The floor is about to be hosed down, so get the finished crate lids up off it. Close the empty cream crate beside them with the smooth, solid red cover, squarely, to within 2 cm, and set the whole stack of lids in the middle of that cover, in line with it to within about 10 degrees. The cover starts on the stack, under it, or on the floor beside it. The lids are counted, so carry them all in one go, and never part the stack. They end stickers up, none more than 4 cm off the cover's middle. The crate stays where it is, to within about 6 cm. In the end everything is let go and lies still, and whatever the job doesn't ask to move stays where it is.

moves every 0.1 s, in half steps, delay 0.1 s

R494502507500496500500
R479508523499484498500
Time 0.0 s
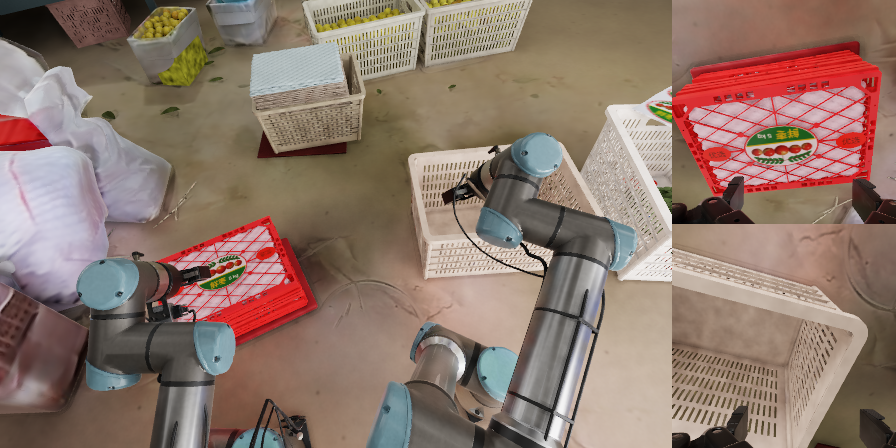C554 R565681395484588545405499470088 L396680340486588545404499473088

R451520549497464497500
R416536578495440495500
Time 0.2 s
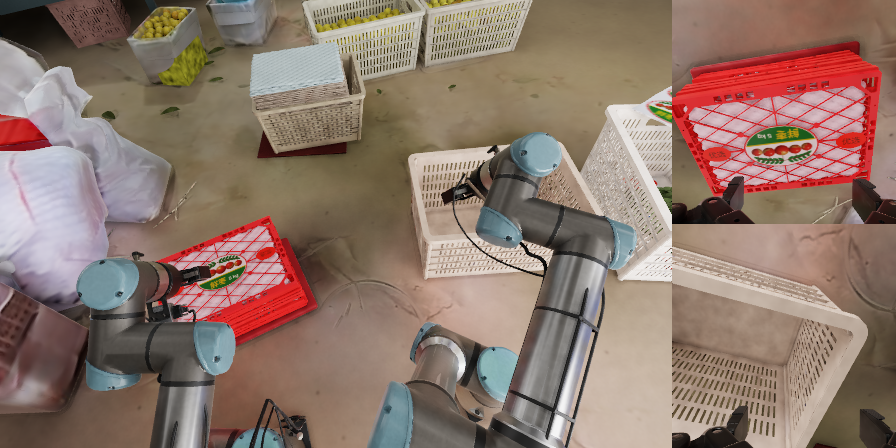C554 R564682396483588544406499466088 L396680340486588545404499473088

R371558606494418492500
R318584624494396490500
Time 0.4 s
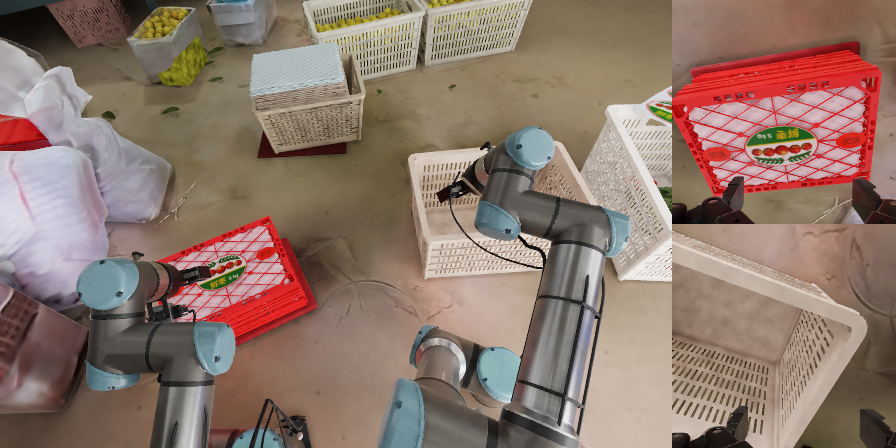C554 R558684401479589540411499454088 L396680340486588545404499473088

R263616630494378490500
R301600598496402493500
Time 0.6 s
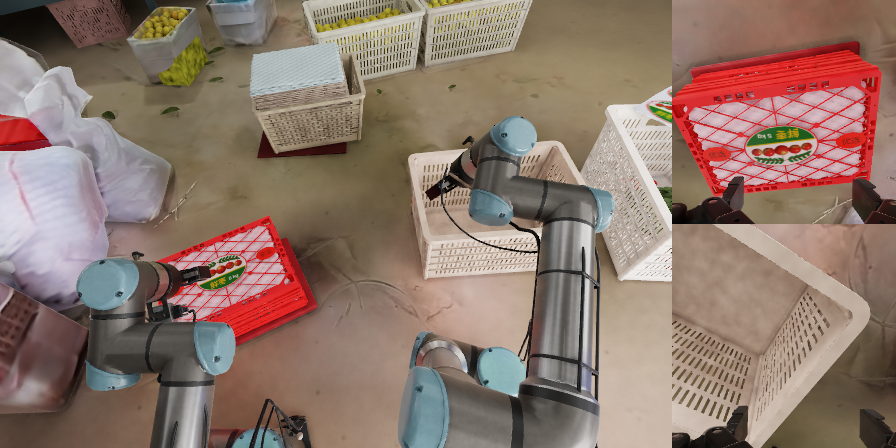C554 R548689409472590534423500436088 L396680340486588545404499473088

R257628584496394493500
R317598553498424493500
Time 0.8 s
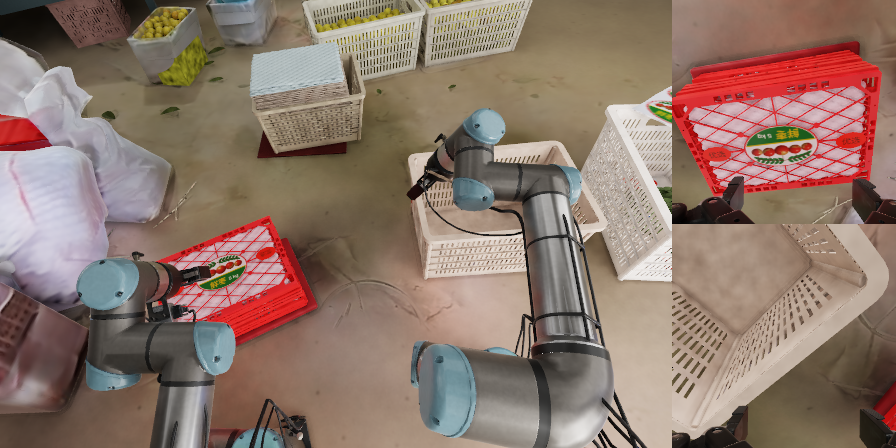C554 R534696416467591526440501420088 L396680340486588545404499473088

R267632541498408493500
R319602525499430496500
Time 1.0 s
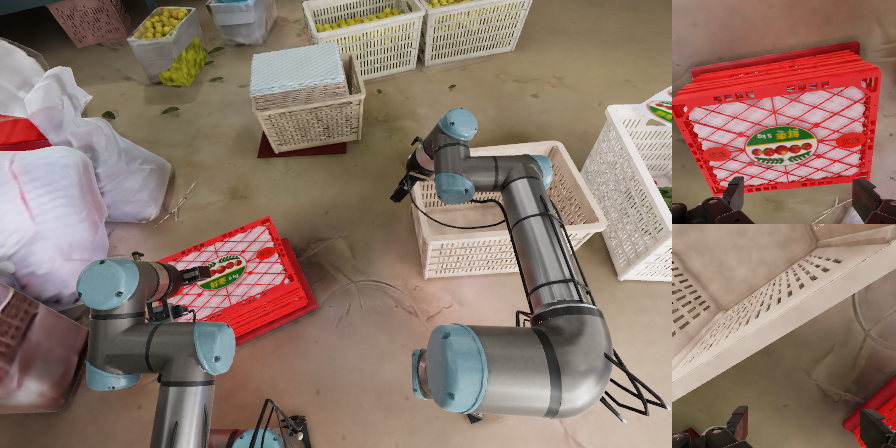C554 R522703419464591519455501411088 L396680340486588545404499473088

R264640507499412496500
R316610499499434496500
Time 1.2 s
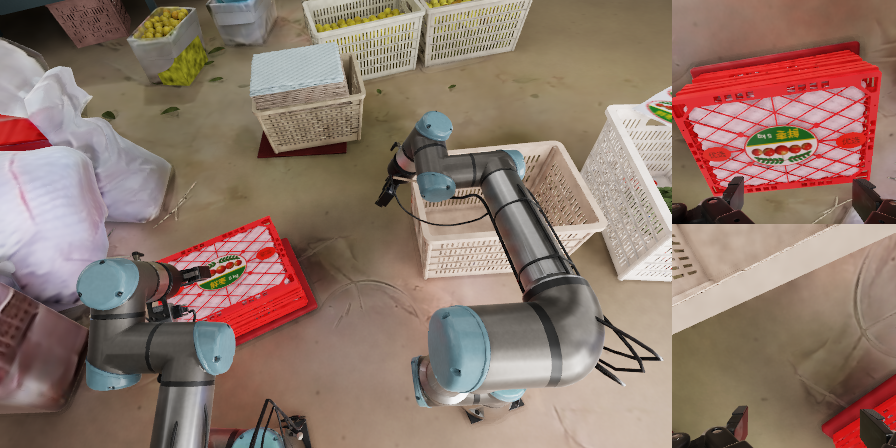C554 R509710420463592513470501405088 L396680340486588545404499473088

R266648475499418496500
R321616473499438498500
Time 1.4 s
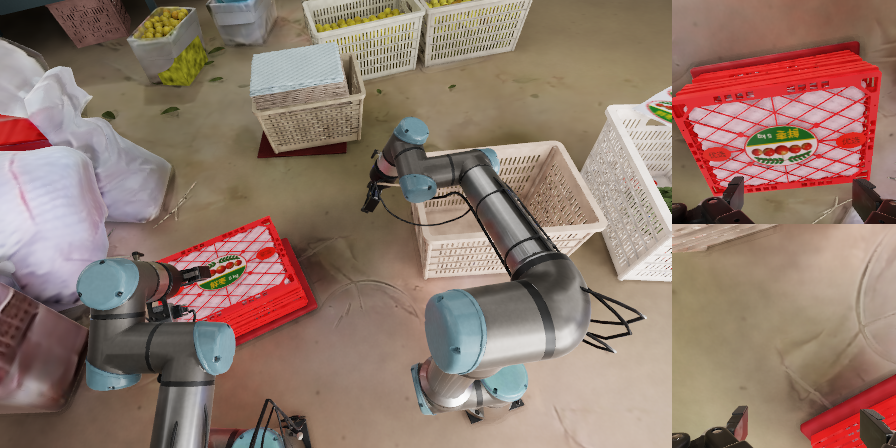C554 R497717420462592507485501401088 L396680340486588545404499473088

R281650446499424498500
R332616454499442498500
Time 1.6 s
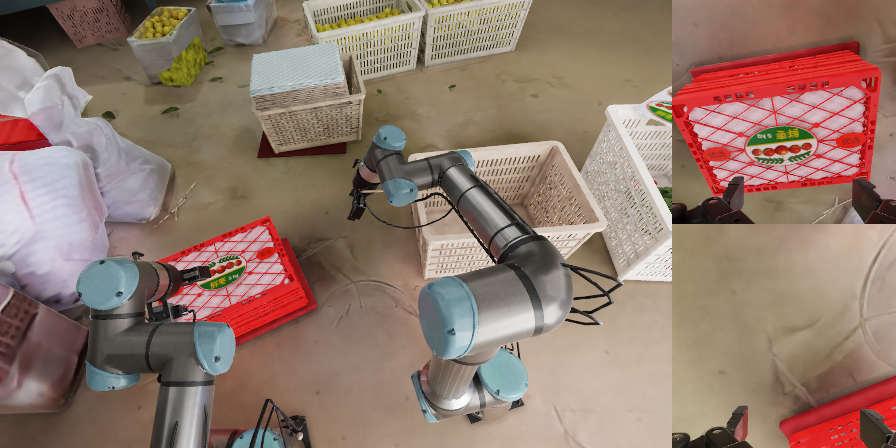C554 R485725418462593501500501400088 L396680340486588545404499473088

R306642428499432498500
R301652410499430498500
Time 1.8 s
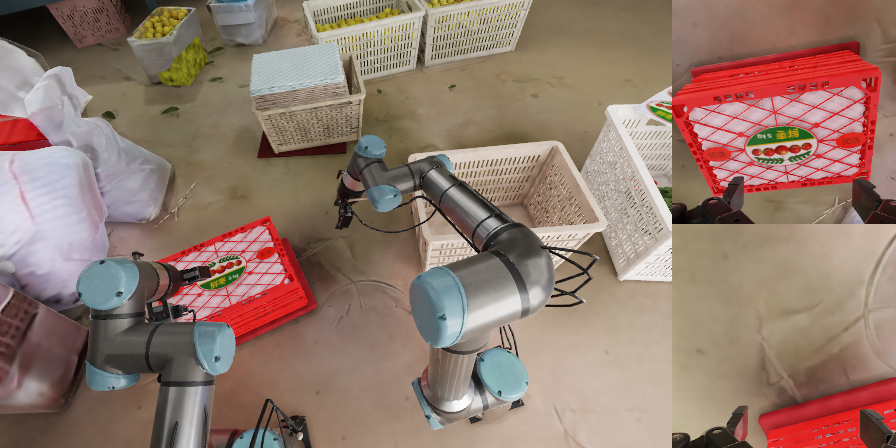C554 R474733415463593495514500401088 L396680340486588545404499473088

R341624423498444499500
R353618418500446500500
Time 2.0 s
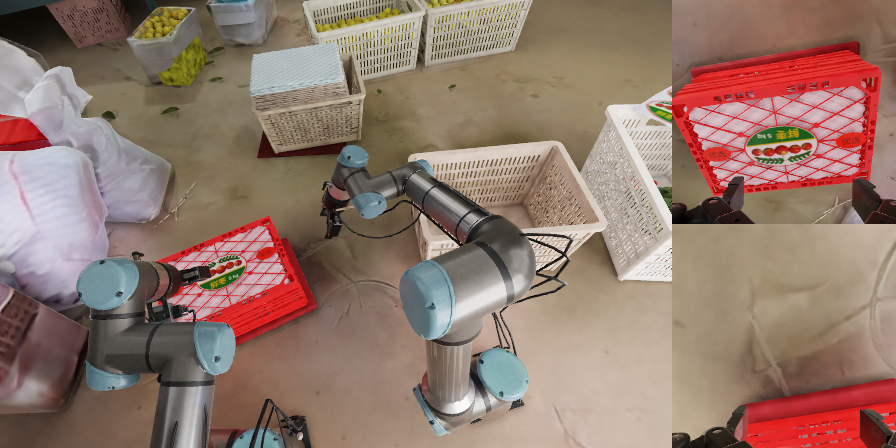C554 R462742410464593490528500404088 L396680340486588545404499473088

R390592432500460500500
R425564450500472500500
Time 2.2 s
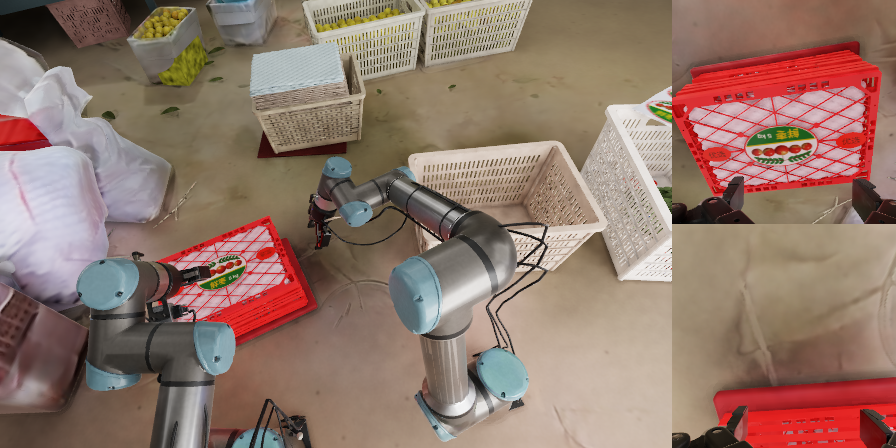C554 R454748405465593486537500407088 L396680340486588545404499473088

R453540468500482500500
R474522482500490500500
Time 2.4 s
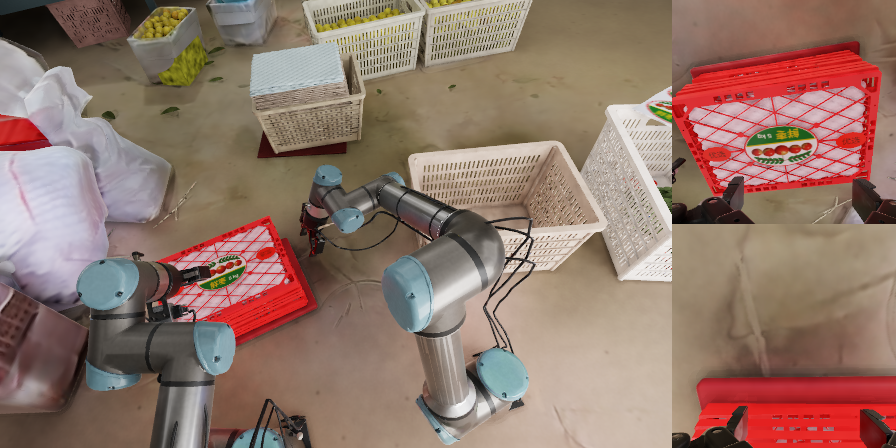C554 R450752402466593484542500409088 L396680340486588545404499473088

R486512492
R493506496
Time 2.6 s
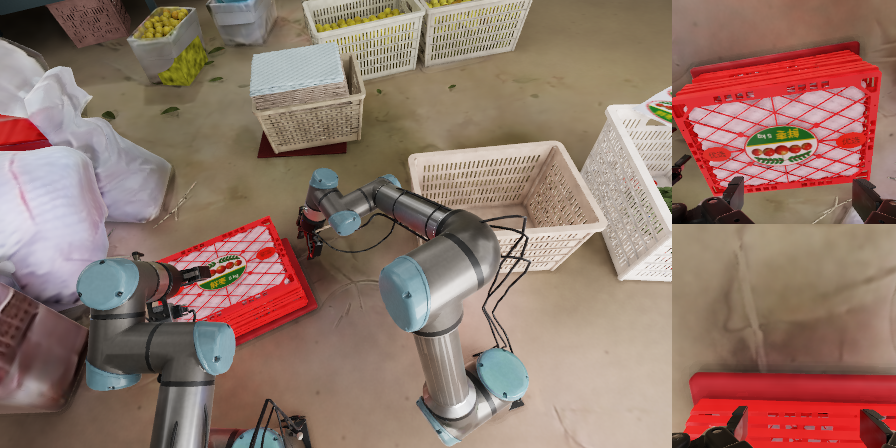C554 R449753401467593484544500410088 L396680340486588545404499473088

R496504499
hold
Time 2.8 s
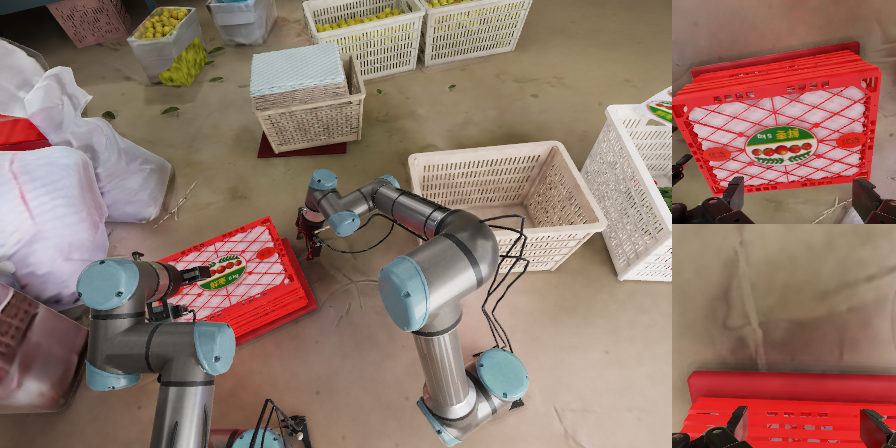C554 R448753401467593484544500410088 L396680340486588545404499473088

hold
hold
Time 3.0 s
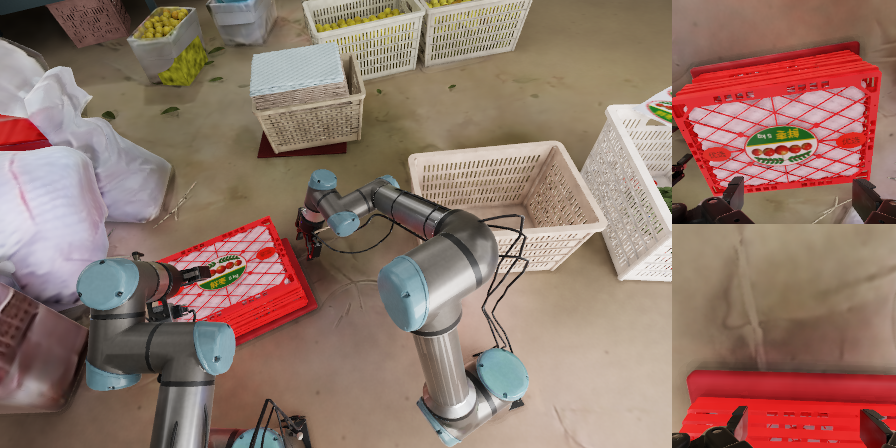C554 R448754401467593484544500410088 L396680340486588545404499473088

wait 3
L498502501498504501500
L495506505495506503500
L490510508493512504500
L484512512488516505500
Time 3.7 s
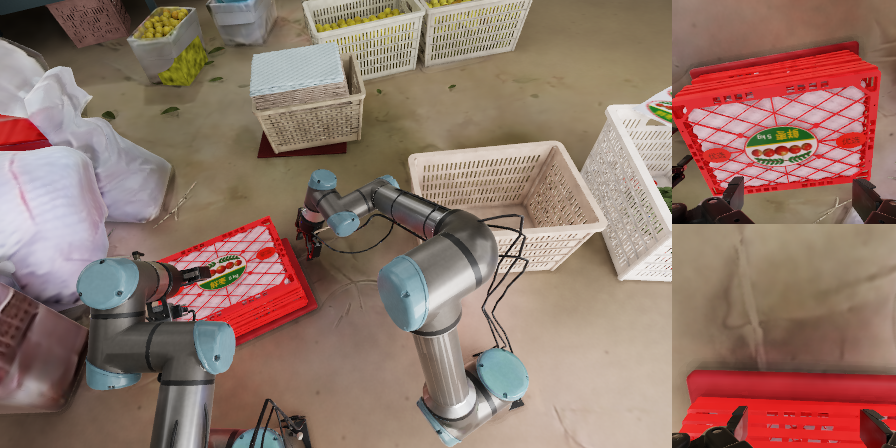C554 R448754401467593484544500410088 L396681340486589544403498474088

L477516514486522506500
L472522519483528508500
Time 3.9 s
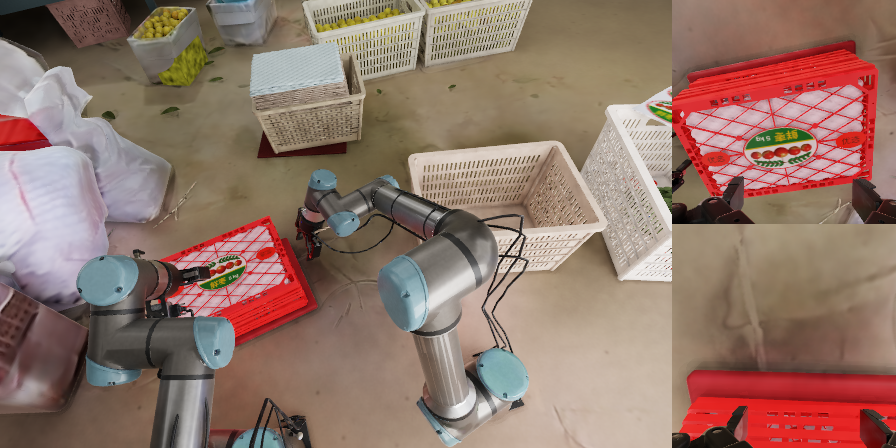C554 R448754401467593484544500410088 L395682341487590542403496478088

L467526522481532509500
L460532524479536509500
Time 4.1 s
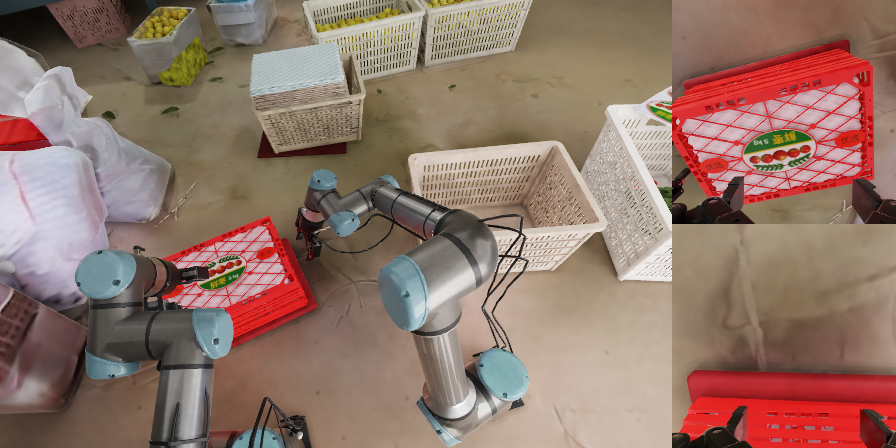C554 R448754401467593484544500410088 L393683342487591540402493484088

L453536527477540508500
L447540527475544508500
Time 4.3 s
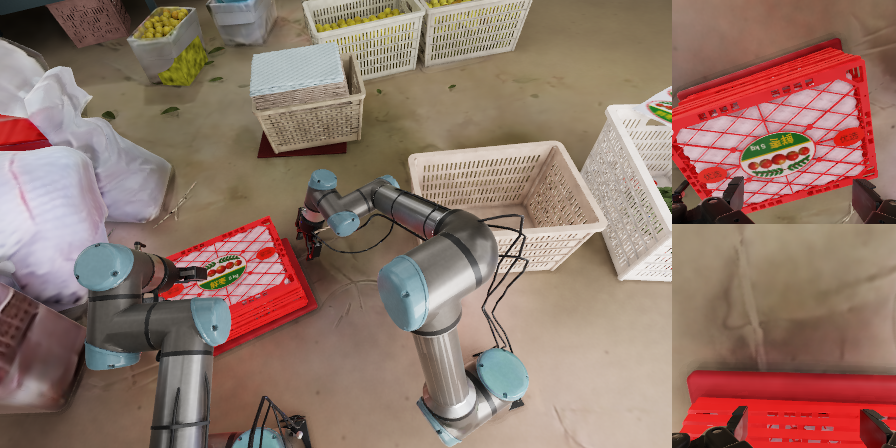C554 R448754401467593484544500410088 L391685344489592537401491492088

L441546527476548506500
L434550528476552504500
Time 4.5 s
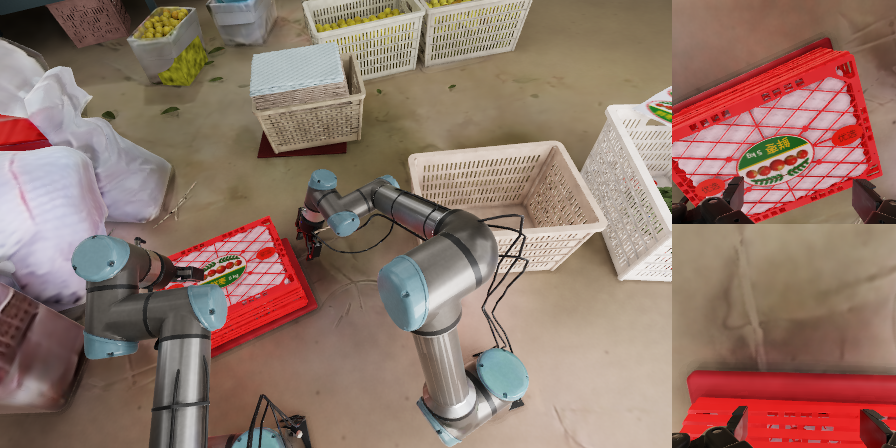C554 R448754401467593484544500410088 L388687345490594533401489502088

L429556526477554500500
L422560526478556498500
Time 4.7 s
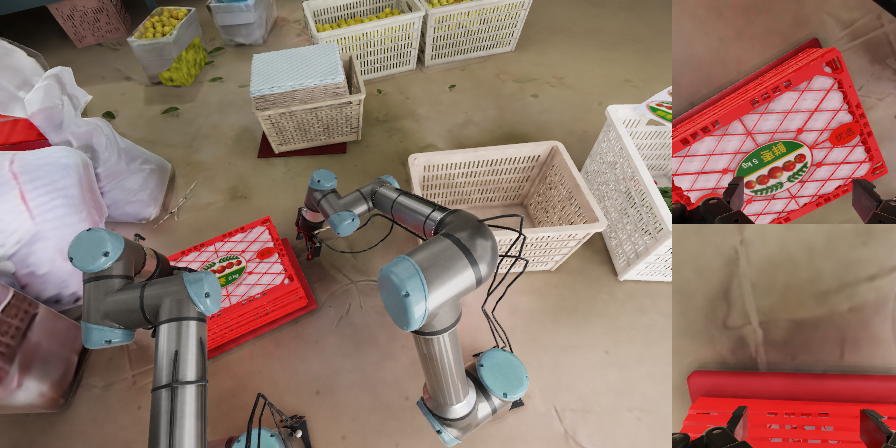C554 R448754401467593484544500410088 L384690347493595529402489513088

L415564522478558496500
L409568521481560493500
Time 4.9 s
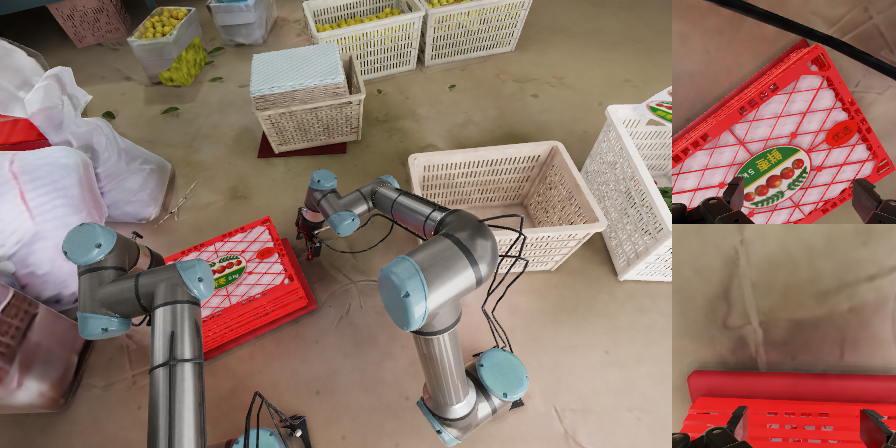C554 R448754401467593484544500410088 L379694349497597525404490525088

L404572517484560491500
L401574512489560489500
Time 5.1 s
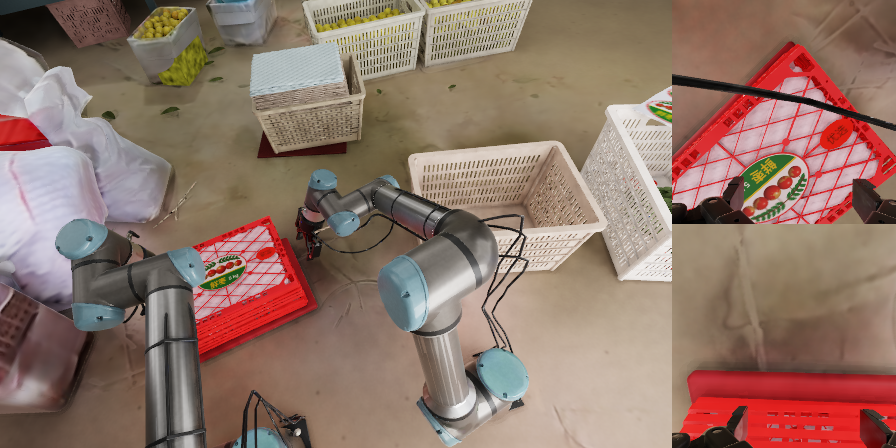C554 R448754401467593484544500410088 L375697350500598522406492534088

L398578509491558487500
L397580505495558486500
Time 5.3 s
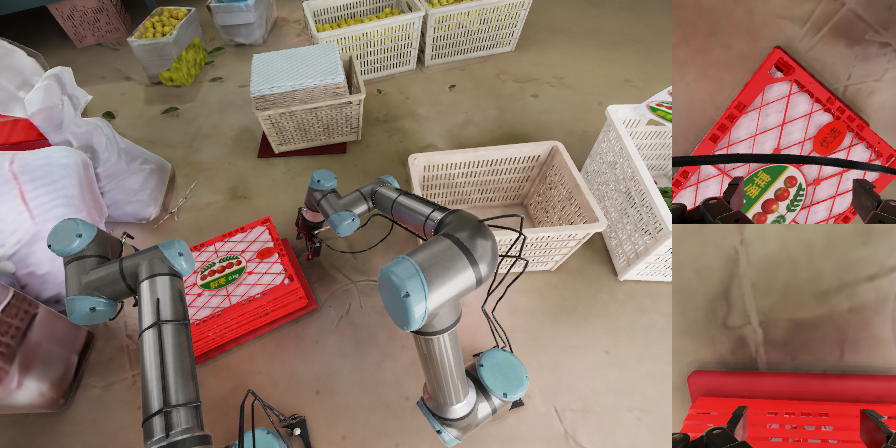C554 R448754401467593484544500410088 L368703351506598518413496549088

L397582498498556485500
L396582494500554484500
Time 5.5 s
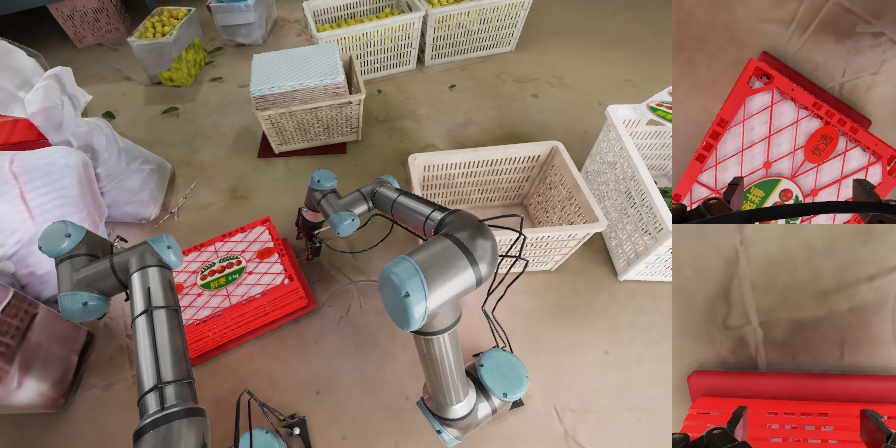C554 R448754401467593484544500410088 L361708351511598516419499559088

L397582490504552485500
L398582486507550483500
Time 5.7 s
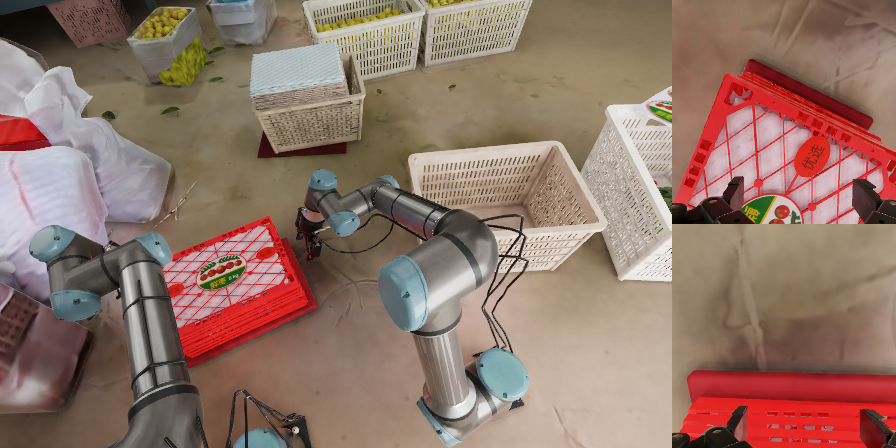C554 R448754401467593484544500410088 L355712351516598515426502568088

L403580484509546484500
L408576479511542484500
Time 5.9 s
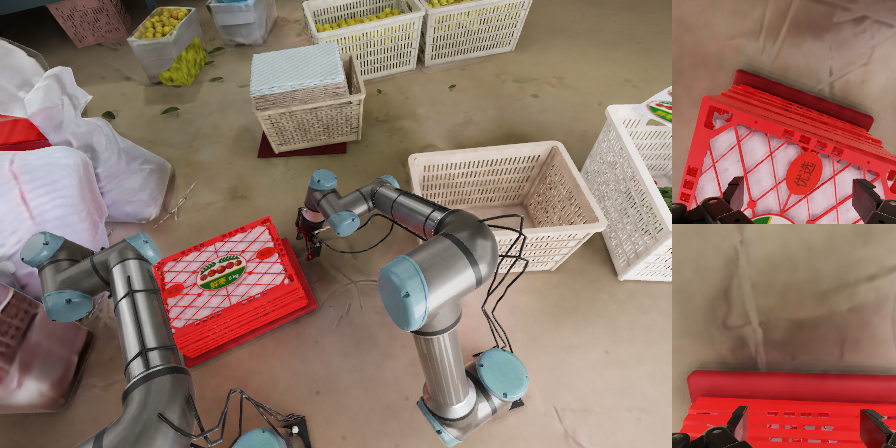C554 R448754401467593484544500410088 L349717350520597514434503575088

L415572478512538487500
L421566476512536487500
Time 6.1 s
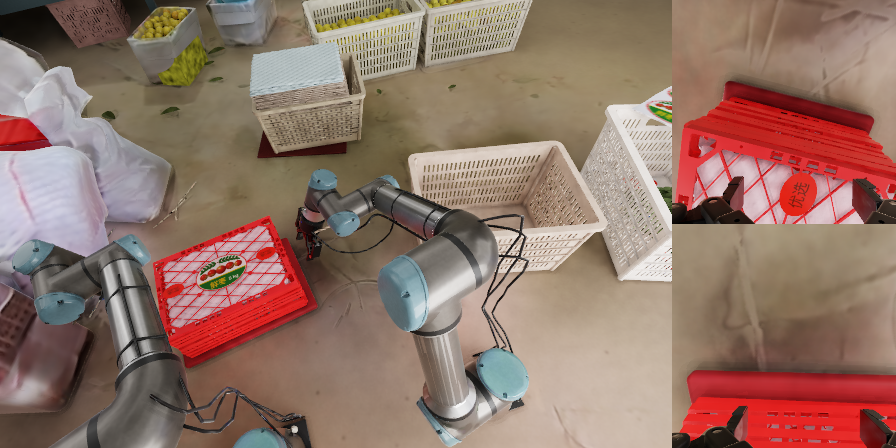C554 R448754401467593484544500410088 L344722349525596514441503581088

L430562476511532489500
L437554479511526491500
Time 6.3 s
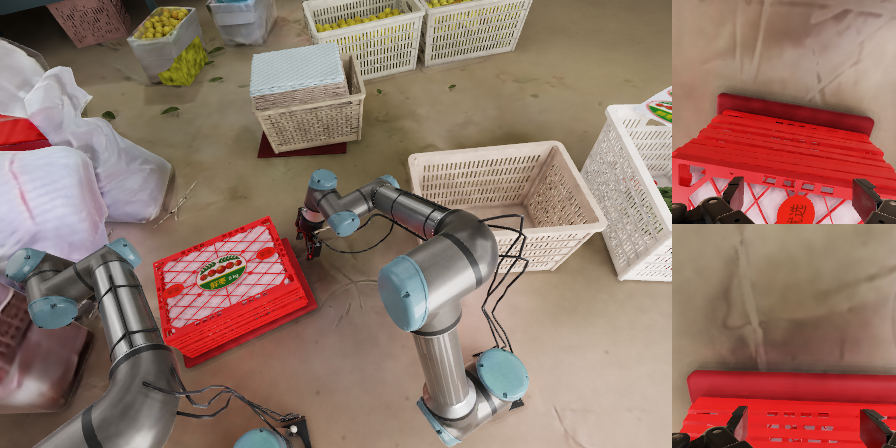C554 R448754401467593484544500410088 L339726347528595515447503585088

L447546481510522492500
L459536484510516494500
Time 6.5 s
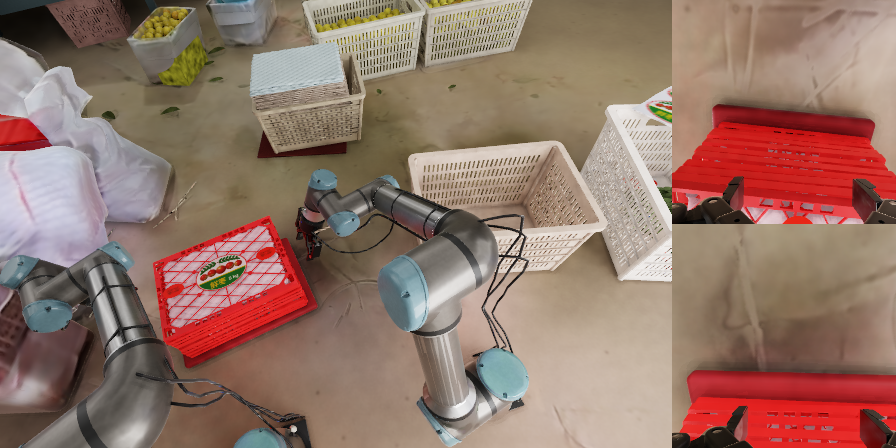C554 R448754401467593484544500410088 L336729346531594515452502588088

L470526488507512496500
L481518493505508497500
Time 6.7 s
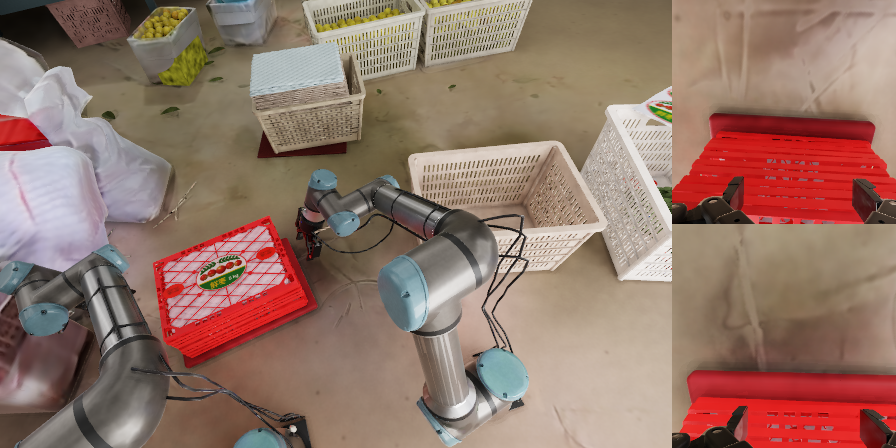C554 R448754401467593484544500410088 L334731345532593516454501589088

L488510497
L492506498
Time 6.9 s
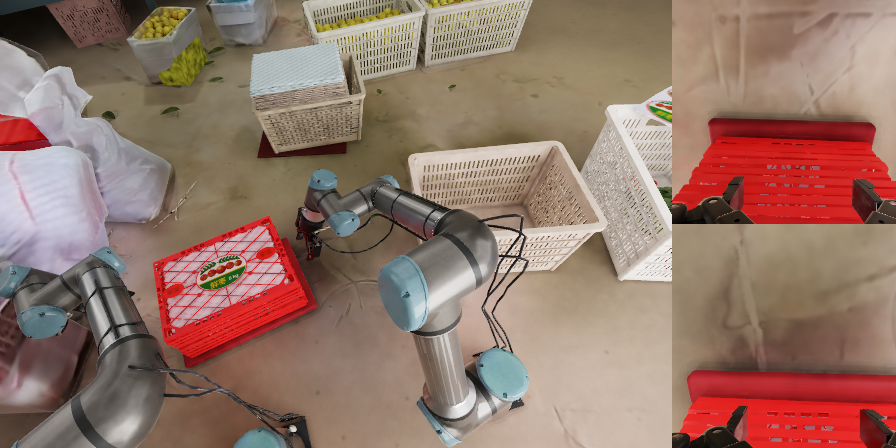C554 R448754401467593484544500410088 L332732344533593516456500590088

L496502499
hold
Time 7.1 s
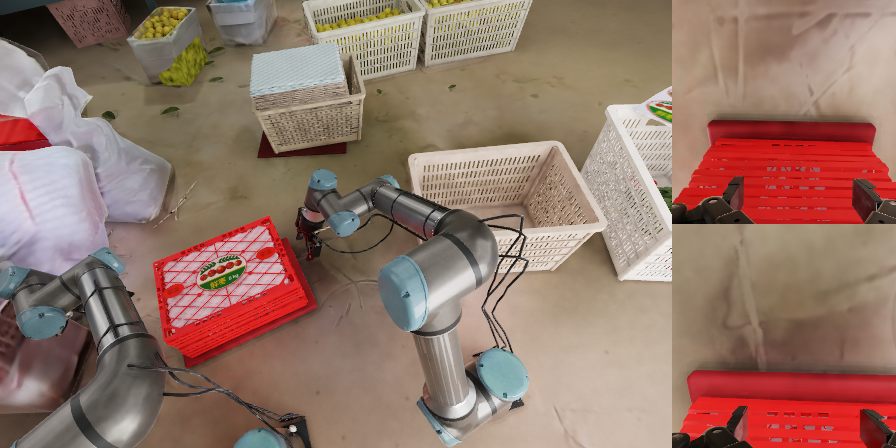C554 R448754401467593484544500410088 L332732344533593516456500590088

hold
hold
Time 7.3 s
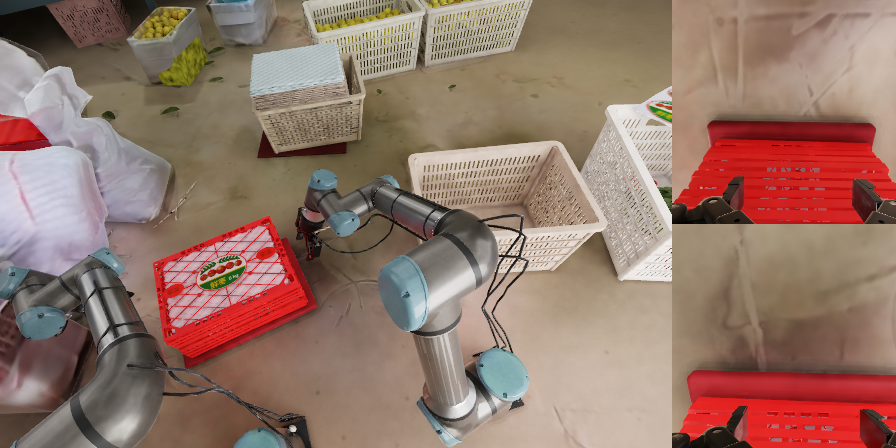C554 R448754401467593484544500410088 L332732344534593516457500590088

hold
hold
R500506500500500500460 L500512500500500500460
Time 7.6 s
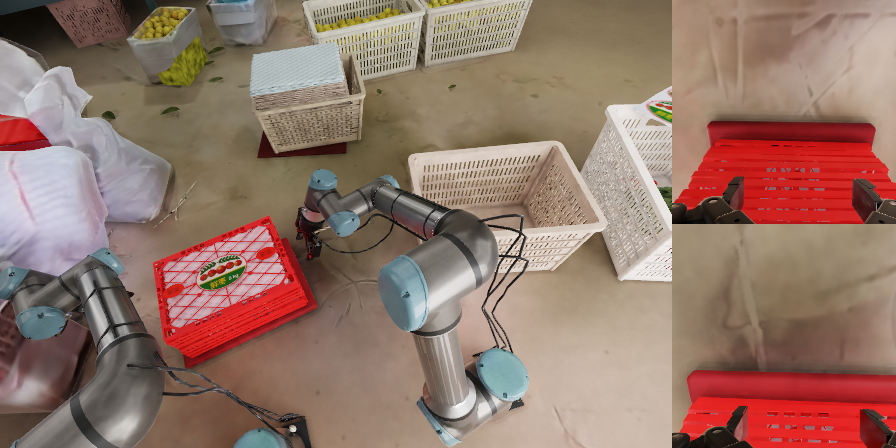C554 R448754401467593484544500410088 L332732344534593516457500590088

R502512501500500500460 L499524502500500500460
R502520501501500498460 L499536502500500500460
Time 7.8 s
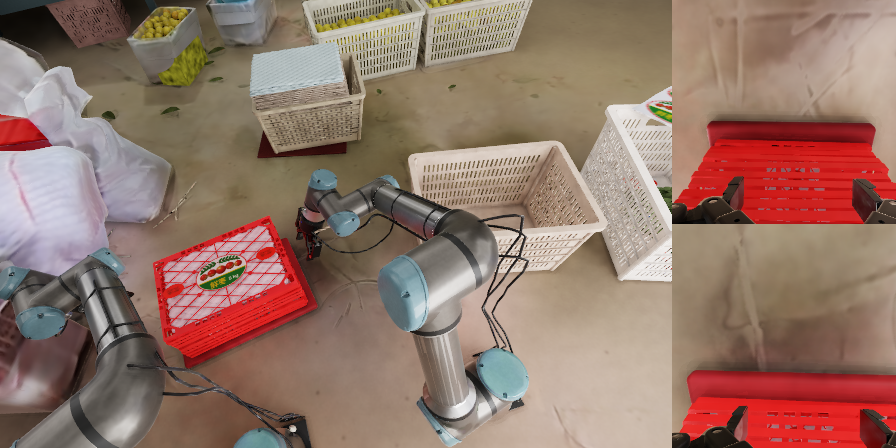C554 R448754401467593484544500410088 L332733344533593517457500590088

R504526499 L500544500
R504530499501500498460 L500548500498500499460
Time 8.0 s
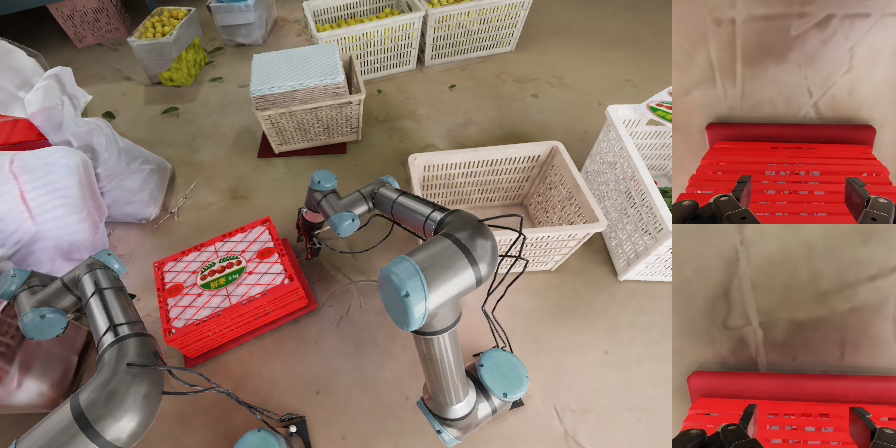C554 R448755401467593484544500410059 L332735345533593517457500590064

R504530499501500498460 L500550500498500501460
R504530499501500498467 L500552500498502501464
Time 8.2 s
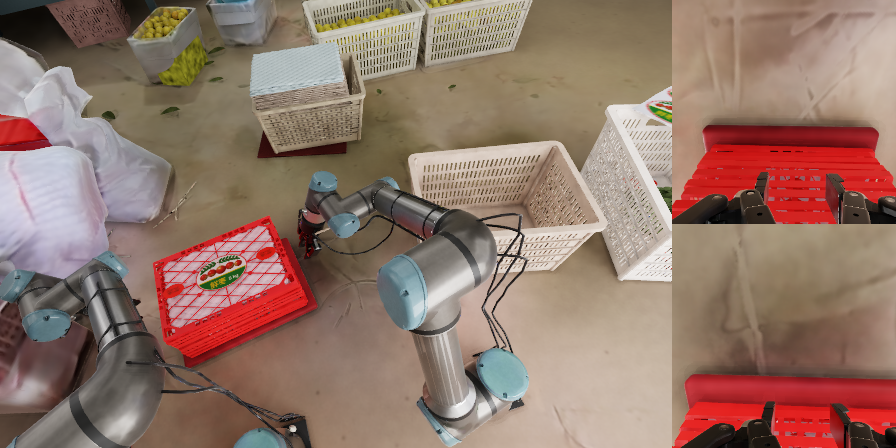C554 R449756401467593484544500410048 L332738345534593516457500590048

R504530499501500498467 L500552500499502502466
R504524499500500500477 L499542502499502502472
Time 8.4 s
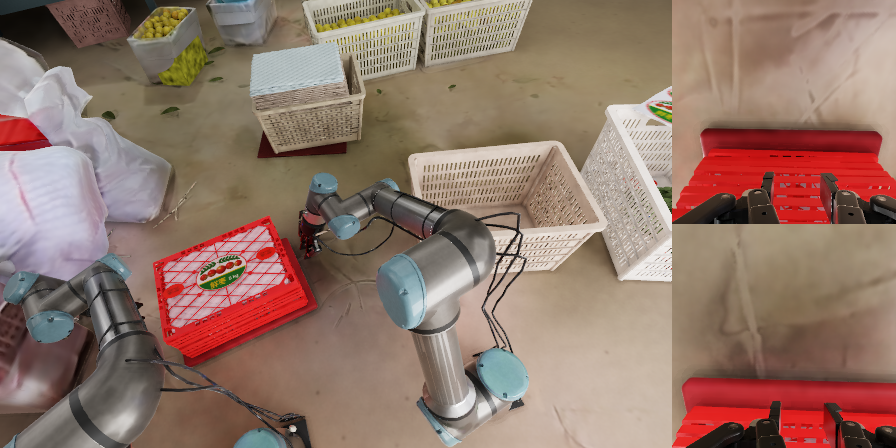C554 R449758401467593484544500410023 L331741345533593516457500590030

R502526499498500499492 L499540502499502502484
R501526498 L499542502
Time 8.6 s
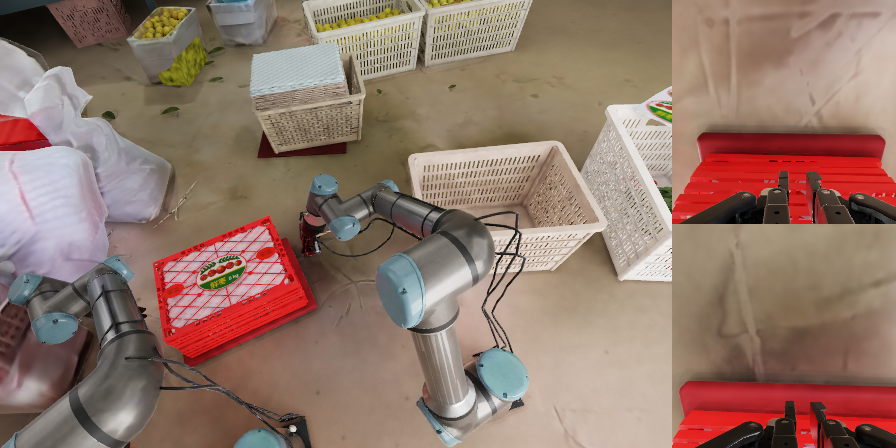C554 R449759401468593484544500410015 L331743345533593516457500590014

R501528498498502499500 L500544500
R500530500 L502548501
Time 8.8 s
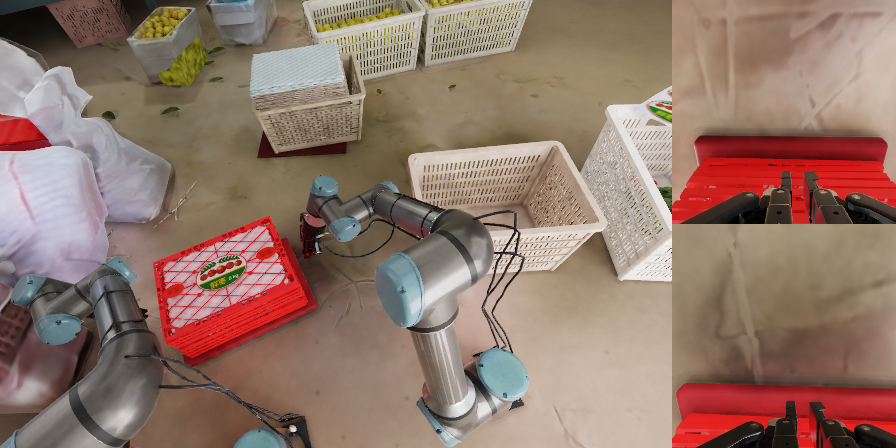C554 R449761401468593484544500410015 L331746345533593516457500590014

R501530498501502498500 L502550501
R501530498 L502552501
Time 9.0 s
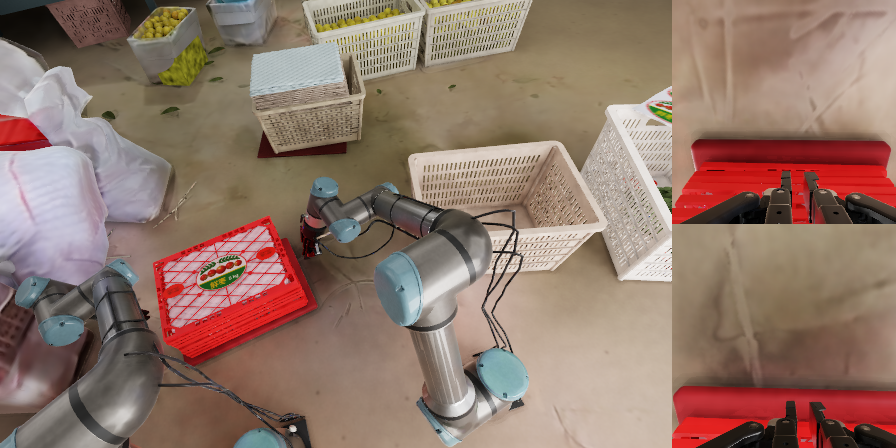C554 R449762401468593484544500410015 L331748345533593516457500590014

R501530498 L499552502
R499530498 L499552502
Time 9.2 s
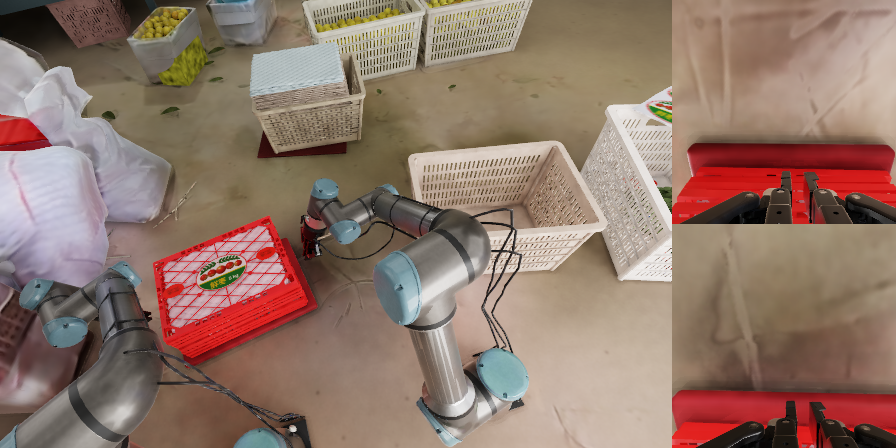C554 R449764401468593485544500410015 L331751345533593516457500590014

R499524498 L500542500
R499526498 L502540501
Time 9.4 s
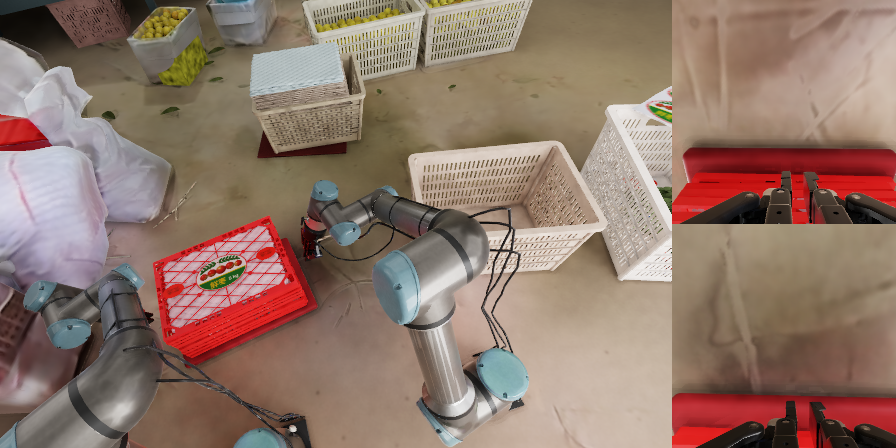C554 R449765401468594485544500410015 L331754345533593516457500590014

R499526498 L504542501499502502500
R499528498 L505544504
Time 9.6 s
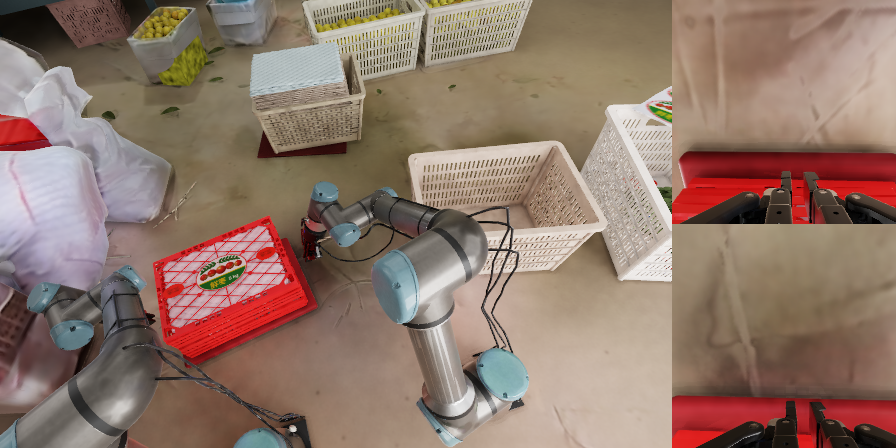C554 R449767401468594485544500410015 L331757345533593516457500590014

R497530497 L507548504
R497530495 L507550504
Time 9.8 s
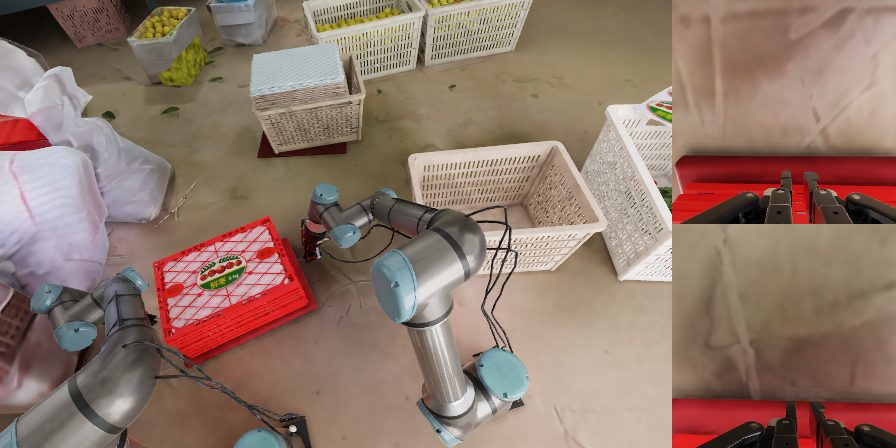C554 R449768401468594485544500410015 L331759345532593515458500591014

R497530495501500498500 L507550504
R497530495 L507552504
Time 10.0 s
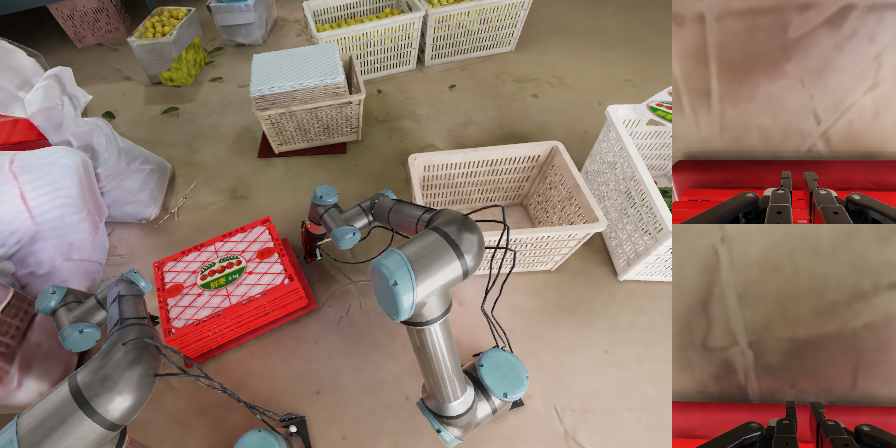C554 R449770401468594485544500410015 L332762345532594515458499591014

R497530495 L507552504
R499526498 L508542502
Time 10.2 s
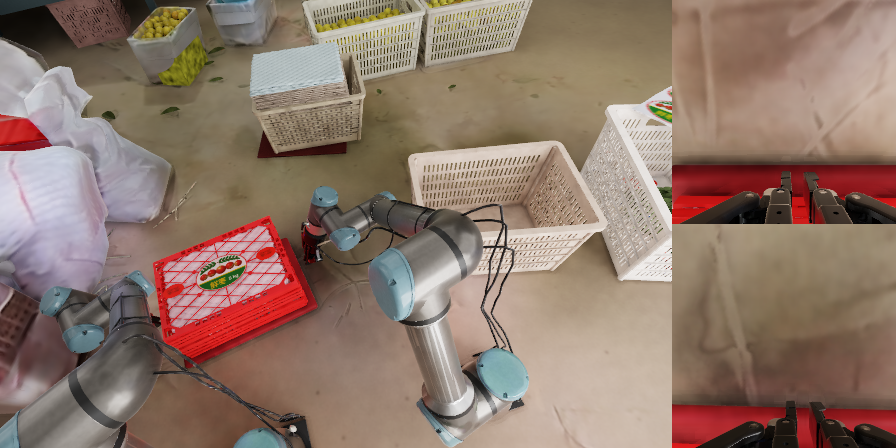C554 R448771401469594485544500410015 L332765346532594515458499591014

R497526497 L508540502498500501500
R497524497 L508538502
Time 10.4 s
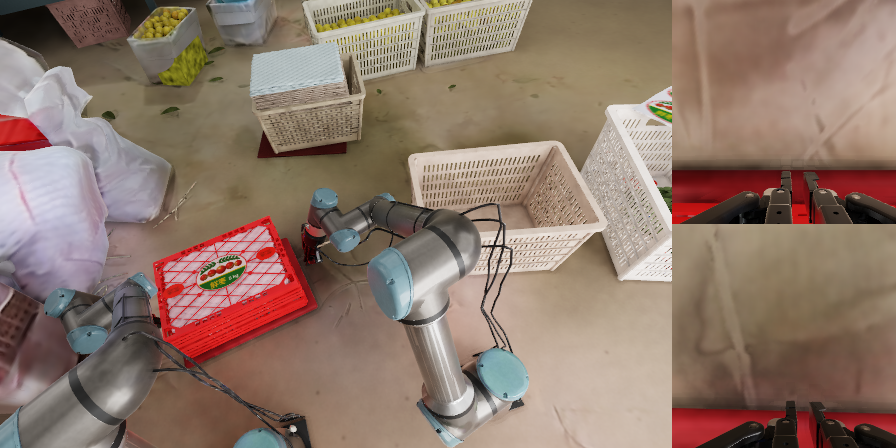C554 R448773401469594485544500410015 L332768346532594515458499591014

R497524497 L508538502
R497524497 L508538502
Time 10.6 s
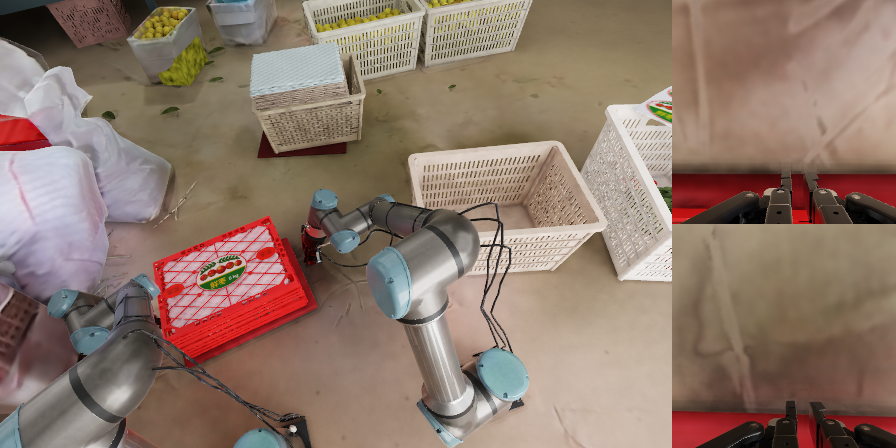C554 R448774400469594485544500410015 L333770346532594515458500591014

R497522497 L508538502
R497522497 L508534502
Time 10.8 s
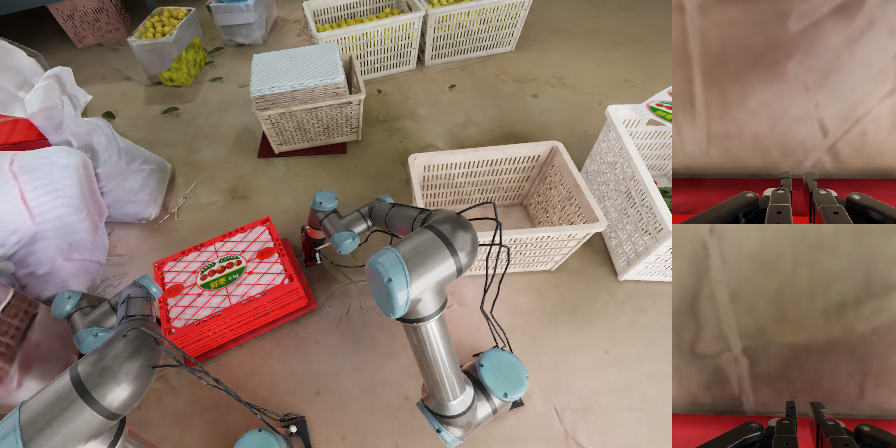C554 R448775400469594485544500410015 L333772346531594515458500591014

R497520497 L508532502
R497518497 L506528502
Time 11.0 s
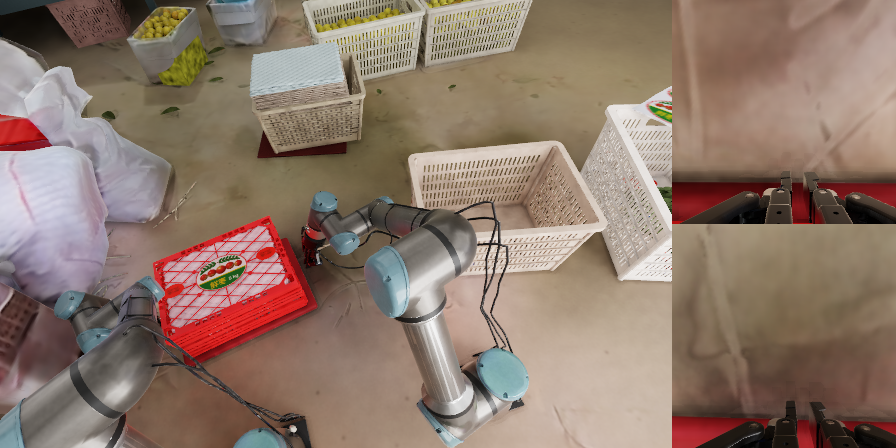C554 R448776400469594485544500410015 L333773346531594515458500591014

R497516497 L506526502
R497516497 L506524502
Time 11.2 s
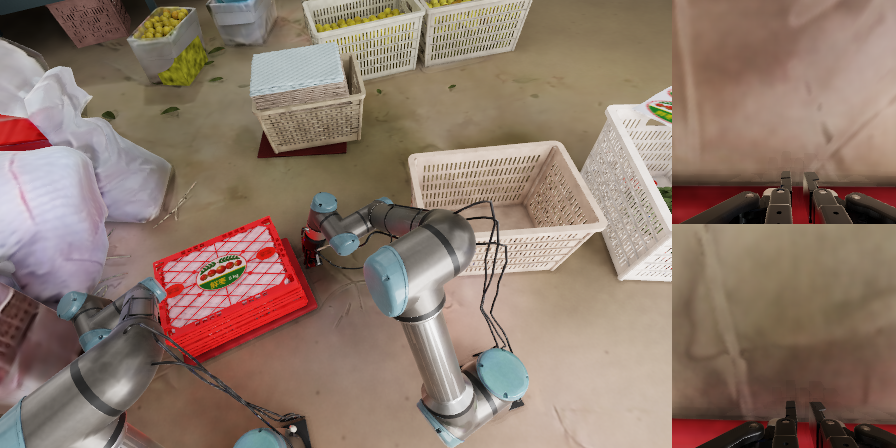C554 R447777400469594485544500410015 L334775346531594515458500591014

R499514498 L506522502
R499514498 L506520502
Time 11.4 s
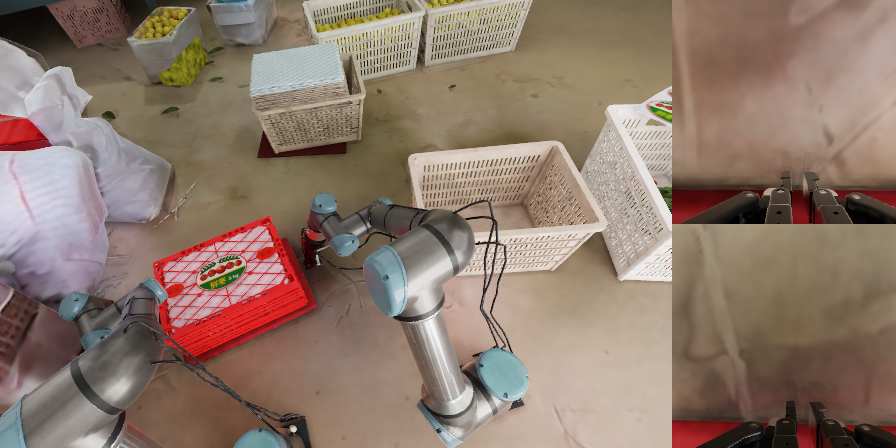C554 R447778400469594485544500410015 L334777347531594515458500591014

R499512498 L504518501
R499512498 L504516501
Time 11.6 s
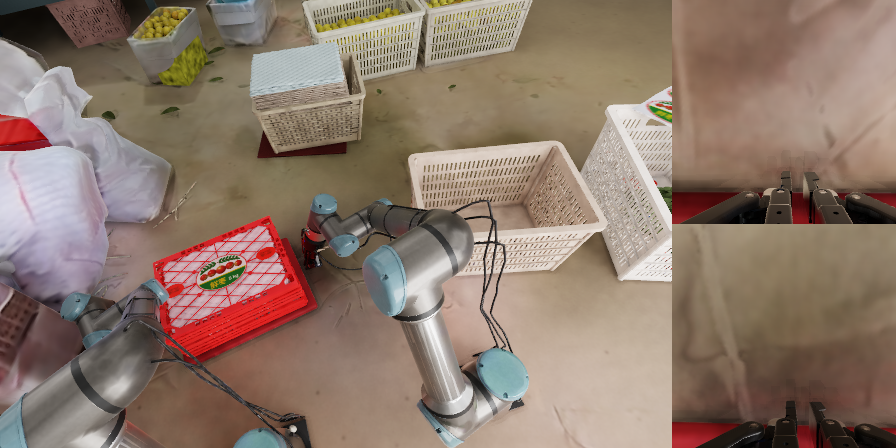C554 R447778400469594485544500410015 L334778347531594515458500591014

R499510498 L504512501
R497508495 L506510502
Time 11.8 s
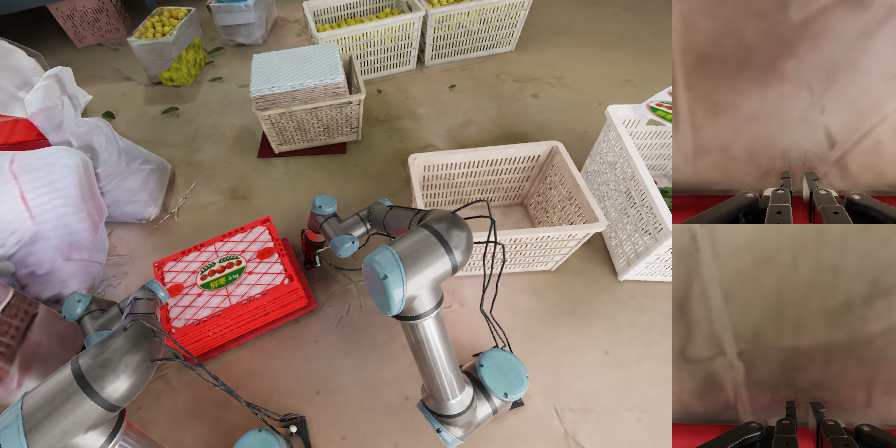C554 R447779400469594485544500410015 L334779347531594515458500591014

R495508495 L508508502
R495506495 L508506502
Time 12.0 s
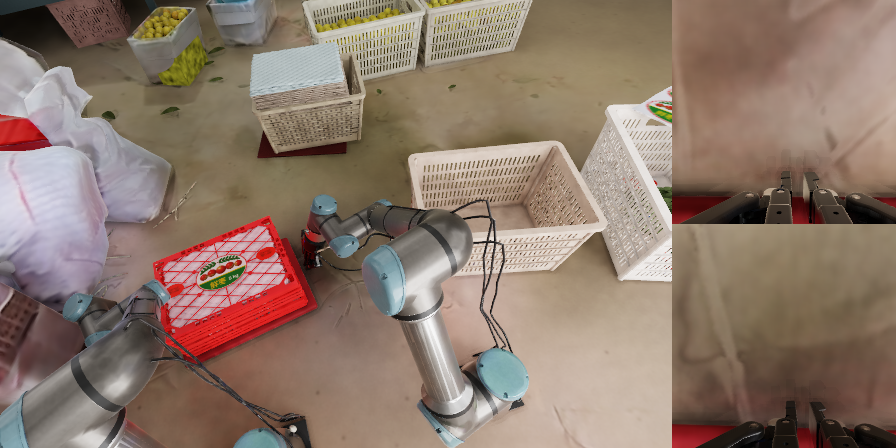C554 R447779400469594485544500410015 L334779347531594515458500591014

R495506496 L510506503
R493506496 L509506505
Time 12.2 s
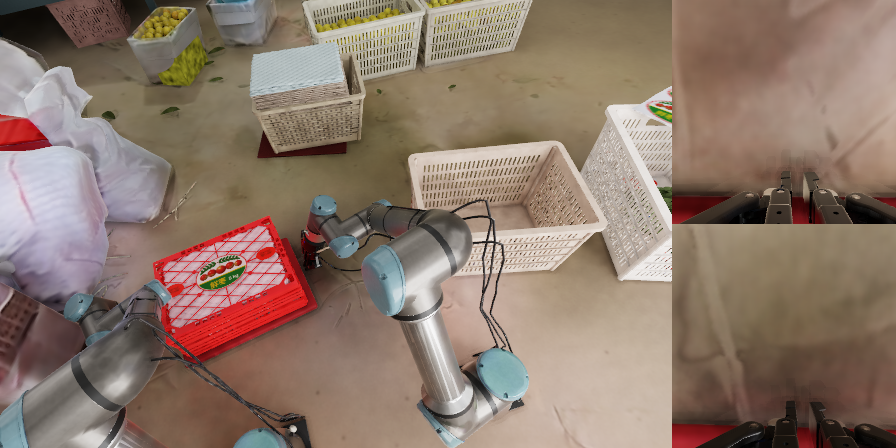C554 R447779400469594485544500410015 L335779347531594514458500591014

R493506496 L509506505
R493504496 L509506505
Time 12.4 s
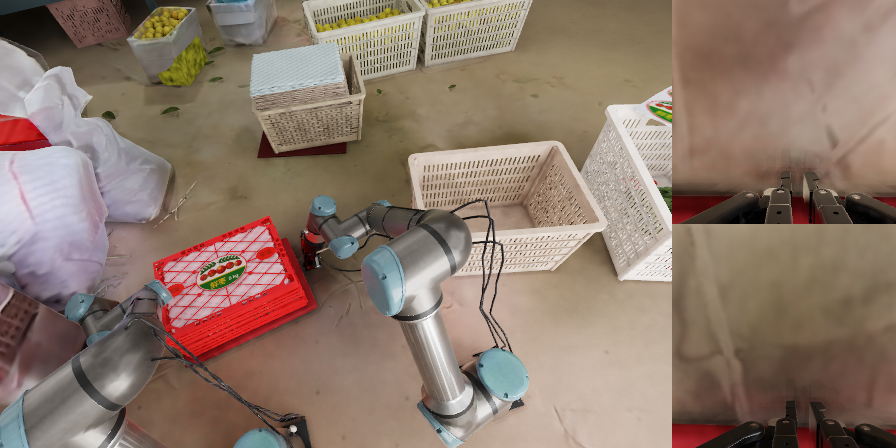C554 R446780399469594485544500410015 L335780347531594514458500591014

R492504498 L510504503
R492504498 L510504503
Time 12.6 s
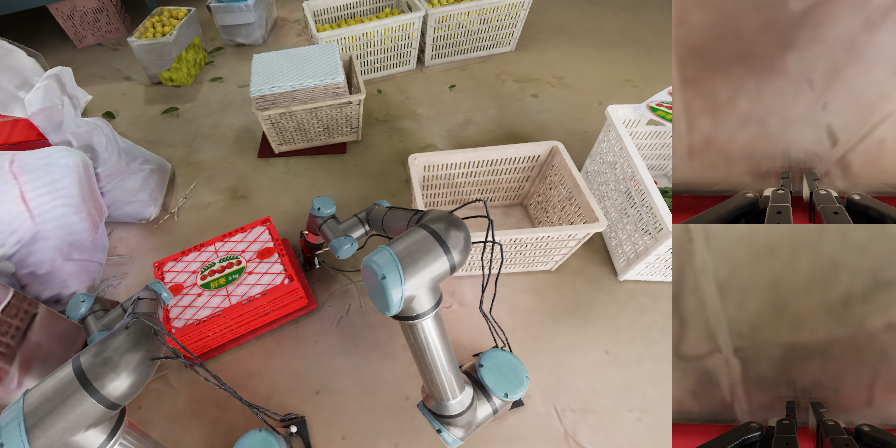C554 R446780399469594485544500410015 L335780347531594514458500591014

R492504498 L510504503
R492504498 L510504503
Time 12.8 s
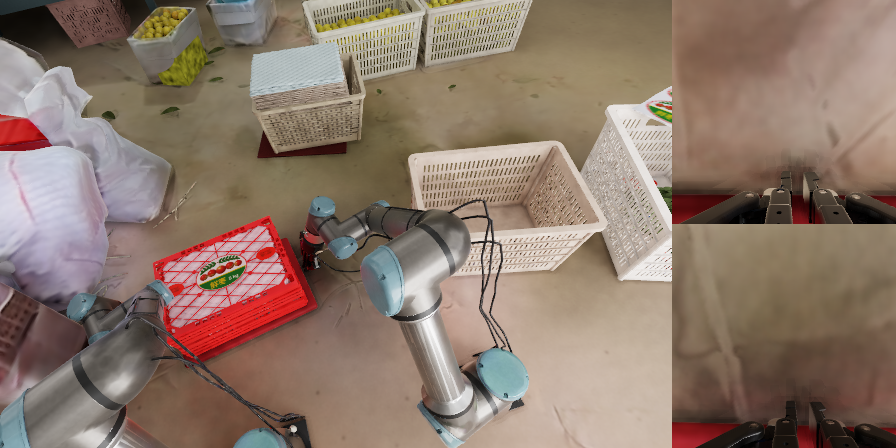C554 R446780399469594485544500410015 L336780348531594514458500591014

R494502498 L508504502
R494502498 L505502504
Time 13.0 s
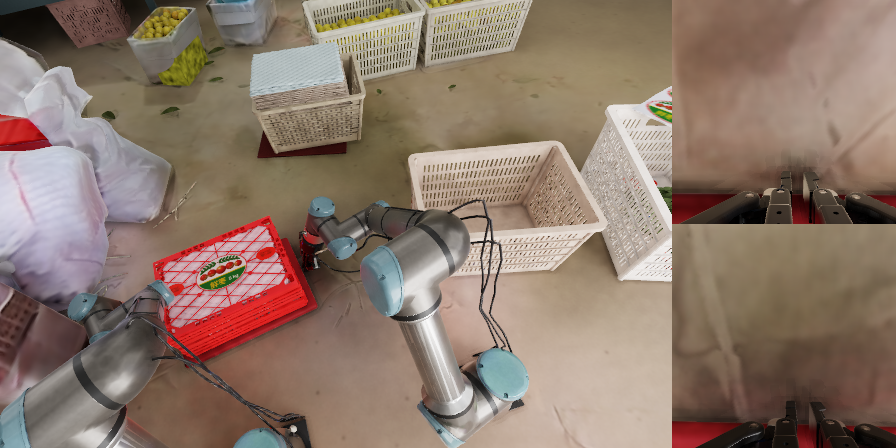C554 R445780399469594485544500410015 L336780348531594514458500591014

R494502498 L505502504
R496502499 L506500502
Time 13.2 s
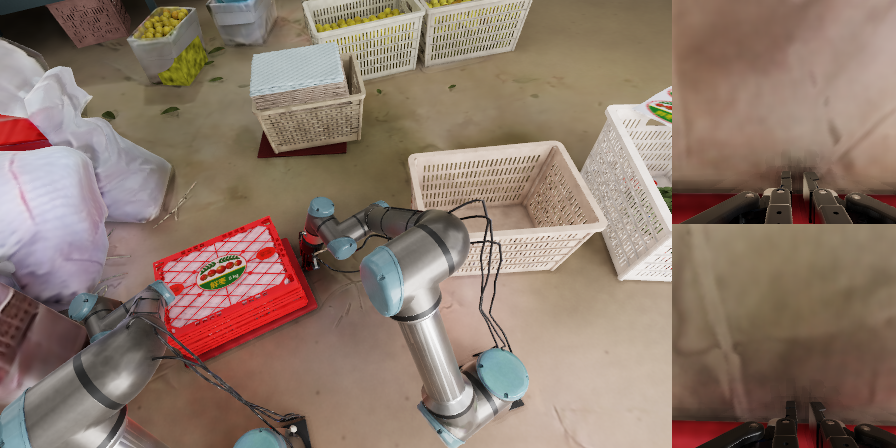C554 R445780399469594485544500410015 L336781348531594514458500591014

L506500502
L506500502
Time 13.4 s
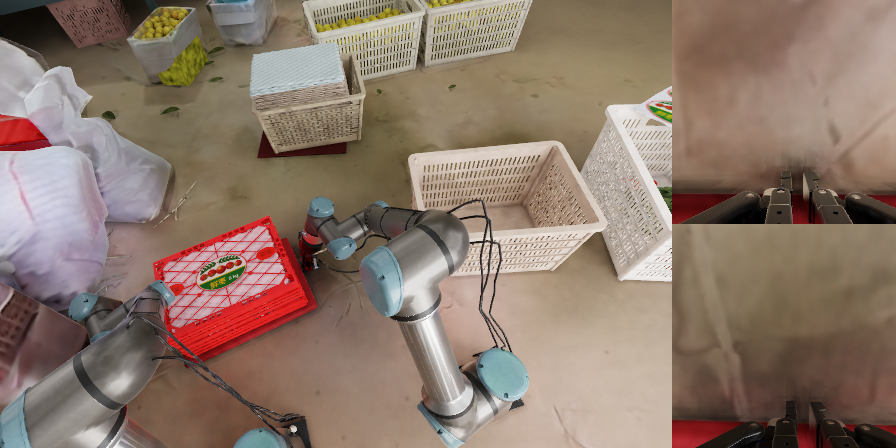C554 R445780399469594485544500410015 L336781348531594514458500591014

L506500502
L504500501
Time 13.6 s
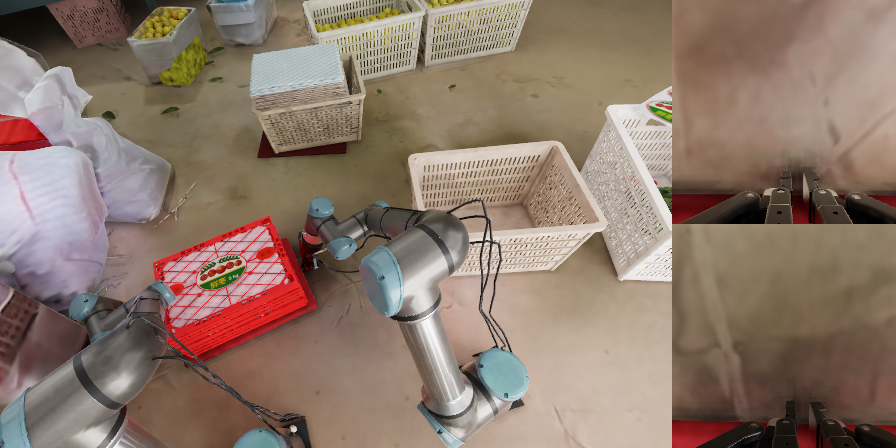C554 R445780399469594485543500410015 L336781348531594514458500591014

L504500501
L504500501
L504500501
R495498496 L505500504
R491498495 L507500504
R491496495 L507500504
R491496495 L507498504
R491484495 L507488504
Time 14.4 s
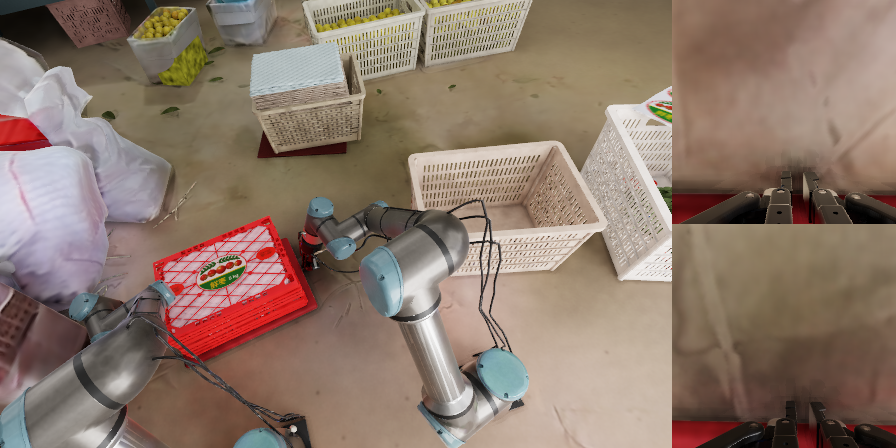C554 R445780399470594485543500410015 L336781348531594514458500591014

R491474495 L507476504
R491452495 L507454504
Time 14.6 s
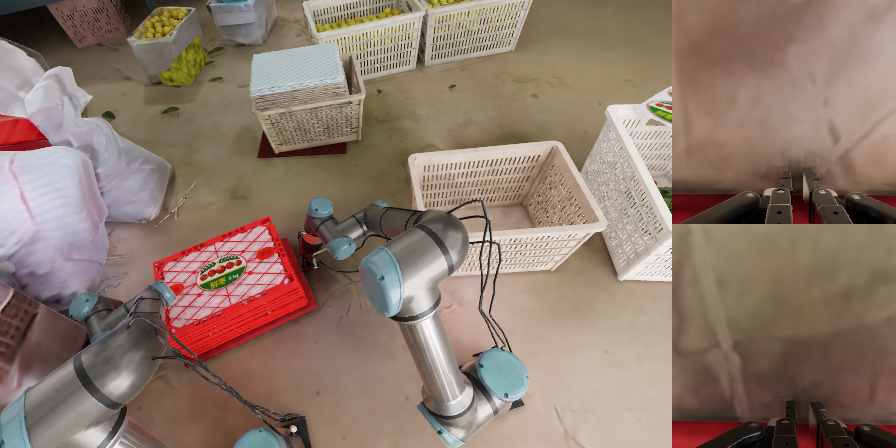C554 R445780399470594485543499410015 L336781348531594514458500591014

R491432495 L507434506
R490408497 L507412506
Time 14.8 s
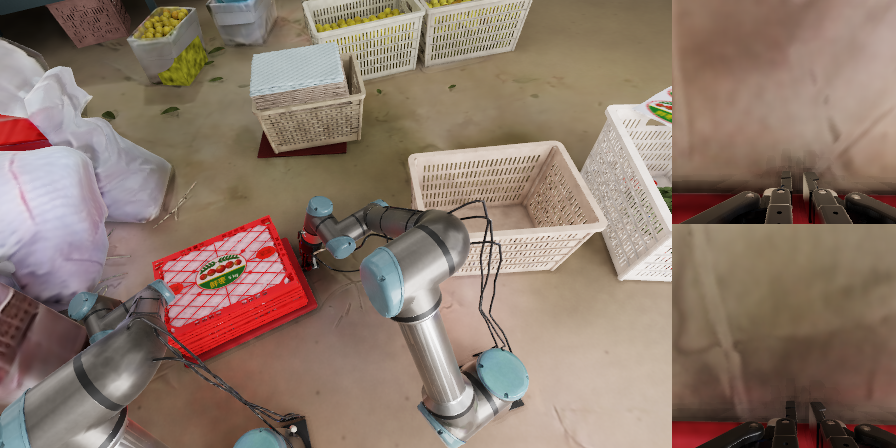C554 R445777399470594485543499410015 L336778348531594514458500591014

R491392495 L507396506
R491384495 L507388506
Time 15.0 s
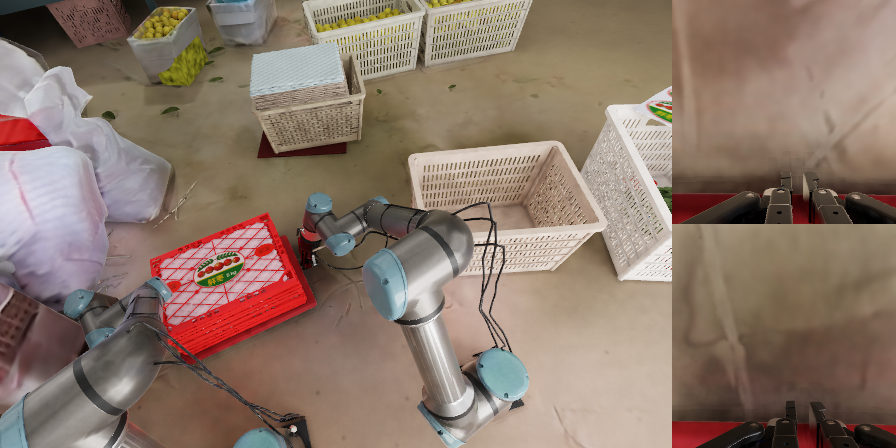C554 R445772399470594485543499410015 L336773348531594514458500591014

R491382495 L507386506
R491406495 L507410504
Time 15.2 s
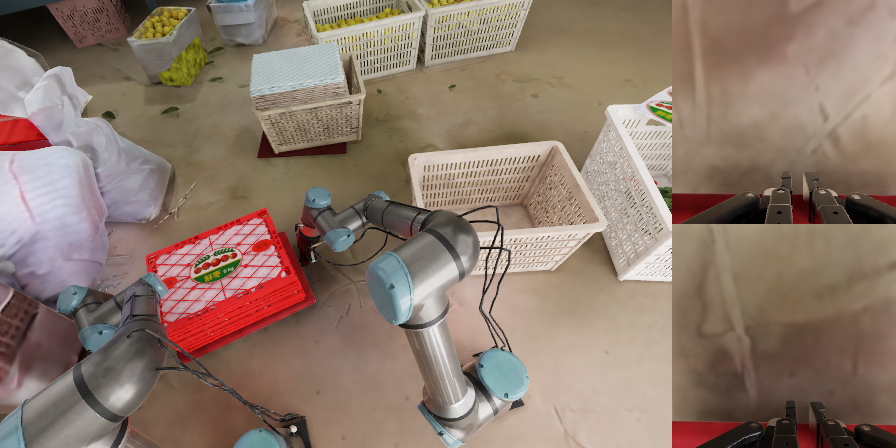C554 R445766399470594485543499410015 L336766348531594514458500591014

R491430495 L507434504
R491454495 L507458504
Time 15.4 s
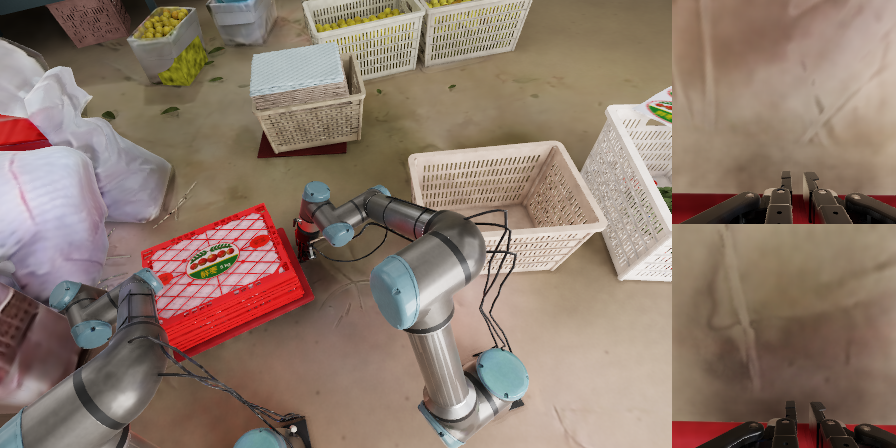C554 R445761399470594485543499410015 L336761348531594514458500591014

R491472495 L507474504
R491480495 L507484504
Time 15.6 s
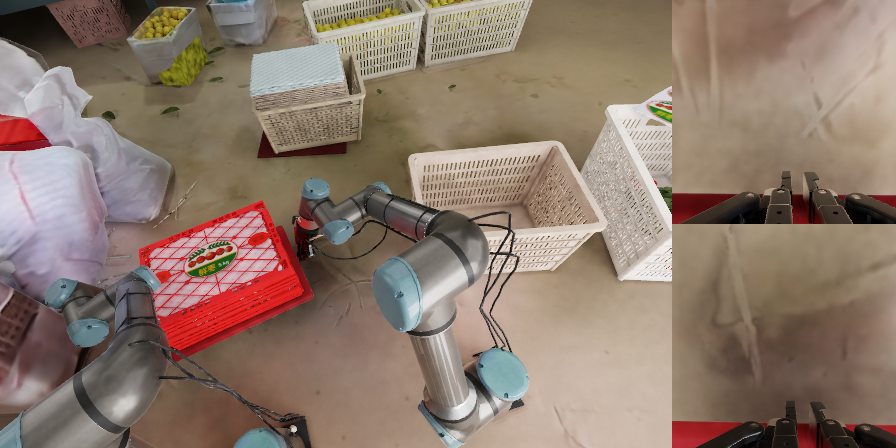C554 R445759399470594485543499410015 L336759348531594514458500591014

R491486495 L507490504
R491488495 L507492506
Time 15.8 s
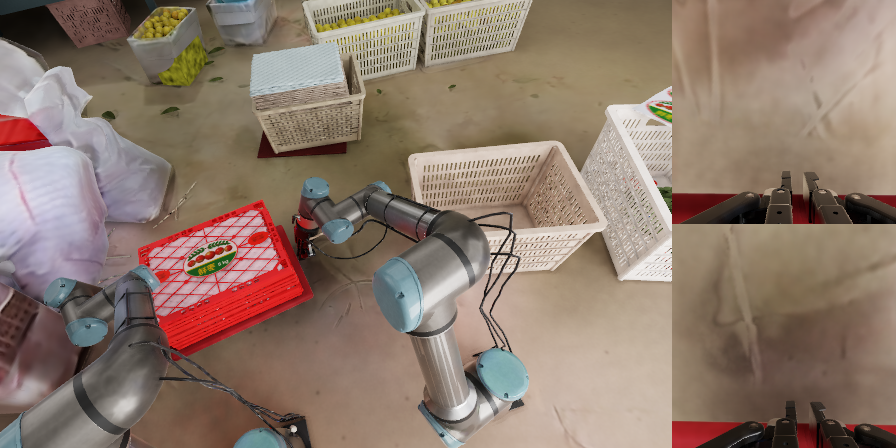C554 R445758399470594485543499410015 L336759348531594514458500591014

R491490495 L507494506
R491490495 L507494506
R491490495 L507494506
R499486496 L514490508
R509480498 L524484511
R527470501 L539472517
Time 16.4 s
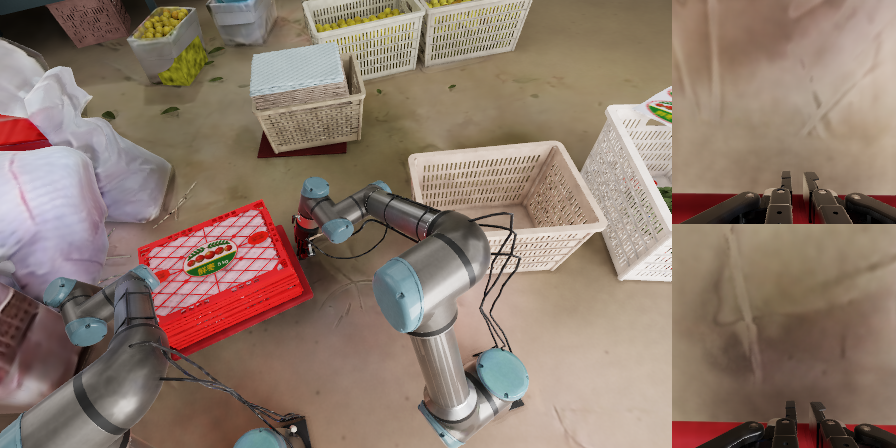C554 R445758399470594485543500410015 L336758348531594514458500591014

R543462502499500502500 L554464521501502498500
R563450505499502502500 L573452528501504498500
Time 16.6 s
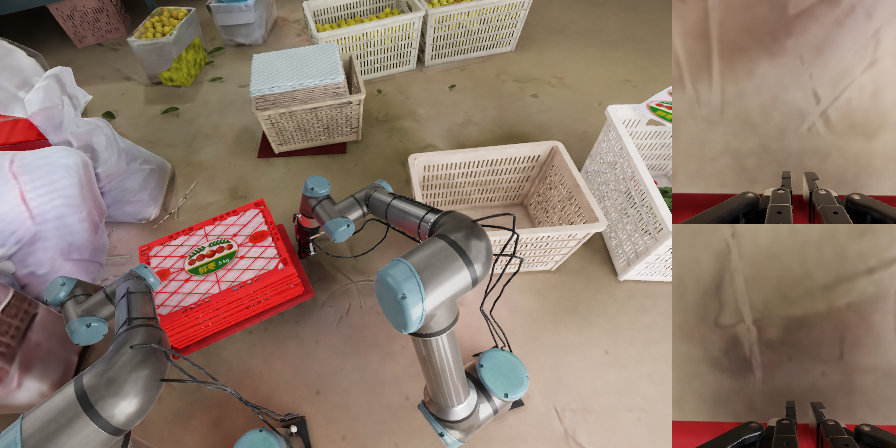C554 R447756399470594485543500410015 L338757349531594514458500591014

R579438507499504502500 L587442532
R591432509 L598434537502506499500
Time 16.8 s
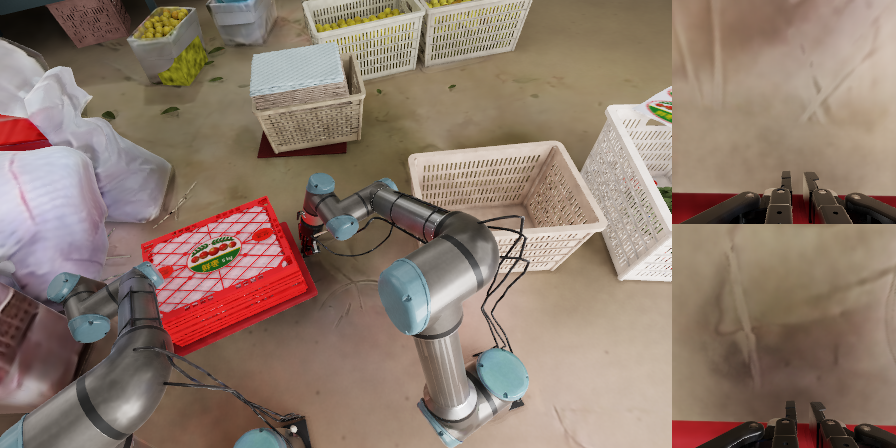C554 R450754400470594485543499410015 L341755350531594514458500591014

R597428508499506502500 L603430539502508499500
R601426509 L607426540502508499500
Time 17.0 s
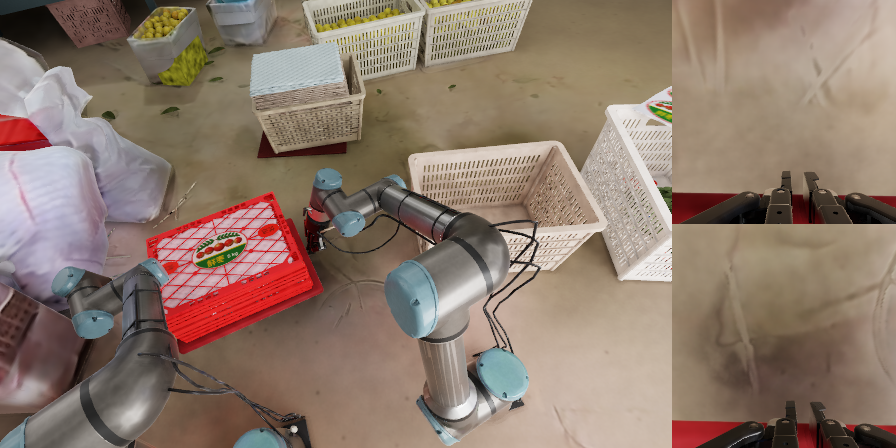C554 R458749401470594486542499409015 L348750352531594513459500591014

R604426508499506502500 L609426541501508498500
R604426508499506502500 L609424541501508498500
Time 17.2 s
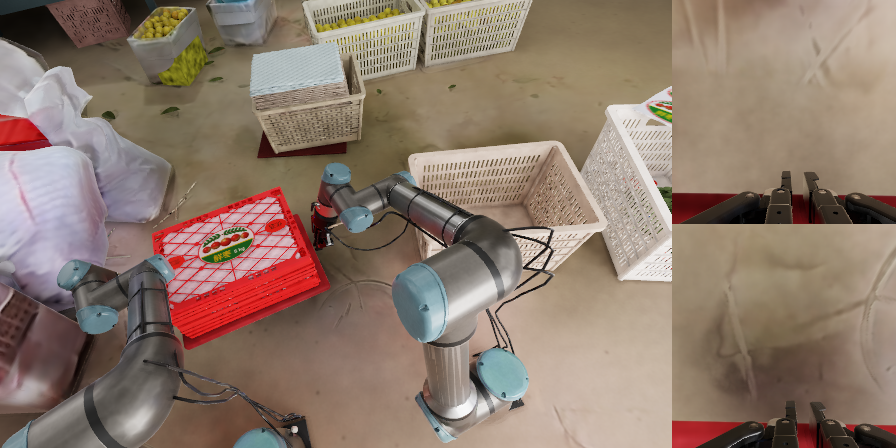C554 R463746401470594486541499409015 L352747354531594513460500592014

R604426508499506502500 L609424541501508498500
R603424510499506502500 L612424539501506498500
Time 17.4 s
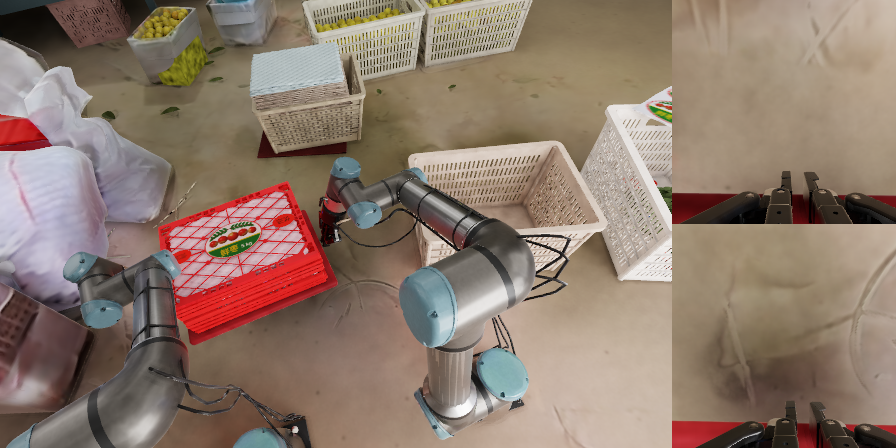C554 R471741402470594486539499408015 L360742357531594512462500593014

R603424510501506502500 L612426539501506498500
R605424510501506502500 L612426539501506498500
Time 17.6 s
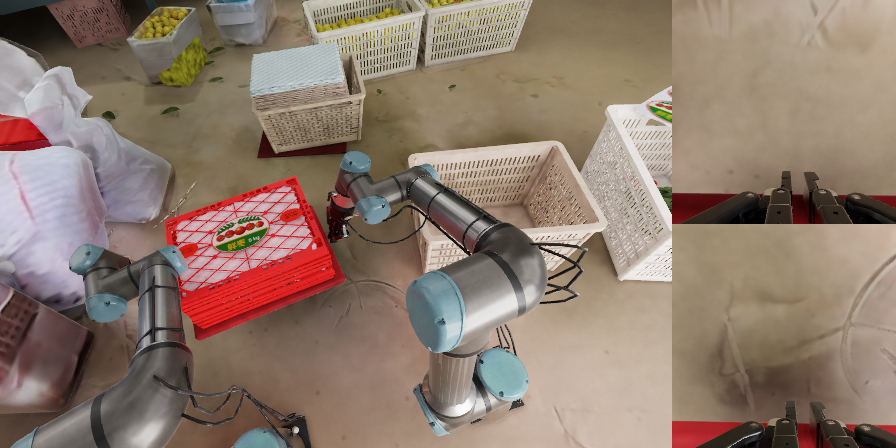C554 R477737403470594487538499407015 L366737359531594512463500593014

R605426510501506502500 L612426539501508498500
R605426510 L612424539502508499500
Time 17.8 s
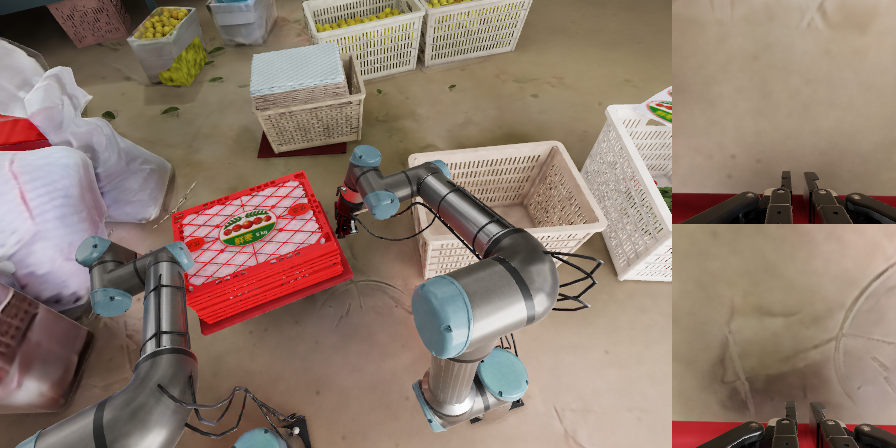C554 R484733404469594488536500407015 L372734361531594511464501593014

R603426510499506502500 L611422541502508499500
R603426510 L611422541502508499500
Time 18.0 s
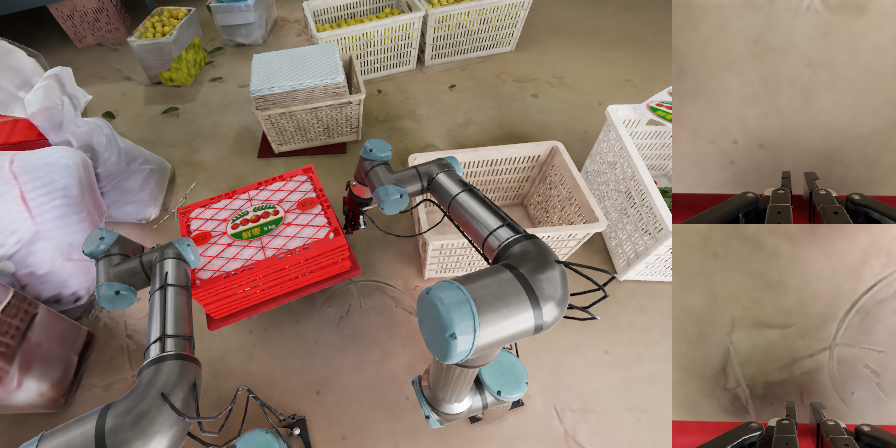C554 R491729405469594488535500406015 L378729364531594511466501594014

R603426510499506502500 L611422541502506499500
R603424510499506502500 L611422541502506499500
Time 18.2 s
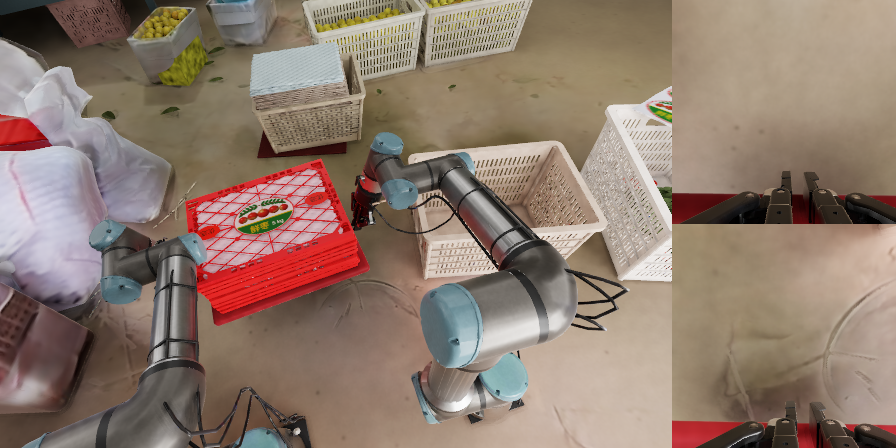C554 R497724406469594488534499406015 L384725366531594511467500594014

R603424510499506502500 L611422541502506499500
R603424510499506502500 L611422541501508498500
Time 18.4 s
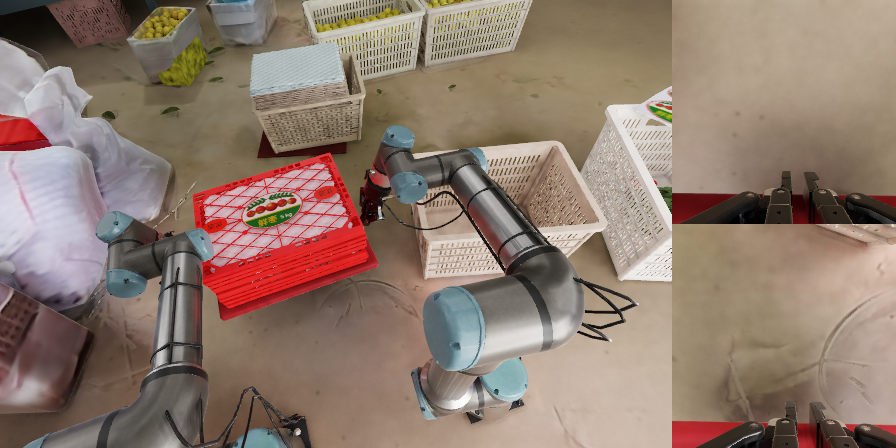C554 R504720407469594488533499406015 L390721368531594510468500595014

R603424512501506502500 L612422539501508498500
R603424512501506502500 L612422539501508498500
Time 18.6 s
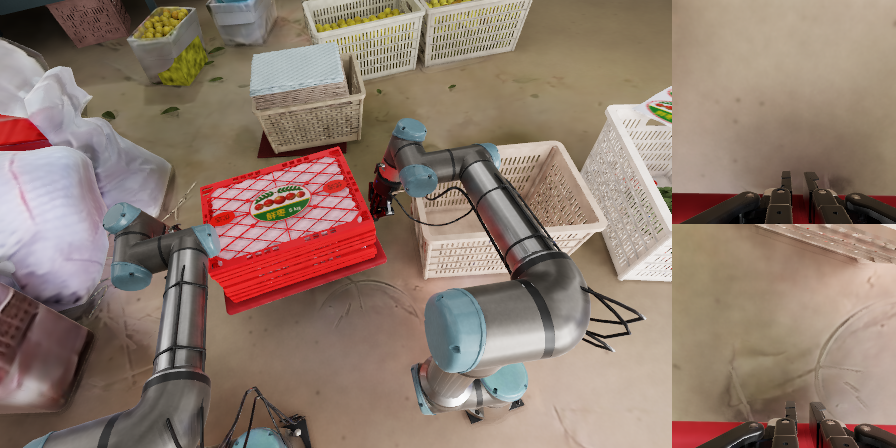C554 R511716407469594489532499405015 L396717371532594510469500595014

R603424512501506502500 L612422539501508498500
R603424512501506502500 L612422539502508499500
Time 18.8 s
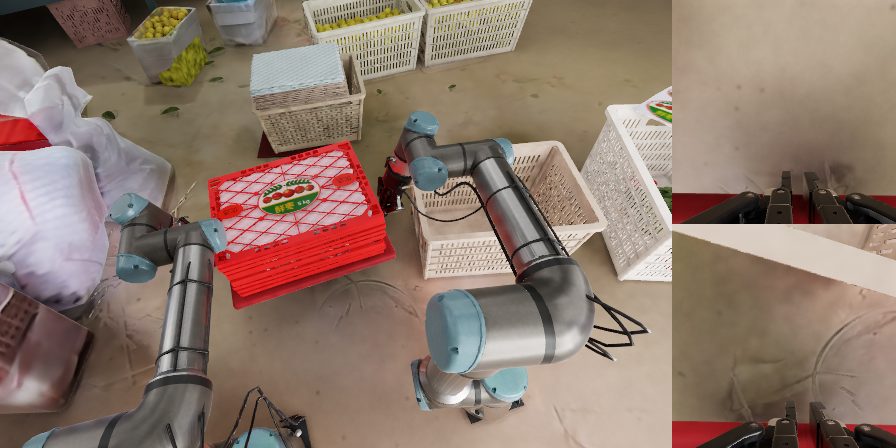C554 R517712408469594489530499405015 L402712373532594509471501596014

R603424510499506502500 L612422539502508499500
R603424510499506502500 L612422539502508499500
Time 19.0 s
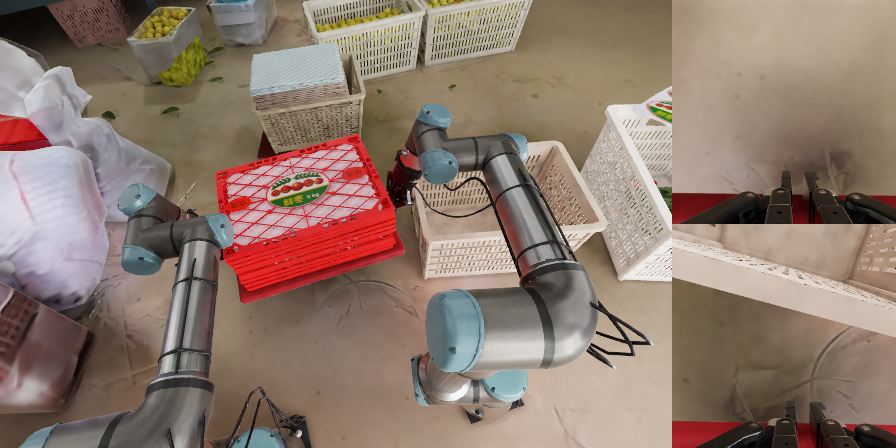C554 R522709409469594490529500404015 L407709375532594509472501596014

R603424510499506502500 L612422539502508499500
R595430510 L606426536501506498500
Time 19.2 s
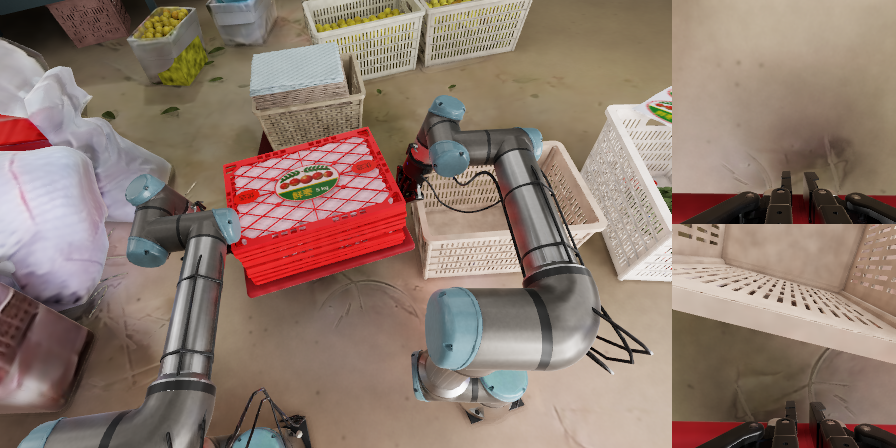C554 R530703410468594490528499404015 L415704378532594508473500596014

R589434508 L601430534501506496500
R563450505 L576448525
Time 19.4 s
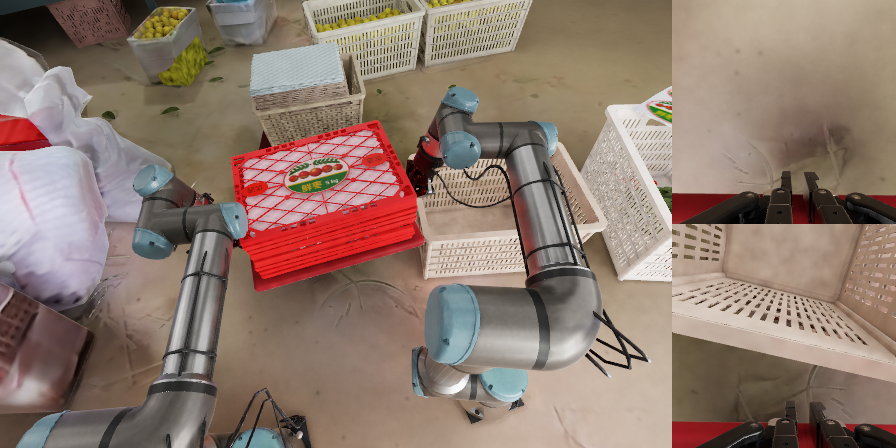C554 R537699411468594490527499404015 L421700380532594508474500597014

R541466503501502502500 L555464517
R521478500 L537478510
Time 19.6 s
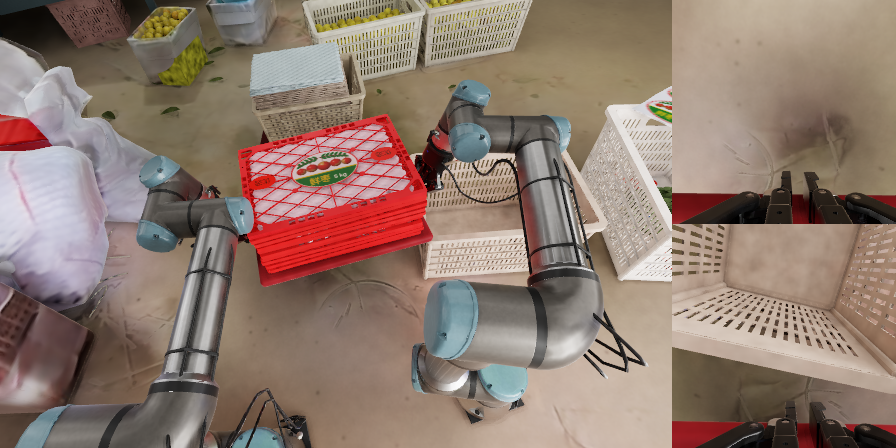C554 R541697411468594491526499404015 L425697381532594508475500597014

R506486500 L523486506
R501490498 L518490503
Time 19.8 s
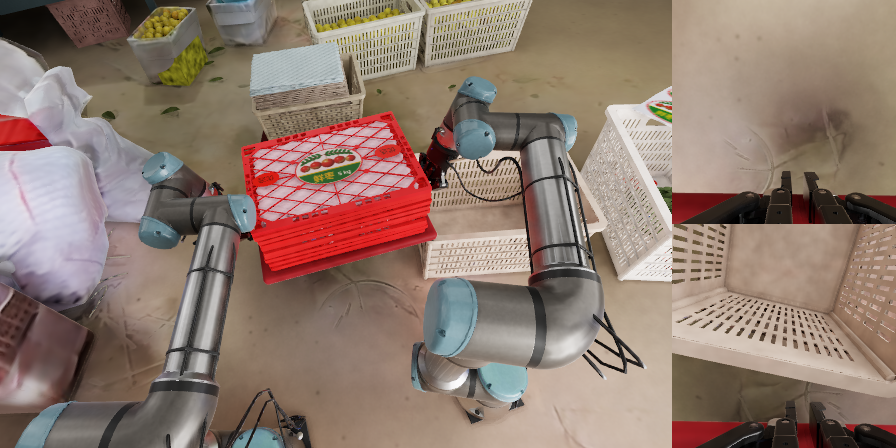C554 R542696412468594491526500403015 L426696381533594508475500597014

R496494499 L514492502
R494494498 L512494501
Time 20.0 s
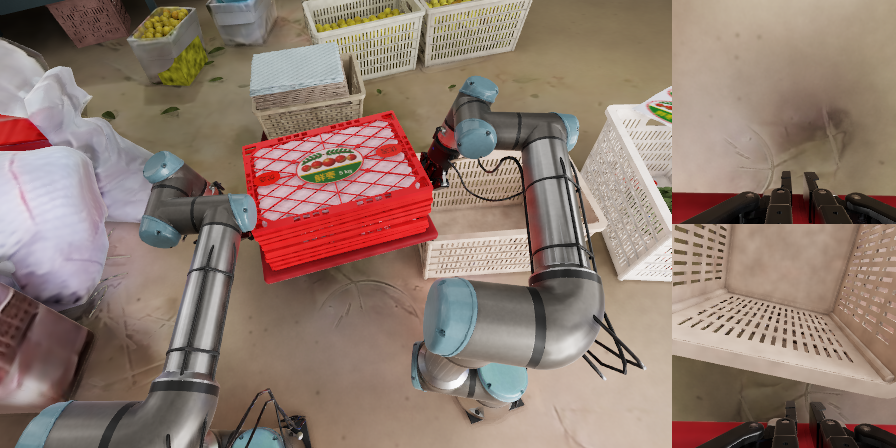C554 R542696412468594491526500403015 L426696382533594508475500597014

R494494498 L512494501
R492494498 L510494503
R492496498 L510494503
R502490499 L517490505
R511486499 L525486507
R523482500 L537482510
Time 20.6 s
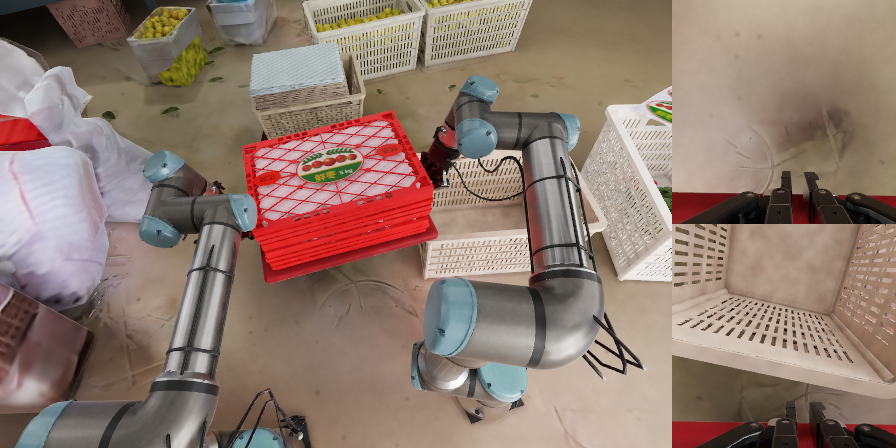C554 R543695412468594491526500403015 L427696382533594508475500597014

R531480502 L544480514
R534480503 L550480516
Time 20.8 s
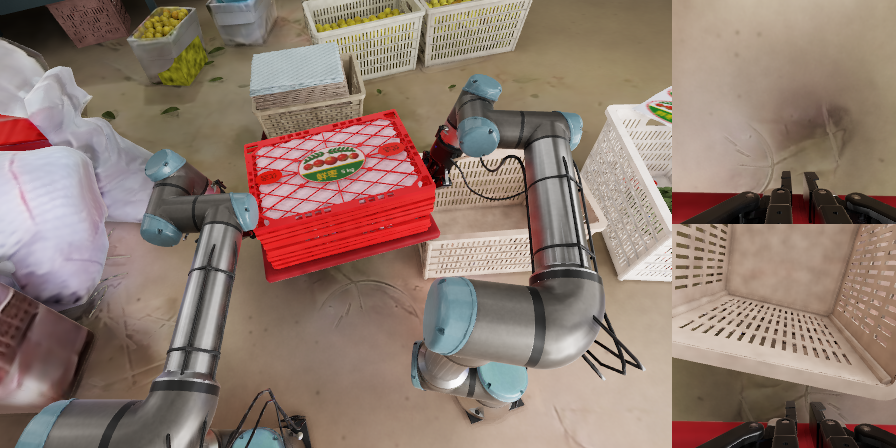C554 R545694412468594491526500403015 L428695382533594508475500597014

R536480504499502502500 L552478516502504499500
R538482504 L553478517
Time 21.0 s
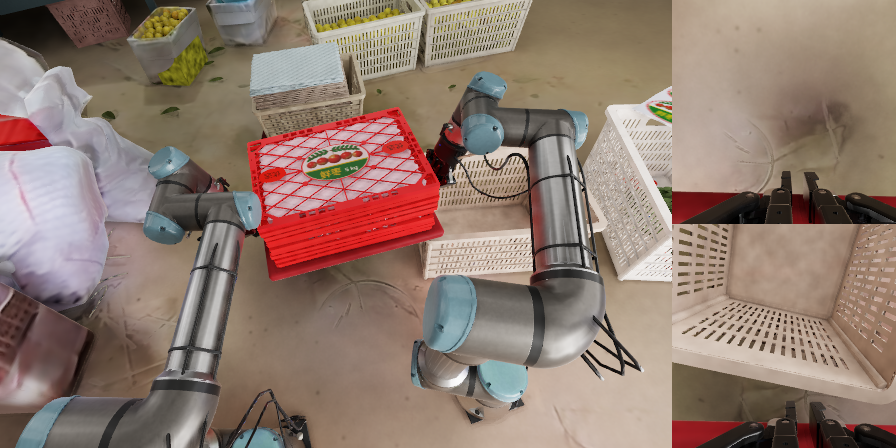C554 R547693412468594492526500403015 L431694383533594508476500597014

R538482504 L553478519
R541482503 L553478519
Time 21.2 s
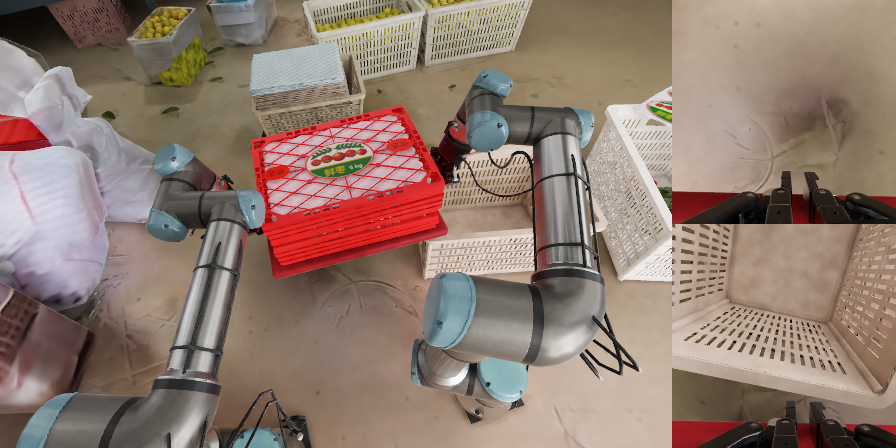C554 R550692413468594492525500403015 L433693384533594508476500597014

R532484503499502502500 L548482515
R532488503 L548484515501504498500
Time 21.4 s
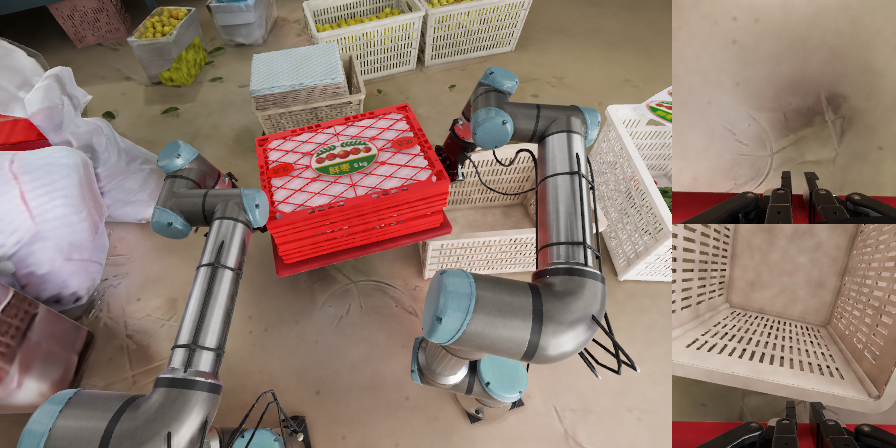C554 R553691413468594492525500403015 L436692385533594508477500597014

R534492503 L550488516
R536494504499502502500 L552490516
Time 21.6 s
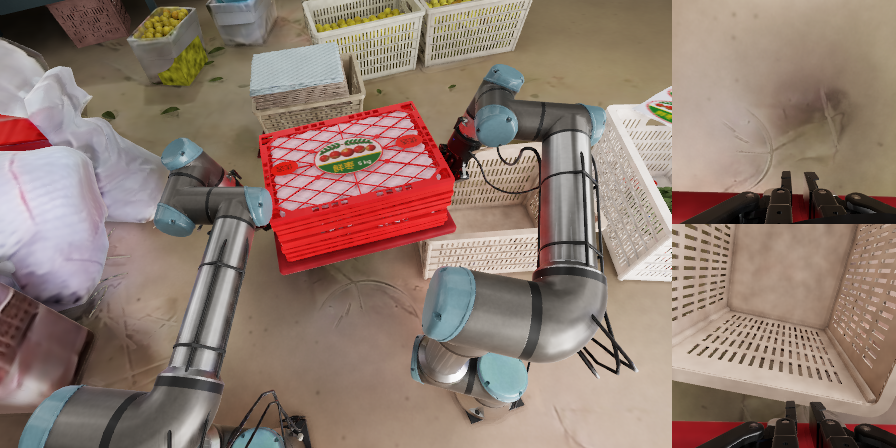C554 R555690413468594492524500403015 L438691386533594508477500597014

R538494504 L553490517
R541494503499504502500 L555492517501504498500
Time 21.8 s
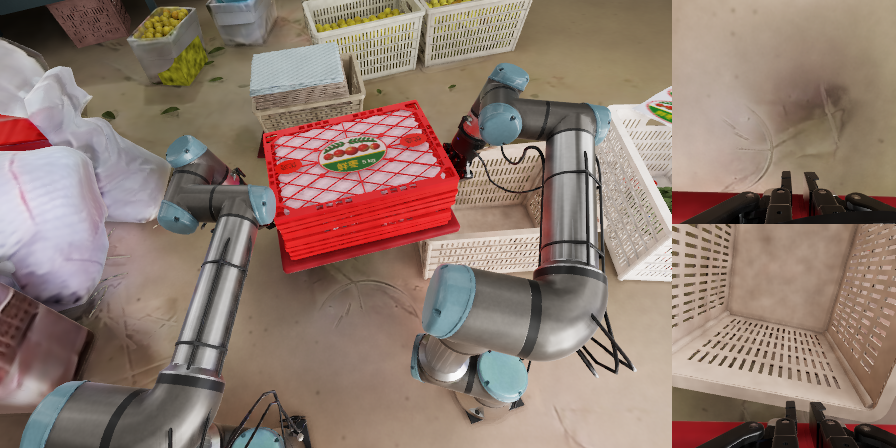C554 R558690414468594492524500403015 L441691387533594507477500597014

R543494503 L555490519
R543494503 L557490520
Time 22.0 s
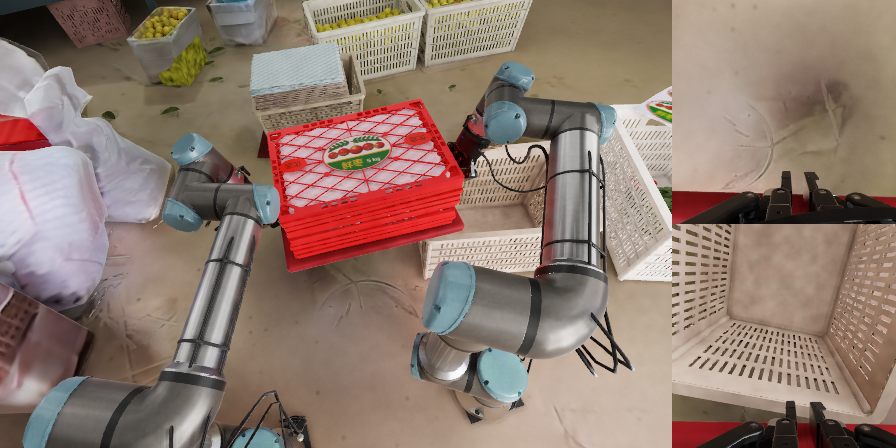C554 R561690414468594492523500403015 L443691388533594507478500598014

R542494505 L557490520501504498500
R542496505 L557492520
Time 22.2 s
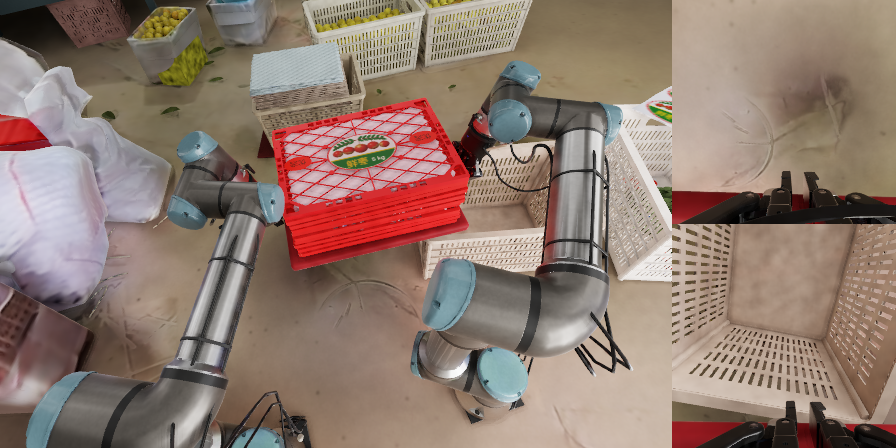C554 R564690414468594492522500403015 L446691389533594507478500598014

R542496505499502502500 L557492520501504498500
R542498505 L557494520
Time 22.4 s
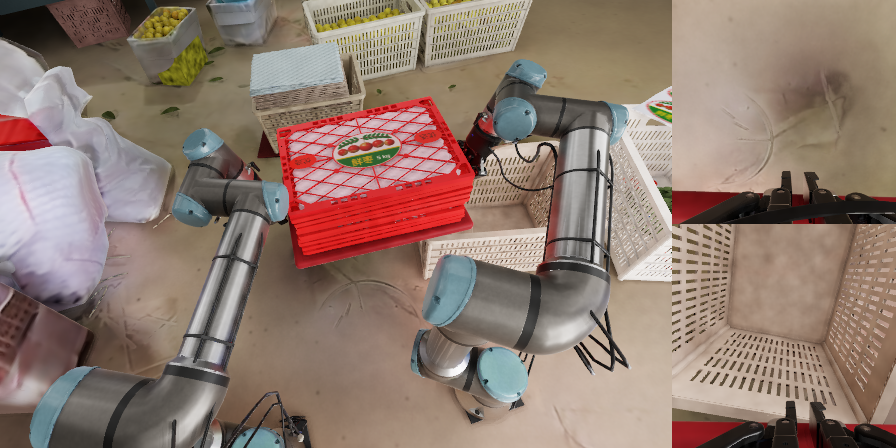C554 R567690415468594492522500402015 L449690390533594506479501598014

R543498503499504502500 L557494520502504499500
R543498503 L557494520
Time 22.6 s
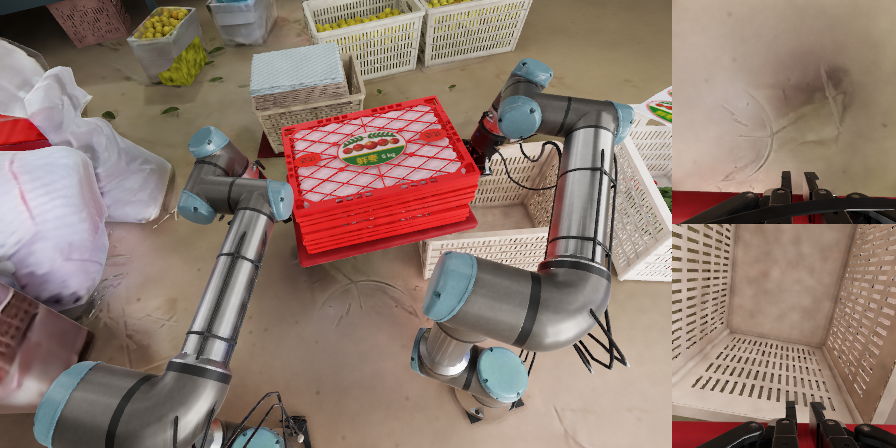C554 R570690415468594493522500402015 L452690391533594506479501598014

R541498503 L557494520502506499500
R541498503 L557494520
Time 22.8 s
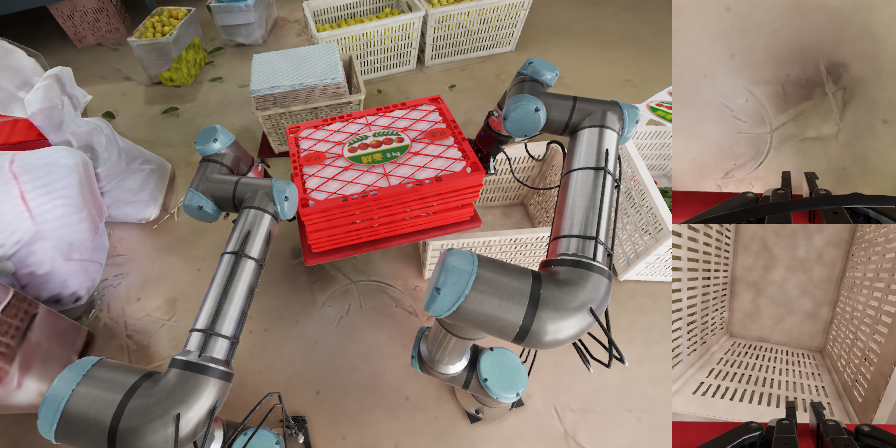C554 R573690416468594493521500402015 L455690392533594506480501598014

R540498505499502502500 L557494520
R530498504 L546494515
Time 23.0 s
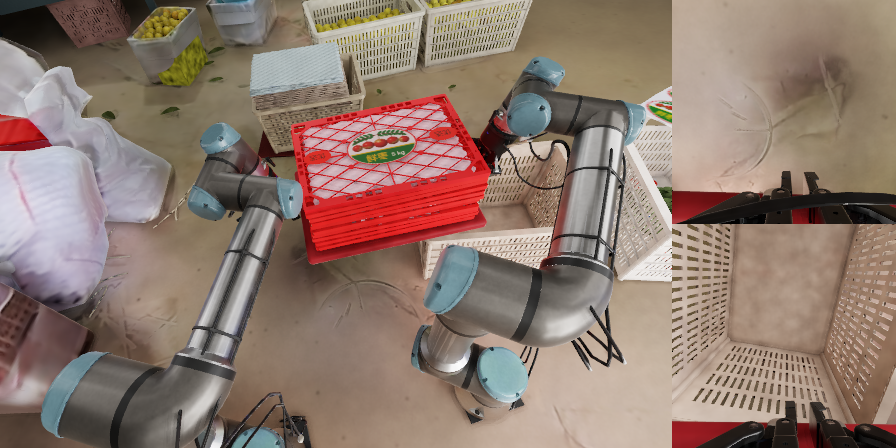C554 R575690416468595493520500402015 L457690393533594506481500598014

R530498504 L546494515
R531498502499502504500 L548494515
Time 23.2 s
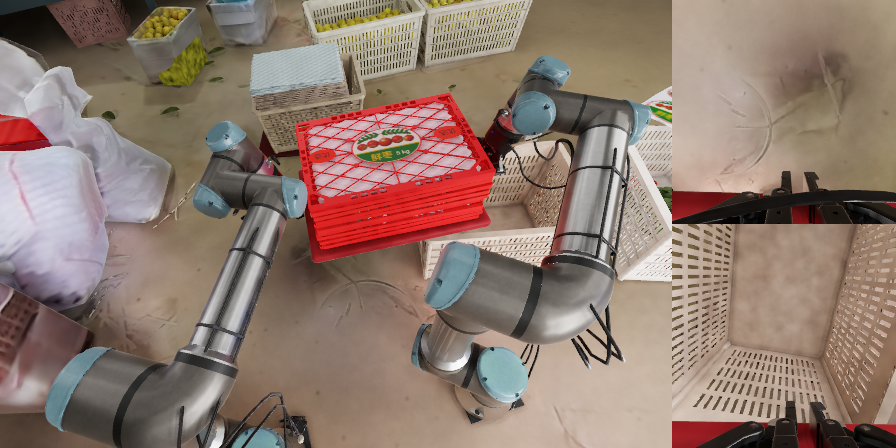C554 R578689416468595493520500402015 L460690394533594506481500598014

R534498503 L550494516501504498500
R538500504499502504500 L553492519
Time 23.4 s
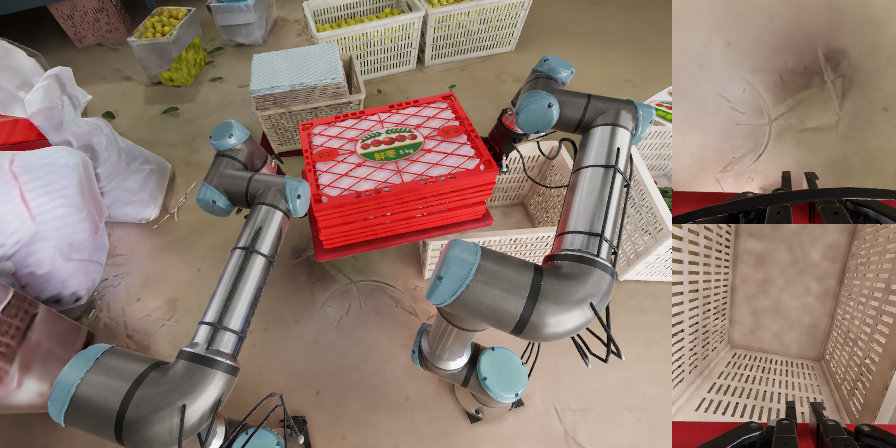C554 R580689417468594493520500402015 L462691395533594506481501598014

R540500505499504502500 L555492519
R540500505 L557494518501504498500
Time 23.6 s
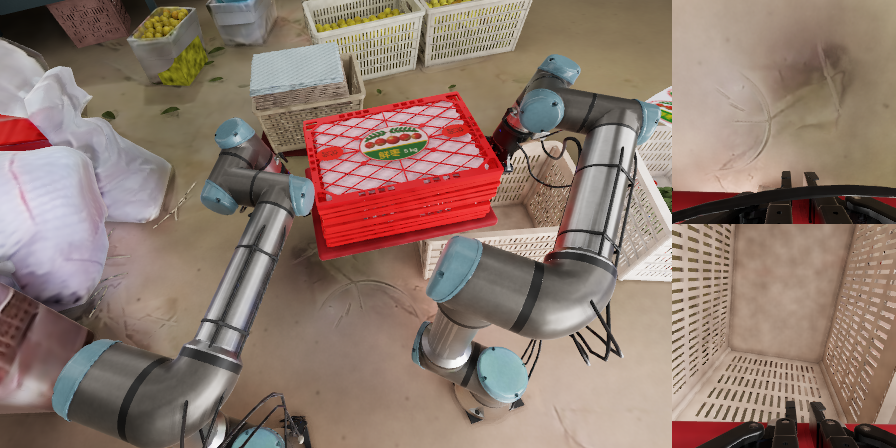C554 R583690417467594493519500402015 L465690396533594505482501598014

R540498505 L557494518
R542498505 L557494518502504499500
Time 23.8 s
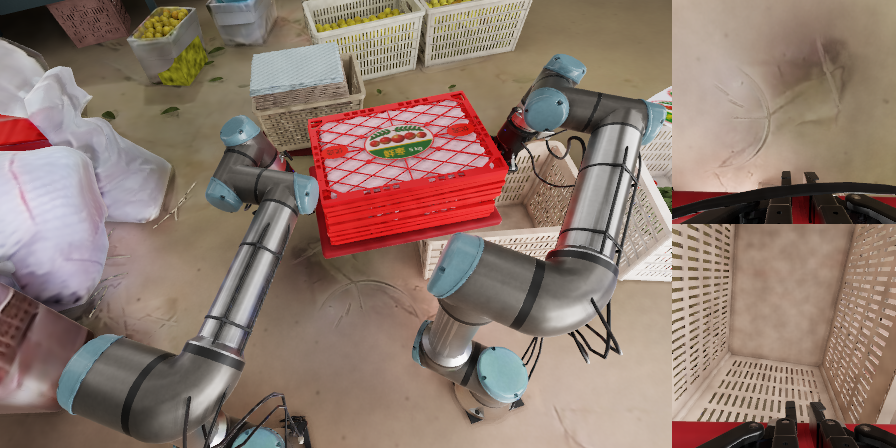C554 R586690417468594494518500402015 L467690397533594505483501598014

R531498502 L546494515
R531498502 L548494515
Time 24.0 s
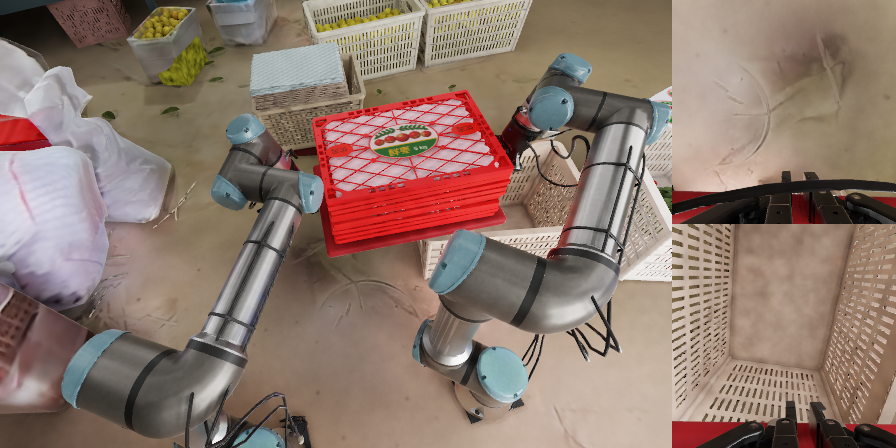C554 R588690418468594494518500402015 L470690398533594505483501599014

R531498502499502502500 L548494515503504497500
R534498503 L552494516
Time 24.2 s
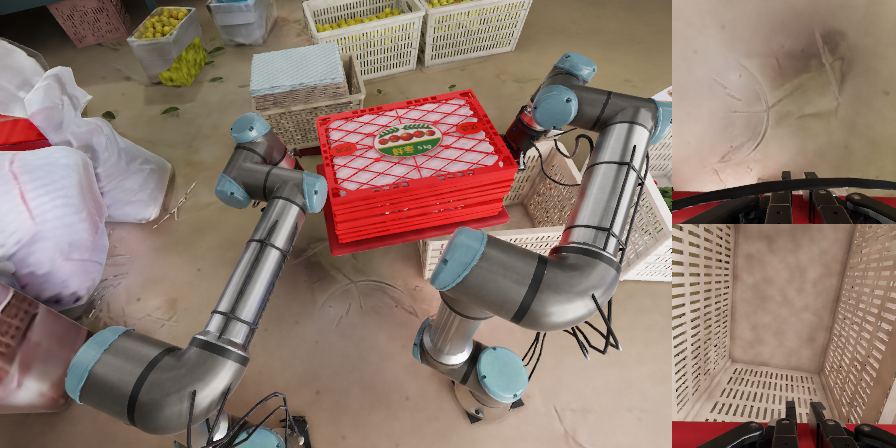C554 R591690418468594494518500402015 L472690398533594505483500599014

R538498504 L553494517
R540498505499504502500 L555494517501504498500
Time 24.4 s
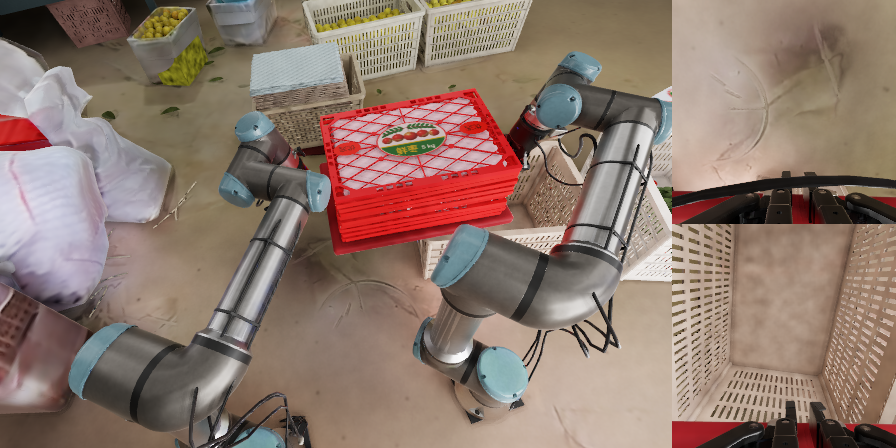C554 R593689418468594494517500401015 L475690399533594505484500599014

R540500505 L557494518
R542500505 L557494518501504498500
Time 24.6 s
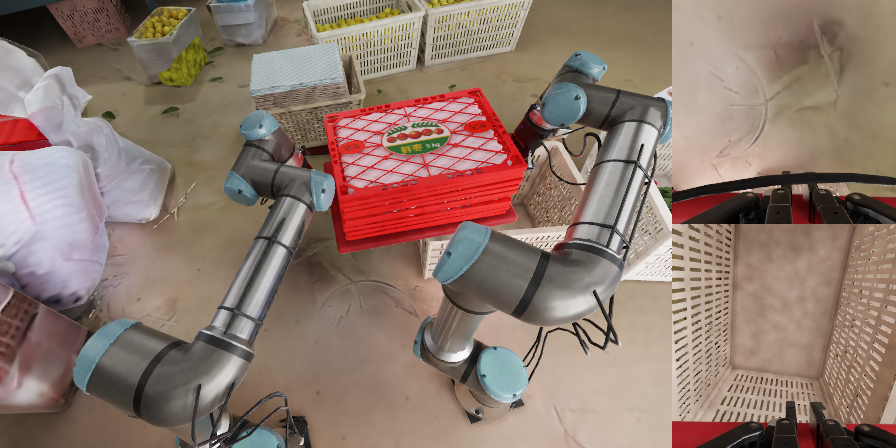C554 R595689418468594494517500401015 L477690400533594505484500599014

R540500505 L557494518
R530498504 L546494513
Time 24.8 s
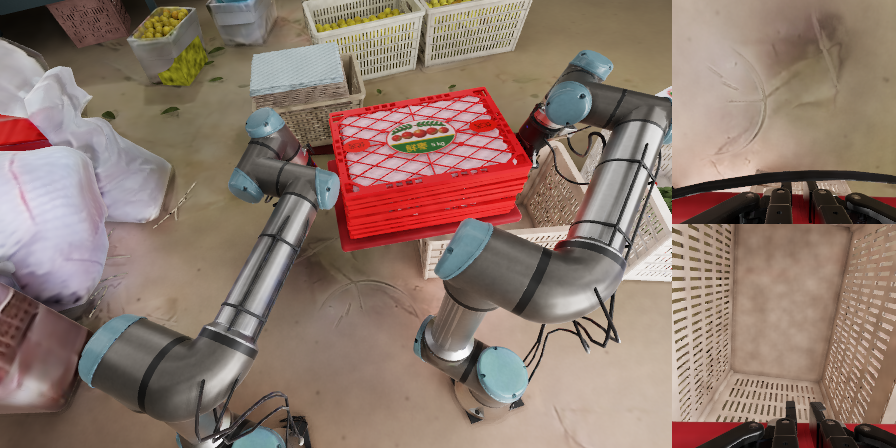C554 R599690419468595494516500401015 L480690402533594505485500599014

R530498504 L546494513501504498500
R531498502501502502500 L548494513
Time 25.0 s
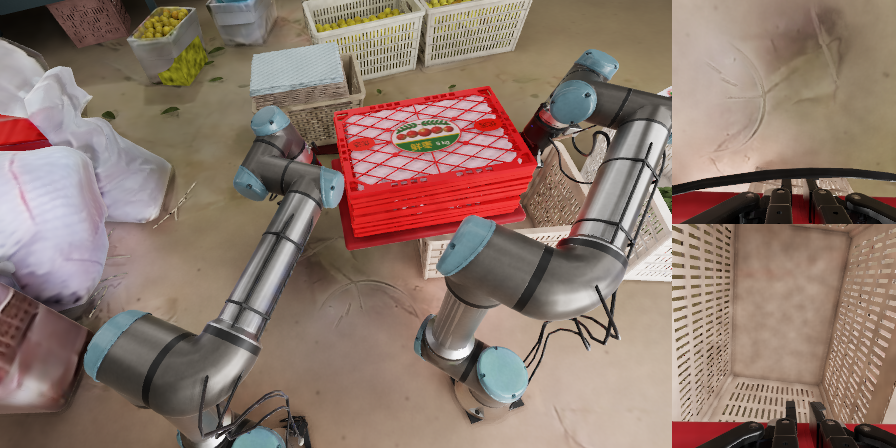C554 R601690419468595495515500401015 L482690402533594505485500599014

R534498503 L550494514
R538498504 L554494515501504498500
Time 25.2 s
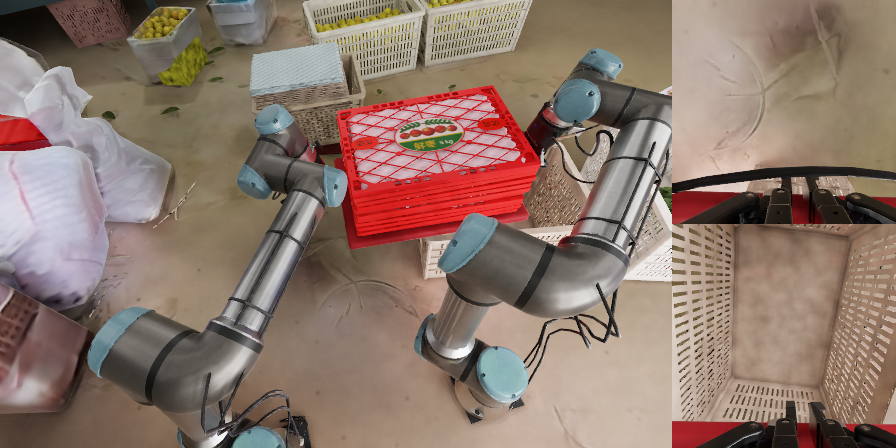C554 R604690420468595495515500401015 L485690403533594504486500599014

R538498504499502504500 L556494515
R540498505 L556494515501506498500
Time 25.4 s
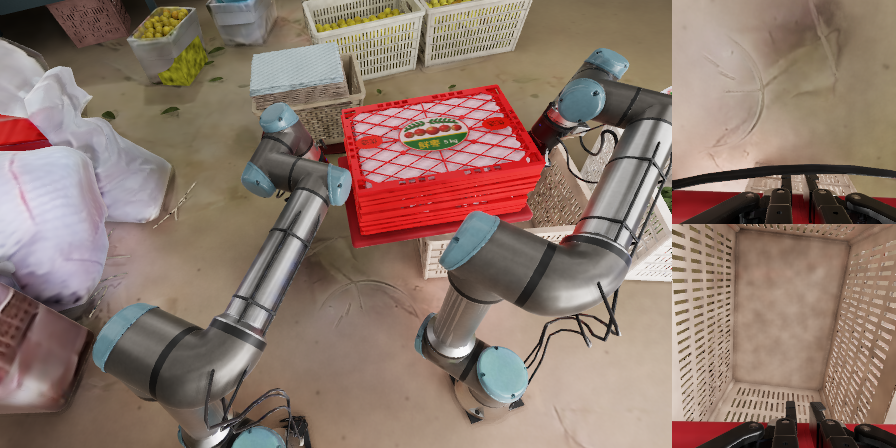C554 R606689420468595495515500401015 L487690404533594504486500599014

R540500505499504504500 L558496516
R540500505 L558496516
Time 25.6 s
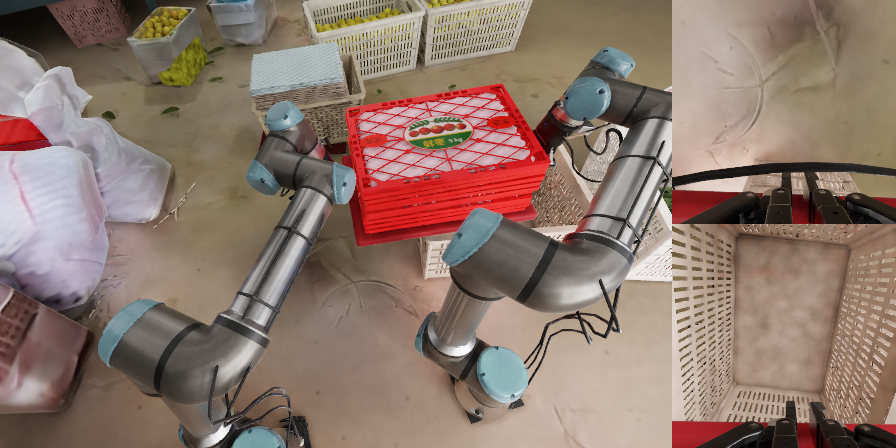C554 R609689420467594495514500401015 L490690405533594504487500599014

R530500504 L547496511
R530498504 L547494511
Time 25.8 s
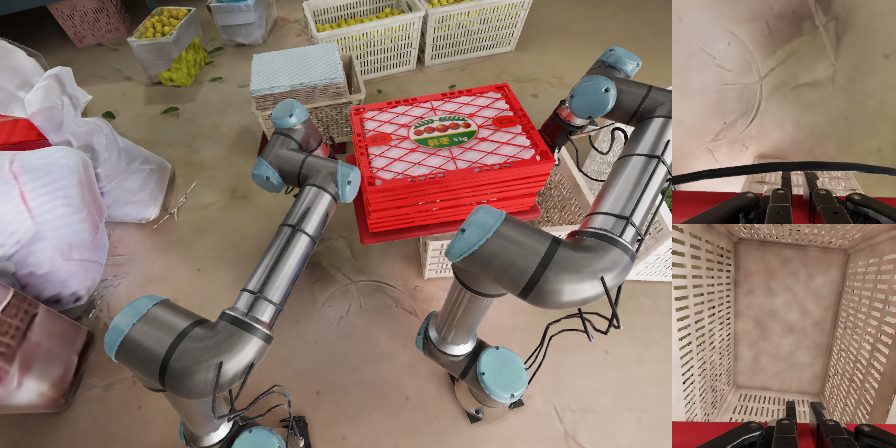C554 R611690421467594495513500401015 L492690406533594504488500599014

R530498504 L549494511
R534498505499502502500 L552494514501504498500
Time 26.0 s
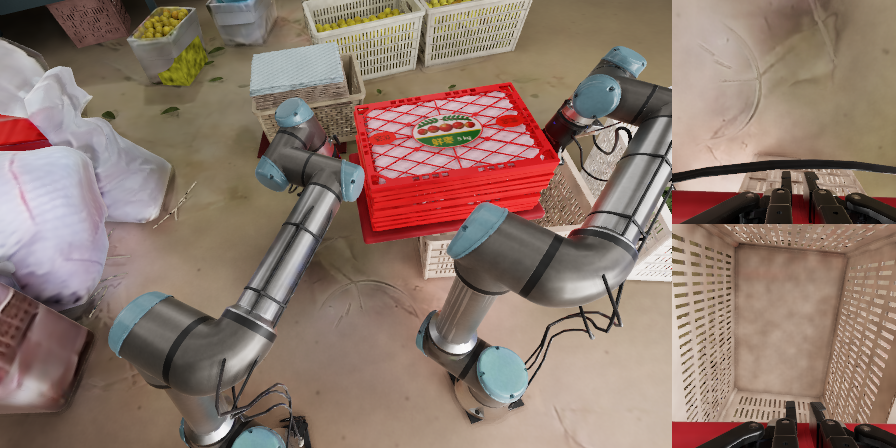C554 R614690421467594496513500401015 L495690407533594504488500599014

R536498504 L554494515
R538498504 L556494515
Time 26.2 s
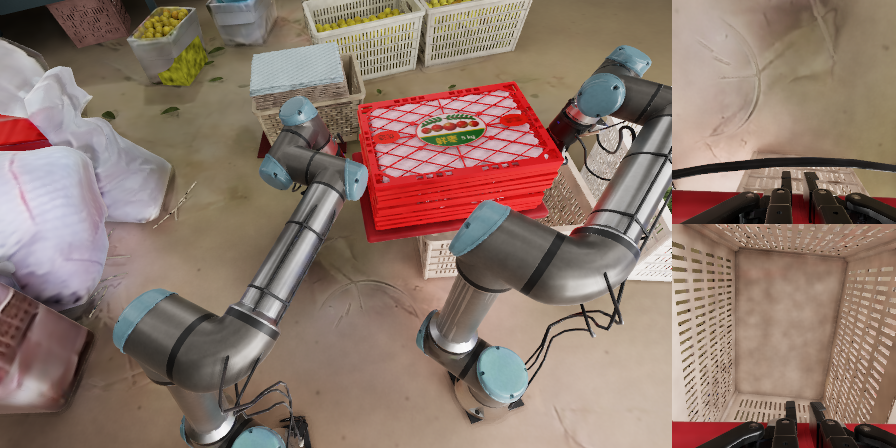C554 R617689421467594496512500401015 L497690408533594503488500599014

R540498505 L556494515
R540500505499502502500 L558496516501504498500
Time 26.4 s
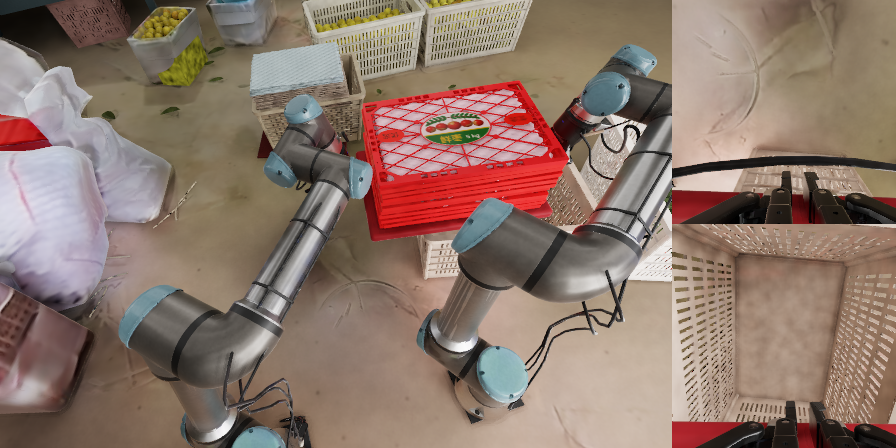C554 R619689422467594496512500401015 L500690409533594503489500599014

R540500505 L558496516
R530500504 L549496511
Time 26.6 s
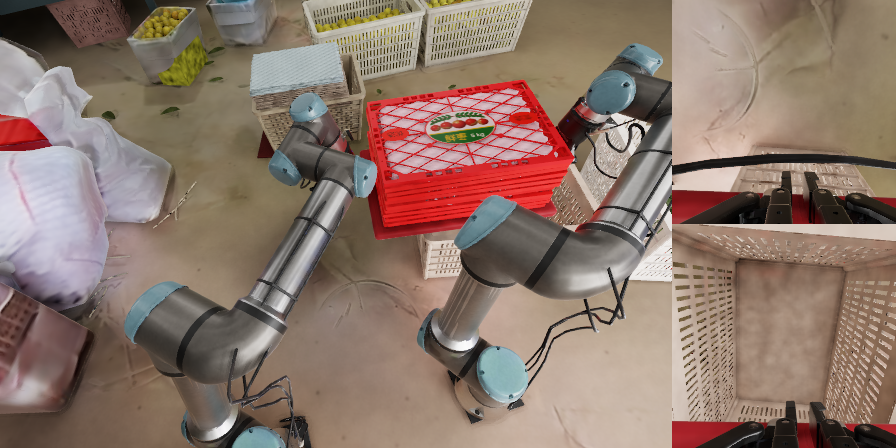C554 R622690422467594496512500401015 L503690410533594503489500599014

R530498504499502502500 L547494511501504498500
R530498504 L549494511
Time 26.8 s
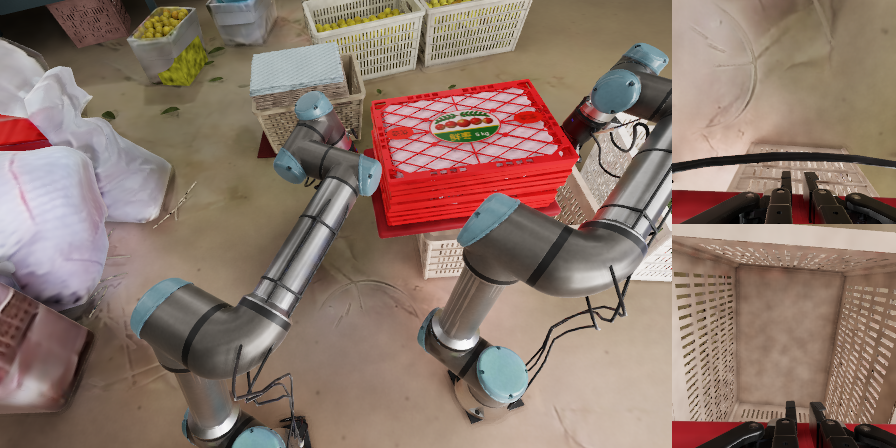C554 R625690422467594496511500401015 L505690411533594503490501599014

R534498505499504502500 L551494512
R536498504 L555494513501504498500
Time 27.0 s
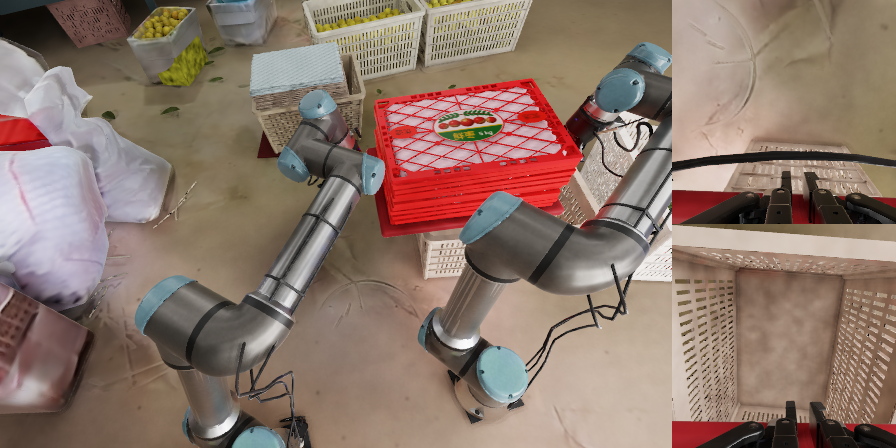C554 R627689423467594496511500401015 L507690412533594503490501600014

R538498504 L556496514
R540500505 L558496514501506498500
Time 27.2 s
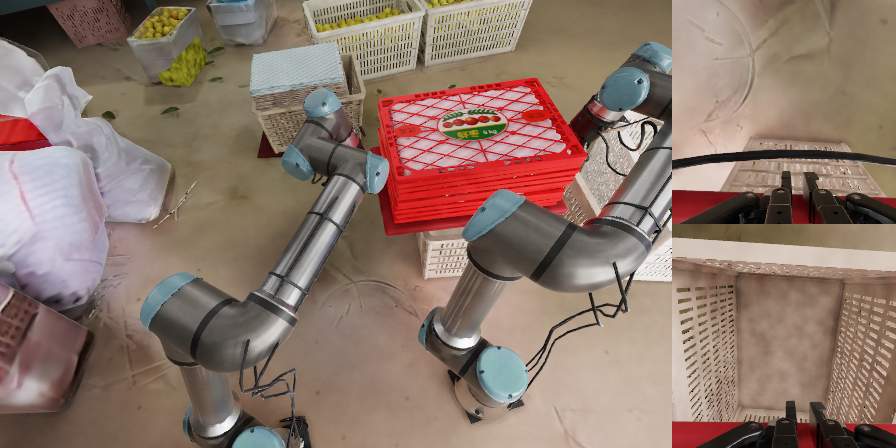C554 R630689423467594497510500400015 L510690413533594503491501600014

R540500505 L558496514
R540500505499502502500 L558494514
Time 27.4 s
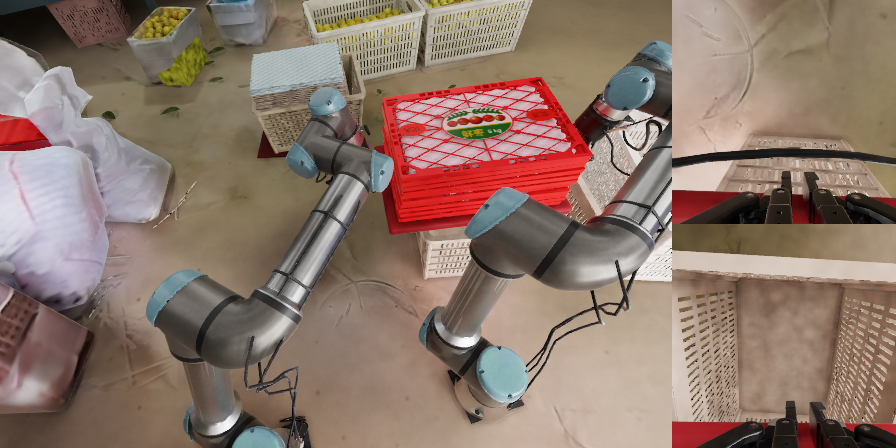C554 R632690423467594497509500400015 L513690414533594502492501600014

R530498504 L549494511
R530498504 L547494511
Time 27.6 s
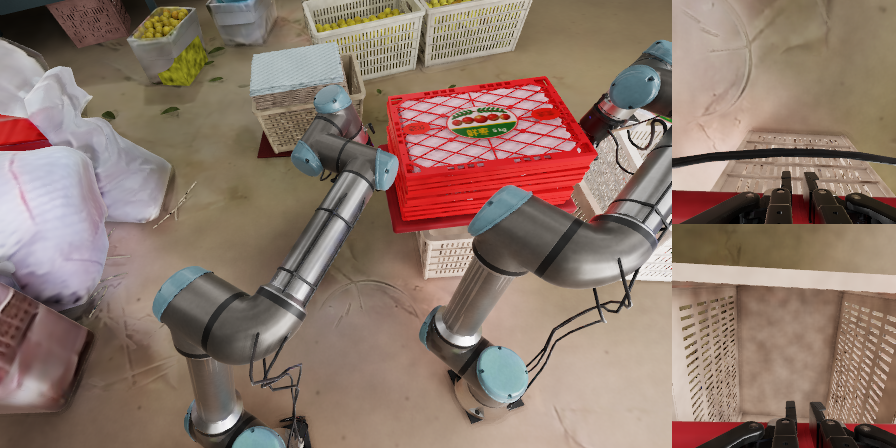C554 R635690424467594497509500400015 L516690415533594502492501600014

R530498504 L549494511
R534498505499502502500 L551496512501504498500
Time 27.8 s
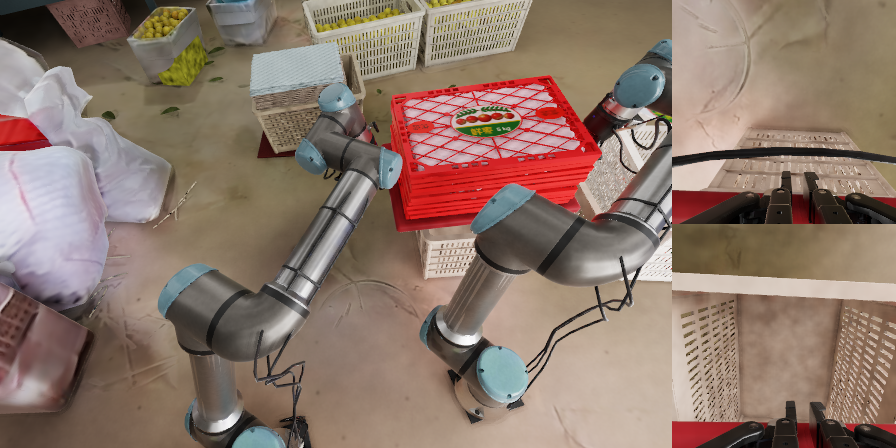C554 R637690424467594497509500400015 L517690415533594502492501600014

R536498506 L555496513
R538498506 L556496514
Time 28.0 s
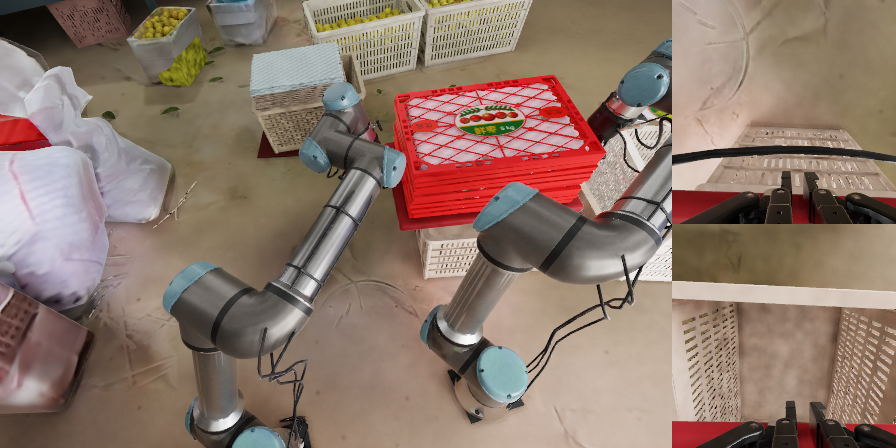C554 R640689424467594497508500400015 L520690416533594502493501600014

R538500506499504502500 L556494514501504498500
R540500505 L558494514
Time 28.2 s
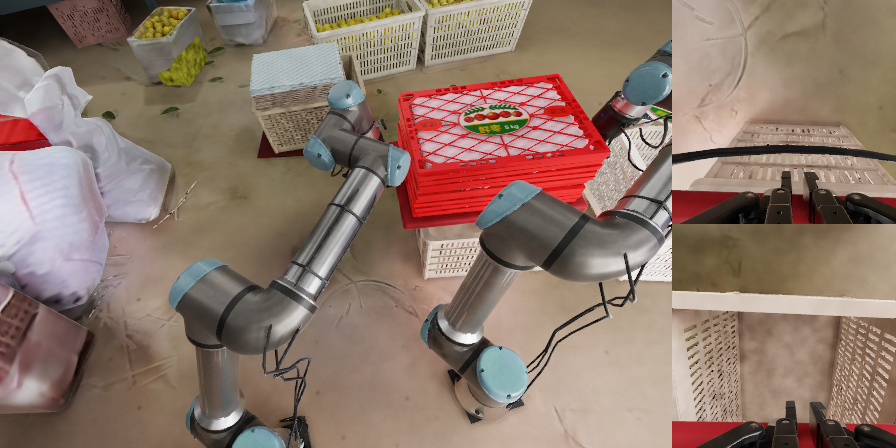C554 R643689425467594497508500400015 L523690417533594502493501600014

R540500505 L558494514501504498500
R530498504 L549494509
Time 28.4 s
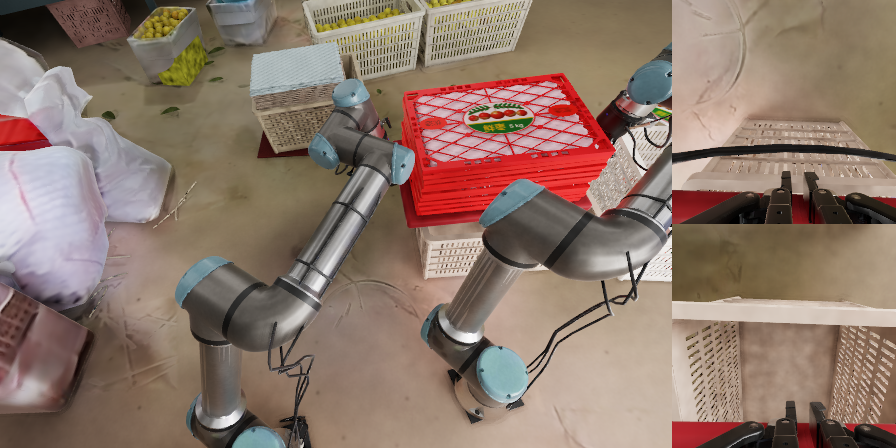C554 R645690425467594497507500400015 L526690418533594501494501600014

R528498504 L547496509
R528498504 L545496508501504498500
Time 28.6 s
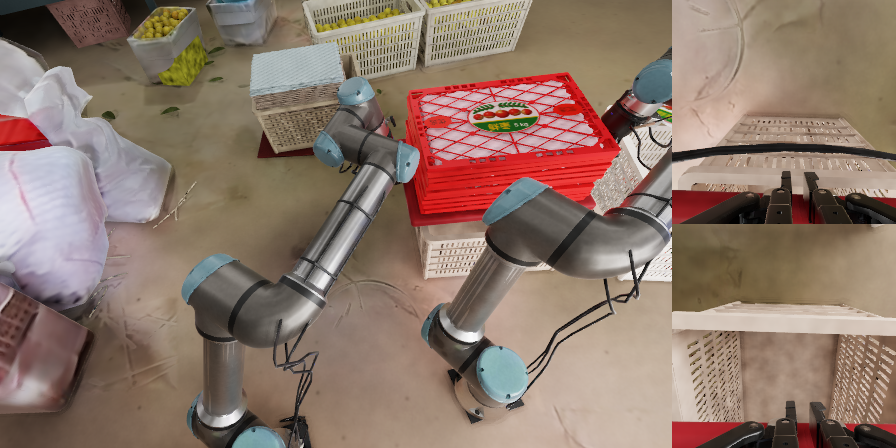C554 R648689425467594498506500400015 L528690419533594501494501600014

R528498504501502502500 L545496508
R526498505 L545496508
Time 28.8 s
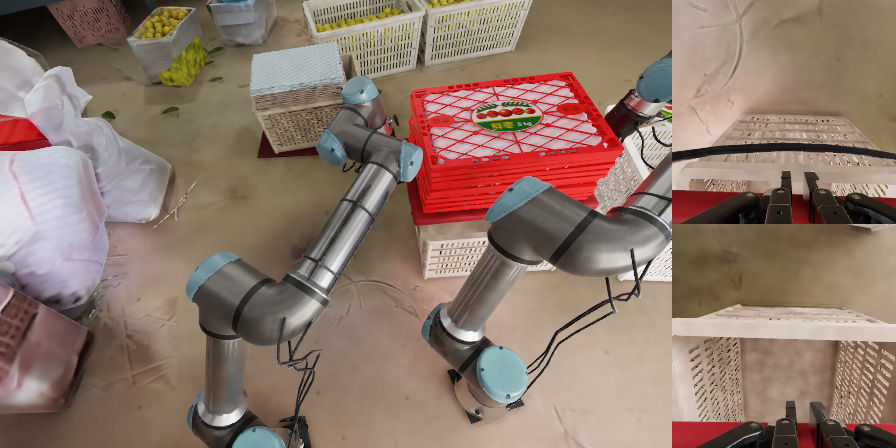C554 R650689426467594498506500400015 L530690420533594501495501600014

R524500504 L543496508
R522500504 L542496507501504498500
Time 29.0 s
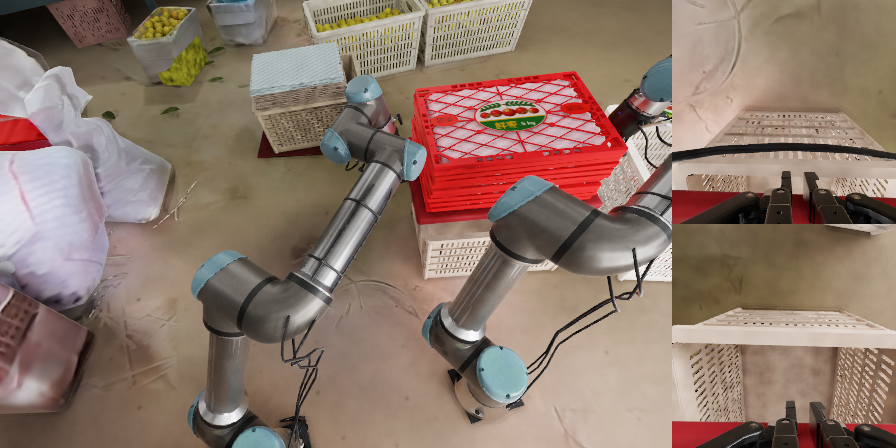C554 R652689426467594498506500400015 L532690421533594501495501600014

R519498505 L538494506
R517498505 L536494506
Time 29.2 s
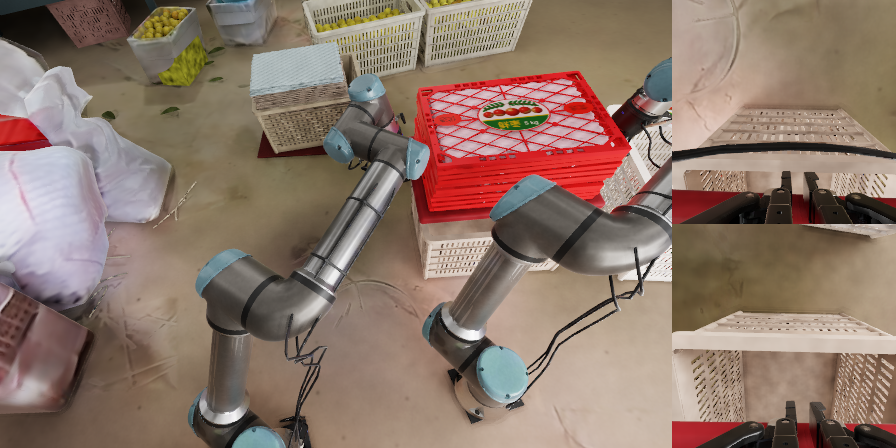C554 R654690426467594498505500400015 L534690421533594501496501600014

R513498504499502502500 L534494505
R512498503 L532496505
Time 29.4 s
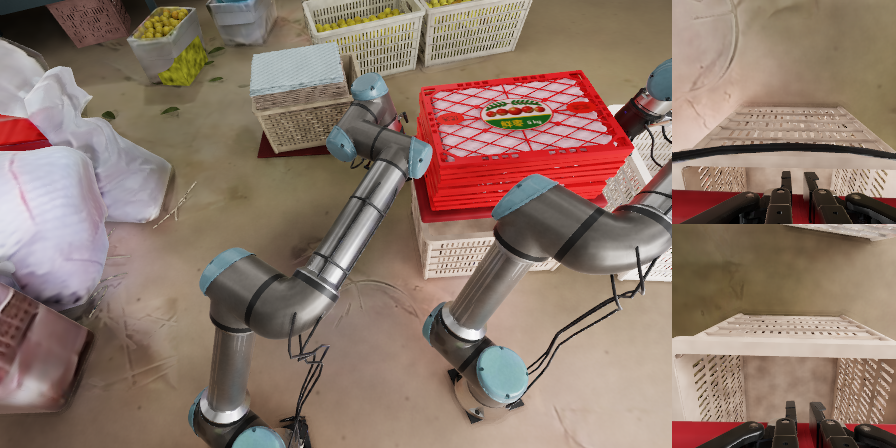C554 R655689426467594498505500400015 L535690422533594501496501600014

R510498503 L530496504
R508498502 L529496502
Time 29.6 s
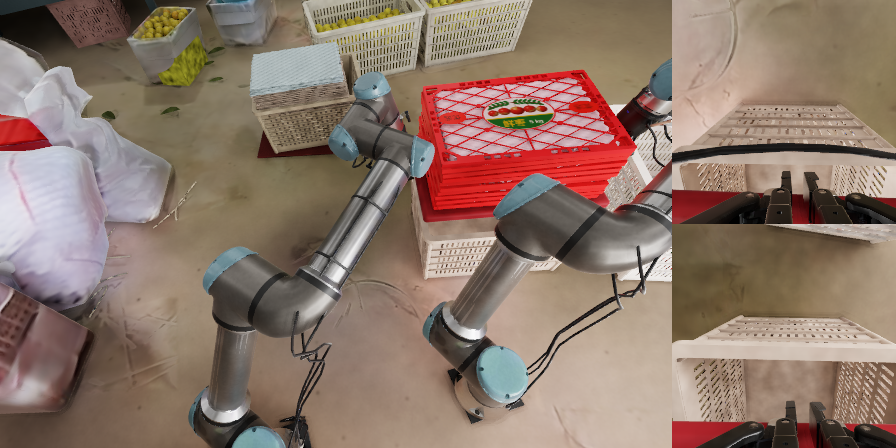C554 R656689426467594499505500400015 L537690422533594501496501600014

R508500502 L527496501
R506500502 L525494501
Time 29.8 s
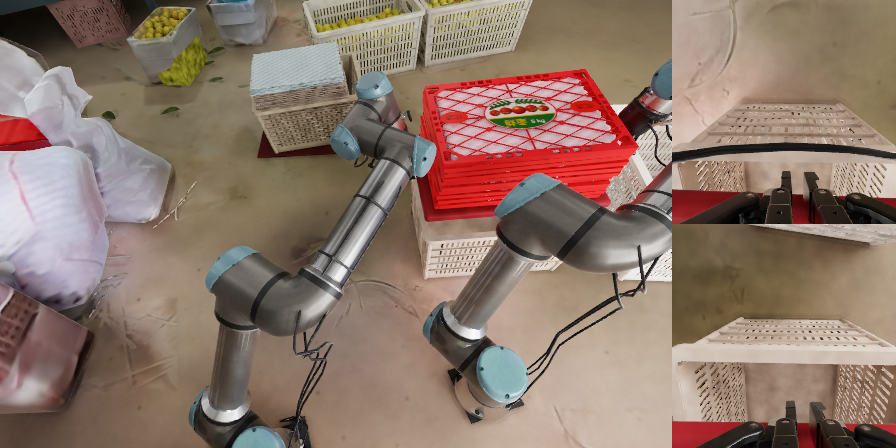C554 R657689427467595499505500400015 L538690423533594501496501600014

R504500501 L523494500
R504498501 L523494500501504498500
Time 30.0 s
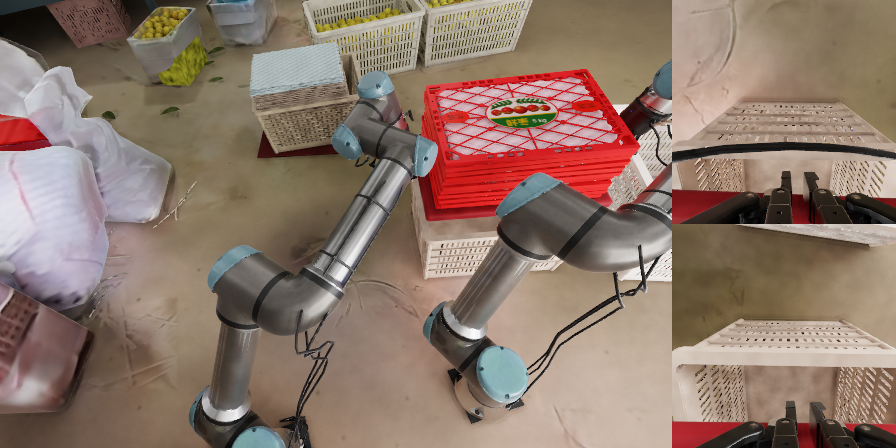C554 R658690427467595499504500400015 L538690423533594501496501600014

L521496500
R502498501 L521496500
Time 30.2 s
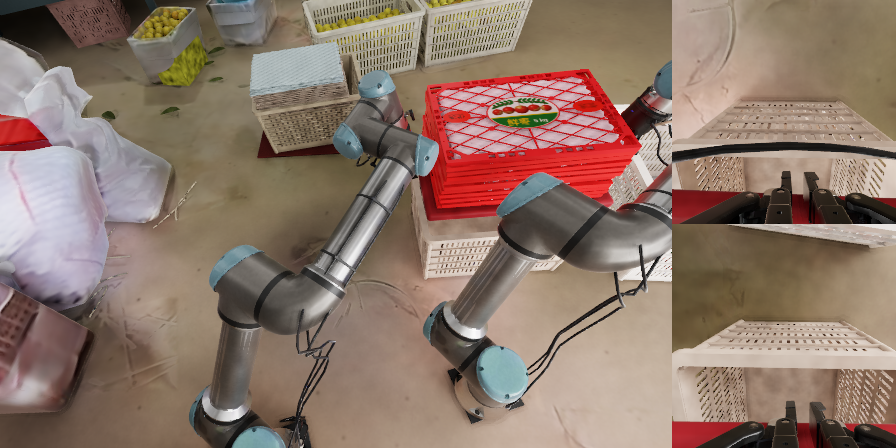C554 R659689427467595499504500400015 L539690423533594501497501600014

L519496497
R499500502 L519496497
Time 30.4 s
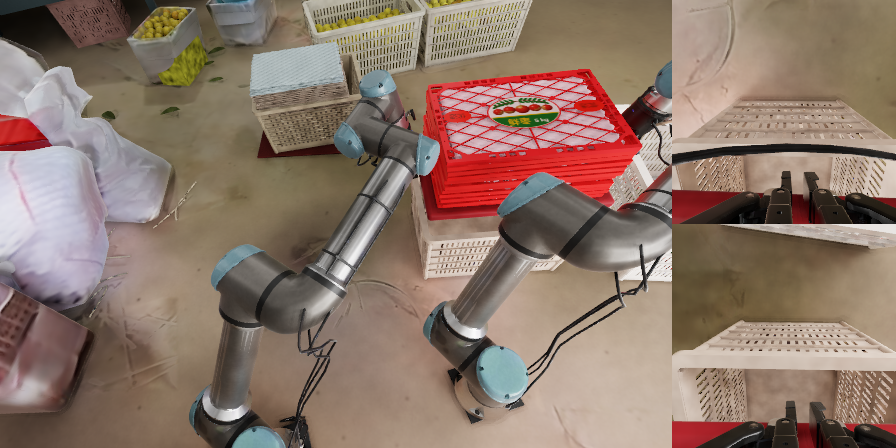C554 R659689427467595498504500400015 L539690424533594500497501600014

R499500502 L519494497
R499500502 L519494497
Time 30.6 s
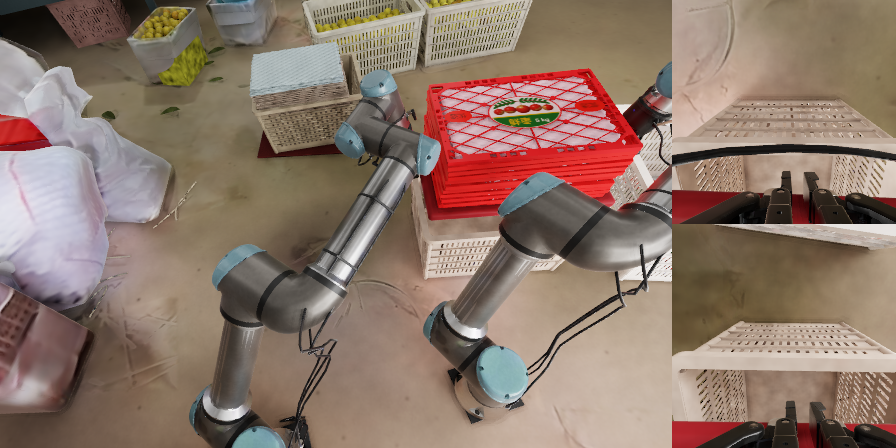C554 R660689427467595498504500400015 L540690424533594500497501600014

R499498502 L519494499
R500498500 L519494499
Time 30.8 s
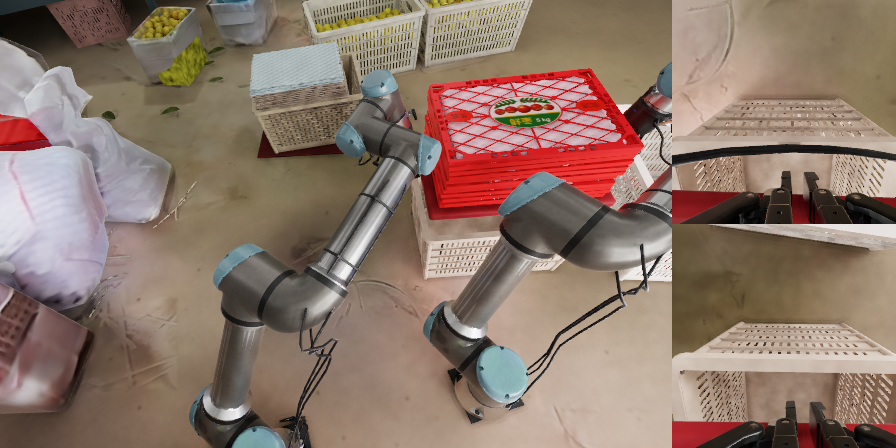C554 R660690427467595498504500400015 L540690424533594500497501600014

R500498500 L519496499
R500498500499502504500 L519496497
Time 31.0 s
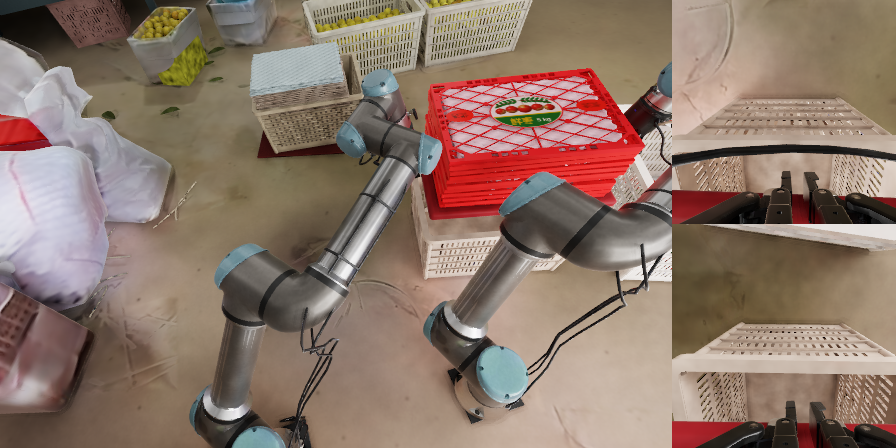C554 R661689427467595498504500400015 L541690424533594500497501600014

L519496497
L518496497
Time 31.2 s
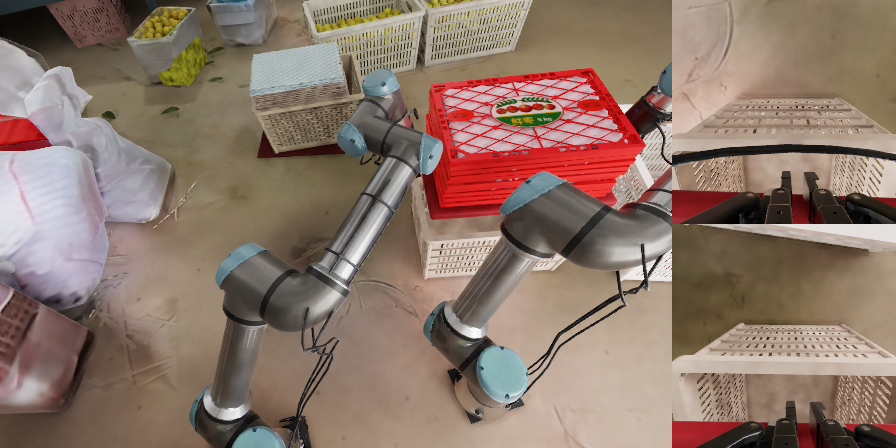C554 R661689427467594498504500400015 L541690424533594500497501600014

R496500501 L516496496
R493500502 L513494497
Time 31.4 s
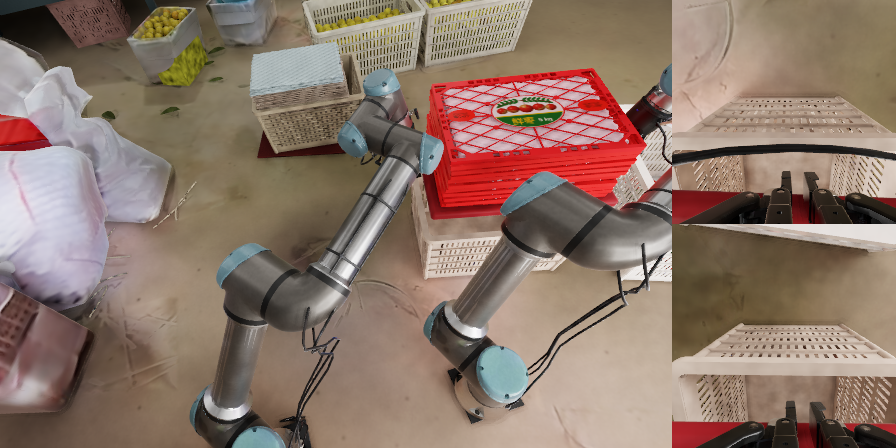C554 R661689427467594498504500400015 L542690424533594500497501600014

R493500502 L511494497
R491498502 L511494497
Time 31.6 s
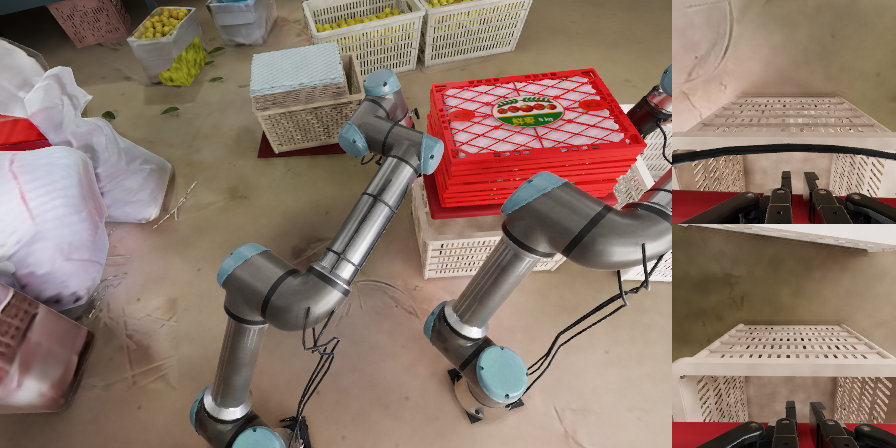C554 R662690427467594498504499400015 L542690424533594500497501600014

R491498502 L512496495
R491498502 L512496495
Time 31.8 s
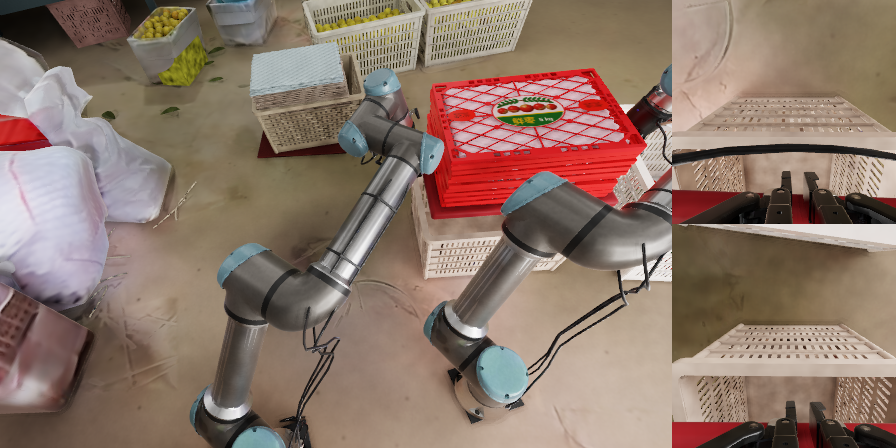C554 R662690427467594498504499400015 L542690424533594500497501600014

R491498502 L512496495
R491510502 L512508495
R491522504 L512520495
R491534504 L512530495
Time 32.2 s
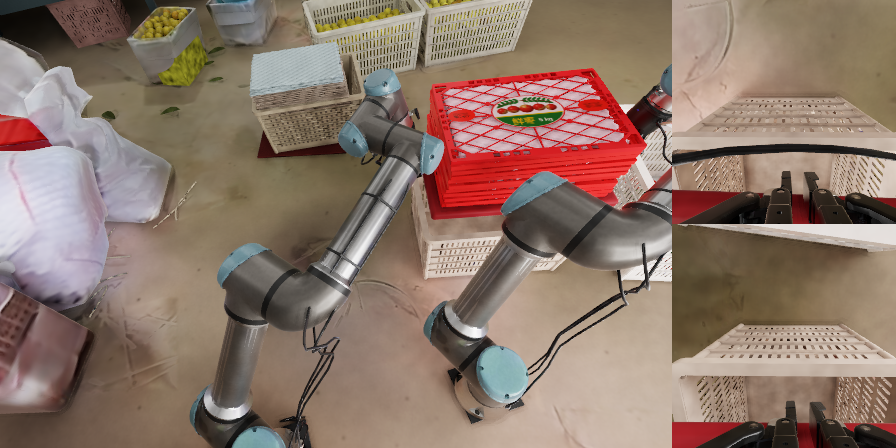C554 R662690427467594498504499400015 L542692424533594500497501600014

R490540506501498502500 L510532494
R490540506 L510532494
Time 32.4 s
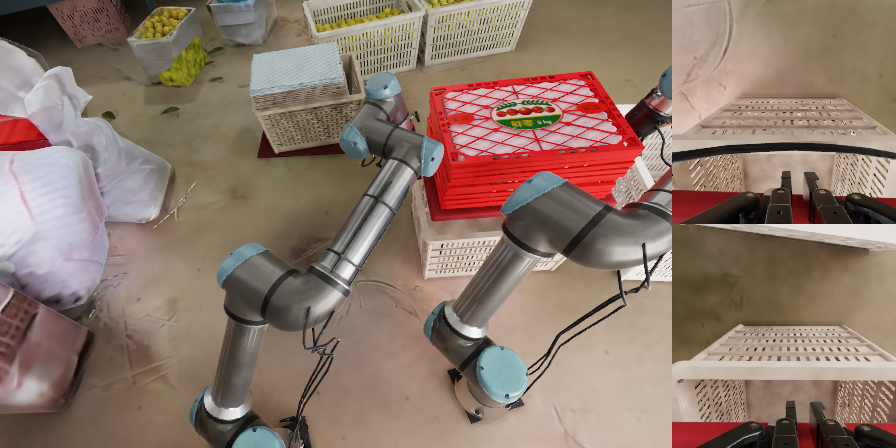C554 R662693427466594498504499400015 L542694424533594500497501600014

R490538506 L510532494
R490536506 L510528494503500497500
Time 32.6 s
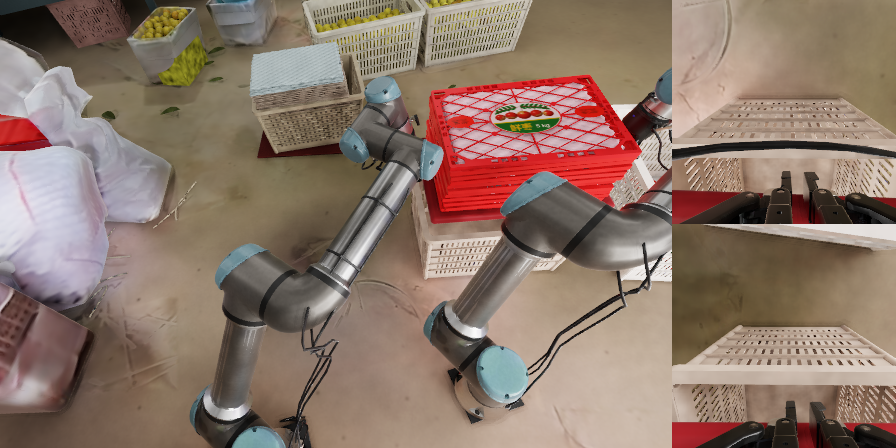C554 R662696428466594498504499400015 L542697424533594500497501600014

R491532504 L510526494
R491528504 L510522494
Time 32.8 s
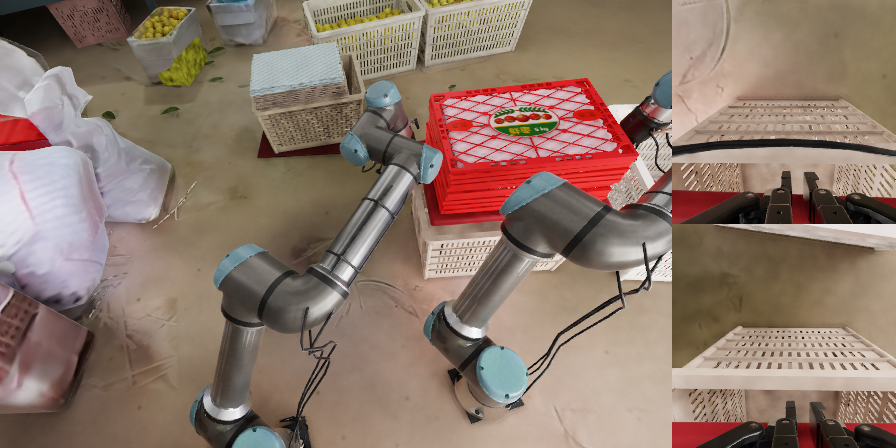C554 R662698428466594498504500400015 L542699424533594500497501600014

R491526504 L510520494
R489522503 L510516494
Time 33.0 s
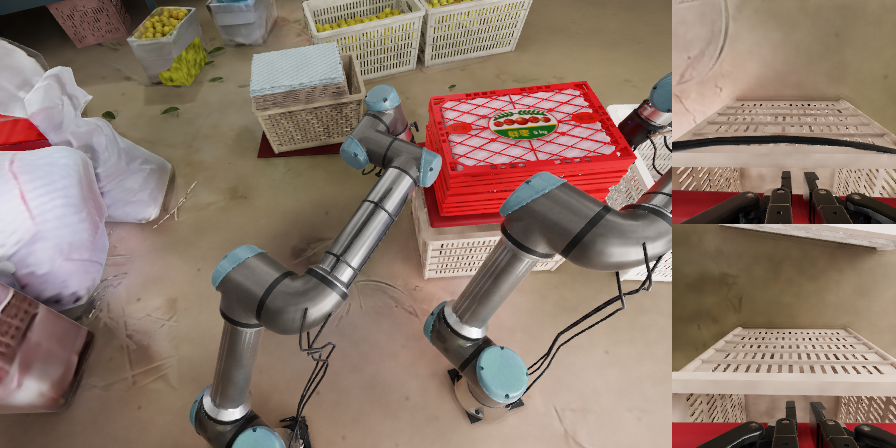C554 R662700428466594498504500400015 L542701424533594501497501600014

R489520503 L510512494
R491516504 L507510496
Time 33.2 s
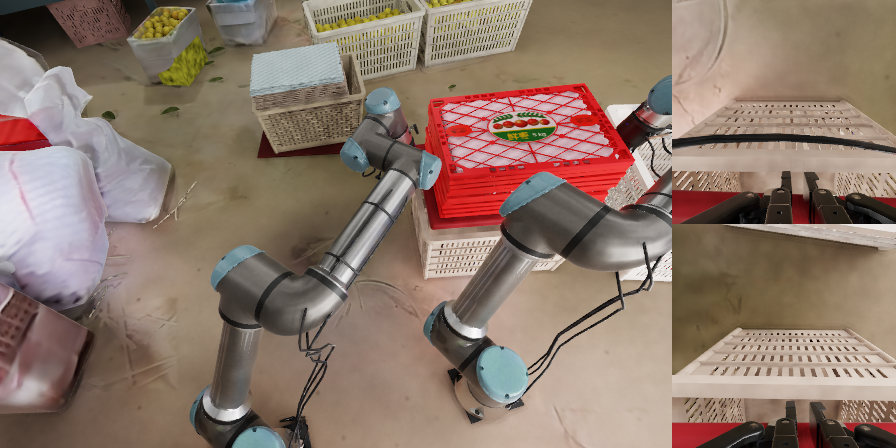C554 R662701428466594498504500400015 L542702424533594501497500600014

R491514502 L507508496
R491514502 L509508496
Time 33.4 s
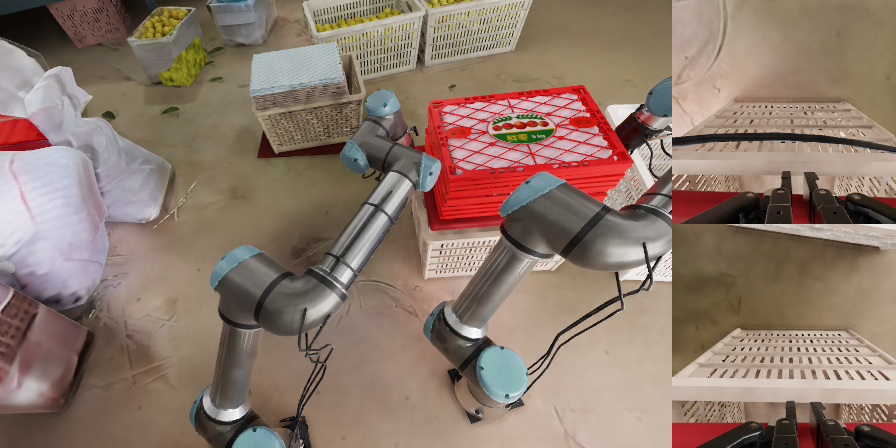C554 R662703428466594498504500400015 L542704424533594501497500600014

R491512502 L507506496
R491510502 L507504496
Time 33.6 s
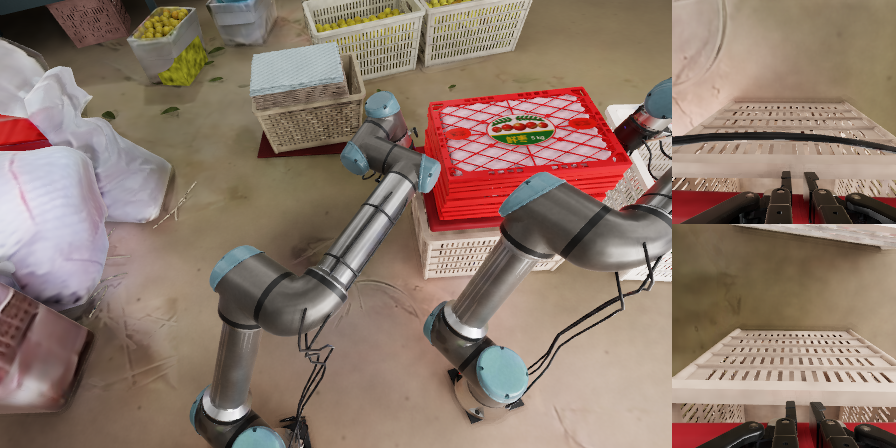C554 R662703428466594498504500400015 L542704424533594501497500600014

R491510502 L507502496
R491508502 L507502496
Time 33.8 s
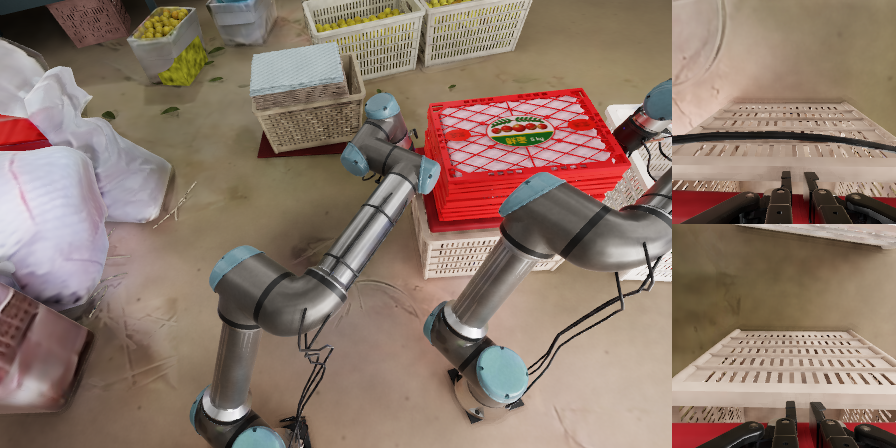C554 R662705428466594498504500400015 L542706424534594501497500600014

R491506502 L507500496
R491506502 L507500496
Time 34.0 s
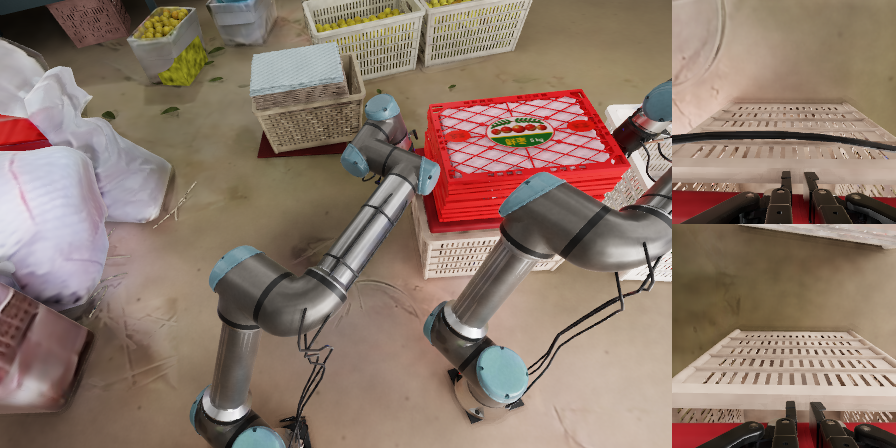C554 R662705428466594498504500400015 L542706424534594501497500600014

R491504502 L507498496
R491504502 L507498496
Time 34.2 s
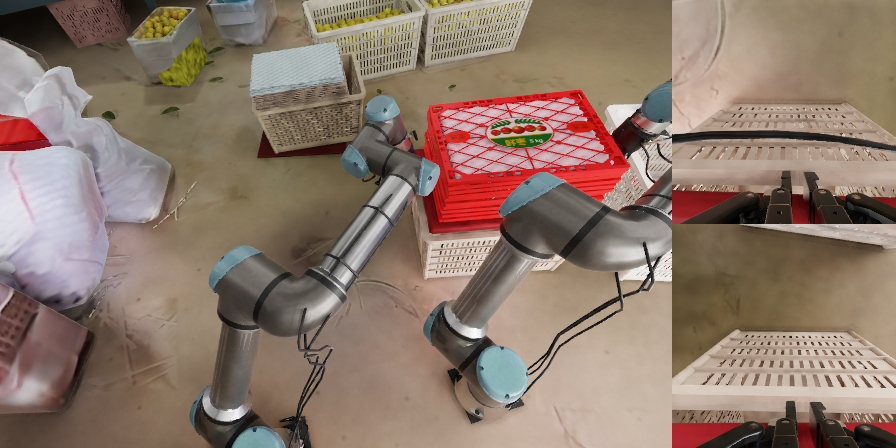C554 R662706428466594498504500400015 L542707424534594501497500600014

R493504502 L509498496501500498500
R493504502 L507498498
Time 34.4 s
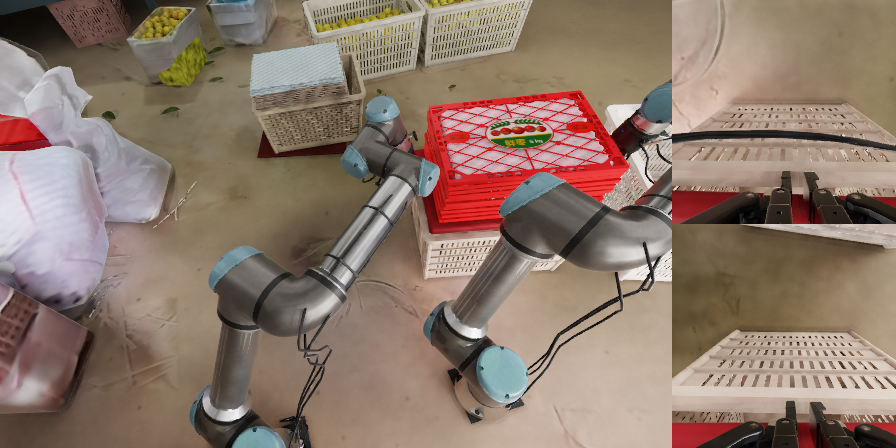C554 R662706428466594498504500400015 L542707424534594501497500600014

R494504500 L507500498
R494504500 L507500498
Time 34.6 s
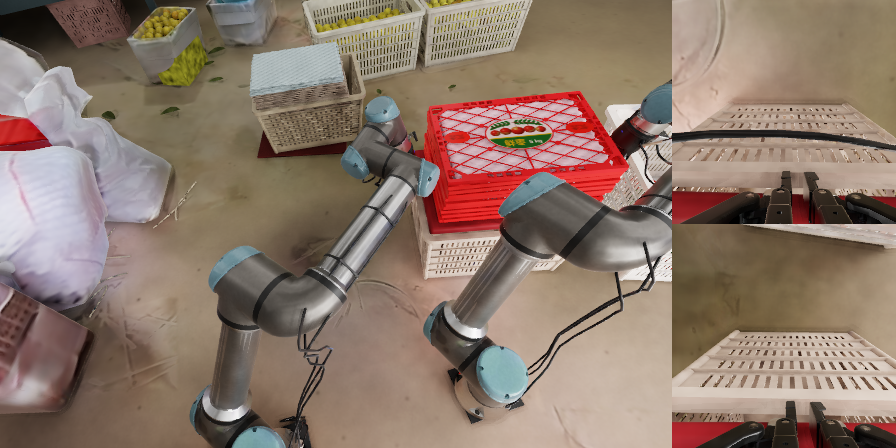C554 R662707428466594498504500400015 L542707424534594501497500600014

R494506500 L507502498
R494504500 L507502498
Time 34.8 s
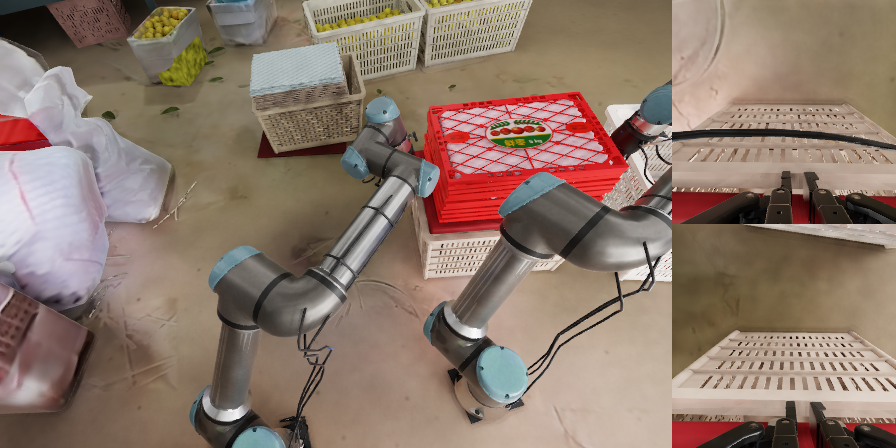C554 R662707428466594498504500400015 L542708424534594501497500600014

R494504500 L507500498
R494502500 L507498498
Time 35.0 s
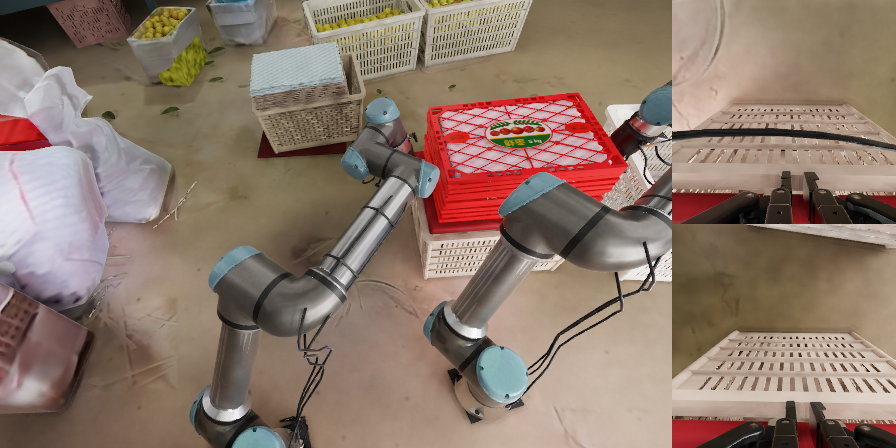C554 R662708428466594498504500400015 L542708424534594501496500600014

R492500500 L507498498
R492498500 L507498496
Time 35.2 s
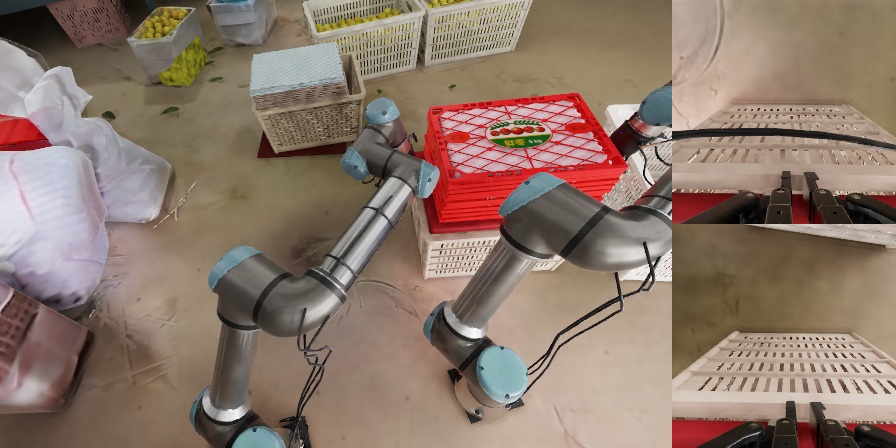C554 R662708428466594498504500400015 L542708424534594501497500600014

R492498500 L507498496
R492498500 L507498496
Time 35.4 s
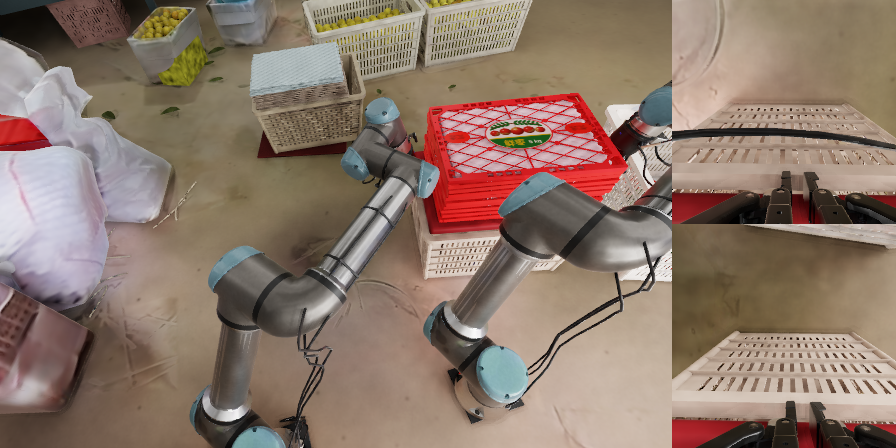C554 R662708428466594498504500400015 L542708424534594501496500600014

R494498500 L507498498
R494498500 L507498498
R494498500 L507498498
R498498499 L502498499
R502498501 L498498499
R506494500 L492494500
R512492501 L488490499
R512482501 L487480501
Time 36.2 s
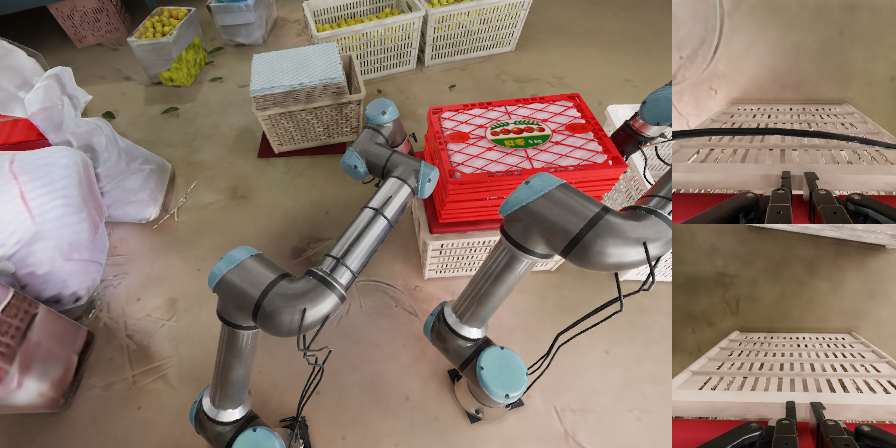C554 R662707428466594498505500400015 L542708424534594501497500600014

R513472499 L485468500
R511456499500498500540 L487450501500500500540
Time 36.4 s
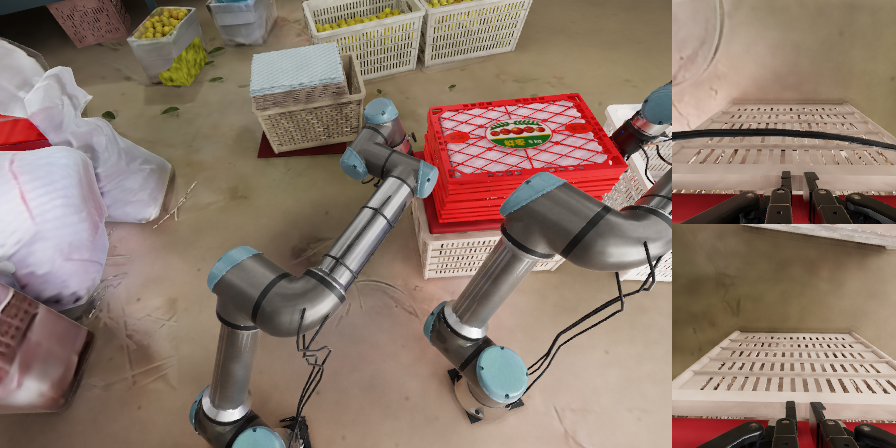C554 R663706428466594498505500400015 L541707424534594501497500600014

R511442499500498500540 L490434499500500500540
R508426500500498500540 L492420500500500500540
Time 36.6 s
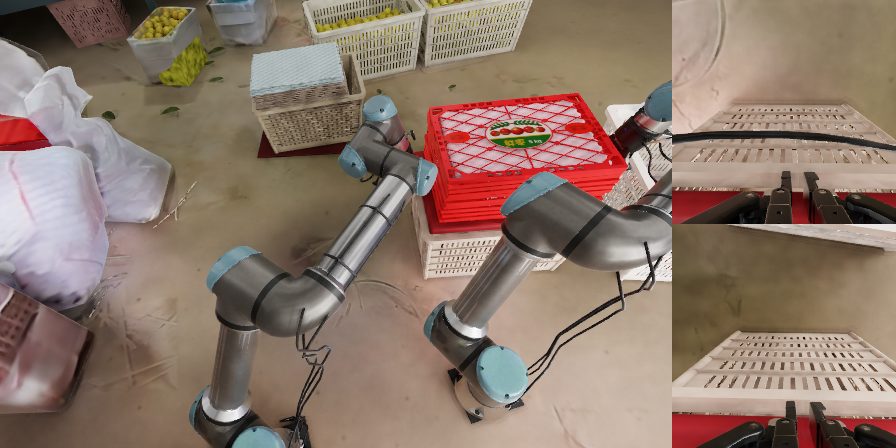C554 R663704428466594498505500400015 L541704424534594501497500600014

R506414500500500500540 L494410498500500500540
R504400499500500500540 L496400501500500500540
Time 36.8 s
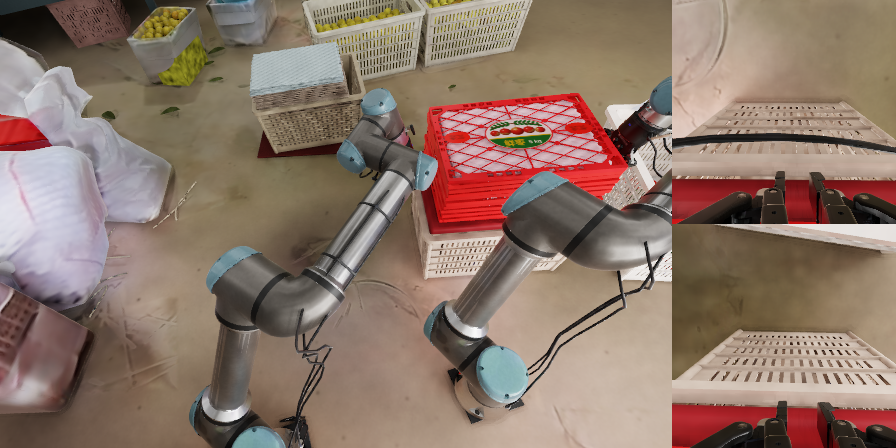C554 R664699428466594498505500400044 L540699424534594501497500600037

R502392499500500500540 L496392499500500500540
R501390498500500500533 L496388499500500500537
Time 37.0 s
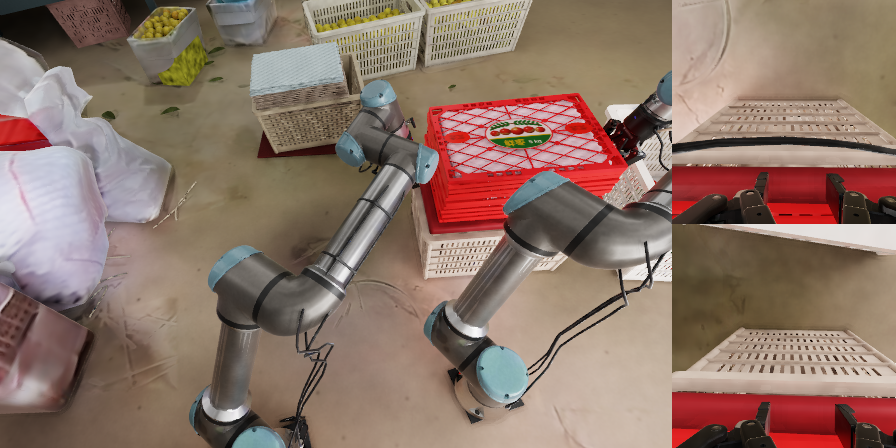C554 R664693429466594498505500400055 L540693424534594501497500600054

R501390498500500500534 L496390499500500500534
R501418498500500500524 L498418499500500500528
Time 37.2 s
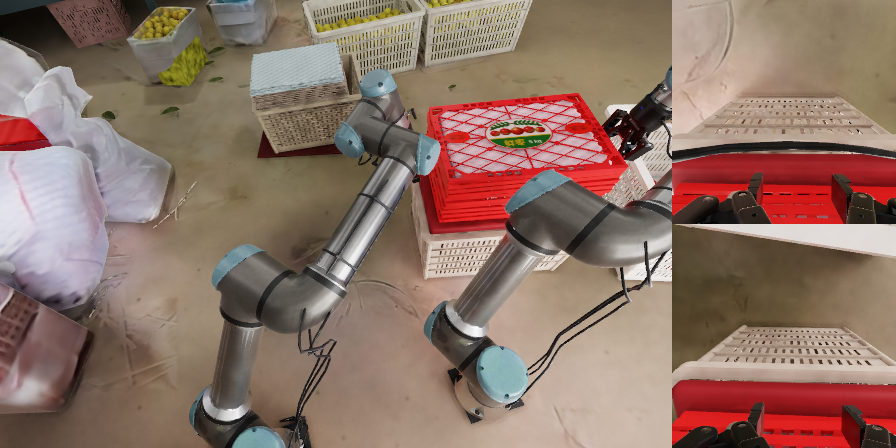C554 R664686429466594498505500400079 L540686424534594501497500600071

R501444498500500500509 L498446499500500500516
R501470498 L498470499
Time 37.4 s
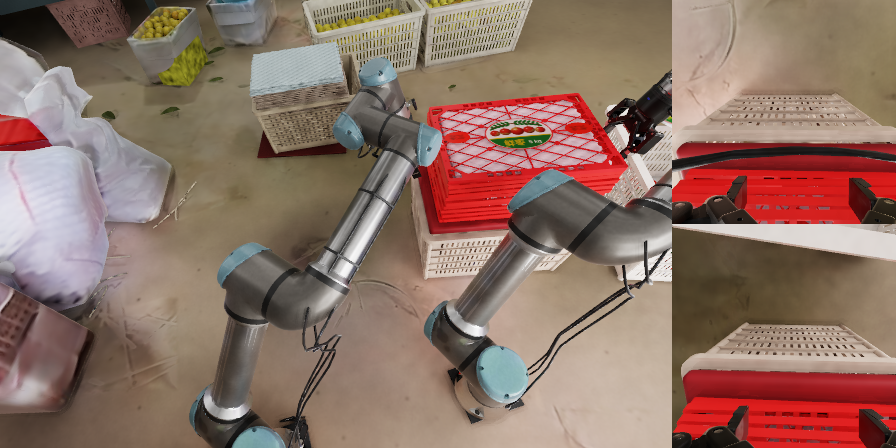C554 R664681428466594498505500400088 L540681424534594501497500600088

R501486498 L498486499
R501494498 L498494499
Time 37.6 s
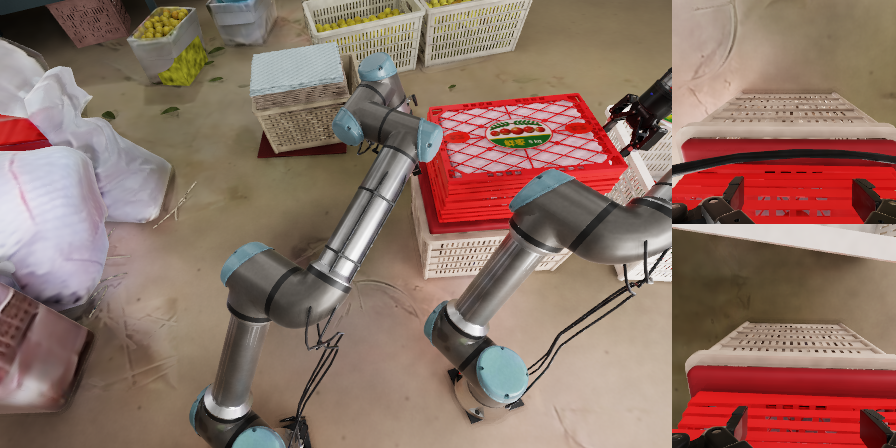C554 R664679428466594498505500400088 L540680424535594501497500600087

hold
hold
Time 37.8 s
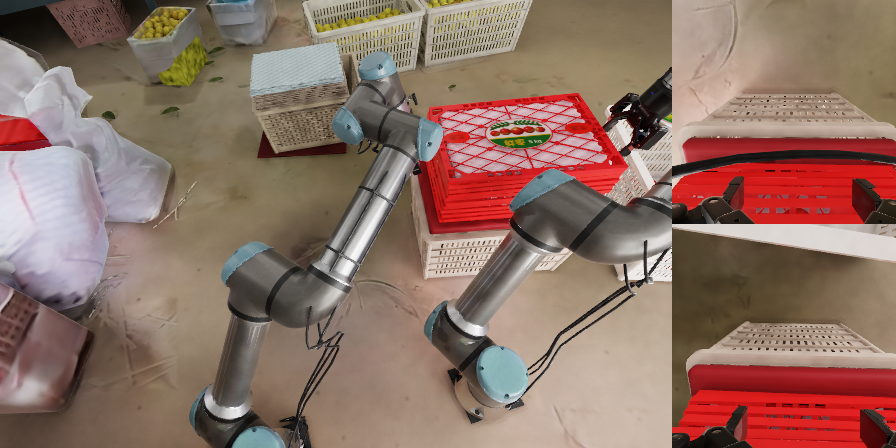C554 R664679428466594498505500400088 L540679424534594501497500600087

hold
hold
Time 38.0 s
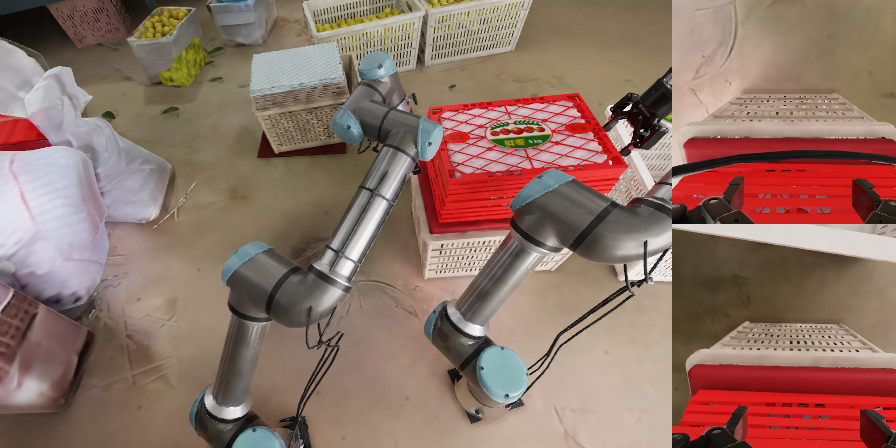C554 R664679428466594498505500400088 L540679424534594501497500600087

hold
hold
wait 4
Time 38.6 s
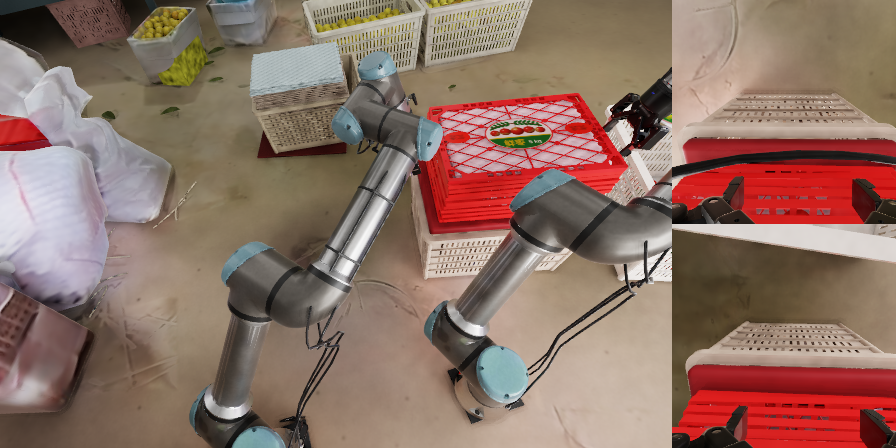C554 R664679428466594498505500400088 L540680424534594501497500600087

hold
hold
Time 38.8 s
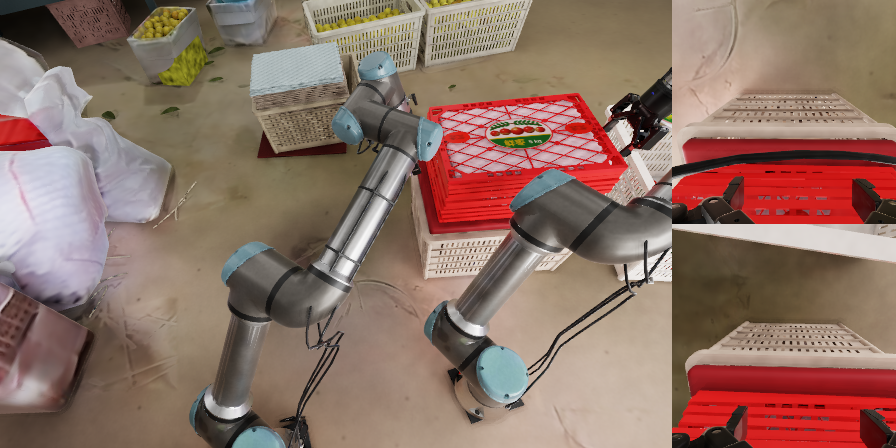C554 R664679428466594498505500400088 L540680424534594501497500600087

hold
hold
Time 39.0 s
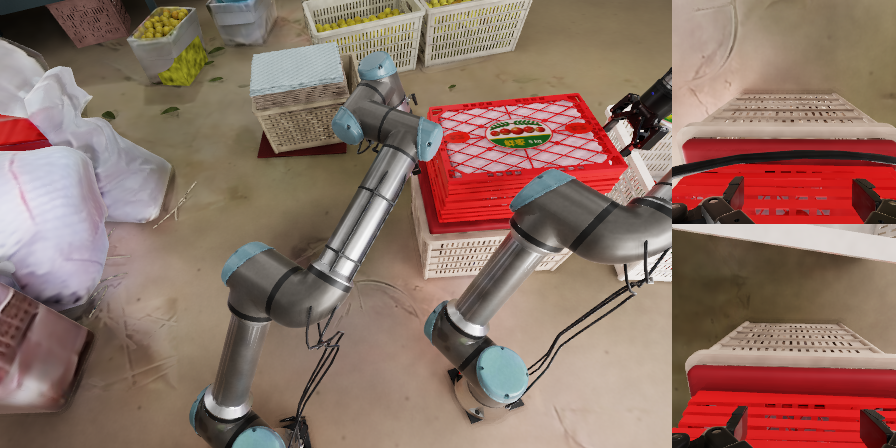C554 R664679428466594498505500400088 L540680424534594501497500600087

done
